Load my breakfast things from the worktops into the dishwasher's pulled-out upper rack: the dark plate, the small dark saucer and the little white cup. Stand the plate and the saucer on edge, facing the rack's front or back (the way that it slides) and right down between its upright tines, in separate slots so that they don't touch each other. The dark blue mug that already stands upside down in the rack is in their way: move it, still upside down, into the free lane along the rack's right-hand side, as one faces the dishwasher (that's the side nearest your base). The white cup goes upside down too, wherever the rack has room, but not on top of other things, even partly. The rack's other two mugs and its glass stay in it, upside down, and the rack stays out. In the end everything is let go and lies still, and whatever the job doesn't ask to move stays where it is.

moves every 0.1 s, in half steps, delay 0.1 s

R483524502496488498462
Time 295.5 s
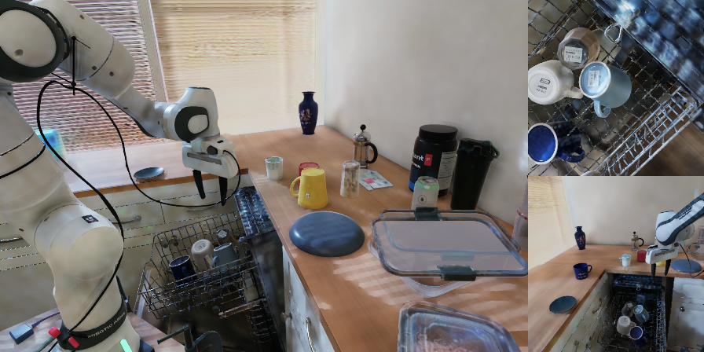C523 R453612465498600502583503444078e403493369

R467550503493476496462
R468552506493478496477
R474548507494478495495
R473546504492474494500
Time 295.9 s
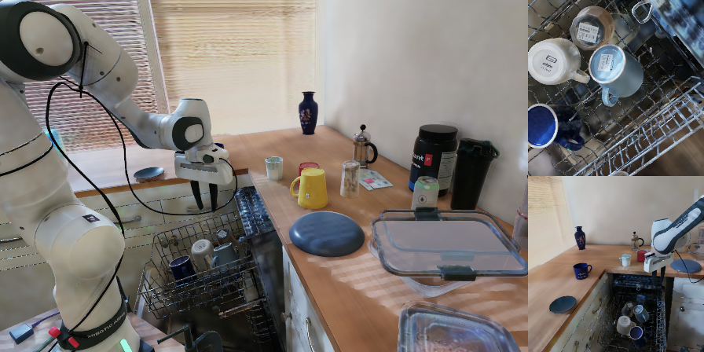C523 R447621465500600497590499457041e405493373

R469546507493478496500
R471548508493480496500
R475548505493476496500
R469546507494478495500
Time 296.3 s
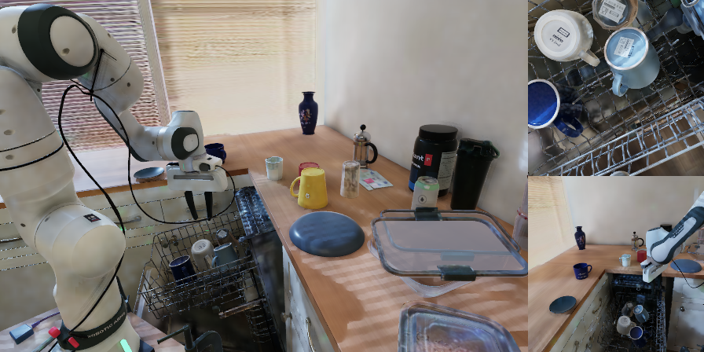C523 R441630466504600491597494474040e408494380

R471548508494478495500
R472550506492474494500
R469546507493480496500
R471548508495480497500
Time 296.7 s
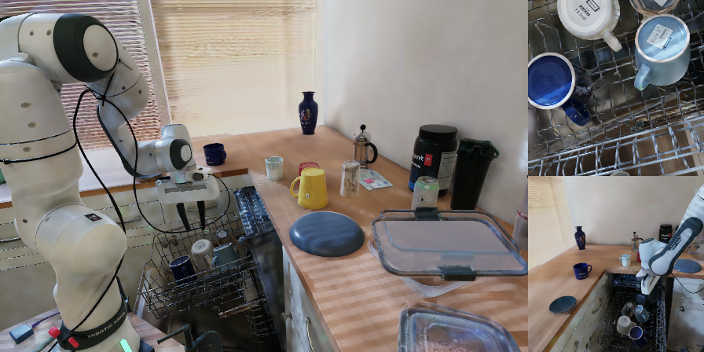C523 R434641466509599487599490493040e412496389

R474548507493474496500
R469546507493478496500
R470548509494480495500
R473546509494474495500
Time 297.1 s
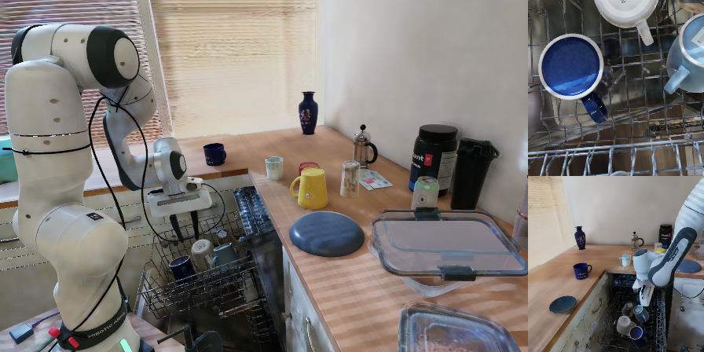C523 R427651467513598483599488510040e416499399

R469546507494480495500
R472548510493480496500
R479542510494476495500
R474544507493480496500
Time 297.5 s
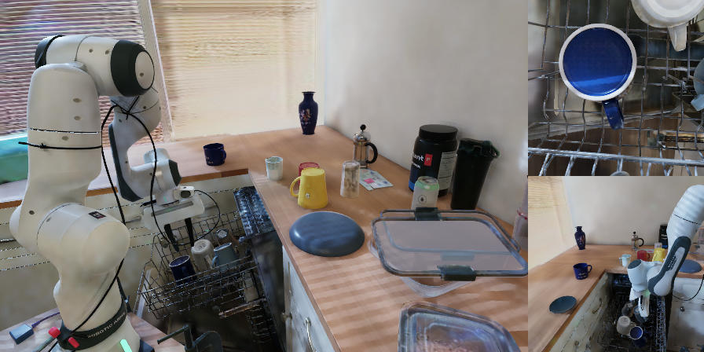C523 R421661468519596481595487528040e418504408

R486526506497490496500
R494516508499492497500
R492518503497490496500
R486524502496490498500
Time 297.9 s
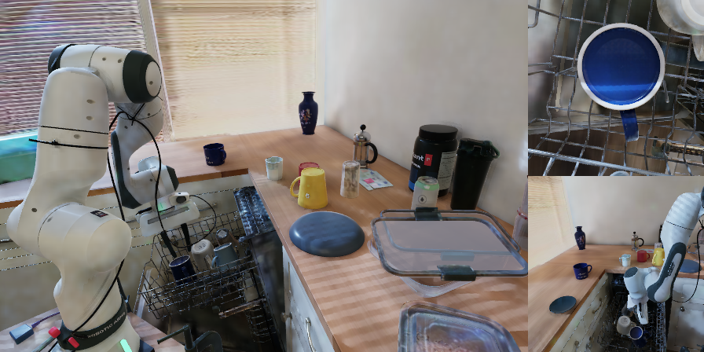C523 R417666469523595481592486537040e419508414

R490520506496492498500
R497512505499492497500
R496510503499494497500
R492512503498494499500
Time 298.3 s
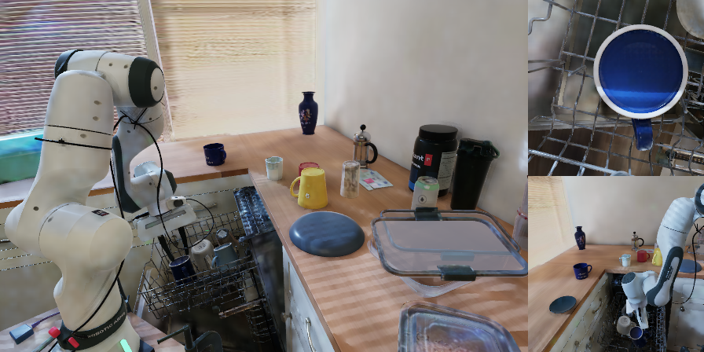C523 R415670469525595480589486543040e419511418

R495514506498494499500
R495514504498494499500
R498508504
R501500503
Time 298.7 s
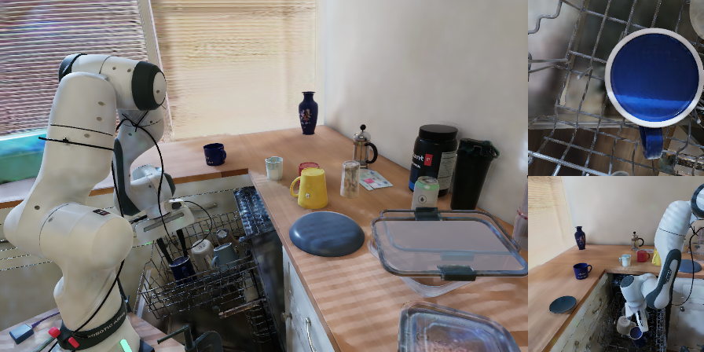C523 R413673469526594480587486547040e418513421

R504498502
hold
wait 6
R509528500499496502500
R518556500498490504500
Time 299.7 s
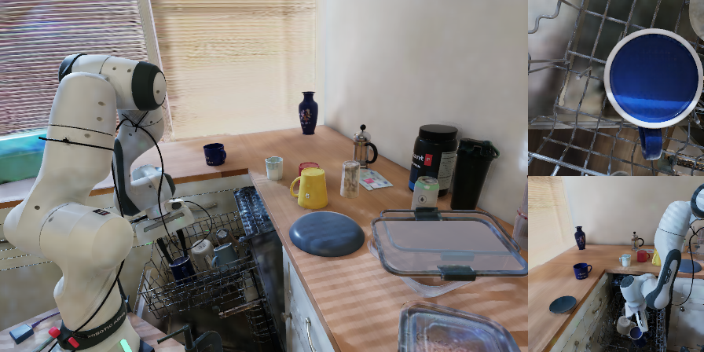C523 R414673469526594480587486548040e419513422

R515558501498492504500
R515552501
R513544500502498501500
R513552493
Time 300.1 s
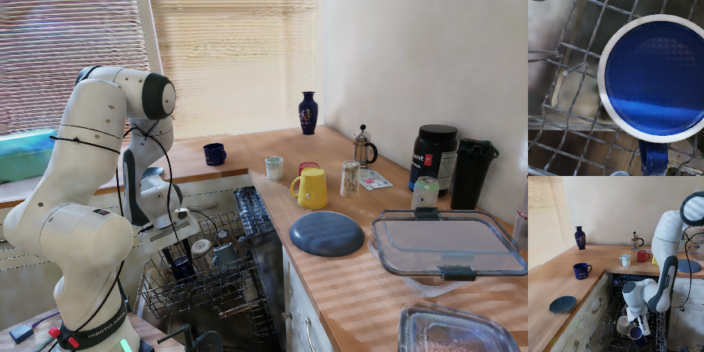C523 R417684469526594480585488552040e421520428

R513552493
R509530500
R504520502
R500510500
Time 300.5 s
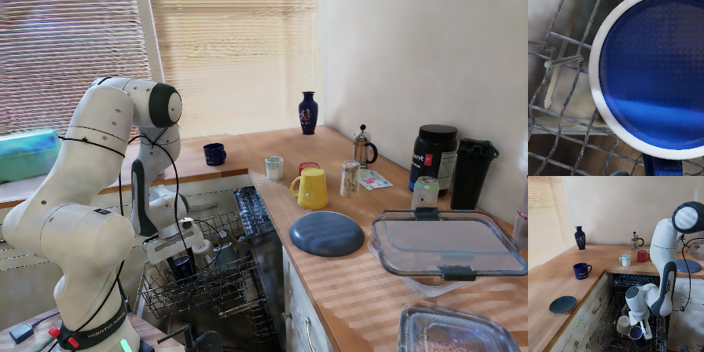C523 R420692467525595480585488552040e422526432

R499506502
R498502504500500500460
R499502502500500500460
R500502500500500500476
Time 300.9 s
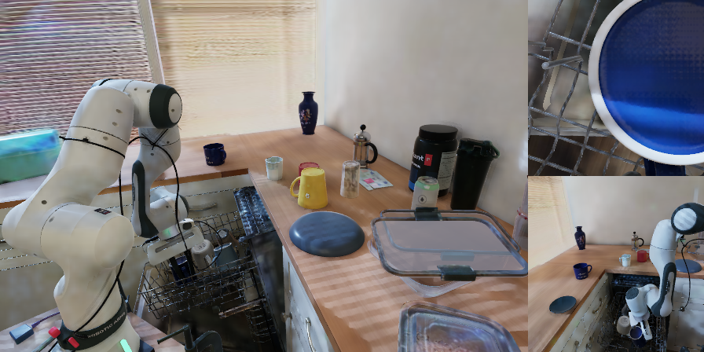C523 R419693467525595480585488552020e422526433

R503502504500500500486
R504502502500500500486
R504502502500500500486
R497478501
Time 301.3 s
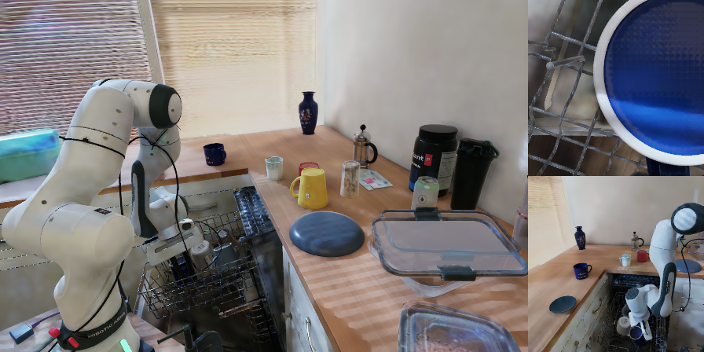C523 R419693467525595480585488552015e422526432

R493452501
R489430499500496500490
R488428496500494500490
R494442495498484504490
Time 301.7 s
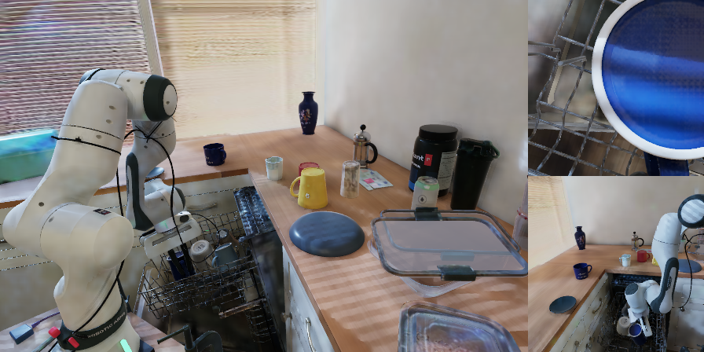C523 R419684467526595481584487553015e421519427

R500446500499472506490
R503442504500468504490
R501440503502468505490
R496466500501482503490
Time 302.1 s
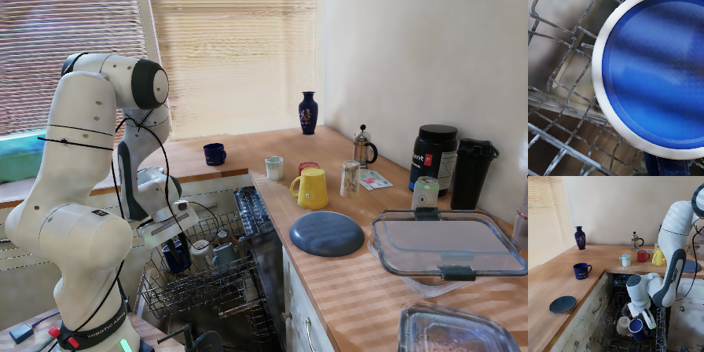C523 R419672468527595486571490569015e420512419

R497490496
R495504497
R495500502
R496496503
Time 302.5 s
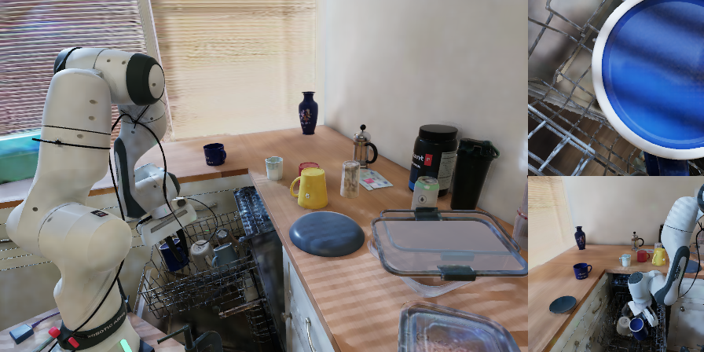C523 R419670468527596488568491572015e420509416

R496498500
hold
hold
hold
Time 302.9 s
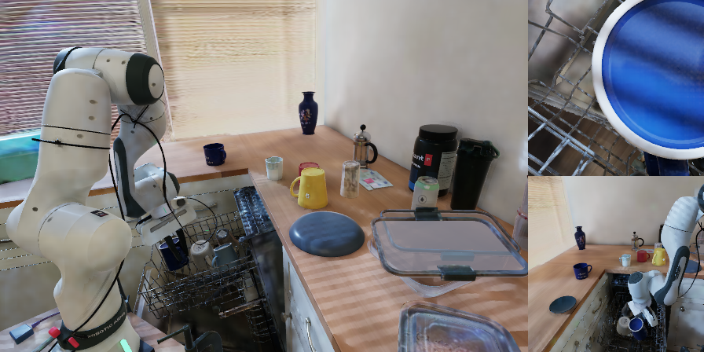C523 R419670468527596488568490573015e420509415

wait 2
R510500498501486503490
R519500494502470505490
R526500493503464508490
R526500493503464508490
R521500499503464506490
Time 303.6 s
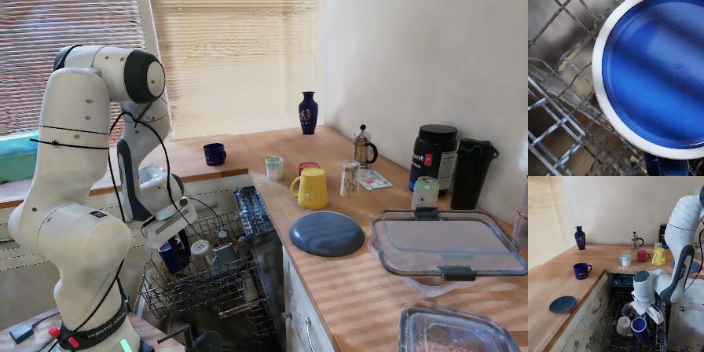C523 R422669467525597494552492585015e422508413

R520502497503464506490
R520502497503466508490
R519502498503466508490
R517502502502464505490
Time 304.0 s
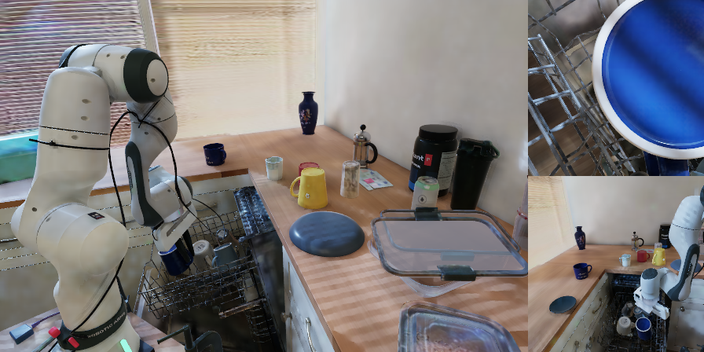C523 R426670467521598502528492596015e425508412

R513504500502464505490
R512508502503466508490
R514514503503468508490
R516542504502482505490
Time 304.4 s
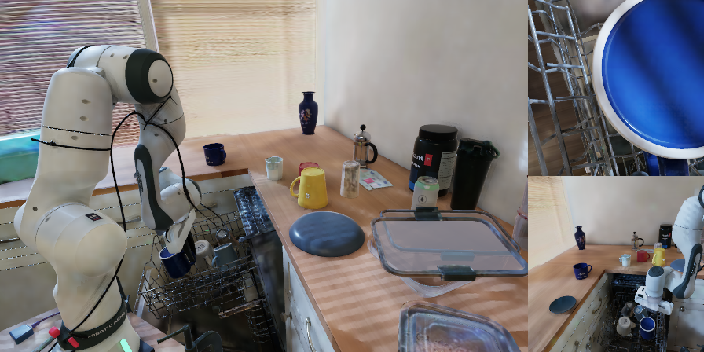C523 R429670467515599508502492600015e428509412

R513566505
R507558504
R508550506
R511540506
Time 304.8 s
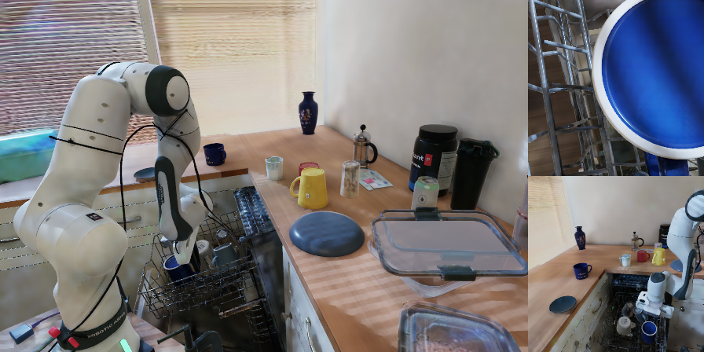C523 R431681467513599509498492600015e434517420

R510552503
R505536503
R504522505
R504518502
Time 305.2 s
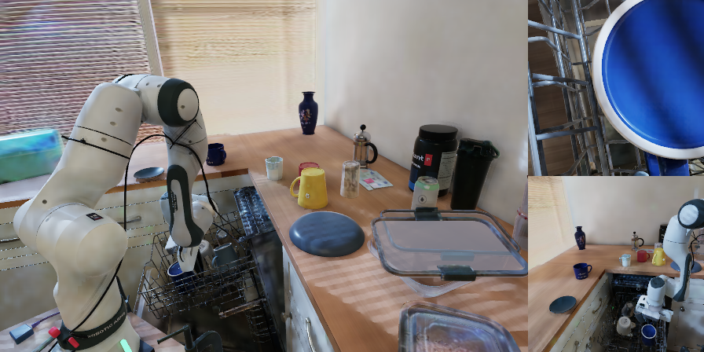C523 R433689468513599509498491600015e436524425

R504526500
R504526502
R504518502
R502516501
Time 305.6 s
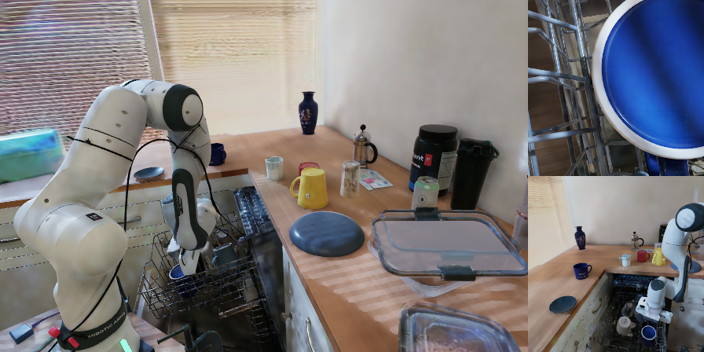C523 R433693468513599509498491600015e438527427

R502516501
R502518501
R502514501
R502508501
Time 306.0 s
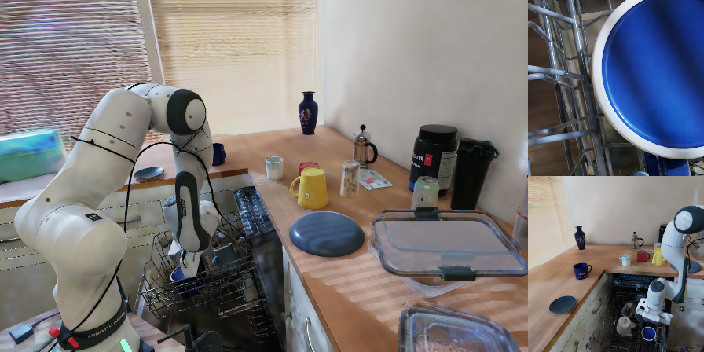C523 R434695468513599509498491600015e439529428

hold
hold
hold
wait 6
R500502500500500500514
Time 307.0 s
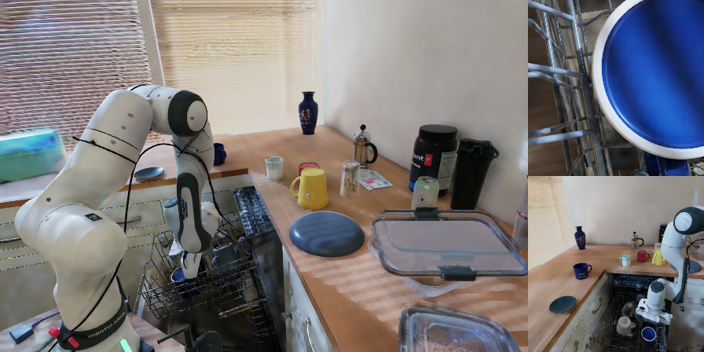C523 R434696468513599509498491600015e440530428

R500502500500500500513
R500500500500500500510
hold
hold
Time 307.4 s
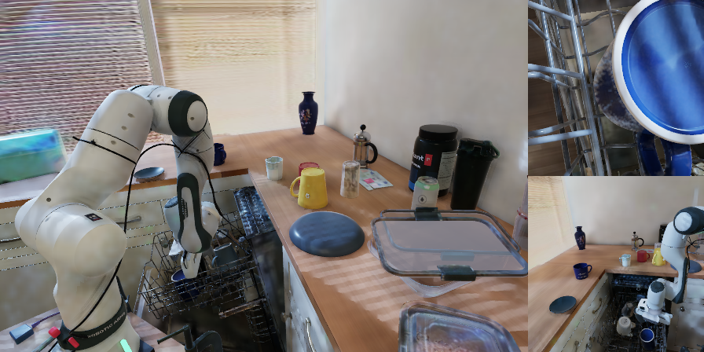C523 R434696468513599509497491600026e439529428

hold
R495458493
R488416489
R488382489
R491386491
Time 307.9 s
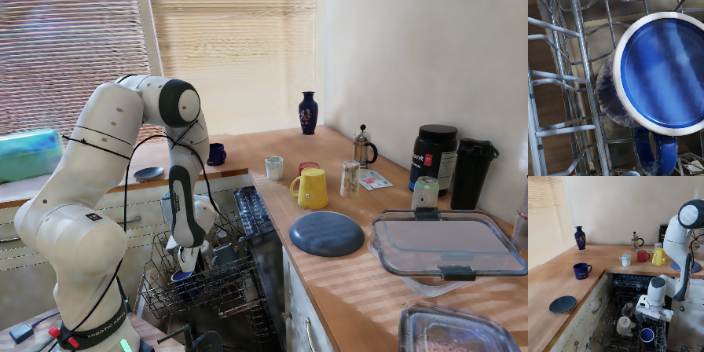C523 R433685468513599510497490600027e436522422

R510400507498492490500
R528398524501484480500
R541400542503484477500
R545406544503486481500
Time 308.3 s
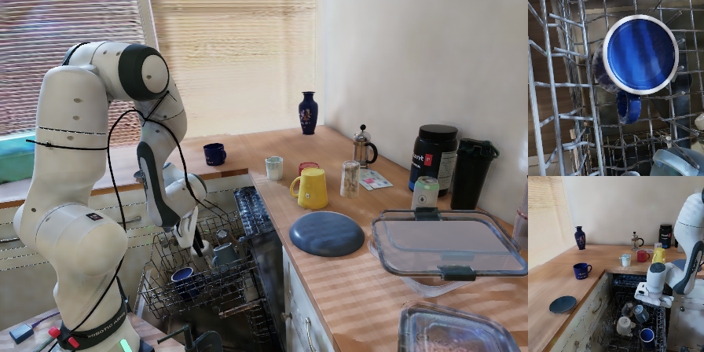C523 R436663472522597512489490599027e426505407

R549420544503484481540
R547426544503480477540
R545432544505478473536
R545430548507478470517
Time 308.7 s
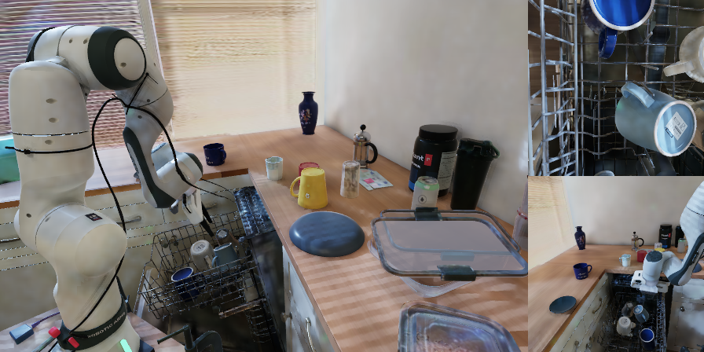C523 R446646481535592519474491596067e420499397

R552424552507476470506
R554420553507476470500
R556418556506476471500
R557420554506476471500
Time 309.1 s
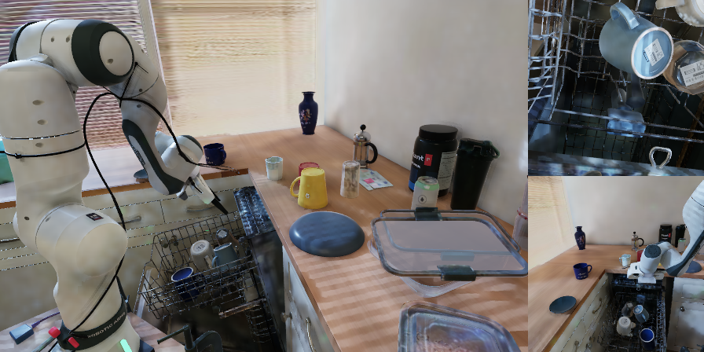C523 R457630492550581530455495589078e417497392

R556420556507476470500
R558418557507476470500
R533454533477458466500
R509486509449438460500
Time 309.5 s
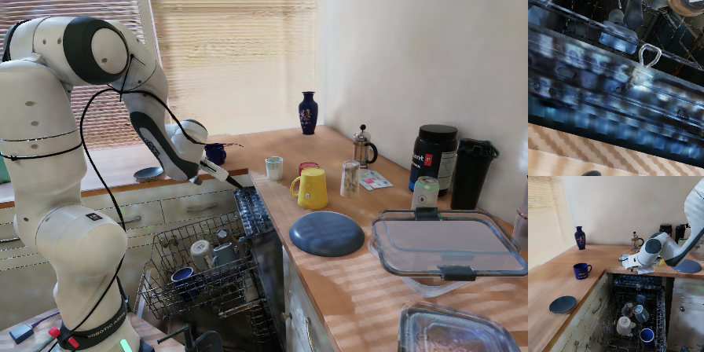C523 R469614503560568542437507577078e416496390

R496506495440434460500
R499498502442436459500
R499496502442436459500
R500498500442434459500
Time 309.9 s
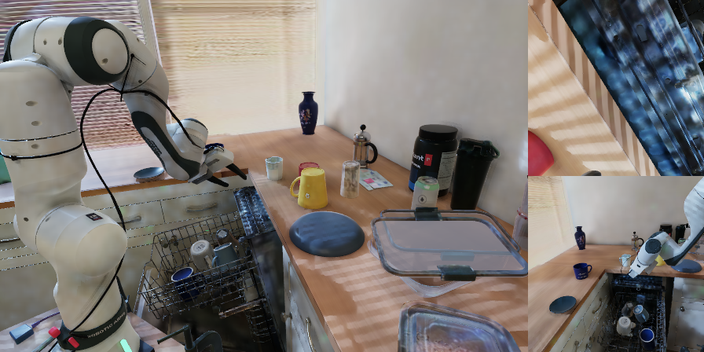C523 R469613504560568543420554526078e416496391

R500500500442434461500
R501500498442434461500
R500498500441434458500
R500498500442436459500
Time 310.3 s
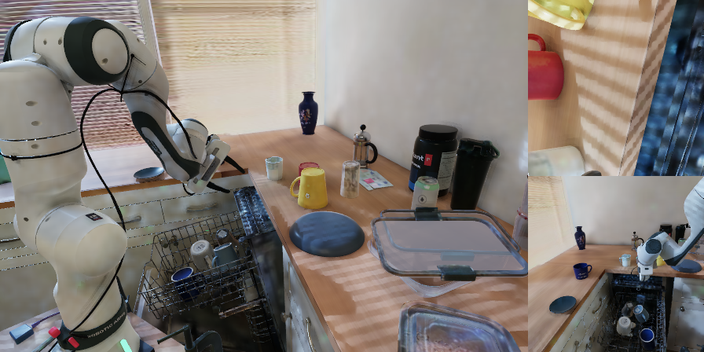C523 R469613504560568543446573459078e416496391

R500498500442436459500
R498498499442434459500
R511498510462456465500
R521496520484476474500
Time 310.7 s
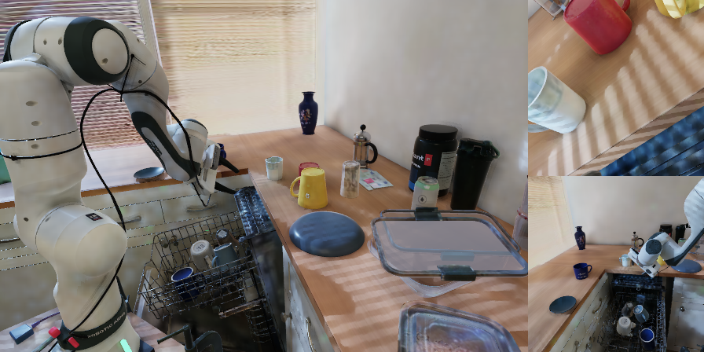C523 R469613504560567543497556417078e416497391

R527498530491480475500
R526502529491480475500
R526498527491480473500
R524498528491480475500
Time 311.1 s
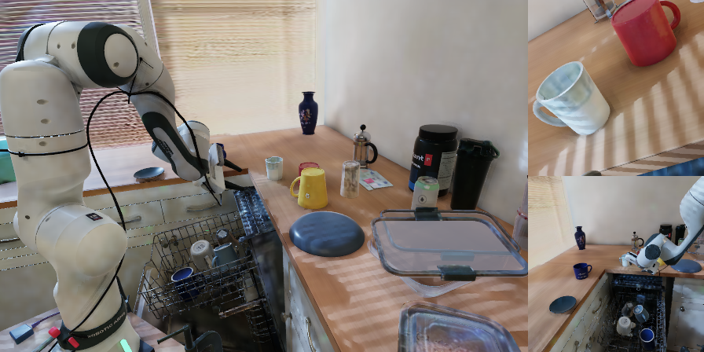C523 R475613509566559547520546414078e419498395

R524498528491480475500
R526498529491480475500
R525500526491480475500
R526498529491480475500
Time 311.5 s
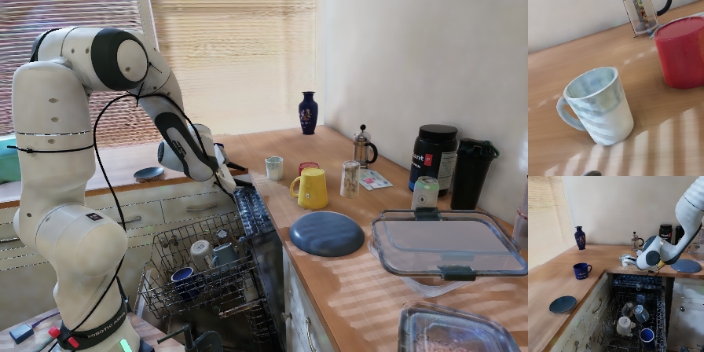C523 R480613514569550553541534415078e421500399

R526498529491480473500
R524498528491480473500
R514500516494490486500
R512498515495490488500
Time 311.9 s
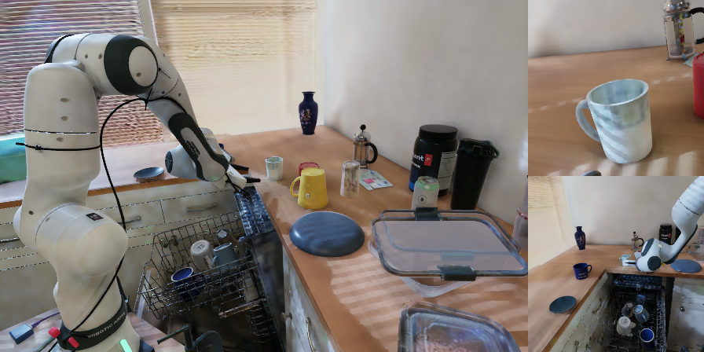C523 R485613519569541559557519420078e424503403

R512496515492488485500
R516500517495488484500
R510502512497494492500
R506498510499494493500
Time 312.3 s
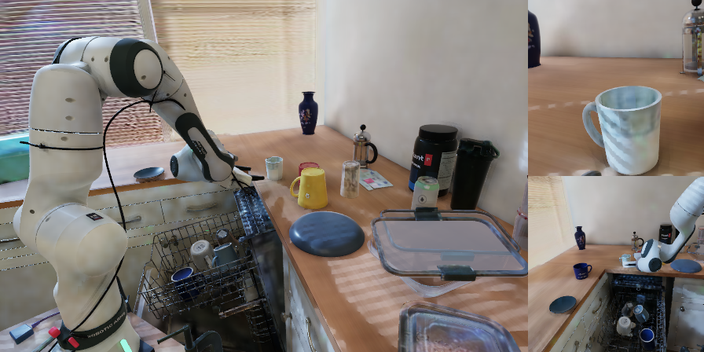C523 R488613522568537563564510424078e425504405

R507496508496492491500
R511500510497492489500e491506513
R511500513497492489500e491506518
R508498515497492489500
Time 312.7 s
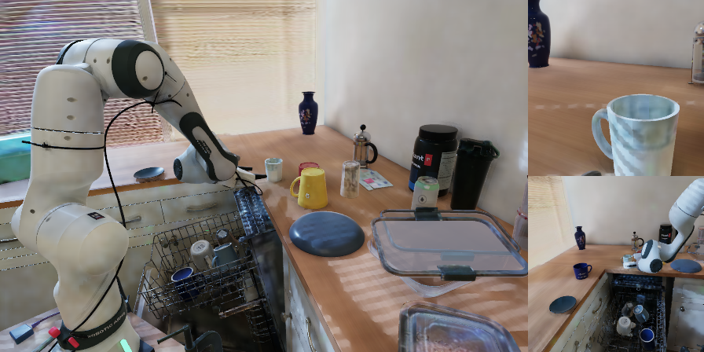C523 R489613524568534566569503428078e425505407

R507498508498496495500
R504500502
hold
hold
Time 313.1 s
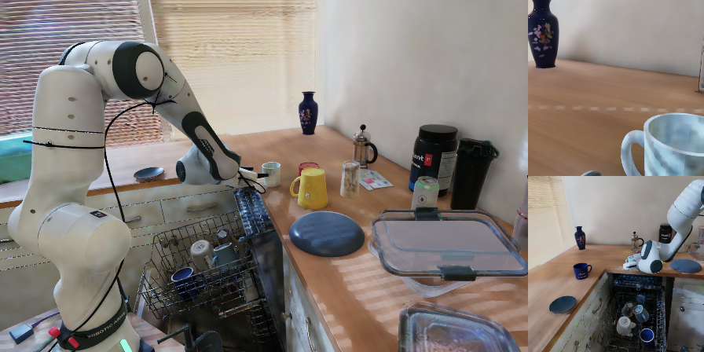C523 R490613525567532567571500429078e425506409

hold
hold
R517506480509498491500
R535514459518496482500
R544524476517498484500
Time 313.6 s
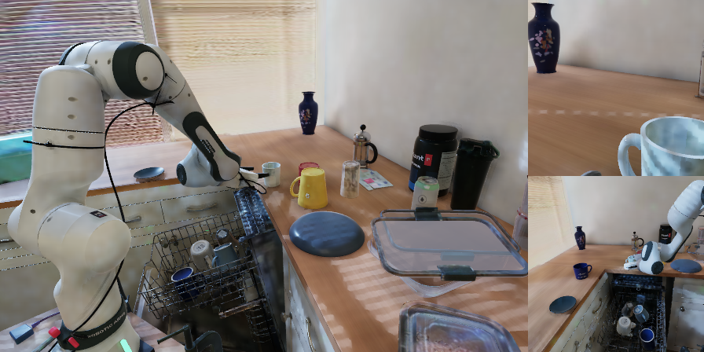C523 R493613523568527569571500430078e425506409

R538522513513498489500
R530508542508498493500
R529510531507498495500
R522508518505500496500
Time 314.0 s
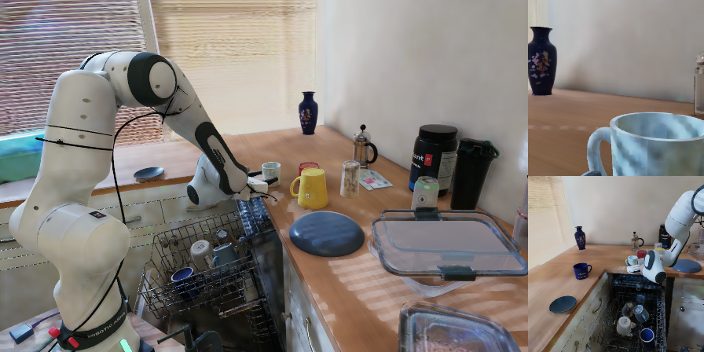C523 R500617525568515571572500431078e429511415

R517504515505500496500e495514522
R505504507e490508515
R500498504
R500496500498500499494
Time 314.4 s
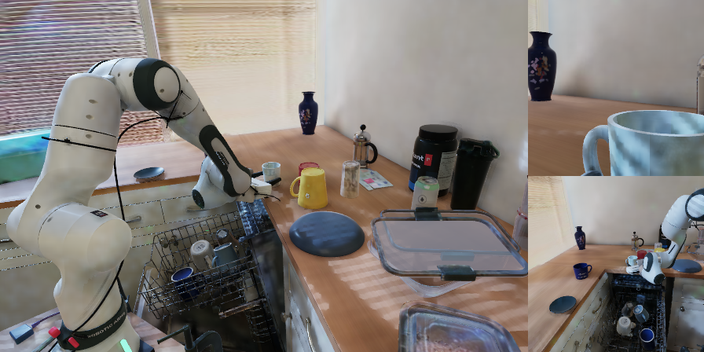C523 R502618527568512572573500431078e429514418

R505498498498500499494
R501498498500500500489
R503498499500500500489
R501498498500500500489
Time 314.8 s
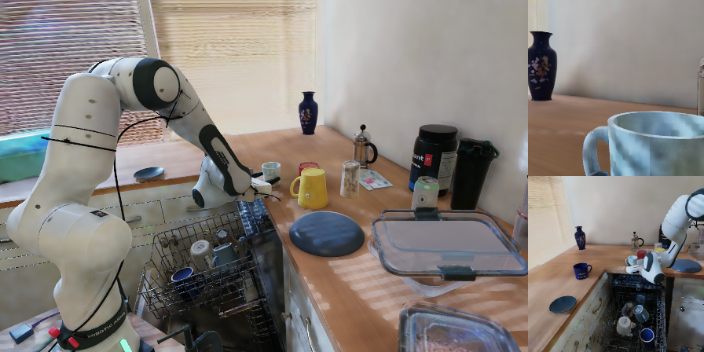C523 R502618527568512572573500431068e429514418

R501498498500500500489
R500500500500500500494
R500500500500500500494
R500482500500500500494
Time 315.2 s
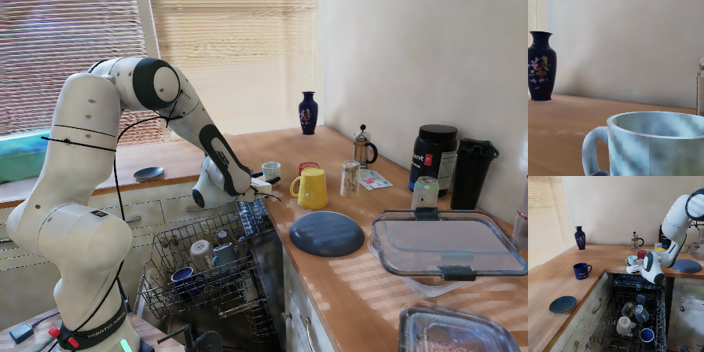C523 R502618527568512572573500431067e429513418

R500464500500500500505
R500452500
R501456498
R501480498
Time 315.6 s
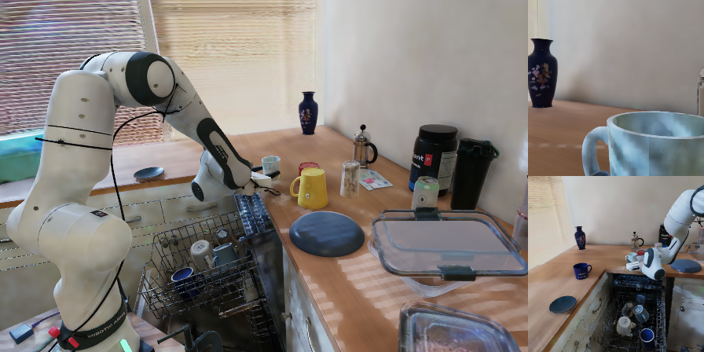C523 R502611527568512572573500432067e428511415

R500496500
R500504500
hold
hold
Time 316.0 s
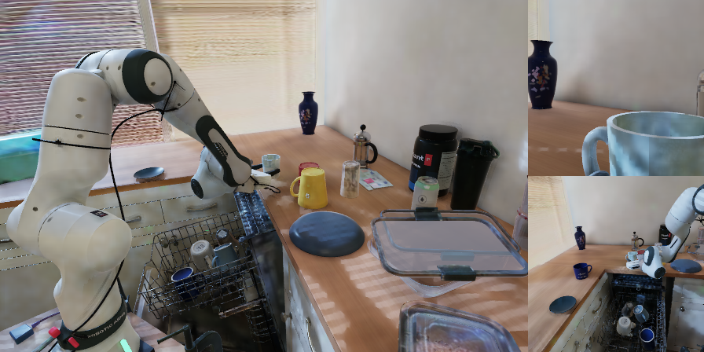C523 R503609527568512572573500431067e427510414

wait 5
R498492499504512500500
R496484500510524498500
R490480502513530497500
R491484500513528497500
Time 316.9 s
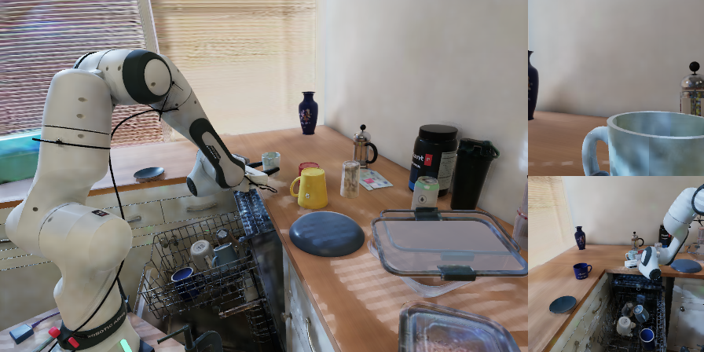C523 R502607527576509564564503424067e426510415

R499484497512528499500
R498482499512528499500
R495480502513528497500
R495482502513528497500e474518529
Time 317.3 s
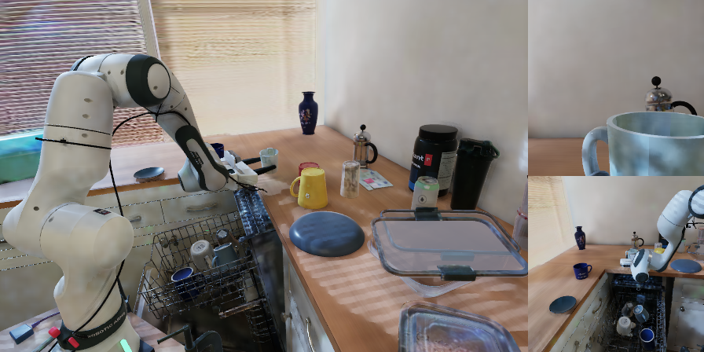C523 R501603527588503548547511413067e423512418

R497492501547516518500e483512520
R498496504584504537500
R507500495596498541500
R507500495596500541500
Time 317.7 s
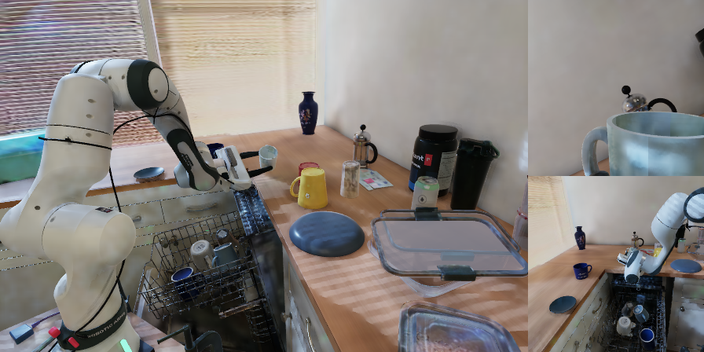C523 R501601527592500539532555423067e420514422

R497498501596498541500
R497498501597500539500
R501500498597500539500
R500500500597498539500
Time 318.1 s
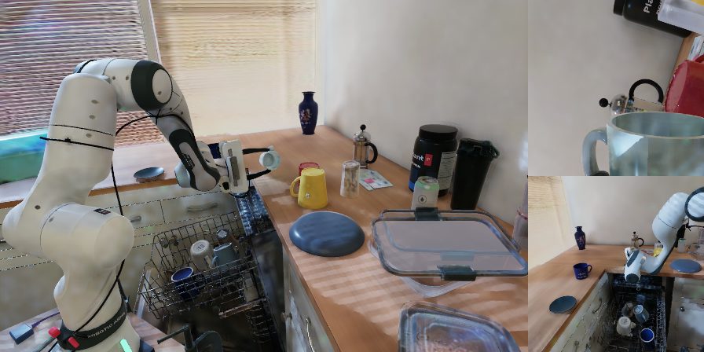C523 R501601527592501538507598483067e423514421

R498500504596498541500
R502498501596498541500
R500498500596498541500
R500498500597500539500
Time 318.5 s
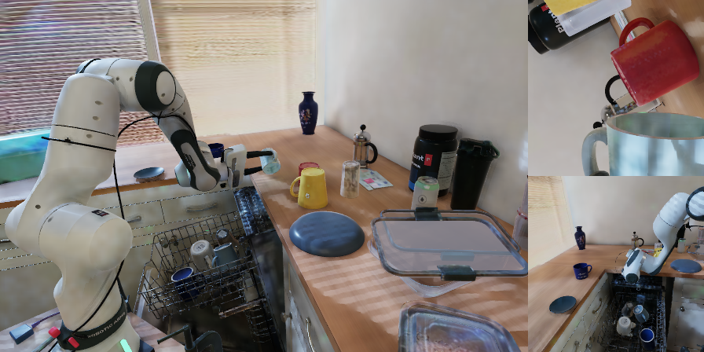C523 R501601527592501539477582553067e425514421

R499500497597500539500
R498500499597500539500
R496524500567496519500
R495540502537496499500
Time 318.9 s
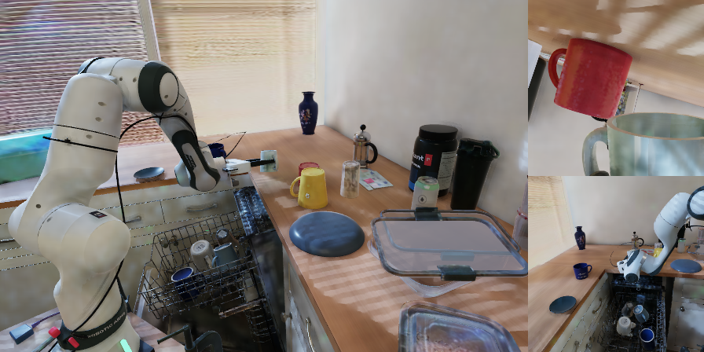C523 R501602527592500539462521590067e426515421

R493540501519498494500
R495526506513498496500e494526529
R497512505514498498500
R497522501513498496500
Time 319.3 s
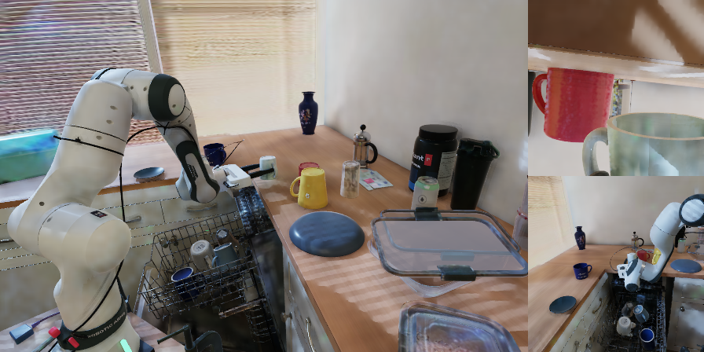C523 R500609527592492539461508592067e427521426

R497524501509500496500
R500514504505498498500
R500508504504498502500
R501510503
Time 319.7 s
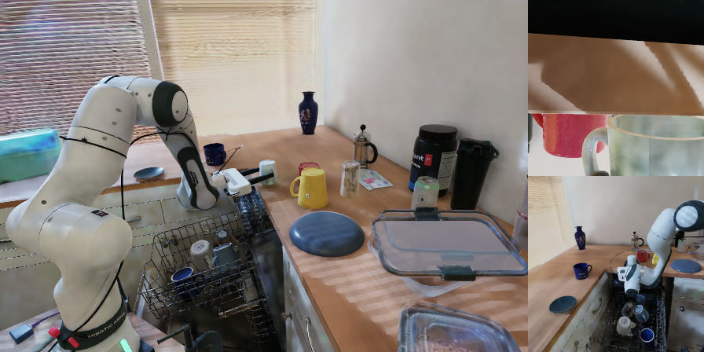C523 R499613527592489539461503592067e427525430

R502514501504498500500
R502514501
R502510501
hold
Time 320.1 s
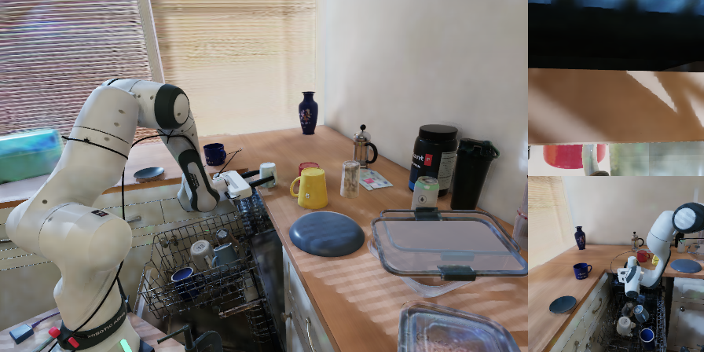C523 R499616527591488539461501592067e428526431

hold
hold
hold
R499500502502500501514
R499500502502500501512
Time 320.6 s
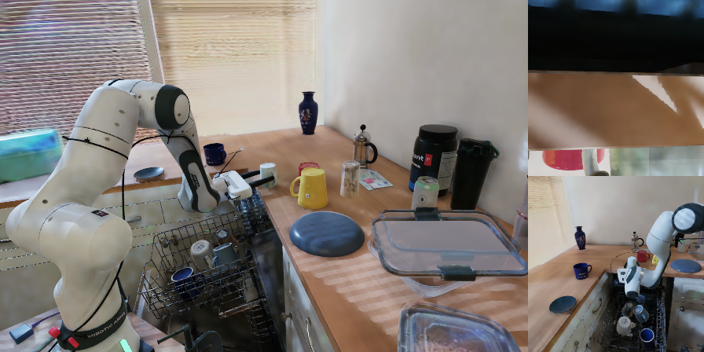C523 R499616527591488539461501592069e428527431

R500500500500500500507
hold
hold
hold
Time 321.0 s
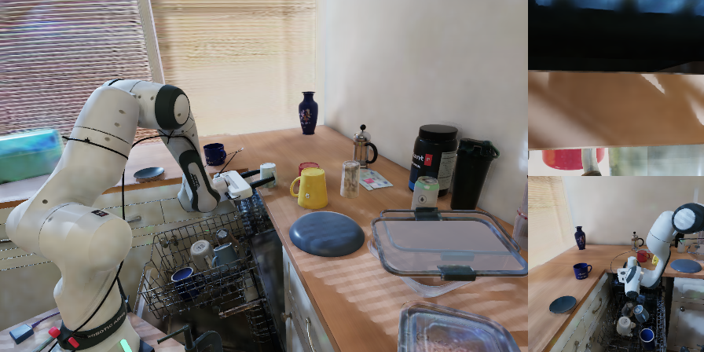C523 R500616527591488539461500592078e428526430

R498498499494504515500
R496496498491506531500
R497484501486508540500
R500486496485508537500
R498498495486508536500
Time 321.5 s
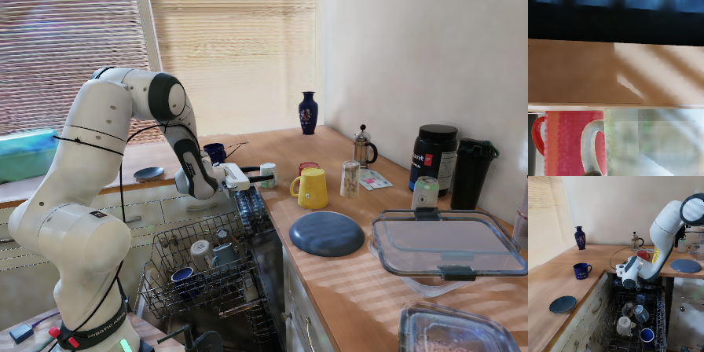C523 R499615527593510535465499594078e428519424

R496498498488508537500
R498492499488510537500
R501492498485508537500
R498498499488510537500
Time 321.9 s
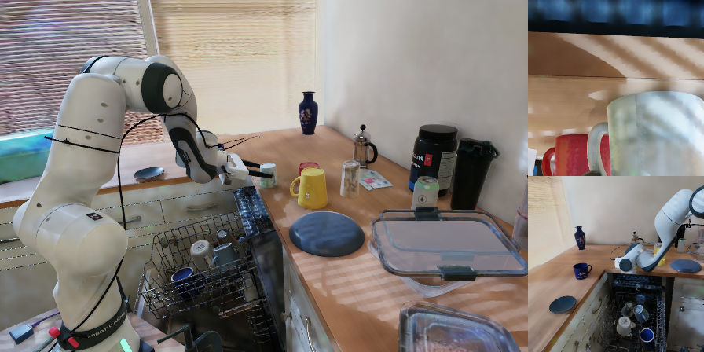C523 R498614526589538527471499596078e429514418

R498498499491512536500
R500496500491516534500
R500498500493518535500
R502498501495518536500
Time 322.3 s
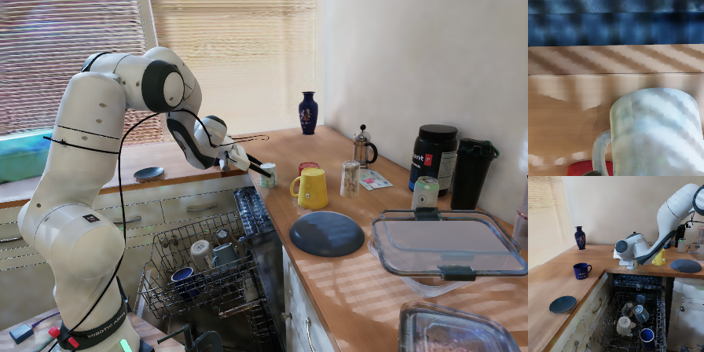C523 R498613526578561516481498598078e432513415

R501502503495518536500
R501500503495518536500
R499500502493518535500
R499500502496518534500
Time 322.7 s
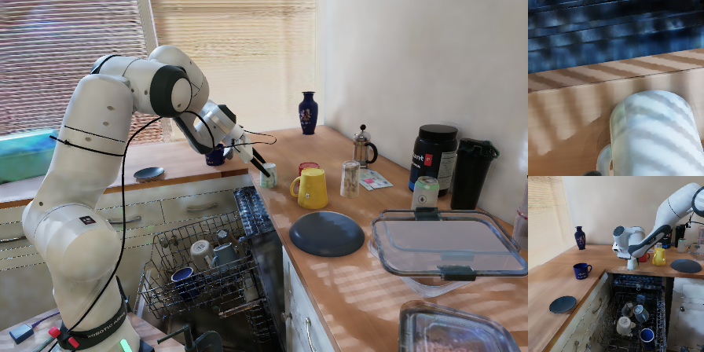C523 R499613526561579504496498600078e435515416

R501500503498518535500
R501500503502518535500
R501498503505520534500
R499498502506520532500
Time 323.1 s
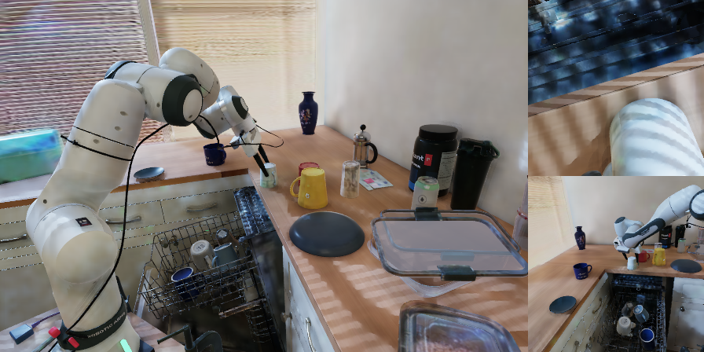C523 R499613526540592497511498599078e441519417

R496500503506520532500
R498500504506520532500
R499498502506520532500
R498496504506520532500
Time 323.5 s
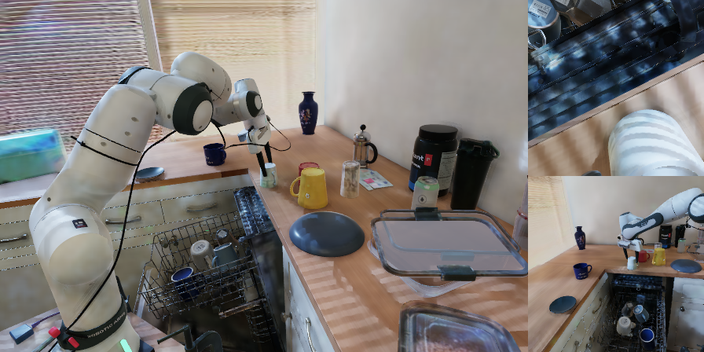C523 R499613526517598497527498596078e446524418

R498496504508520533500
R499498502506558519500
R502500501502596505500
R492500503498560499500
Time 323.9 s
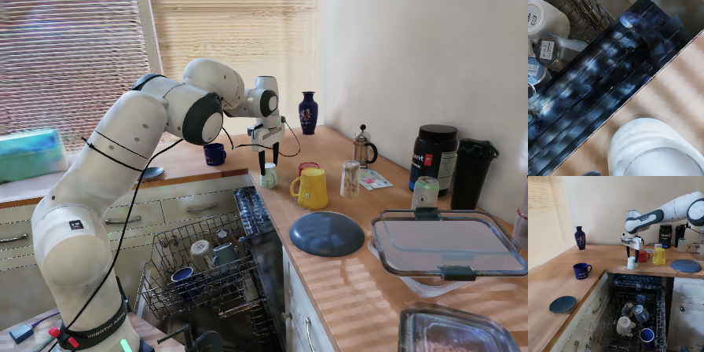C523 R499613526499600500560500580078e451528418

R492498503500512500500
R505498496500498500494e492496503
R505500496500500500494e492496503
R496500503500500500488
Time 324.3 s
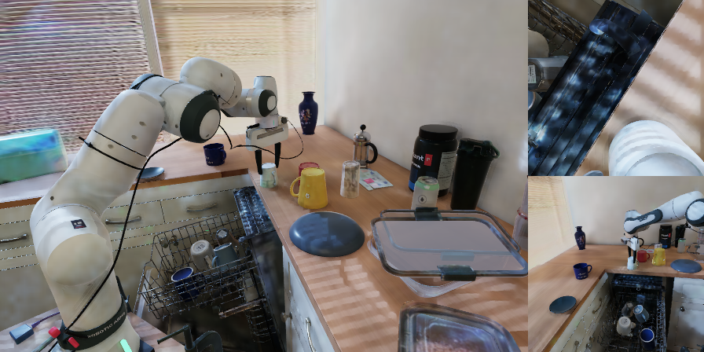C523 R499613527500600500571500570074e449528419

R497500501500500500488
R505500498500500500488
R503500499500500500488
R499500502500500500494
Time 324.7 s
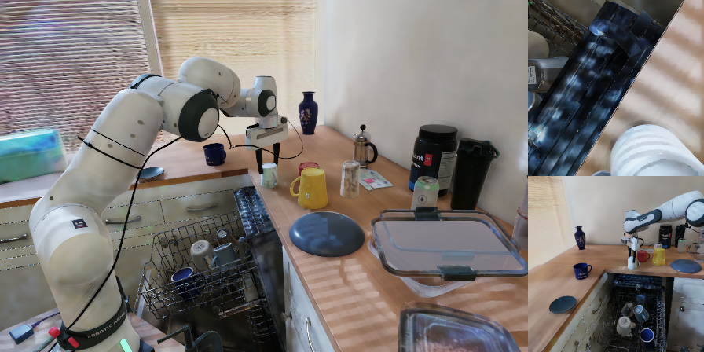C523 R499613527500600500571500570065e449527419

R499500502500500500494
R499482502500500500494
R500464500500500500504
R499450497
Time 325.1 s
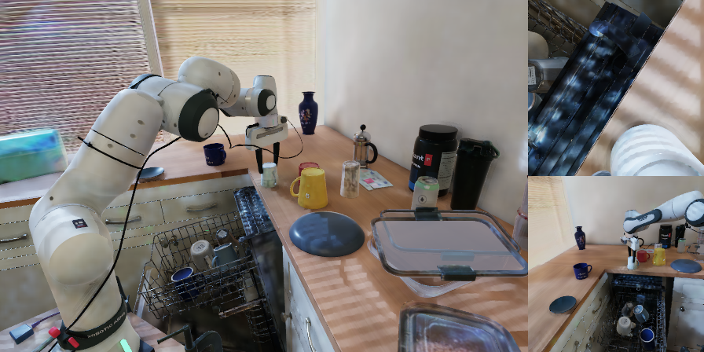C523 R499611527500600500571500570065e448527419

R499452497
R498476499500452500500
R499494502500406500500
R471500494500434500500
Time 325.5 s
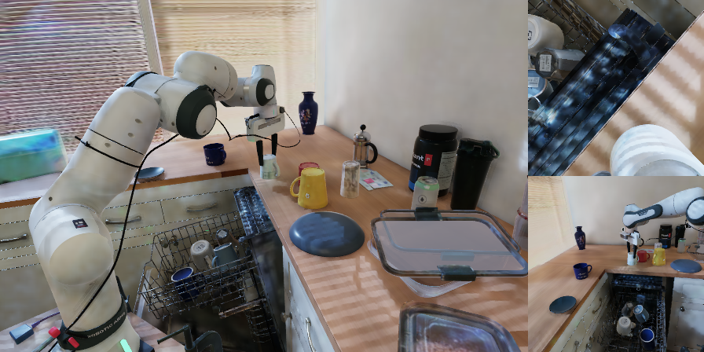C523 R498604527500600500551500586065e447525418

R447494486500474500500
R424488481499482497500
R453490487499490497500
R462498487500490500500
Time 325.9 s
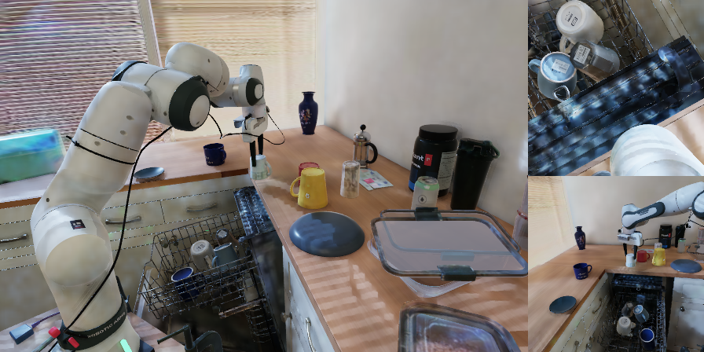C523 R487603525502600499528500596065e444519415

R453498487500486500500
R426492482499484497500
R453488487499490497500
R461500484501490498500
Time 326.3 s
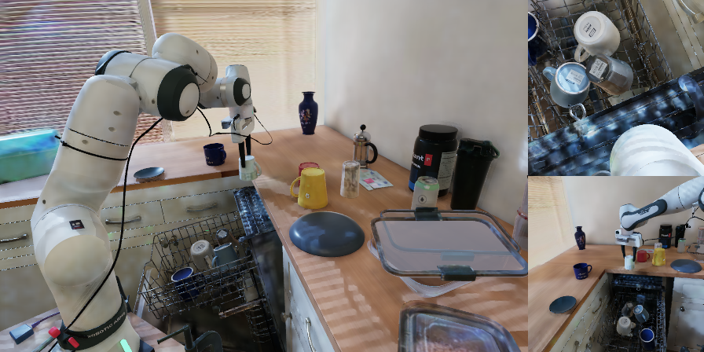C523 R476602522503600498519501598065e440514411

R455510483500486500500
R426508477499482497500
R453496487499490497500
R466510483501492498500
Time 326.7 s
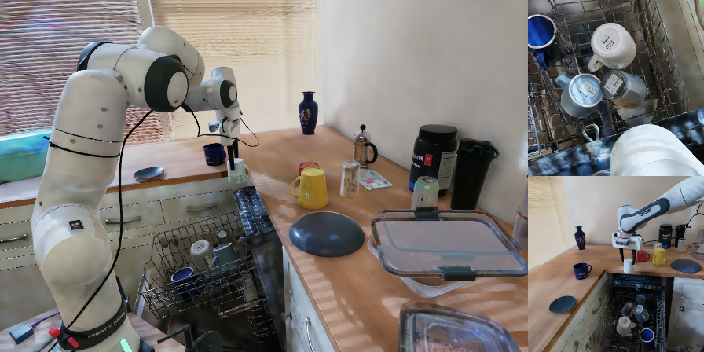C523 R465603519504600498508502600065e435509407

R463528476500486500500
R438534468501482498500
R460512482501492498500
R472516481499486497500
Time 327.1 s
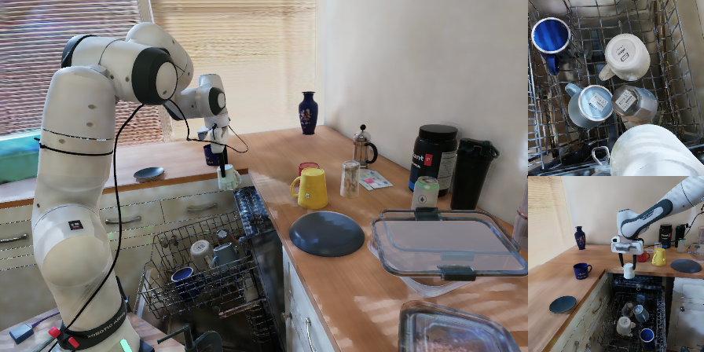C523 R456608515506600498499502600065e431505404

R469532477499474497500
R466532478499478497500
R470528475500480496500
R474532473497474496500
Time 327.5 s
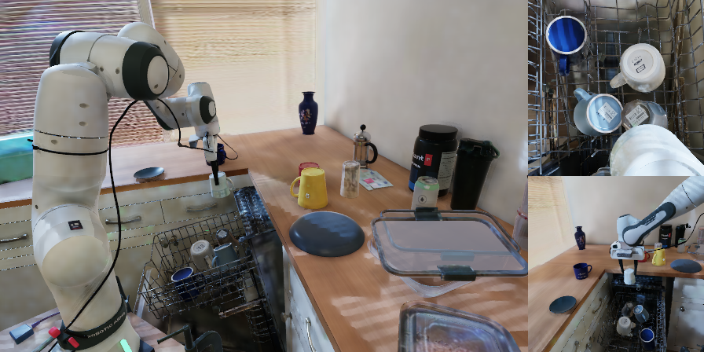C523 R449614511508600498484503599065e428503402

R470538475499478497500
R472540476500480496500
R477540475500476496500
R473544470499478497500
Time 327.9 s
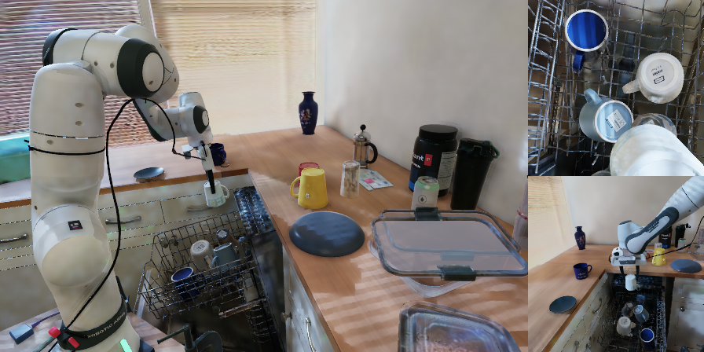C523 R443622505510599499467505594065e426502401

R474546471500478496500
R478546473500476496500
R471554469499478497500
R473554470499478497500
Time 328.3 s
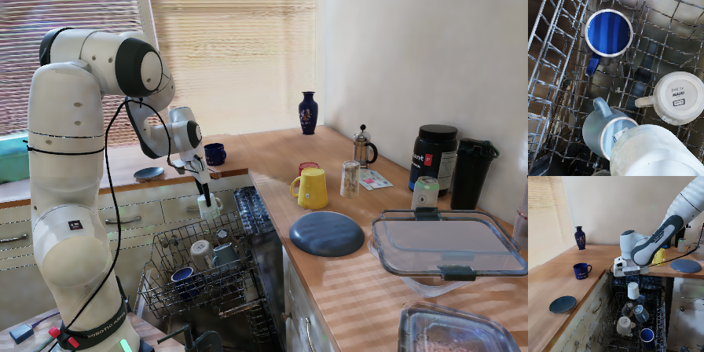C523 R437633499513599500451507587065e425502401

R476552472500476496500
R474554473500476496500
R474556471500478496500
R476556472500478496500
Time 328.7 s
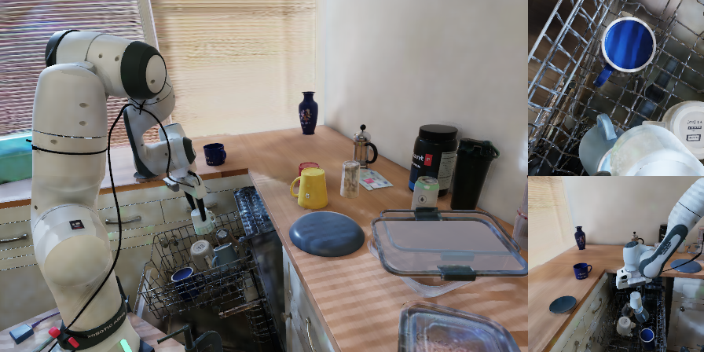C523 R431644492515599501436509577065e427503403

R477550475499478497500
R486532484499488497500
R491522491501492498500
R491522491501488498500
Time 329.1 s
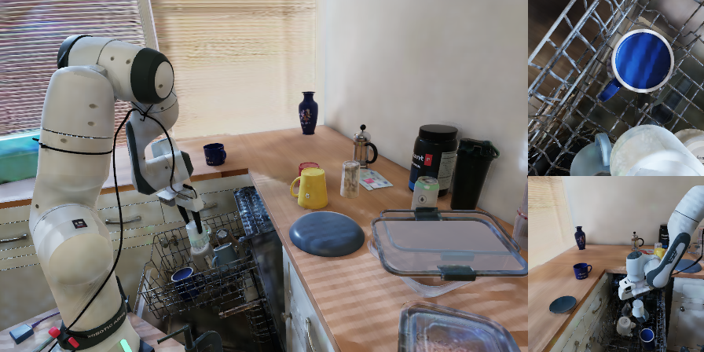C523 R427653488516599502427511568065e429506406

R488528485501490498500
R492522489499492497500
R494514495499494497500
R494512495501494498500
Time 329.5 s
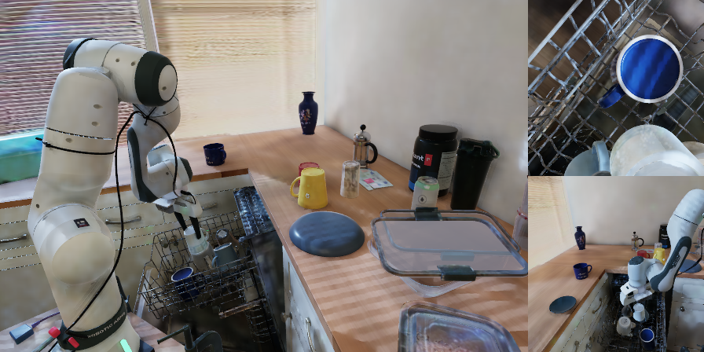C523 R425658485517598503423512562065e430507408

R498512495
R497512494500496500500
R496510495498496499500
R495510497500496500500
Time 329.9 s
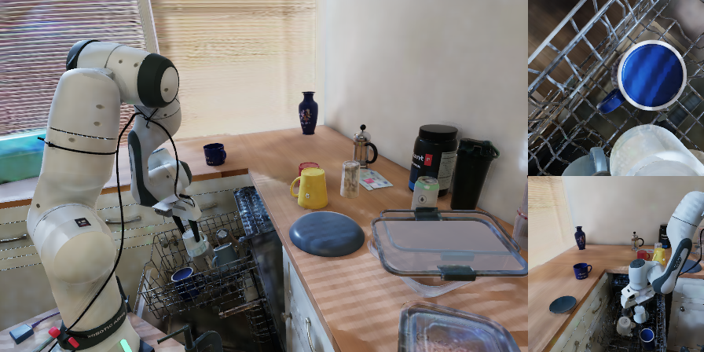C523 R423660484517598503420512559065e430508409

R498506499
Re492498503
Re490496502
hold
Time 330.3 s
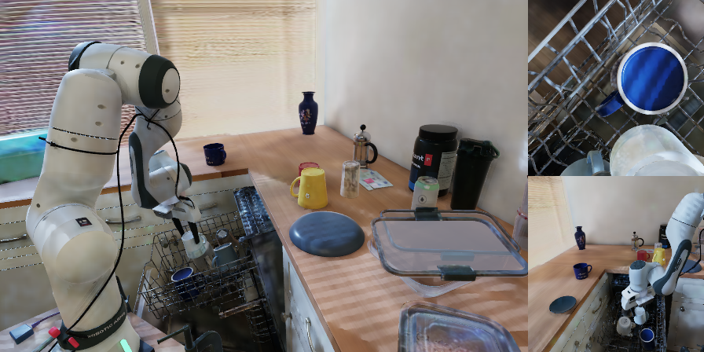C523 R423662483517598504420512558065e430509410

R503496499
R503498499
hold
hold
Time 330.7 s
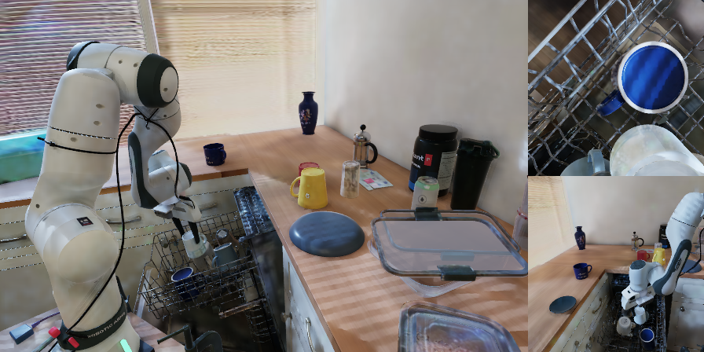C523 R423662483517598504420512558065e429508410

hold
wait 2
R504526497
R506554497
R509574500
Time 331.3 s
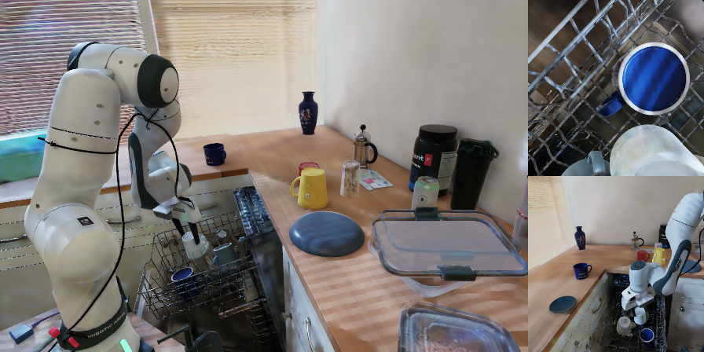C523 R423664483518598503420512558065e430510412

R512570506
R509534509
R505530503
R507532499
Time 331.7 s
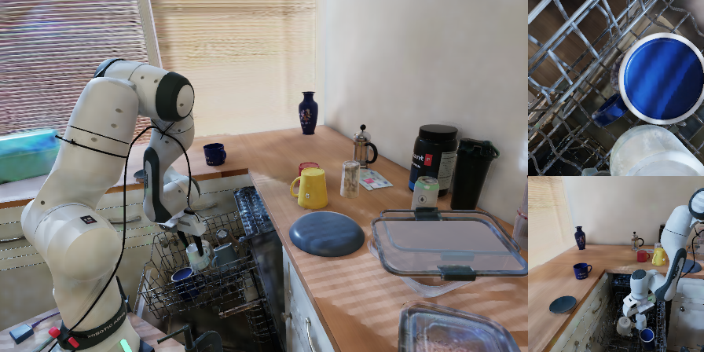C523 R425675483517598503420512558065e435518419

R508542497
R504526502
R503516504
R503516499
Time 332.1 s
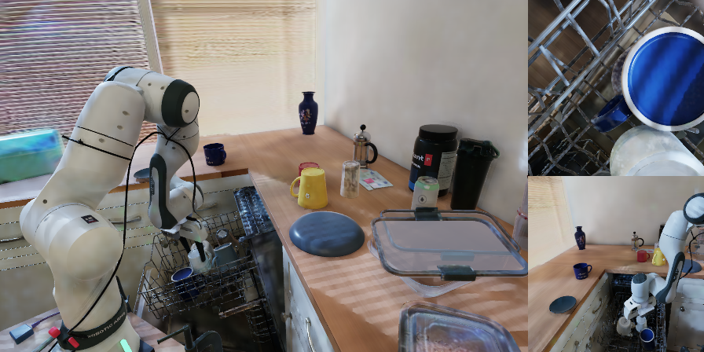C523 R426681482517598503420512558065e437522423

R505522498
R504520500
R504516502
R502516501
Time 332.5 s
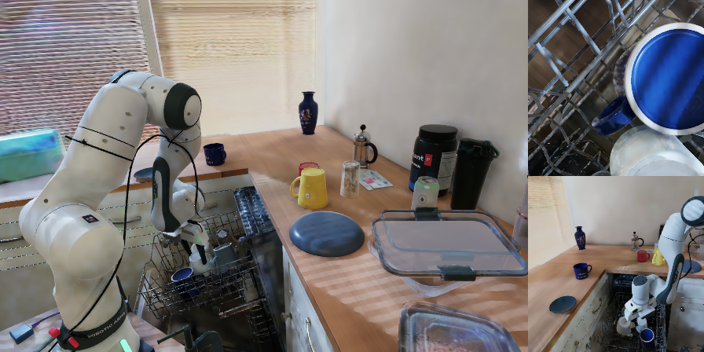C523 R427684481517598503420512558065e437524424

R502518501
R504514502
R502508501
hold
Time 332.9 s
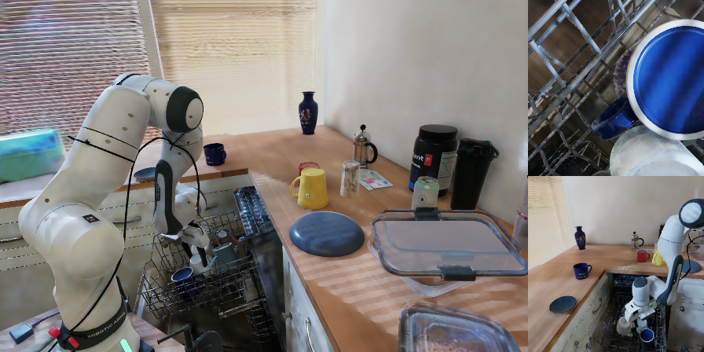C523 R427687481517598503420512558065e438525425

hold
hold
R499502502501500498514
R499502502501500498511
R500502500500500500506
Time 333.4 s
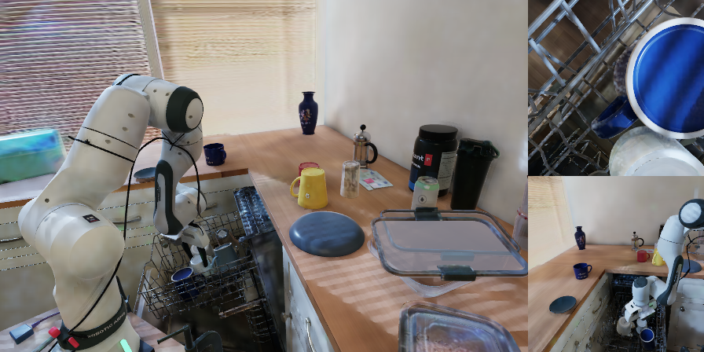C523 R427687481518598504420512558072e438526426

hold
hold
hold
R489458499
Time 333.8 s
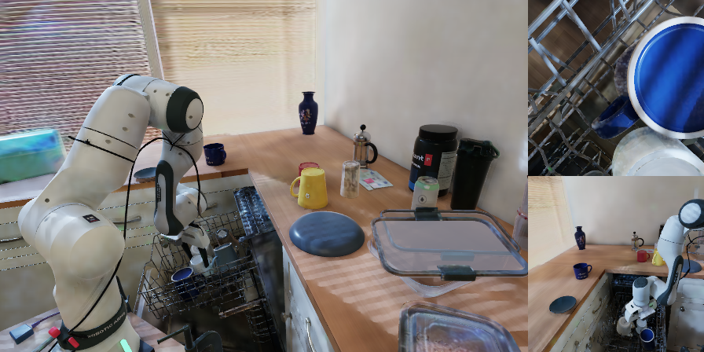C523 R428687481518598504420512558075e437524425

R483416498
R475390501501502498500
R470400502502508501500
R451428524508520506500
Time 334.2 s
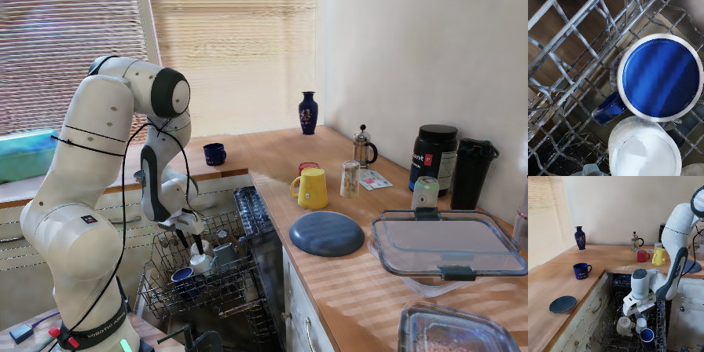C523 R423671483518598505421511560075e432514417

R446436539513528509500
R438442549518530509500
R436442550518532509500
R438442551519532507500
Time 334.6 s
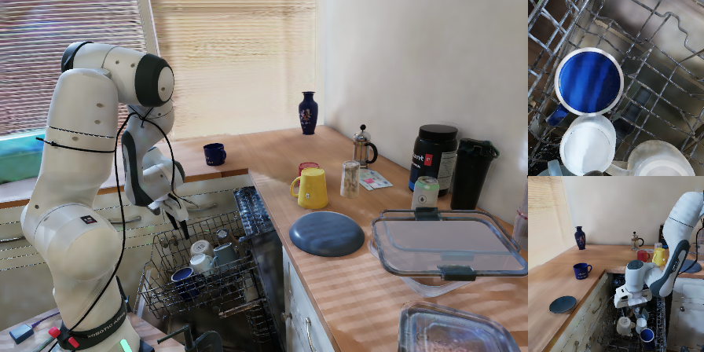C523 R411657492513598513434499575075e426508411

R438442551516532508500
R439440552516532508500
R441442553516532508500
R440442550517532506460
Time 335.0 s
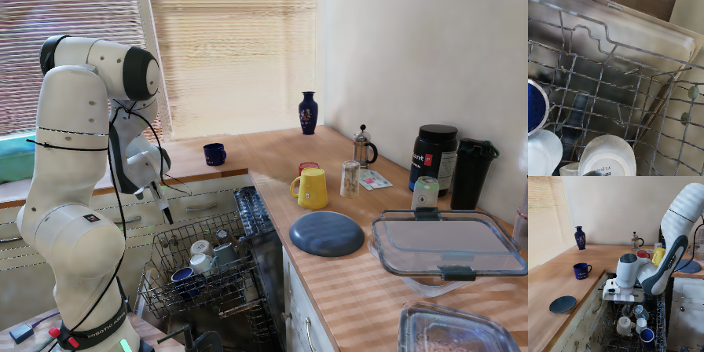C523 R398645504510597523455484588075e419505409

R438442551517530506460
R439442552516532508460
R441442553516532508479
R441444553517532506492
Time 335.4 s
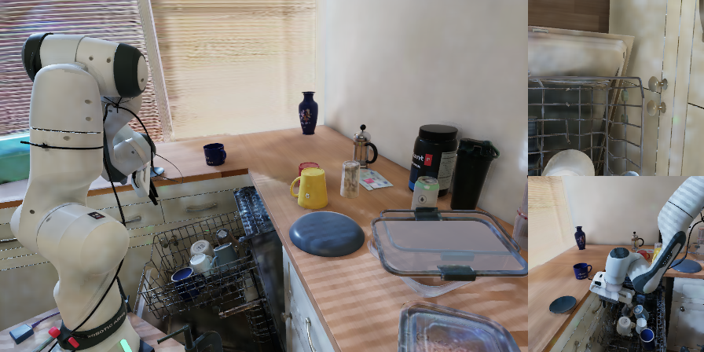C523 R384632515511594532478470593025e413503408

R441442553519532507500
R442442556519532507500
R444444556517532506500
R441446557517532506500
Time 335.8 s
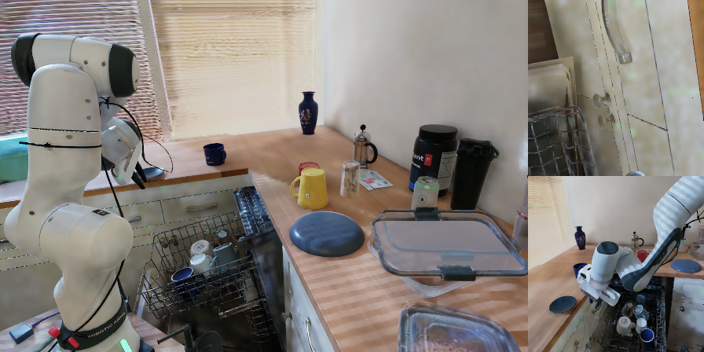C523 R371620527513590542503458591020e409503409

R439444556517532506500
R442444556519532507500
R443444558519532507500
R466470534510518503500
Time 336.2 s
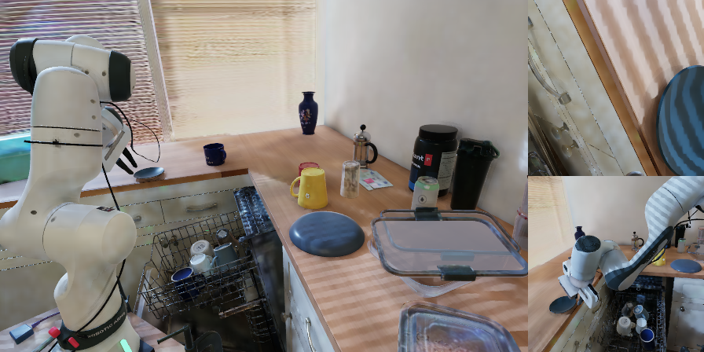C523 R358607538518585549527448581020e404506413

R494492512
R512504499
R504500500
hold
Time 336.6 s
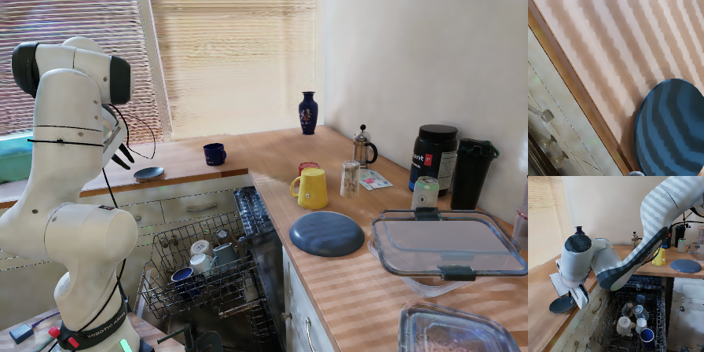C523 R355605541520584550531446578020e402507416

hold
R504500497
R503500499
hold
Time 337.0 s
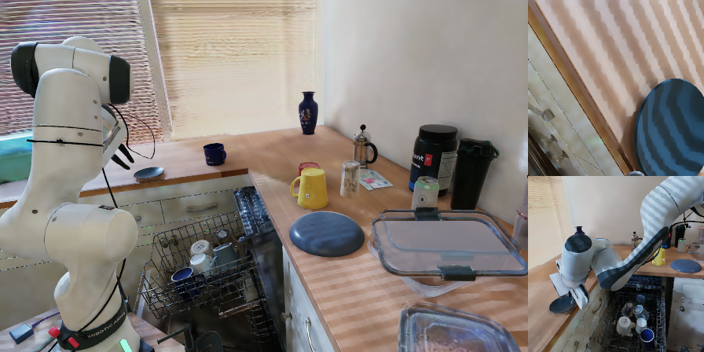C523 R355605541521584550531446578020e402507416

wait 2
R497526514513500496500
R495552527525500491500
R491556522522500493500
R493548526520500492500
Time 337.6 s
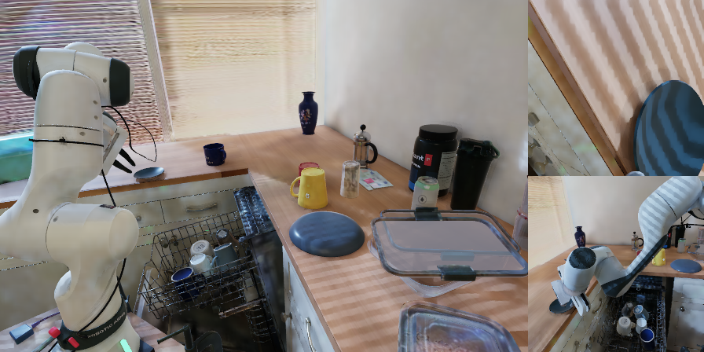C523 R354612543524578558529437572020e400510418

R498536535526500489500
R494540520520500492500
R498538517507500499500
R510516523
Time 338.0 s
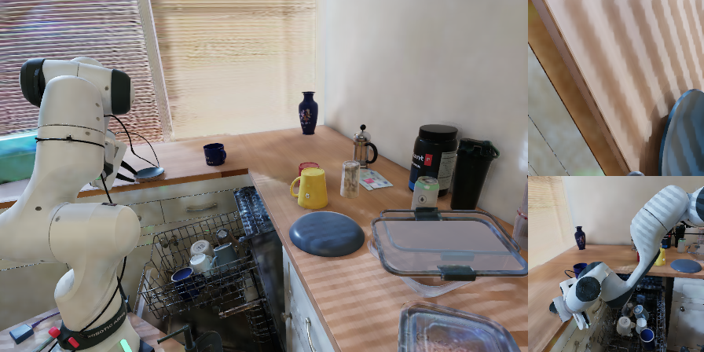C523 R354621547528569567526427564020e397515425

R509522525
R505526525
R505504530
R508506524
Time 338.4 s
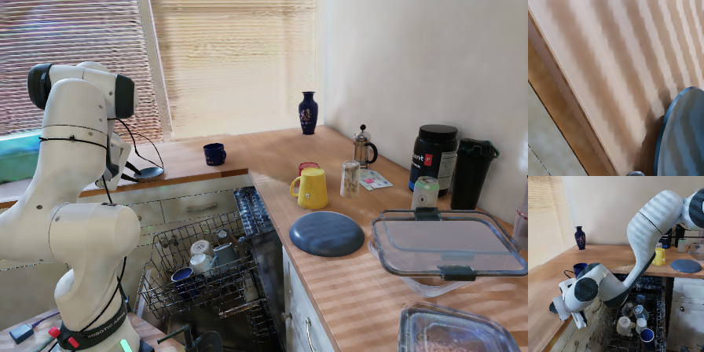C523 R356624552527568568526427563020e398518427

R503502513
R500502504
R498502499498498499480
R498502499498498499480
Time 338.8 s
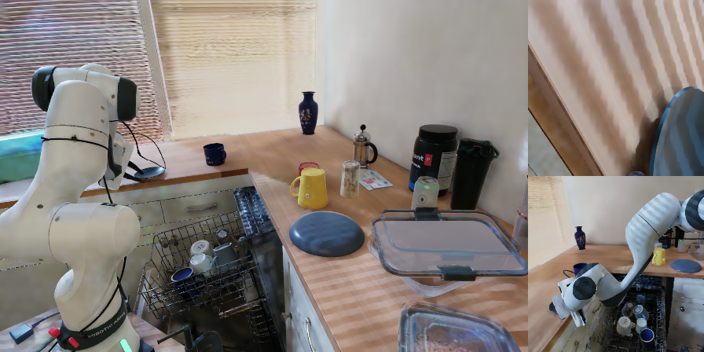C523 R357624554527568568526427563013e398519429

R500502500500500500494
hold
R500502500500500500496
R500502500500500500496
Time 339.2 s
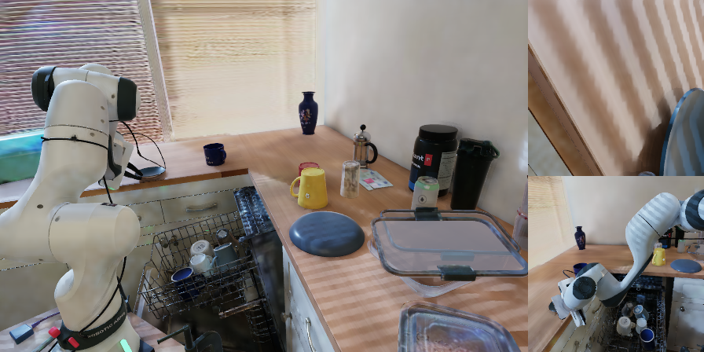C523 R356624554527568568526427563006e398519428

R498480495
R496458491
R494440486
R497440485
R498470490
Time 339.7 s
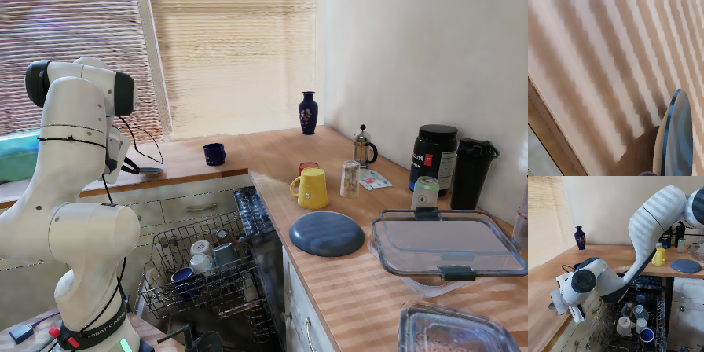C523 R355616553527568568526427563003e398516425

R501488498
hold
R501494503
R499492502
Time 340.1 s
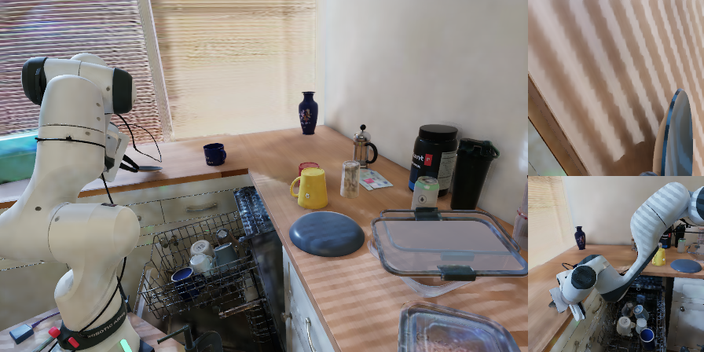C523 R355614552527569568526427564003e398514424

R500496500
hold
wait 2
R511490474495506506498
R521480446489512512498
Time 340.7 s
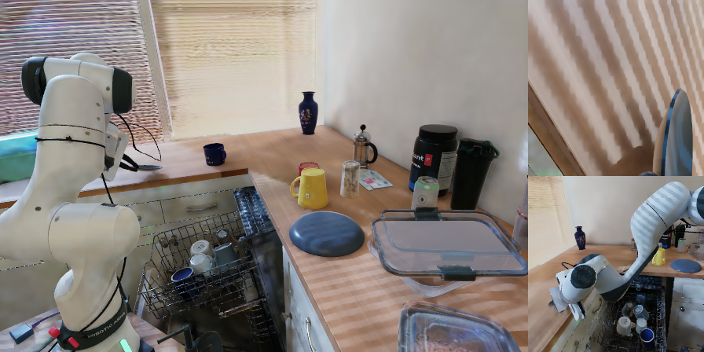C523 R356613552527569567527428563003e399513422

R528472429485514515498
R517482455491508509498
R514492460491508509498
R517492450489512512498
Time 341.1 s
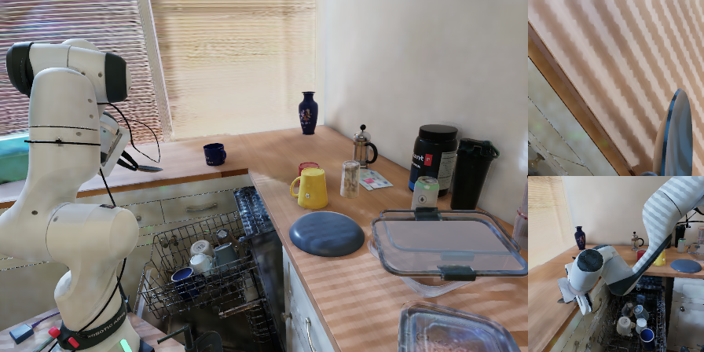C523 R360609541527576560538435566003e401506413

R527480431485514515498
R516482456493508510498
R512506459493508510498
R517524450488512514498
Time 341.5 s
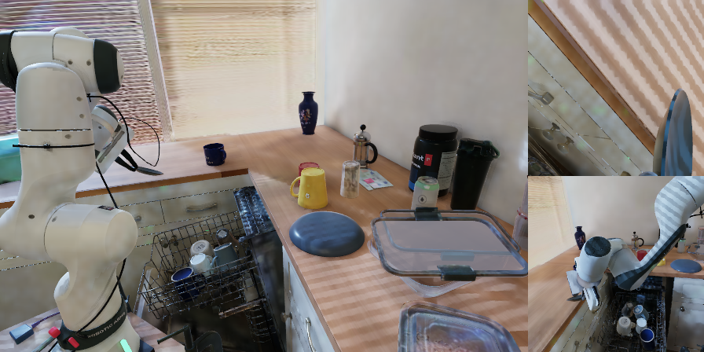C523 R364606530525582552548443566003e402501405

R526522432485514515498
R521518441485518519498
R515530449482522522498
R513542457481520524498
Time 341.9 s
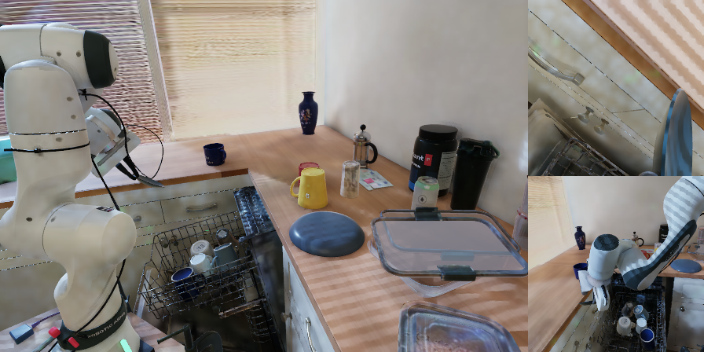C523 R369611518521589540563457564003e403498399

R514542460481520524498
R510548458481520524498
R512552459481522524498
R507532479490512515498
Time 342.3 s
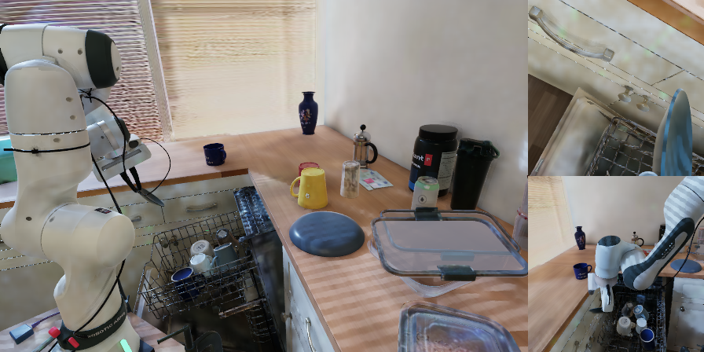C523 R372621509510597524579478557003e405499399

R506536480491510513498
R505544473487518516498
R508546472487514516498
R508544480489512517498
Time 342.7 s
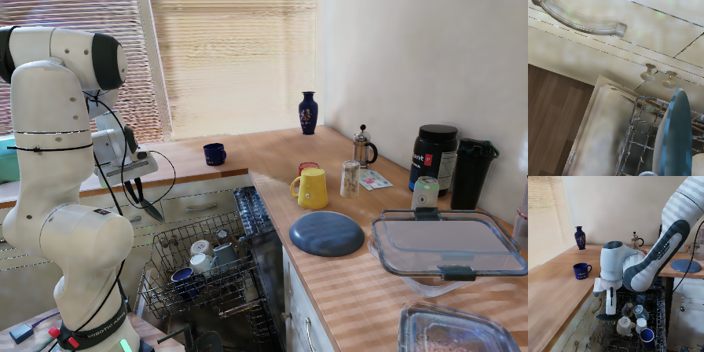C523 R374630503502599514586491550003e407500402

R508546472486516518498
R505546473488512514498
R507546479490514515498
R507548474486518518498
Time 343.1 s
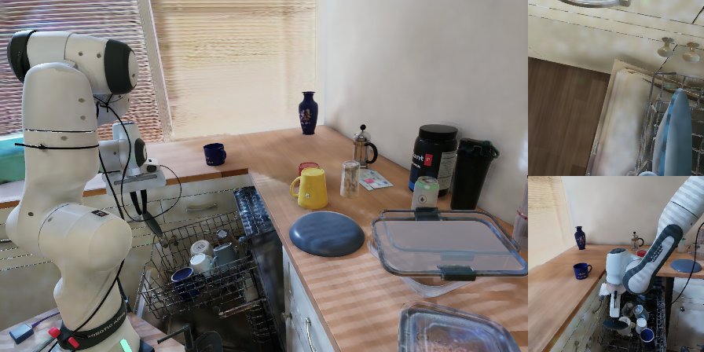C523 R376640498492600505591505541003e411502406

R507544474487514516498
R508546480489514517498
R506548476486518518498
R507544477490512515498
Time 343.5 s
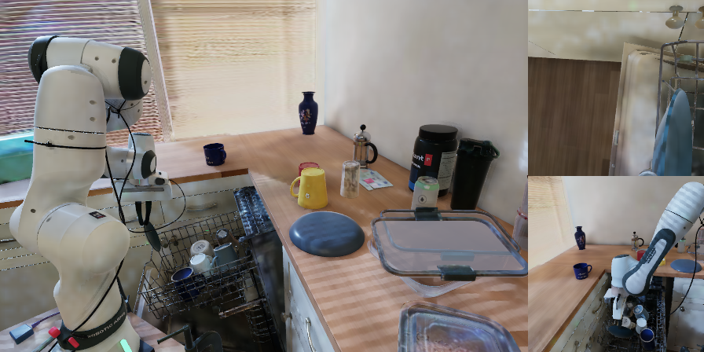C523 R378649492481598497594519528003e415505411

R510550494495506509498
R506556497498504504498
R506552497
R511556506
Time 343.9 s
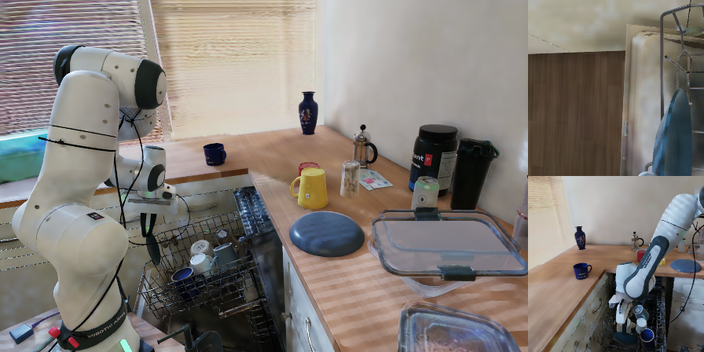C523 R380660488475596493594526523003e420511418

R512556508
R508552506
R510554507
R512548508
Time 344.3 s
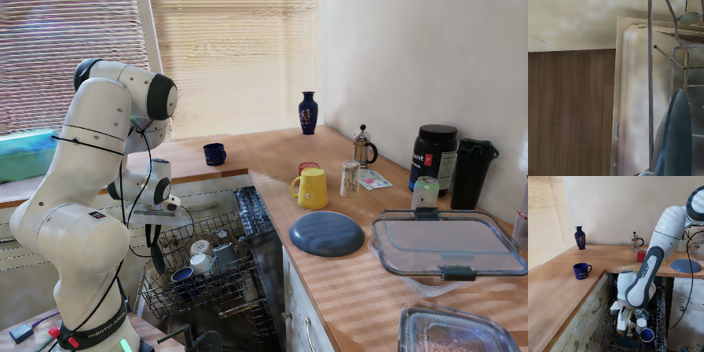C523 R382671489474596494594526522003e423518425

R510550507
R504534505
R506522505
R505520503
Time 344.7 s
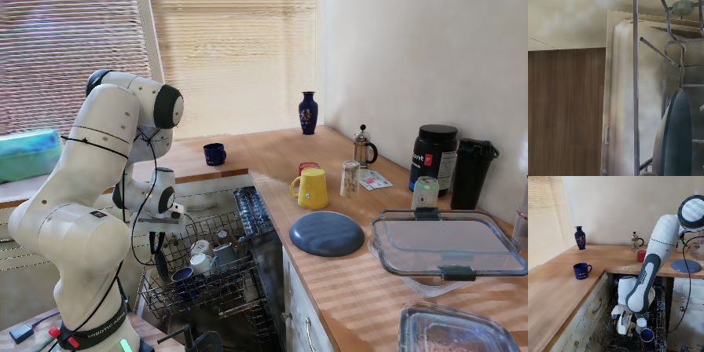C523 R383679489474596494594526522003e424524430

R505528503
R504528505
R506518505
R505516503
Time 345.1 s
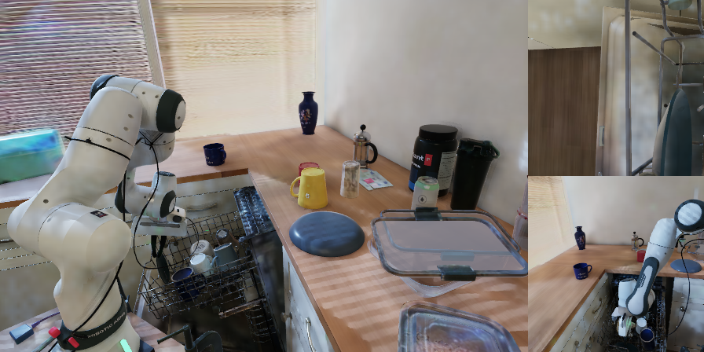C523 R384684489474596494594526522003e425527432

R504516502
R503518504
R504516505
R503510504
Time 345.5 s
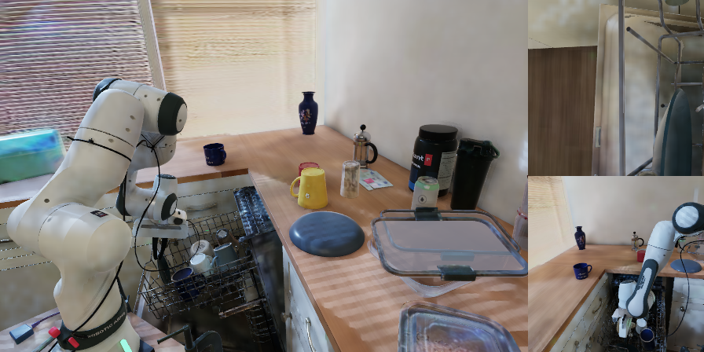C523 R384686489475596494594526522003e425529434

R501504503
hold
hold
hold
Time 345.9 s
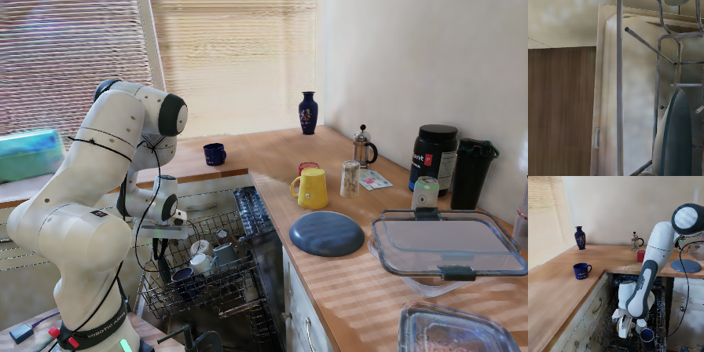C523 R384687490475597494594526522003e425529434

hold
hold
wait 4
R500502500499500502516
R500502500499500502516
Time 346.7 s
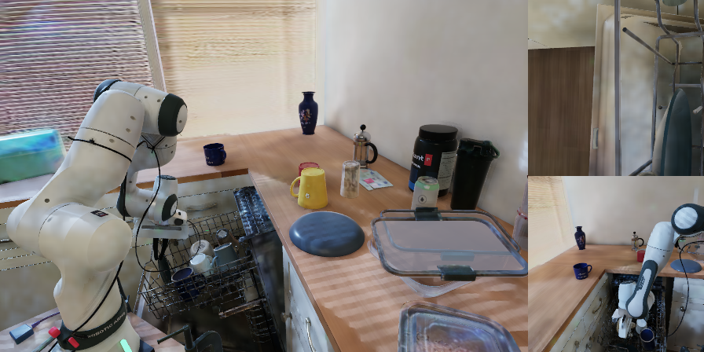C523 R385687490475597494594526522005e425529434

R500500500499500502510
hold
hold
hold
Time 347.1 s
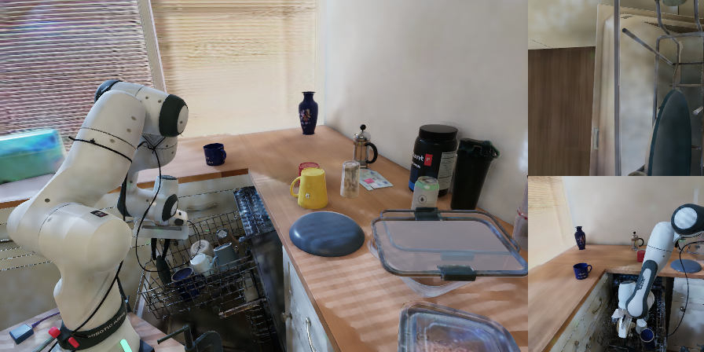C523 R385687490474596494594526522017e425528433

R512458502
R522418505
R540398496498494499500
R546414485498488499500
R550448481497480501500
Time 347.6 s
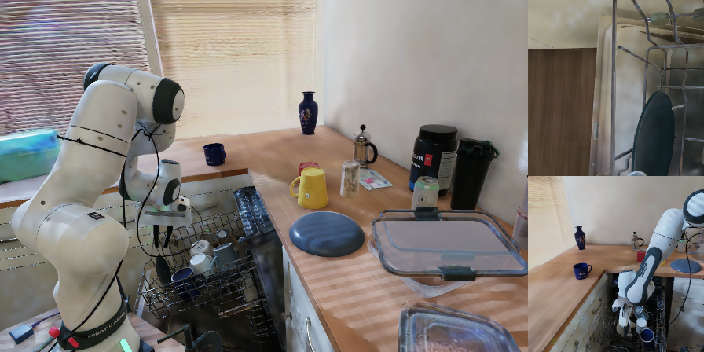C523 R391672491475597493593526525017e427519425

R557464478496472503500
R546476481495476502500
R544474485496478500500
R548470482496474498500
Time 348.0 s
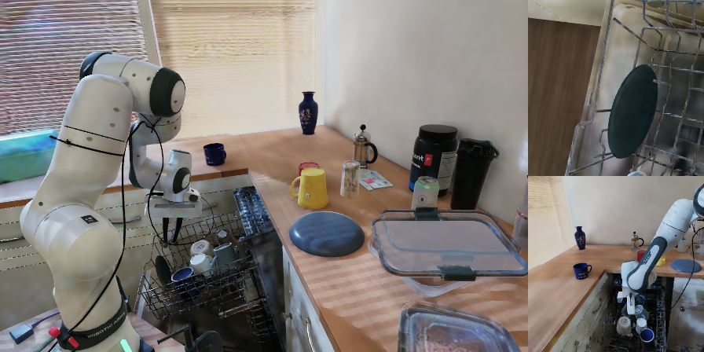C523 R402664487476596486587528541017e430514418

R548470482496478498500
R553472480497476501500
R551474479497472501500
R549474483496478500500
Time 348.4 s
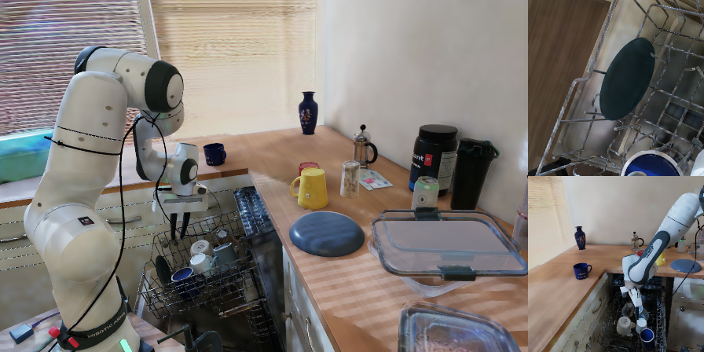C523 R412658483480596480578529556017e431511413

R549472483496478500500
R549472480496472500500
R550474481498476499500
R549472483498478499500
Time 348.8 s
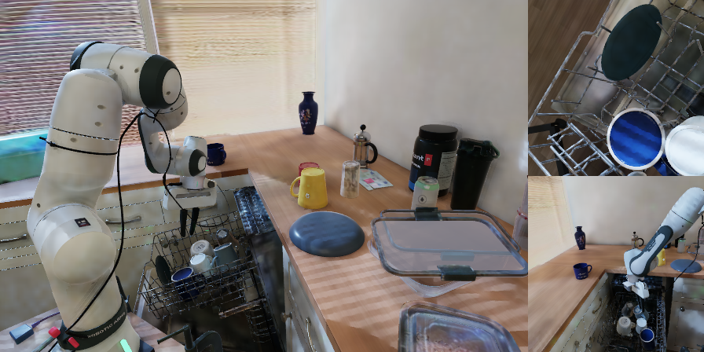C523 R423653479484595474566530568017e431508409

R550472481496474500500
R548474482496476500500
R551472484496476500500
R551472479496472498500
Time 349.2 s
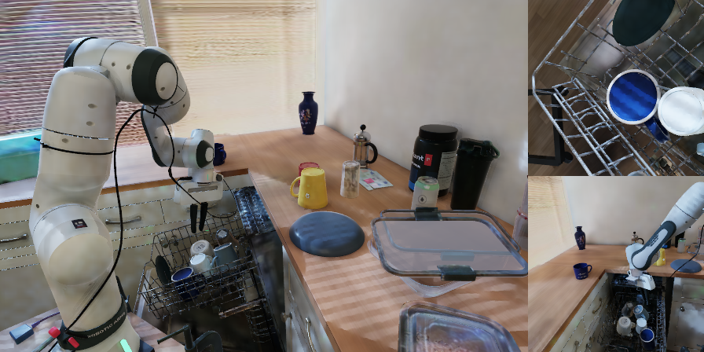C523 R433647475489594469553532579017e431506405

R549472483496478498500
R551472484498478499500
R553474480496472500500
R550476481496478500500
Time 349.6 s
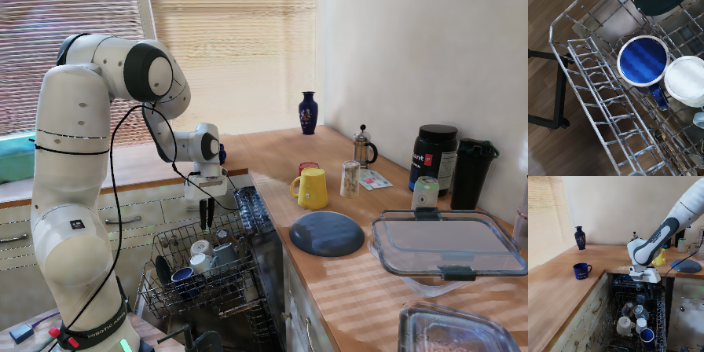C523 R444641471496594465537534586017e430504402

R549474483497476501500
R554474483498470499500
R548476482496478498500
R546476481496478498500
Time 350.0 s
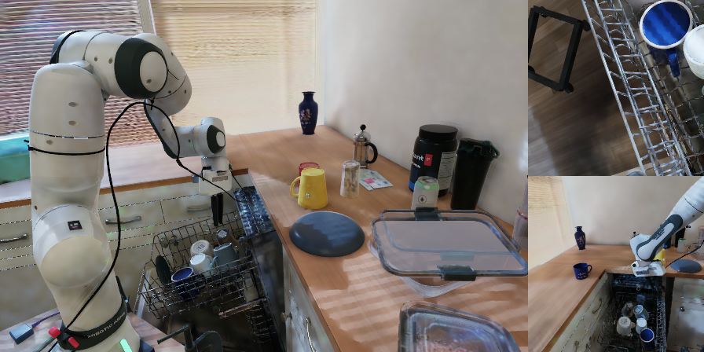C523 R455636468502593463520536591017e429502399

R552476482496470500500
R546478485498478499500
R544478485497478501500
R549476483496468500500
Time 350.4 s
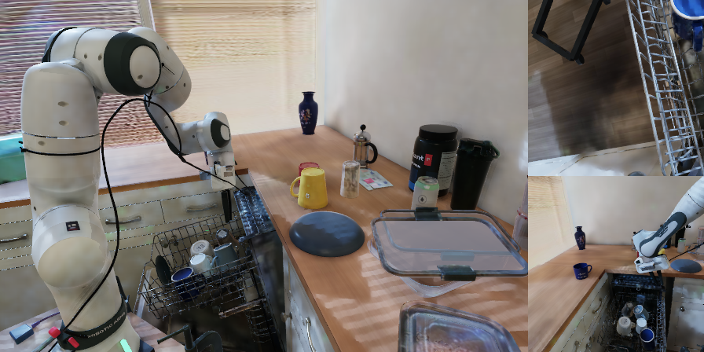C523 R465631464509592462503538592017e427501397

R542480484496478498500
R542480484498478499500
R548480482496468500500
R541482485498480499500
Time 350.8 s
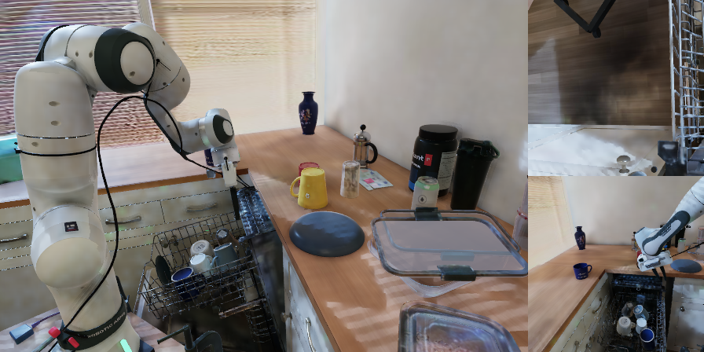C523 R474626461517591461485541590017e426500394

R537484485498480499500
R543484486497468501500
R561476478496462498500
R561476478496462498500
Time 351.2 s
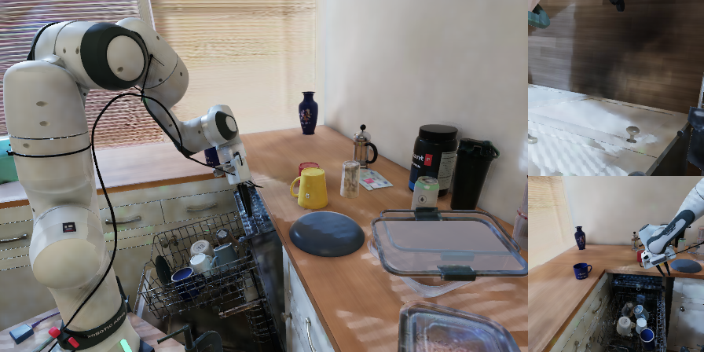C523 R484622458525590463467543584017e424498391

R558480480496470498482
R560478479498478499482
R566476478497480501500
R540486489500488500500
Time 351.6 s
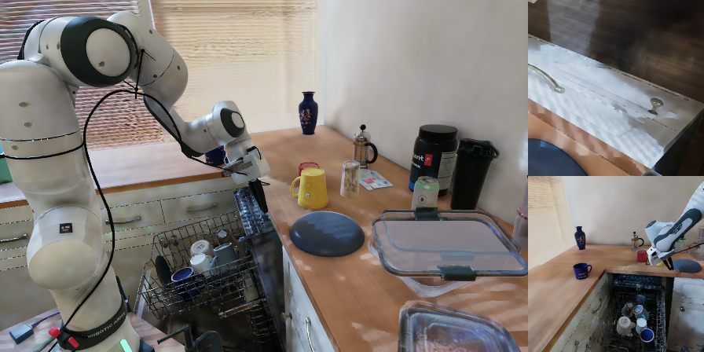C523 R497617453532589467450546574000e422497388

R538488488500486500500
R550486486498480499500
R569480475498478499500
R543488486498486499500
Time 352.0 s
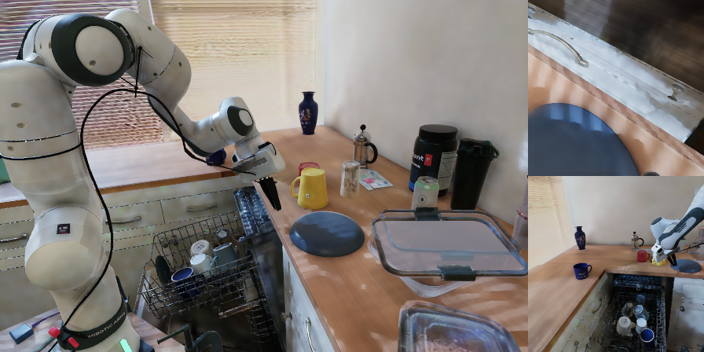C523 R507614449536588470441547566000e422496386

R538492488498482499500
R550488486496474500500
R561490478500476500500
R560494479498474499500
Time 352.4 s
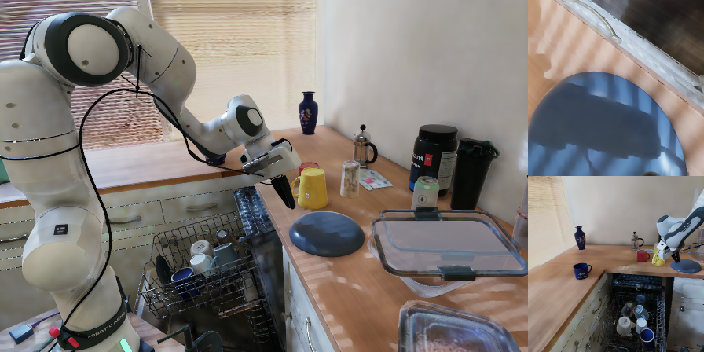C523 R518611446540588474432548555000e423496385

R557494485496470500500
R546496485497478501500
R548498486500478500500
R544498489498476499500
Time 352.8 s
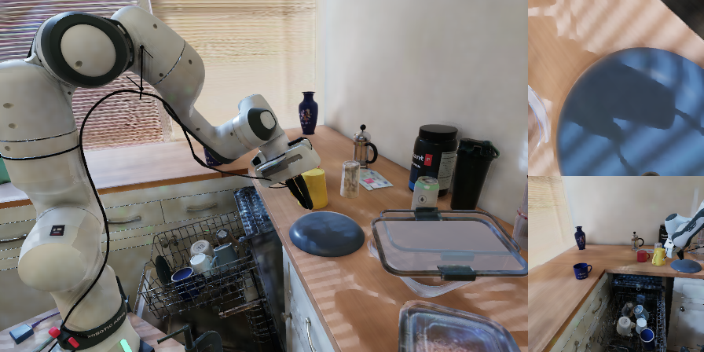C523 R529610442544587480423549541000e425497383

R549498485498478499500
R529500492500488500500
R521500499500490500500
R520496497497488501500
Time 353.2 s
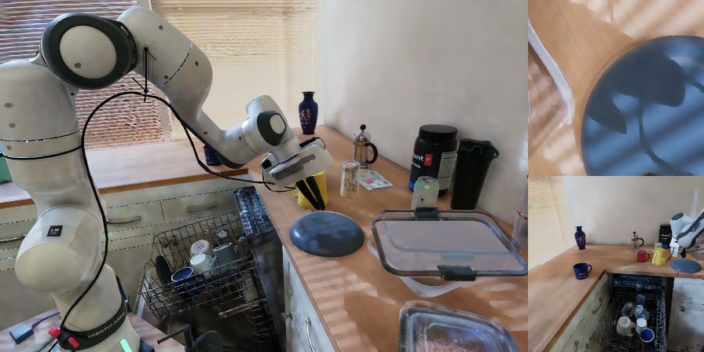C523 R537609440547587485418549530000e427497382

R526496493498488499500
R521500495500490500500
R513502500500492500500
R513500496500494500500
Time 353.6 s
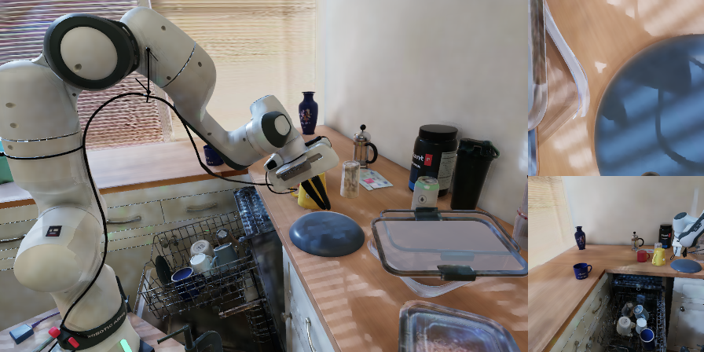C523 R541609438548587487416550523000e428497382

R514500498500494500500
R514500498500492500500
R512500499500494500500
R507500499
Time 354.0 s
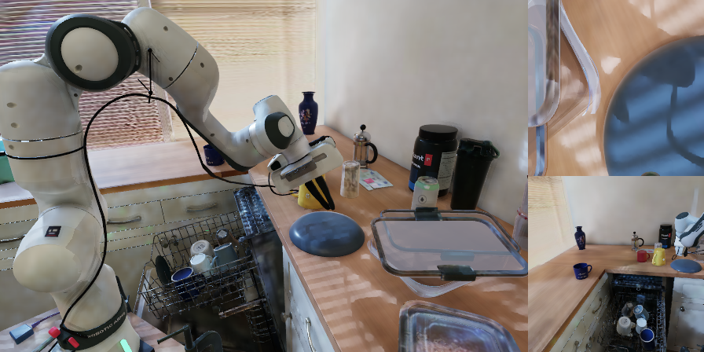C523 R544608437549587489415550518000e429498382

hold
hold
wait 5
R529508506
R558514510
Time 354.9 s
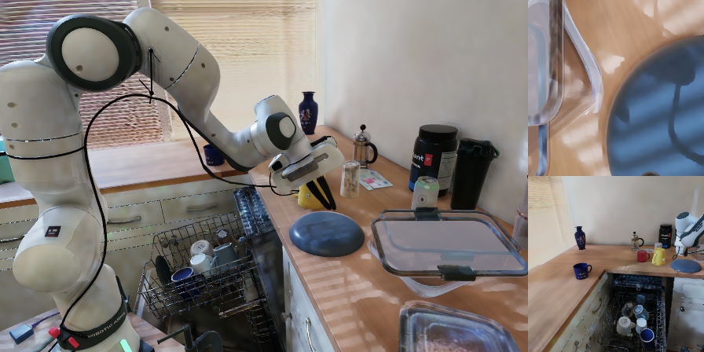C523 R545608437549587489415550518000e431498382

R571516512
R567514510
R563508513
R562510512
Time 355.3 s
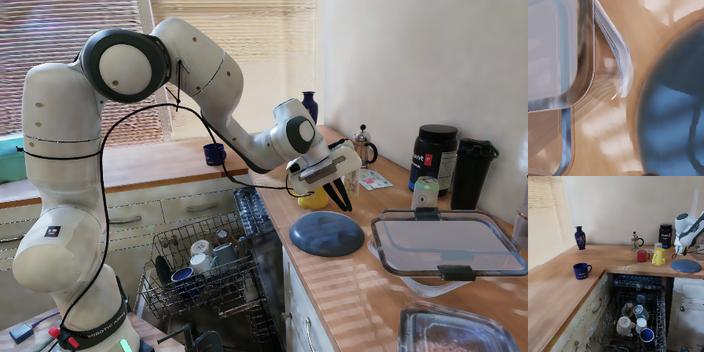C523 R558612440549587489415550518000e442503385

R560528511
R556536509
R536524505
R514526503
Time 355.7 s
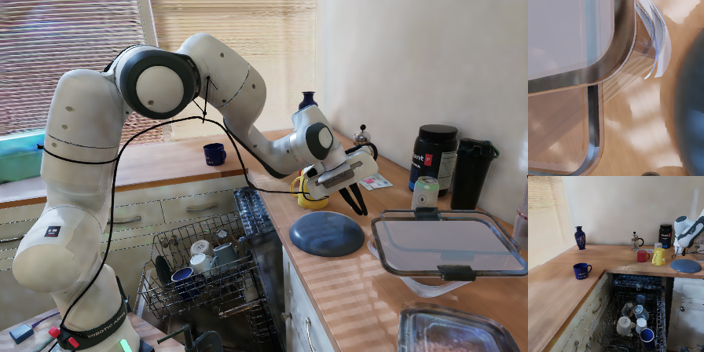C523 R569618442548587489415549518000e451510387

R498534499
R498540499
R503532499
R495506497
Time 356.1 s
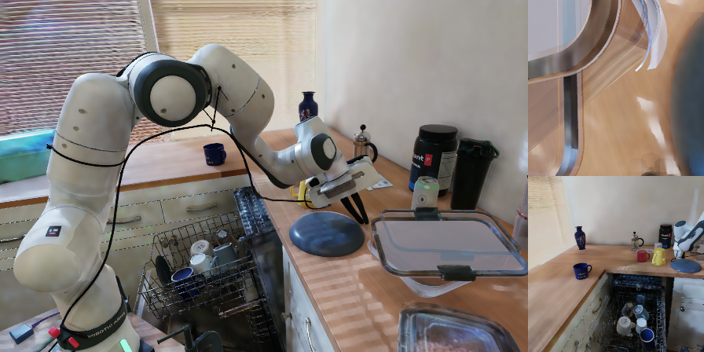C523 R570625442548587489415549518000e455513388

R486498497
R480498494e491488486
R479498493e491488486
R475500492
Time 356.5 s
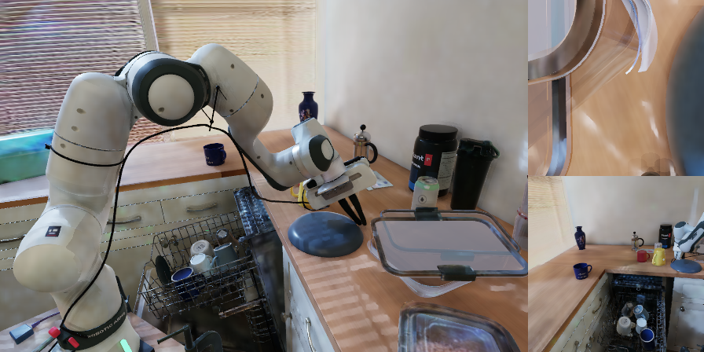C523 R568625442549587489415550518000e454512388

R469500491
R454502490
R442502486
R442502486
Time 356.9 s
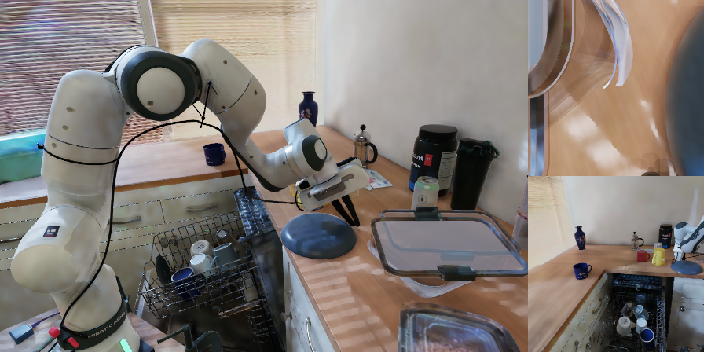C523 R561625440549587489415550518000e451509386

R450500488
R457464491501500498540
R454428492501500498540
R439434496497500492537
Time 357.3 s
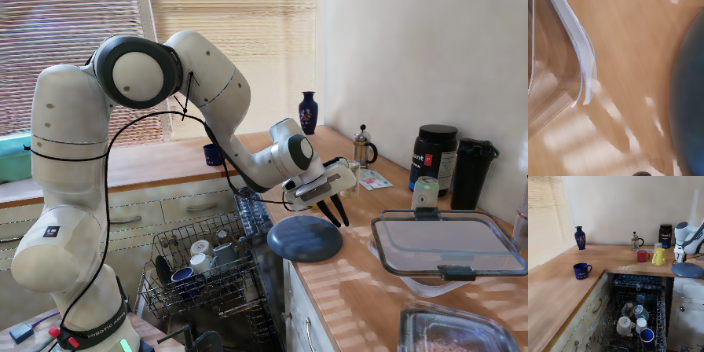C523 R552621438549586490415550518021e443504385

R428470496495500488517
R432504501497500487500
R439492500498500486500
R437482499498500483500
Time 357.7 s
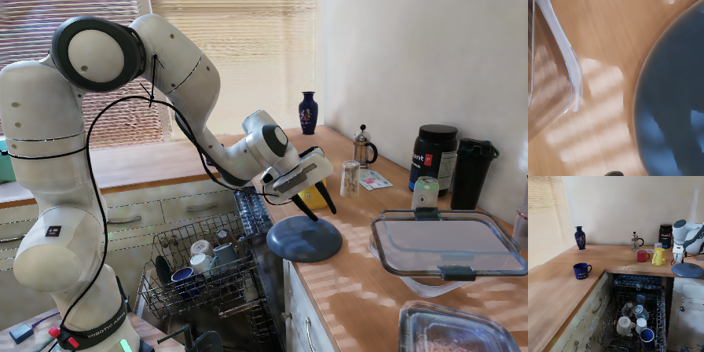C523 R539615438556582488419557516048e429498382

R432490501497502485500
R435492500497502487500
R437488499496500487500
R436488498497500485500
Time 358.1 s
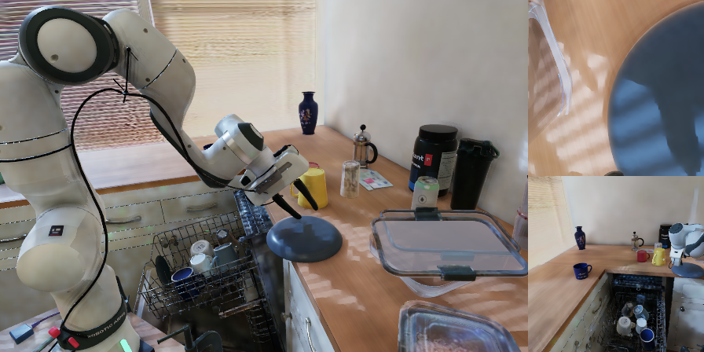C523 R526612439563576487425565515048e419495381

R433488499497502485500
R436490501498500486500
R442490499497500487500
R464492495498500490500
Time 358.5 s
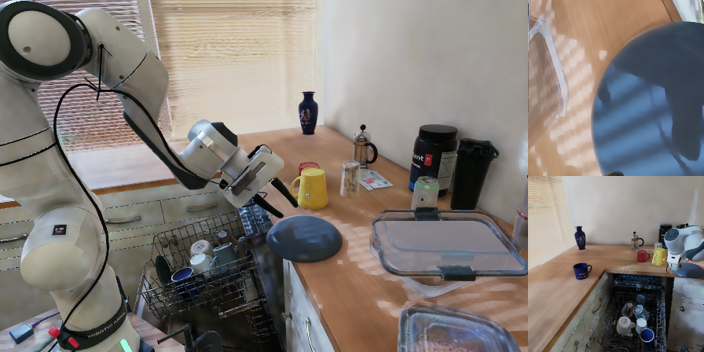C523 R512610440570570485432572514048e409493379

R474494498497502492500
R475496501499502493500
R469496500499500493500
R473494495498500495500
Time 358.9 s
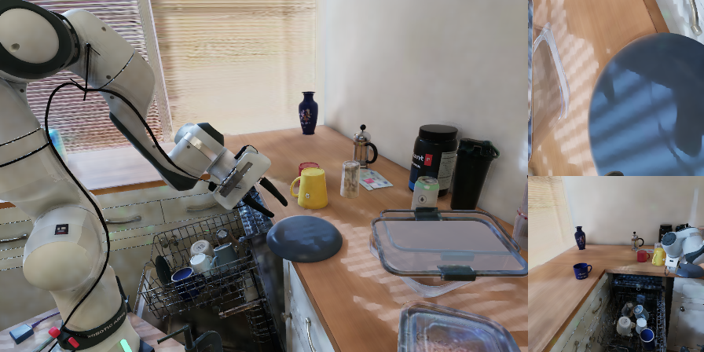C523 R506609440574566484436575513048e403493378

R482496495498500495500
R482496500
R483496498500500496500
R486496497500502496500
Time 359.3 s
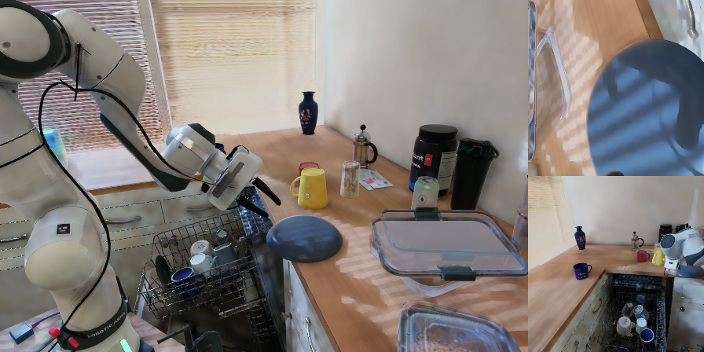C523 R502609440575564484438577513048e400493377

R486496497
R488498498497500496500
R493498496
R497498496
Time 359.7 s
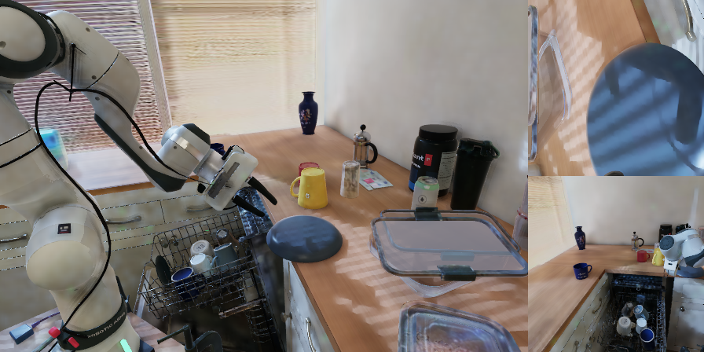C523 R499608440576562484439578512048e398493376

hold
hold
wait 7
R491508495497500485500
R484514492495500470500
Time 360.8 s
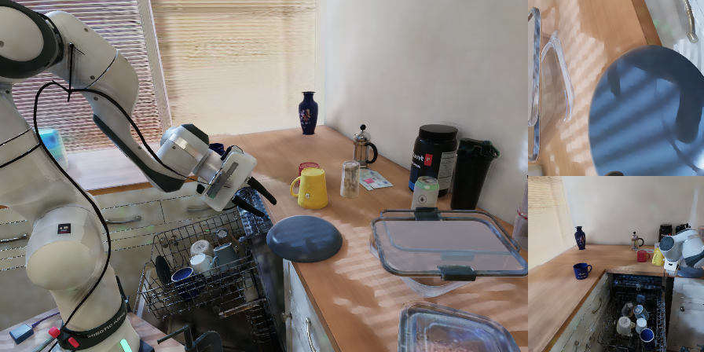C523 R499608440578560483441580512048e398493376

R476522490494500463500
R481520493493500465500
R485524494493502465500
R484534496493500465500
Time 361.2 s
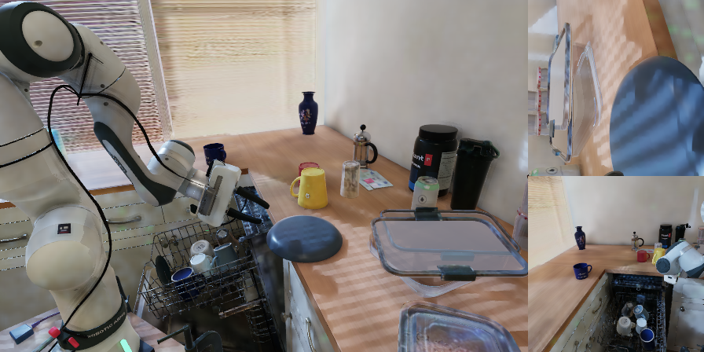C523 R495611437591538481463593507048e404495383

R496550498493500469500
R509562500495500475500
R532546499497502487500
R546522494
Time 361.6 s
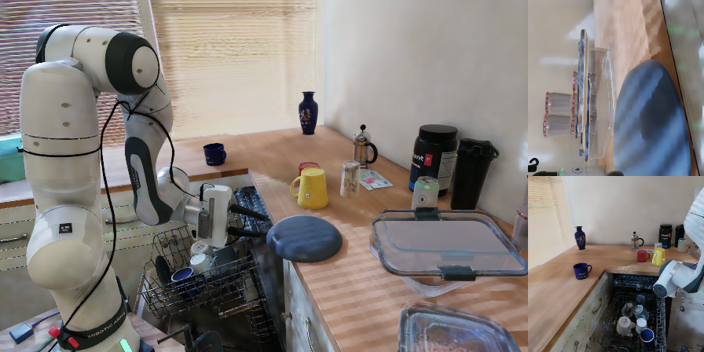C523 R495622436596518480482598503048e427501396

R544498493
R528502494
R511498497
R507484499
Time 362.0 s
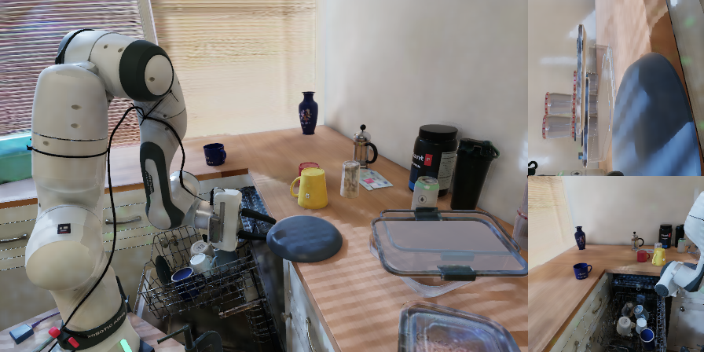C523 R502622435596517479483598504048e432503397

R502466501
R501456498
R505444496
R506442497
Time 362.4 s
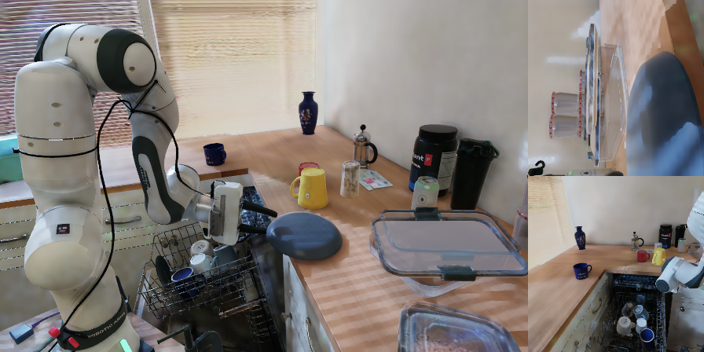C523 R503615435596517480483598504048e425499393

R512440495
R513444496
R518452496500500500488
R519458494500500500488
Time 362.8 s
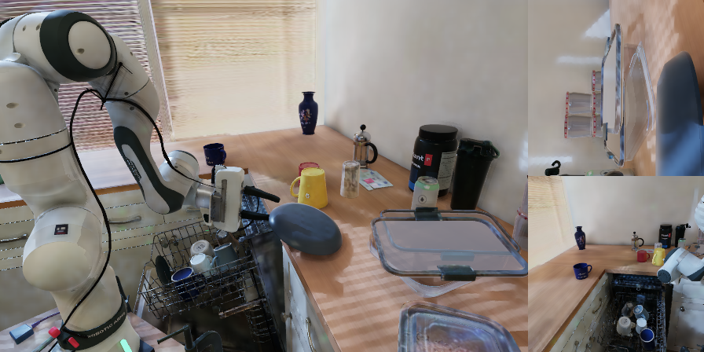C523 R506603435596517480483599504046e411495386

R524456492499500502494
R529450492
R533452492499500502490
R532462494498500499490
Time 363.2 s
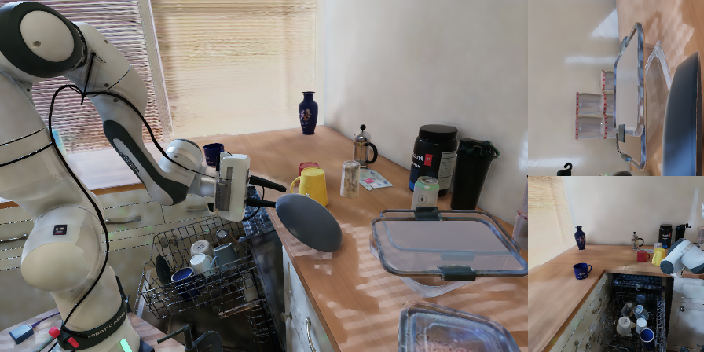C523 R511594433596518480483598504035e402494381

R522486498500500500495
R509504500
R502508501499500502472
R502502501498500499472
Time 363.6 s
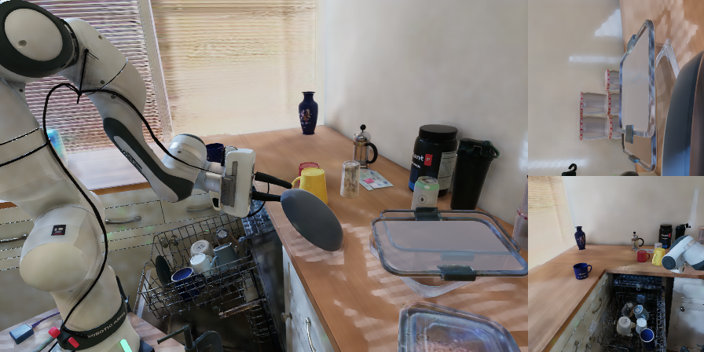C523 R514592432596518480482598504021e401494380

R502496501500500500487
R499500502500500500490
R499502502500500500490
R499502502500500500490
R495476502
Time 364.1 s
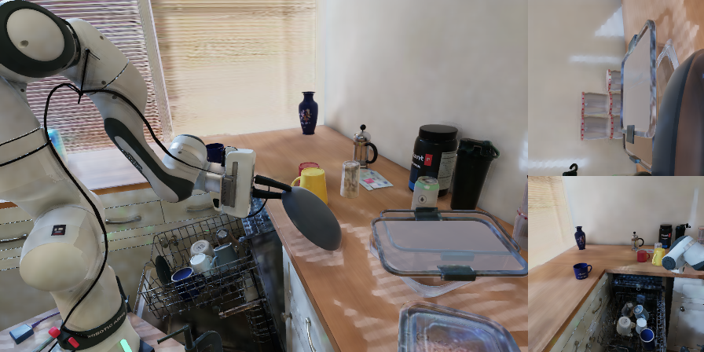C523 R514591432596517480483599503011e400494380

R489448503
R487428504
R484432501499500502493
R488438496499502502495
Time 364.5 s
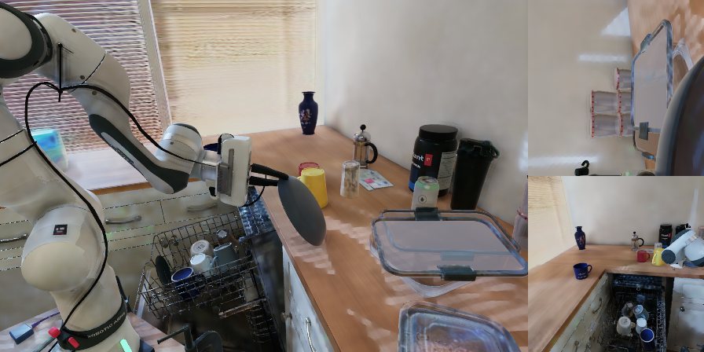C523 R512582434596518480483598504006e391494375

R492428498501502498495e458508460
R495454502499500497495e478504473
R498484499
R502502496
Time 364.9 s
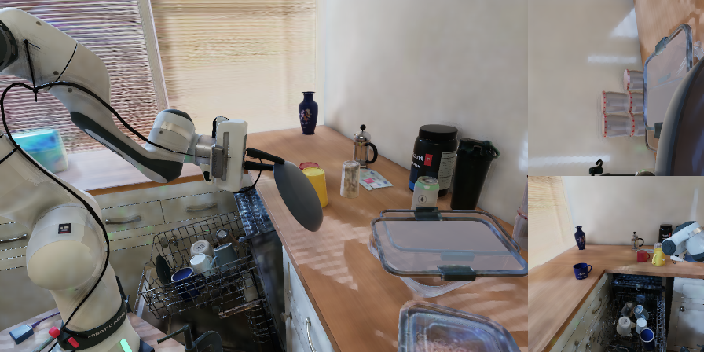C523 R510572434596518480482598504006e384495369

R503492499
R502488501
R503490499
R500494500
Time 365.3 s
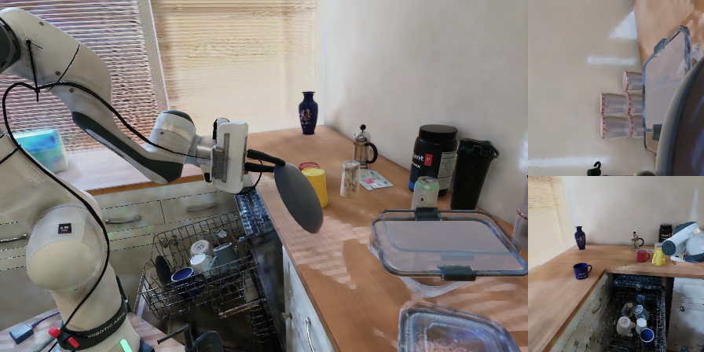C523 R510572433596518480483598503006e384495370

hold
hold
hold
hold
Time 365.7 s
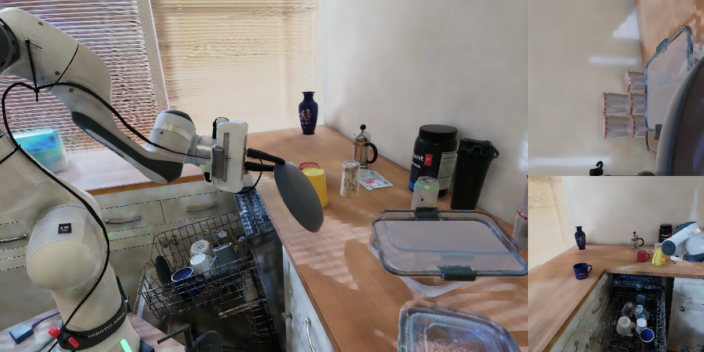C523 R510572433596517480483599503006e385495370

hold
R474504511506516501495
R448508523512532502495
R431510538512538502495
R436510537513536500495
R443510527513538500495
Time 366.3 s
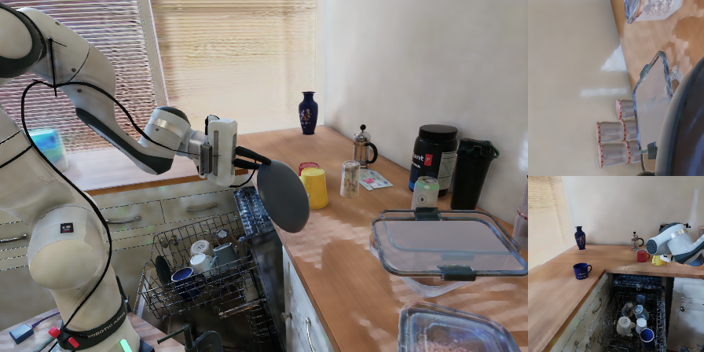C523 R500573438590520462485598515006e391494376

R439512531512538502495
R436510532512538502495
R439510531513536500495
R437510530513536500495
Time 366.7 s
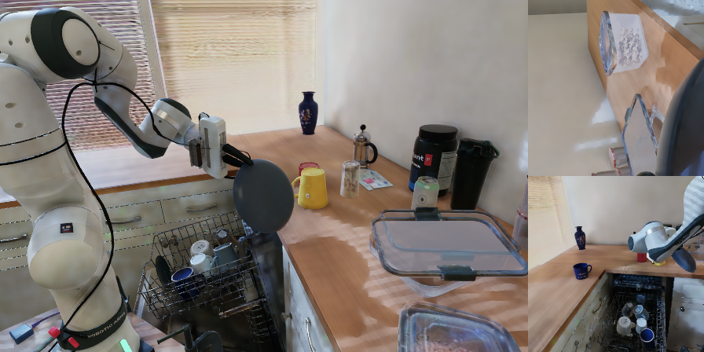C523 R487575444577525441490595529006e407495387

R435510529512538502495
R434510531512538502495
R436512532512538502495
R434516531511536501495
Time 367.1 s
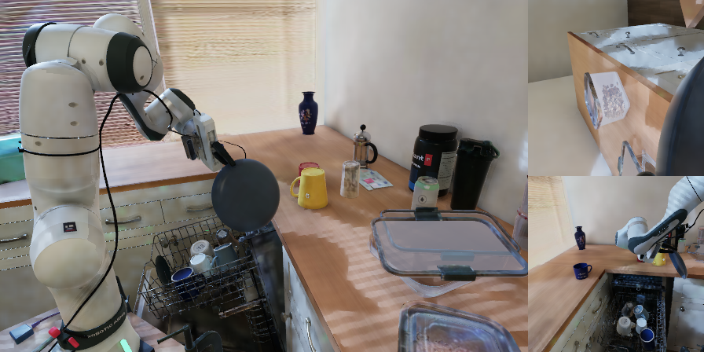C523 R474577450559533426499592540006e422501399

R433516529511538501495
R434520531513536500495
R434520531513536500495
R461512518506522501495
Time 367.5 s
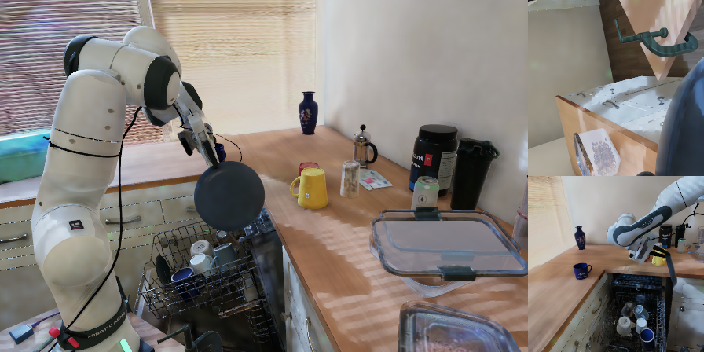C523 R460581456538541417511587548006e431508409

R461516518504522502495
R450524523509530500495
R455518522508524502495
R459516519506522501495
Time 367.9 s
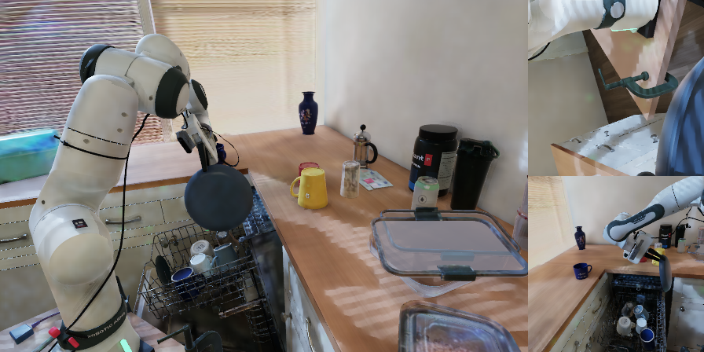C523 R451585461522547414519584551006e434513414

R450522519507528499495
R456522520508524502495
R459526522506522501495
R450528522509528500495
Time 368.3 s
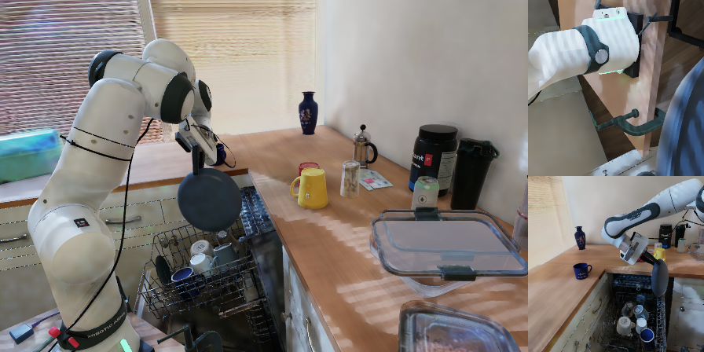C523 R443589465508552415528581552006e435516417

R453524521508524502495
R459526519506522501495
R450532522509528500495
R454530519508524502495
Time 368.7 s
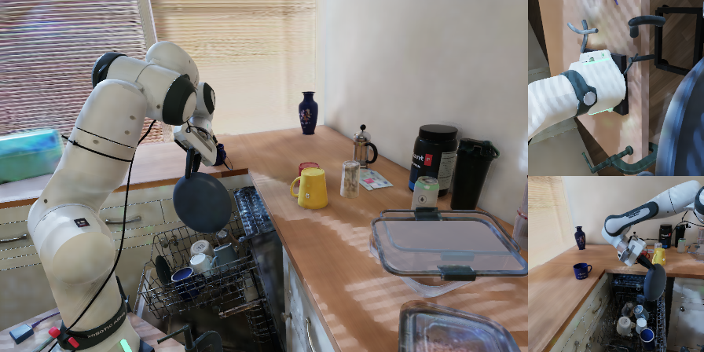C523 R434594469493558419538577551006e436517418

R459532515506522501495
R450534522509528500495
R455532522508524502495
R459532515506522501495
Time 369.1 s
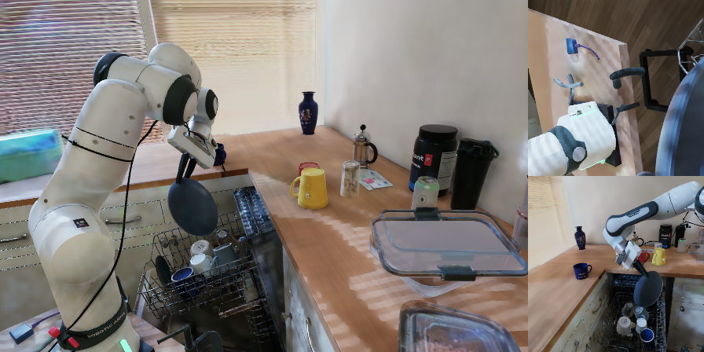C523 R425600474479563425546574549006e437517417

R450536519508528502495
R454534519510524503495
R460534513506522501495
R450538522509528500495
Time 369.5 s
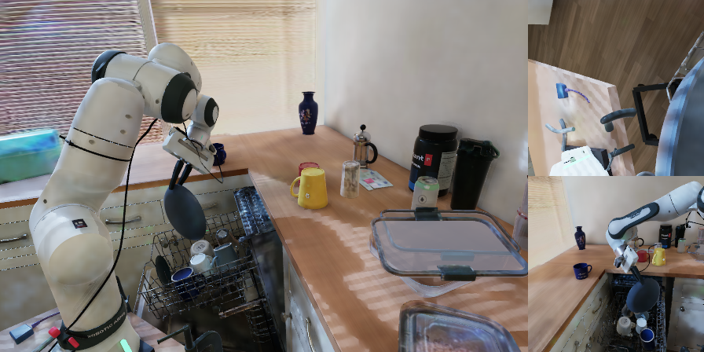C523 R417607478467567434554571545006e437515415

R453538521508526502495
R456538515508524502495
R452538523509528500495
R456536520509524500495
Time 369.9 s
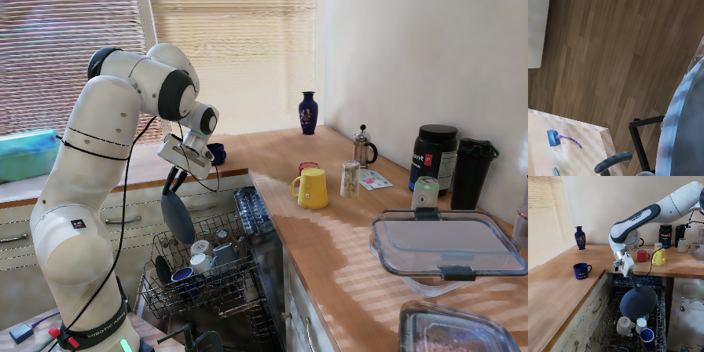C523 R408614483456571446562568539006e436513413

R454536515508524502495
R450538523510530503495
R458536521509526500495
R456536515507522499495
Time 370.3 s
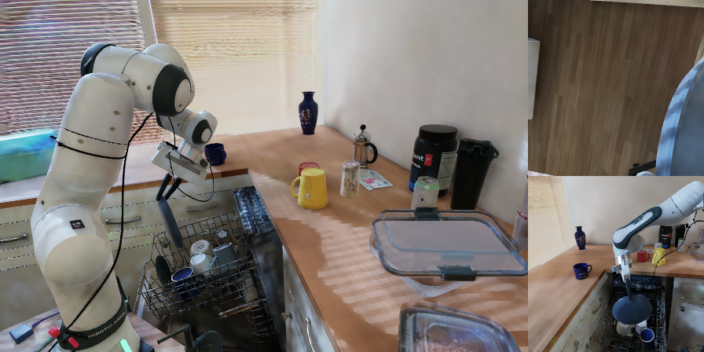C523 R399622488447575460568566532006e435511411

R454532524508524502495
R458534521510524503495
R474522507504514502495
R482512509504512500495
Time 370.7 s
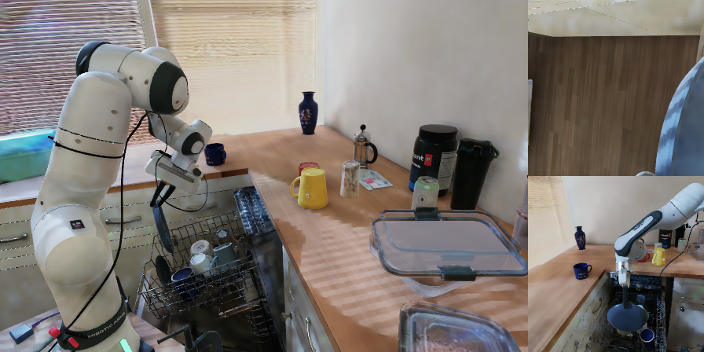C523 R391629491442577472572564526006e434510410

R480510512502514501495
R477518510504514502495
R481518506502510501495
R486512511504508502495
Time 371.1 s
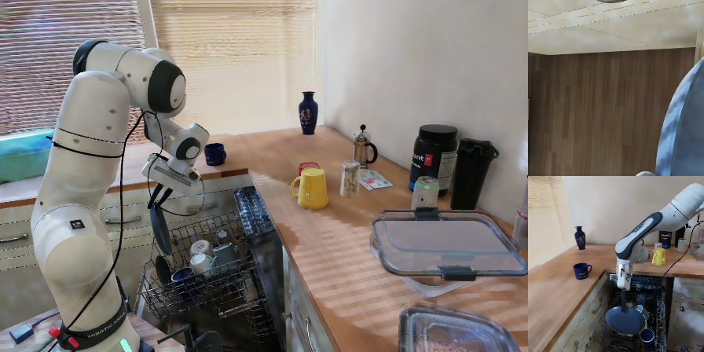C523 R387632493440577479574563522006e433509410

R485510508502508501495
R485510508502508501495
R486510506502508501495
R487510507501508503495
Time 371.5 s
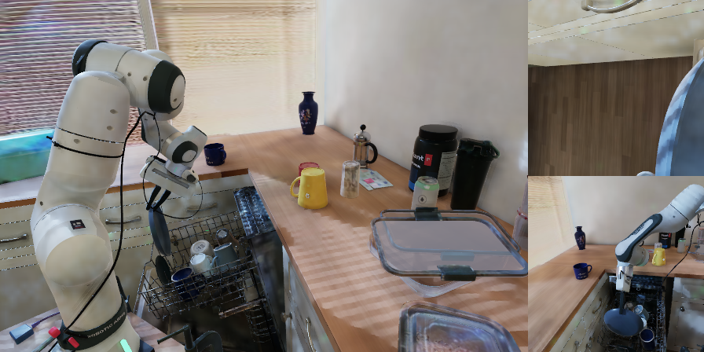C523 R385634494440578483575563520006e433510410

R491506504501506503495
R495504502e494500503
hold
hold
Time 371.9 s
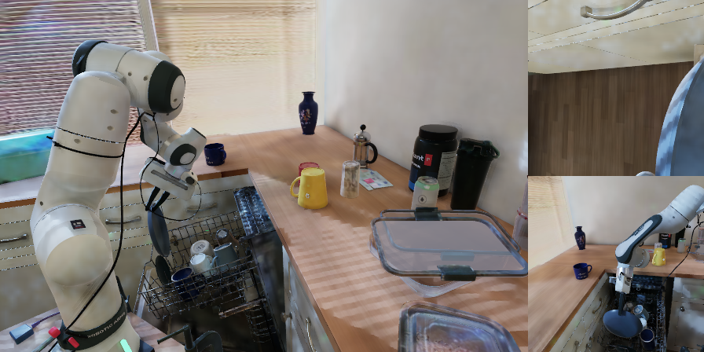C523 R384635495439578485575563519006e432510410

hold
hold
hold
hold
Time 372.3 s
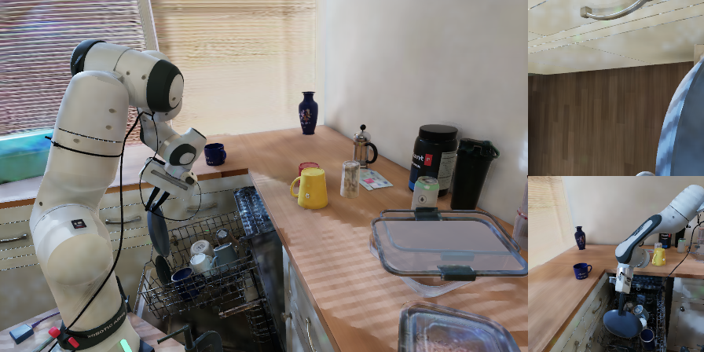C523 R384635495438577485575563518006e432510411

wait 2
R499530502
R499560502501500498495
R499552502
R507546504
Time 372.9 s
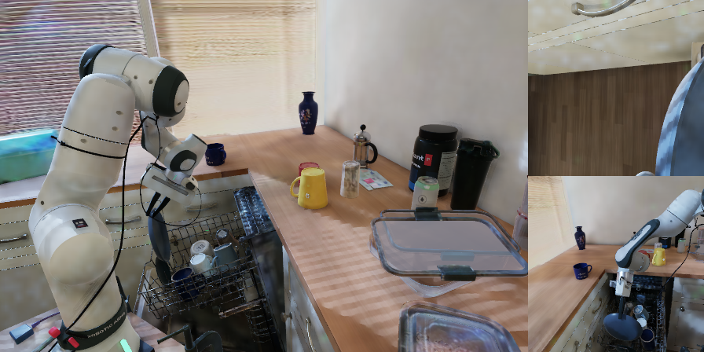C523 R383642495438577486575563518006e434513414

R515546506
R512550504
R509558505
R512544506
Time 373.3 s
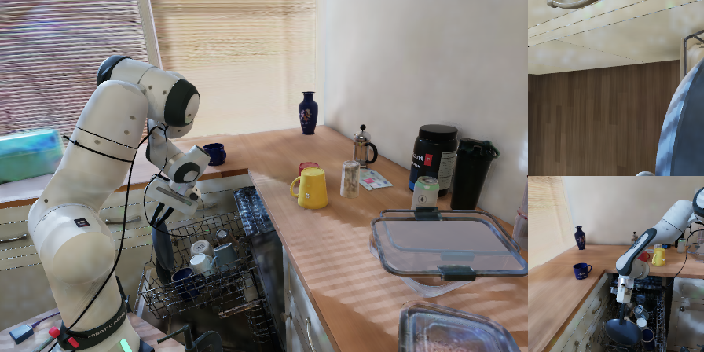C523 R385652495438577486575563518006e438519419

R515544506
R508530502
R505522503
R503518504
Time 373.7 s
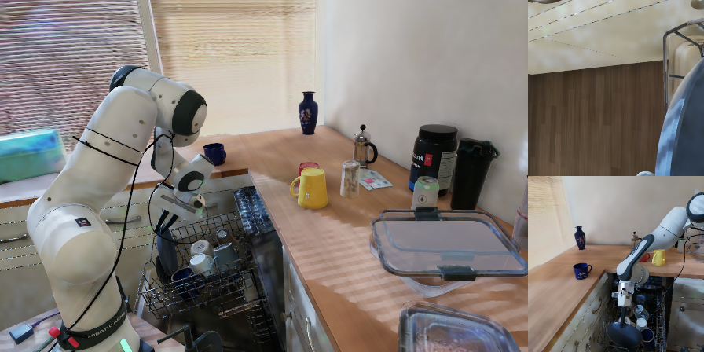C523 R388660496438578486575563518006e441524422

R504526502
R504524502
R504516502
R504512502
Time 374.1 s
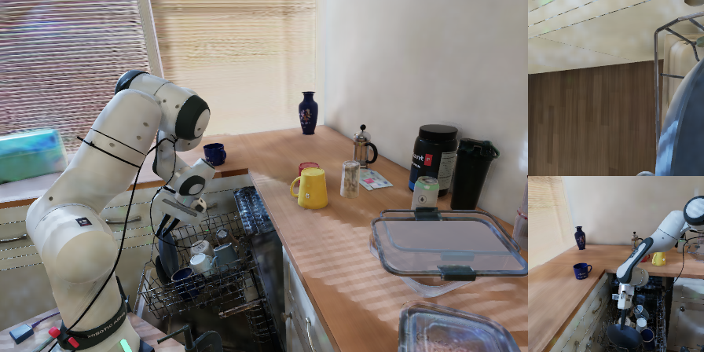C523 R388664496439578486576563518006e442527424

R502514501
R504516502
R502512501
R502506501
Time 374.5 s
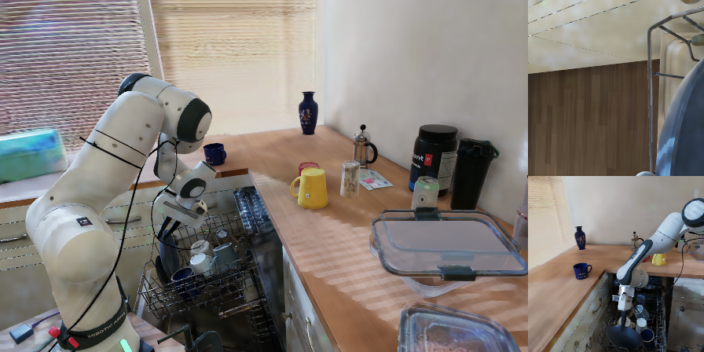C523 R389667496439578486576563518006e442529425

hold
hold
hold
R499500502501500498523
R499500502499500497523
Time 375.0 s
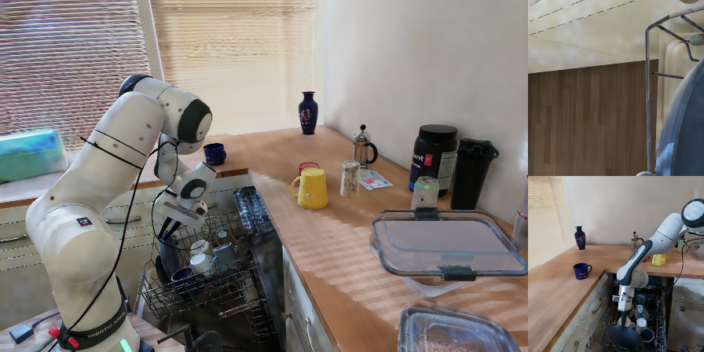C523 R389667496439578486576563518009e442529426

R500500500498500499516
hold
R503504499
hold
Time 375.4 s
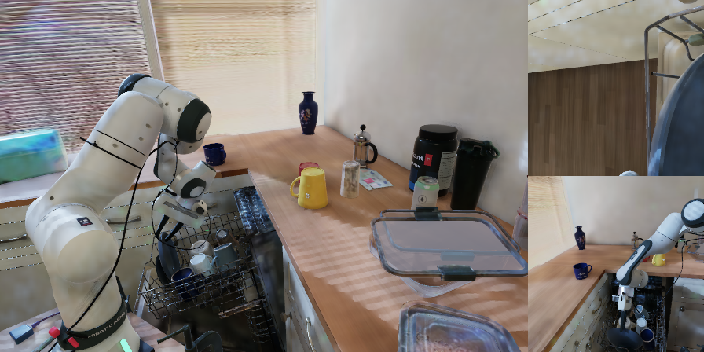C523 R389667496439578485576563518028e442529426

hold
R526466507
R554432512
R560398511500500500540
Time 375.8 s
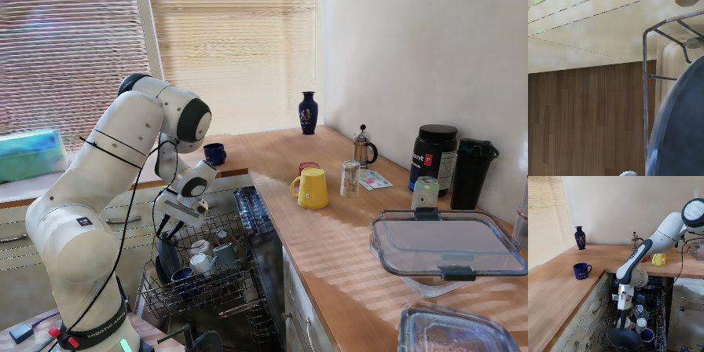C523 R392664497439578486576562518028e442527424

R542394506499500502540
R511396501499500502535
R501388498500500500516
R497430496500500500505
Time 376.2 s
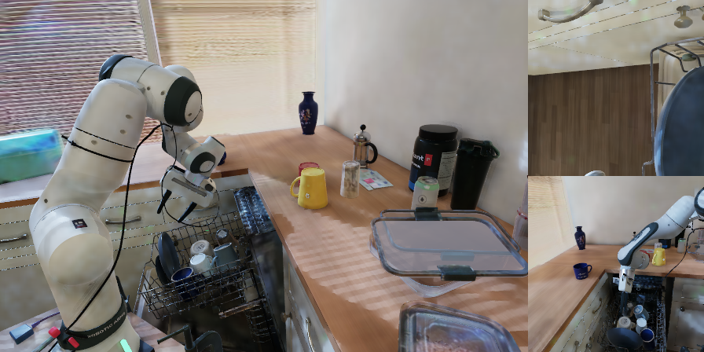C523 R400642499439578486576562518075e439517415

R497478494
R497516496
R502510501
R502496501
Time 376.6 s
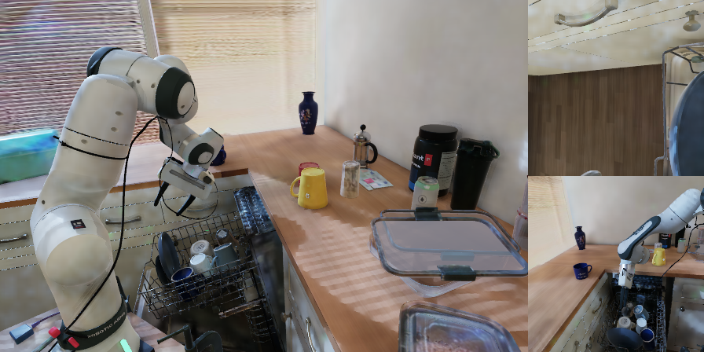C523 R399637499439578486576563518078e437513412

R499496497
hold
hold
hold
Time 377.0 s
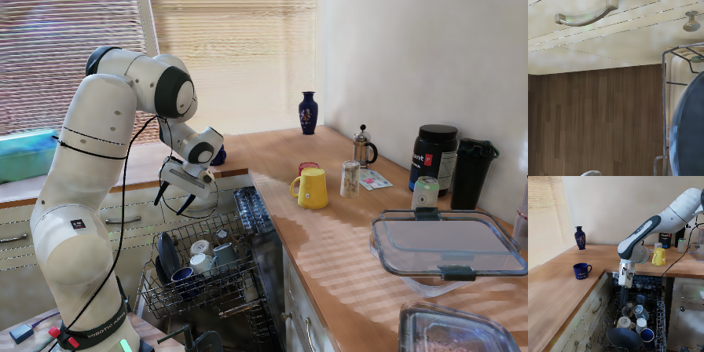C523 R399636499439578485576562518078e437513412

hold
hold
hold
hold
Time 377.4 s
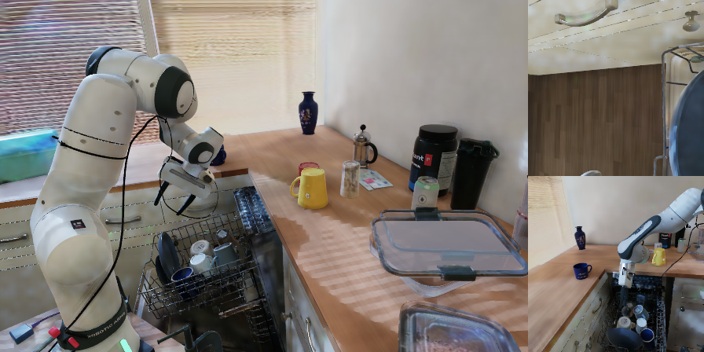C523 R399636499439578486576562518078e437513412

hold
hold
hold
hold
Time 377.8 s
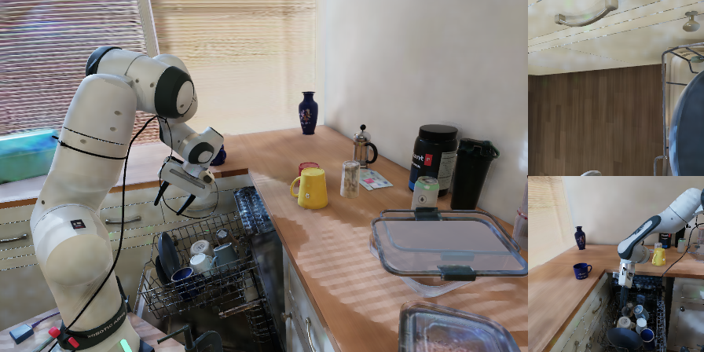C523 R399636499439578486576562518078e437513412

hold
hold
hold
hold
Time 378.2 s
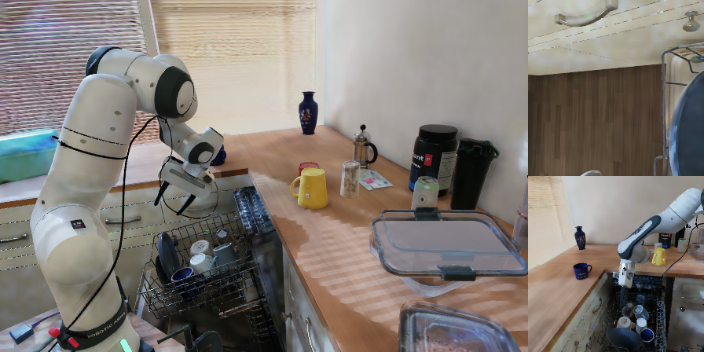C523 R399636499439578486576562518078e437513412

done
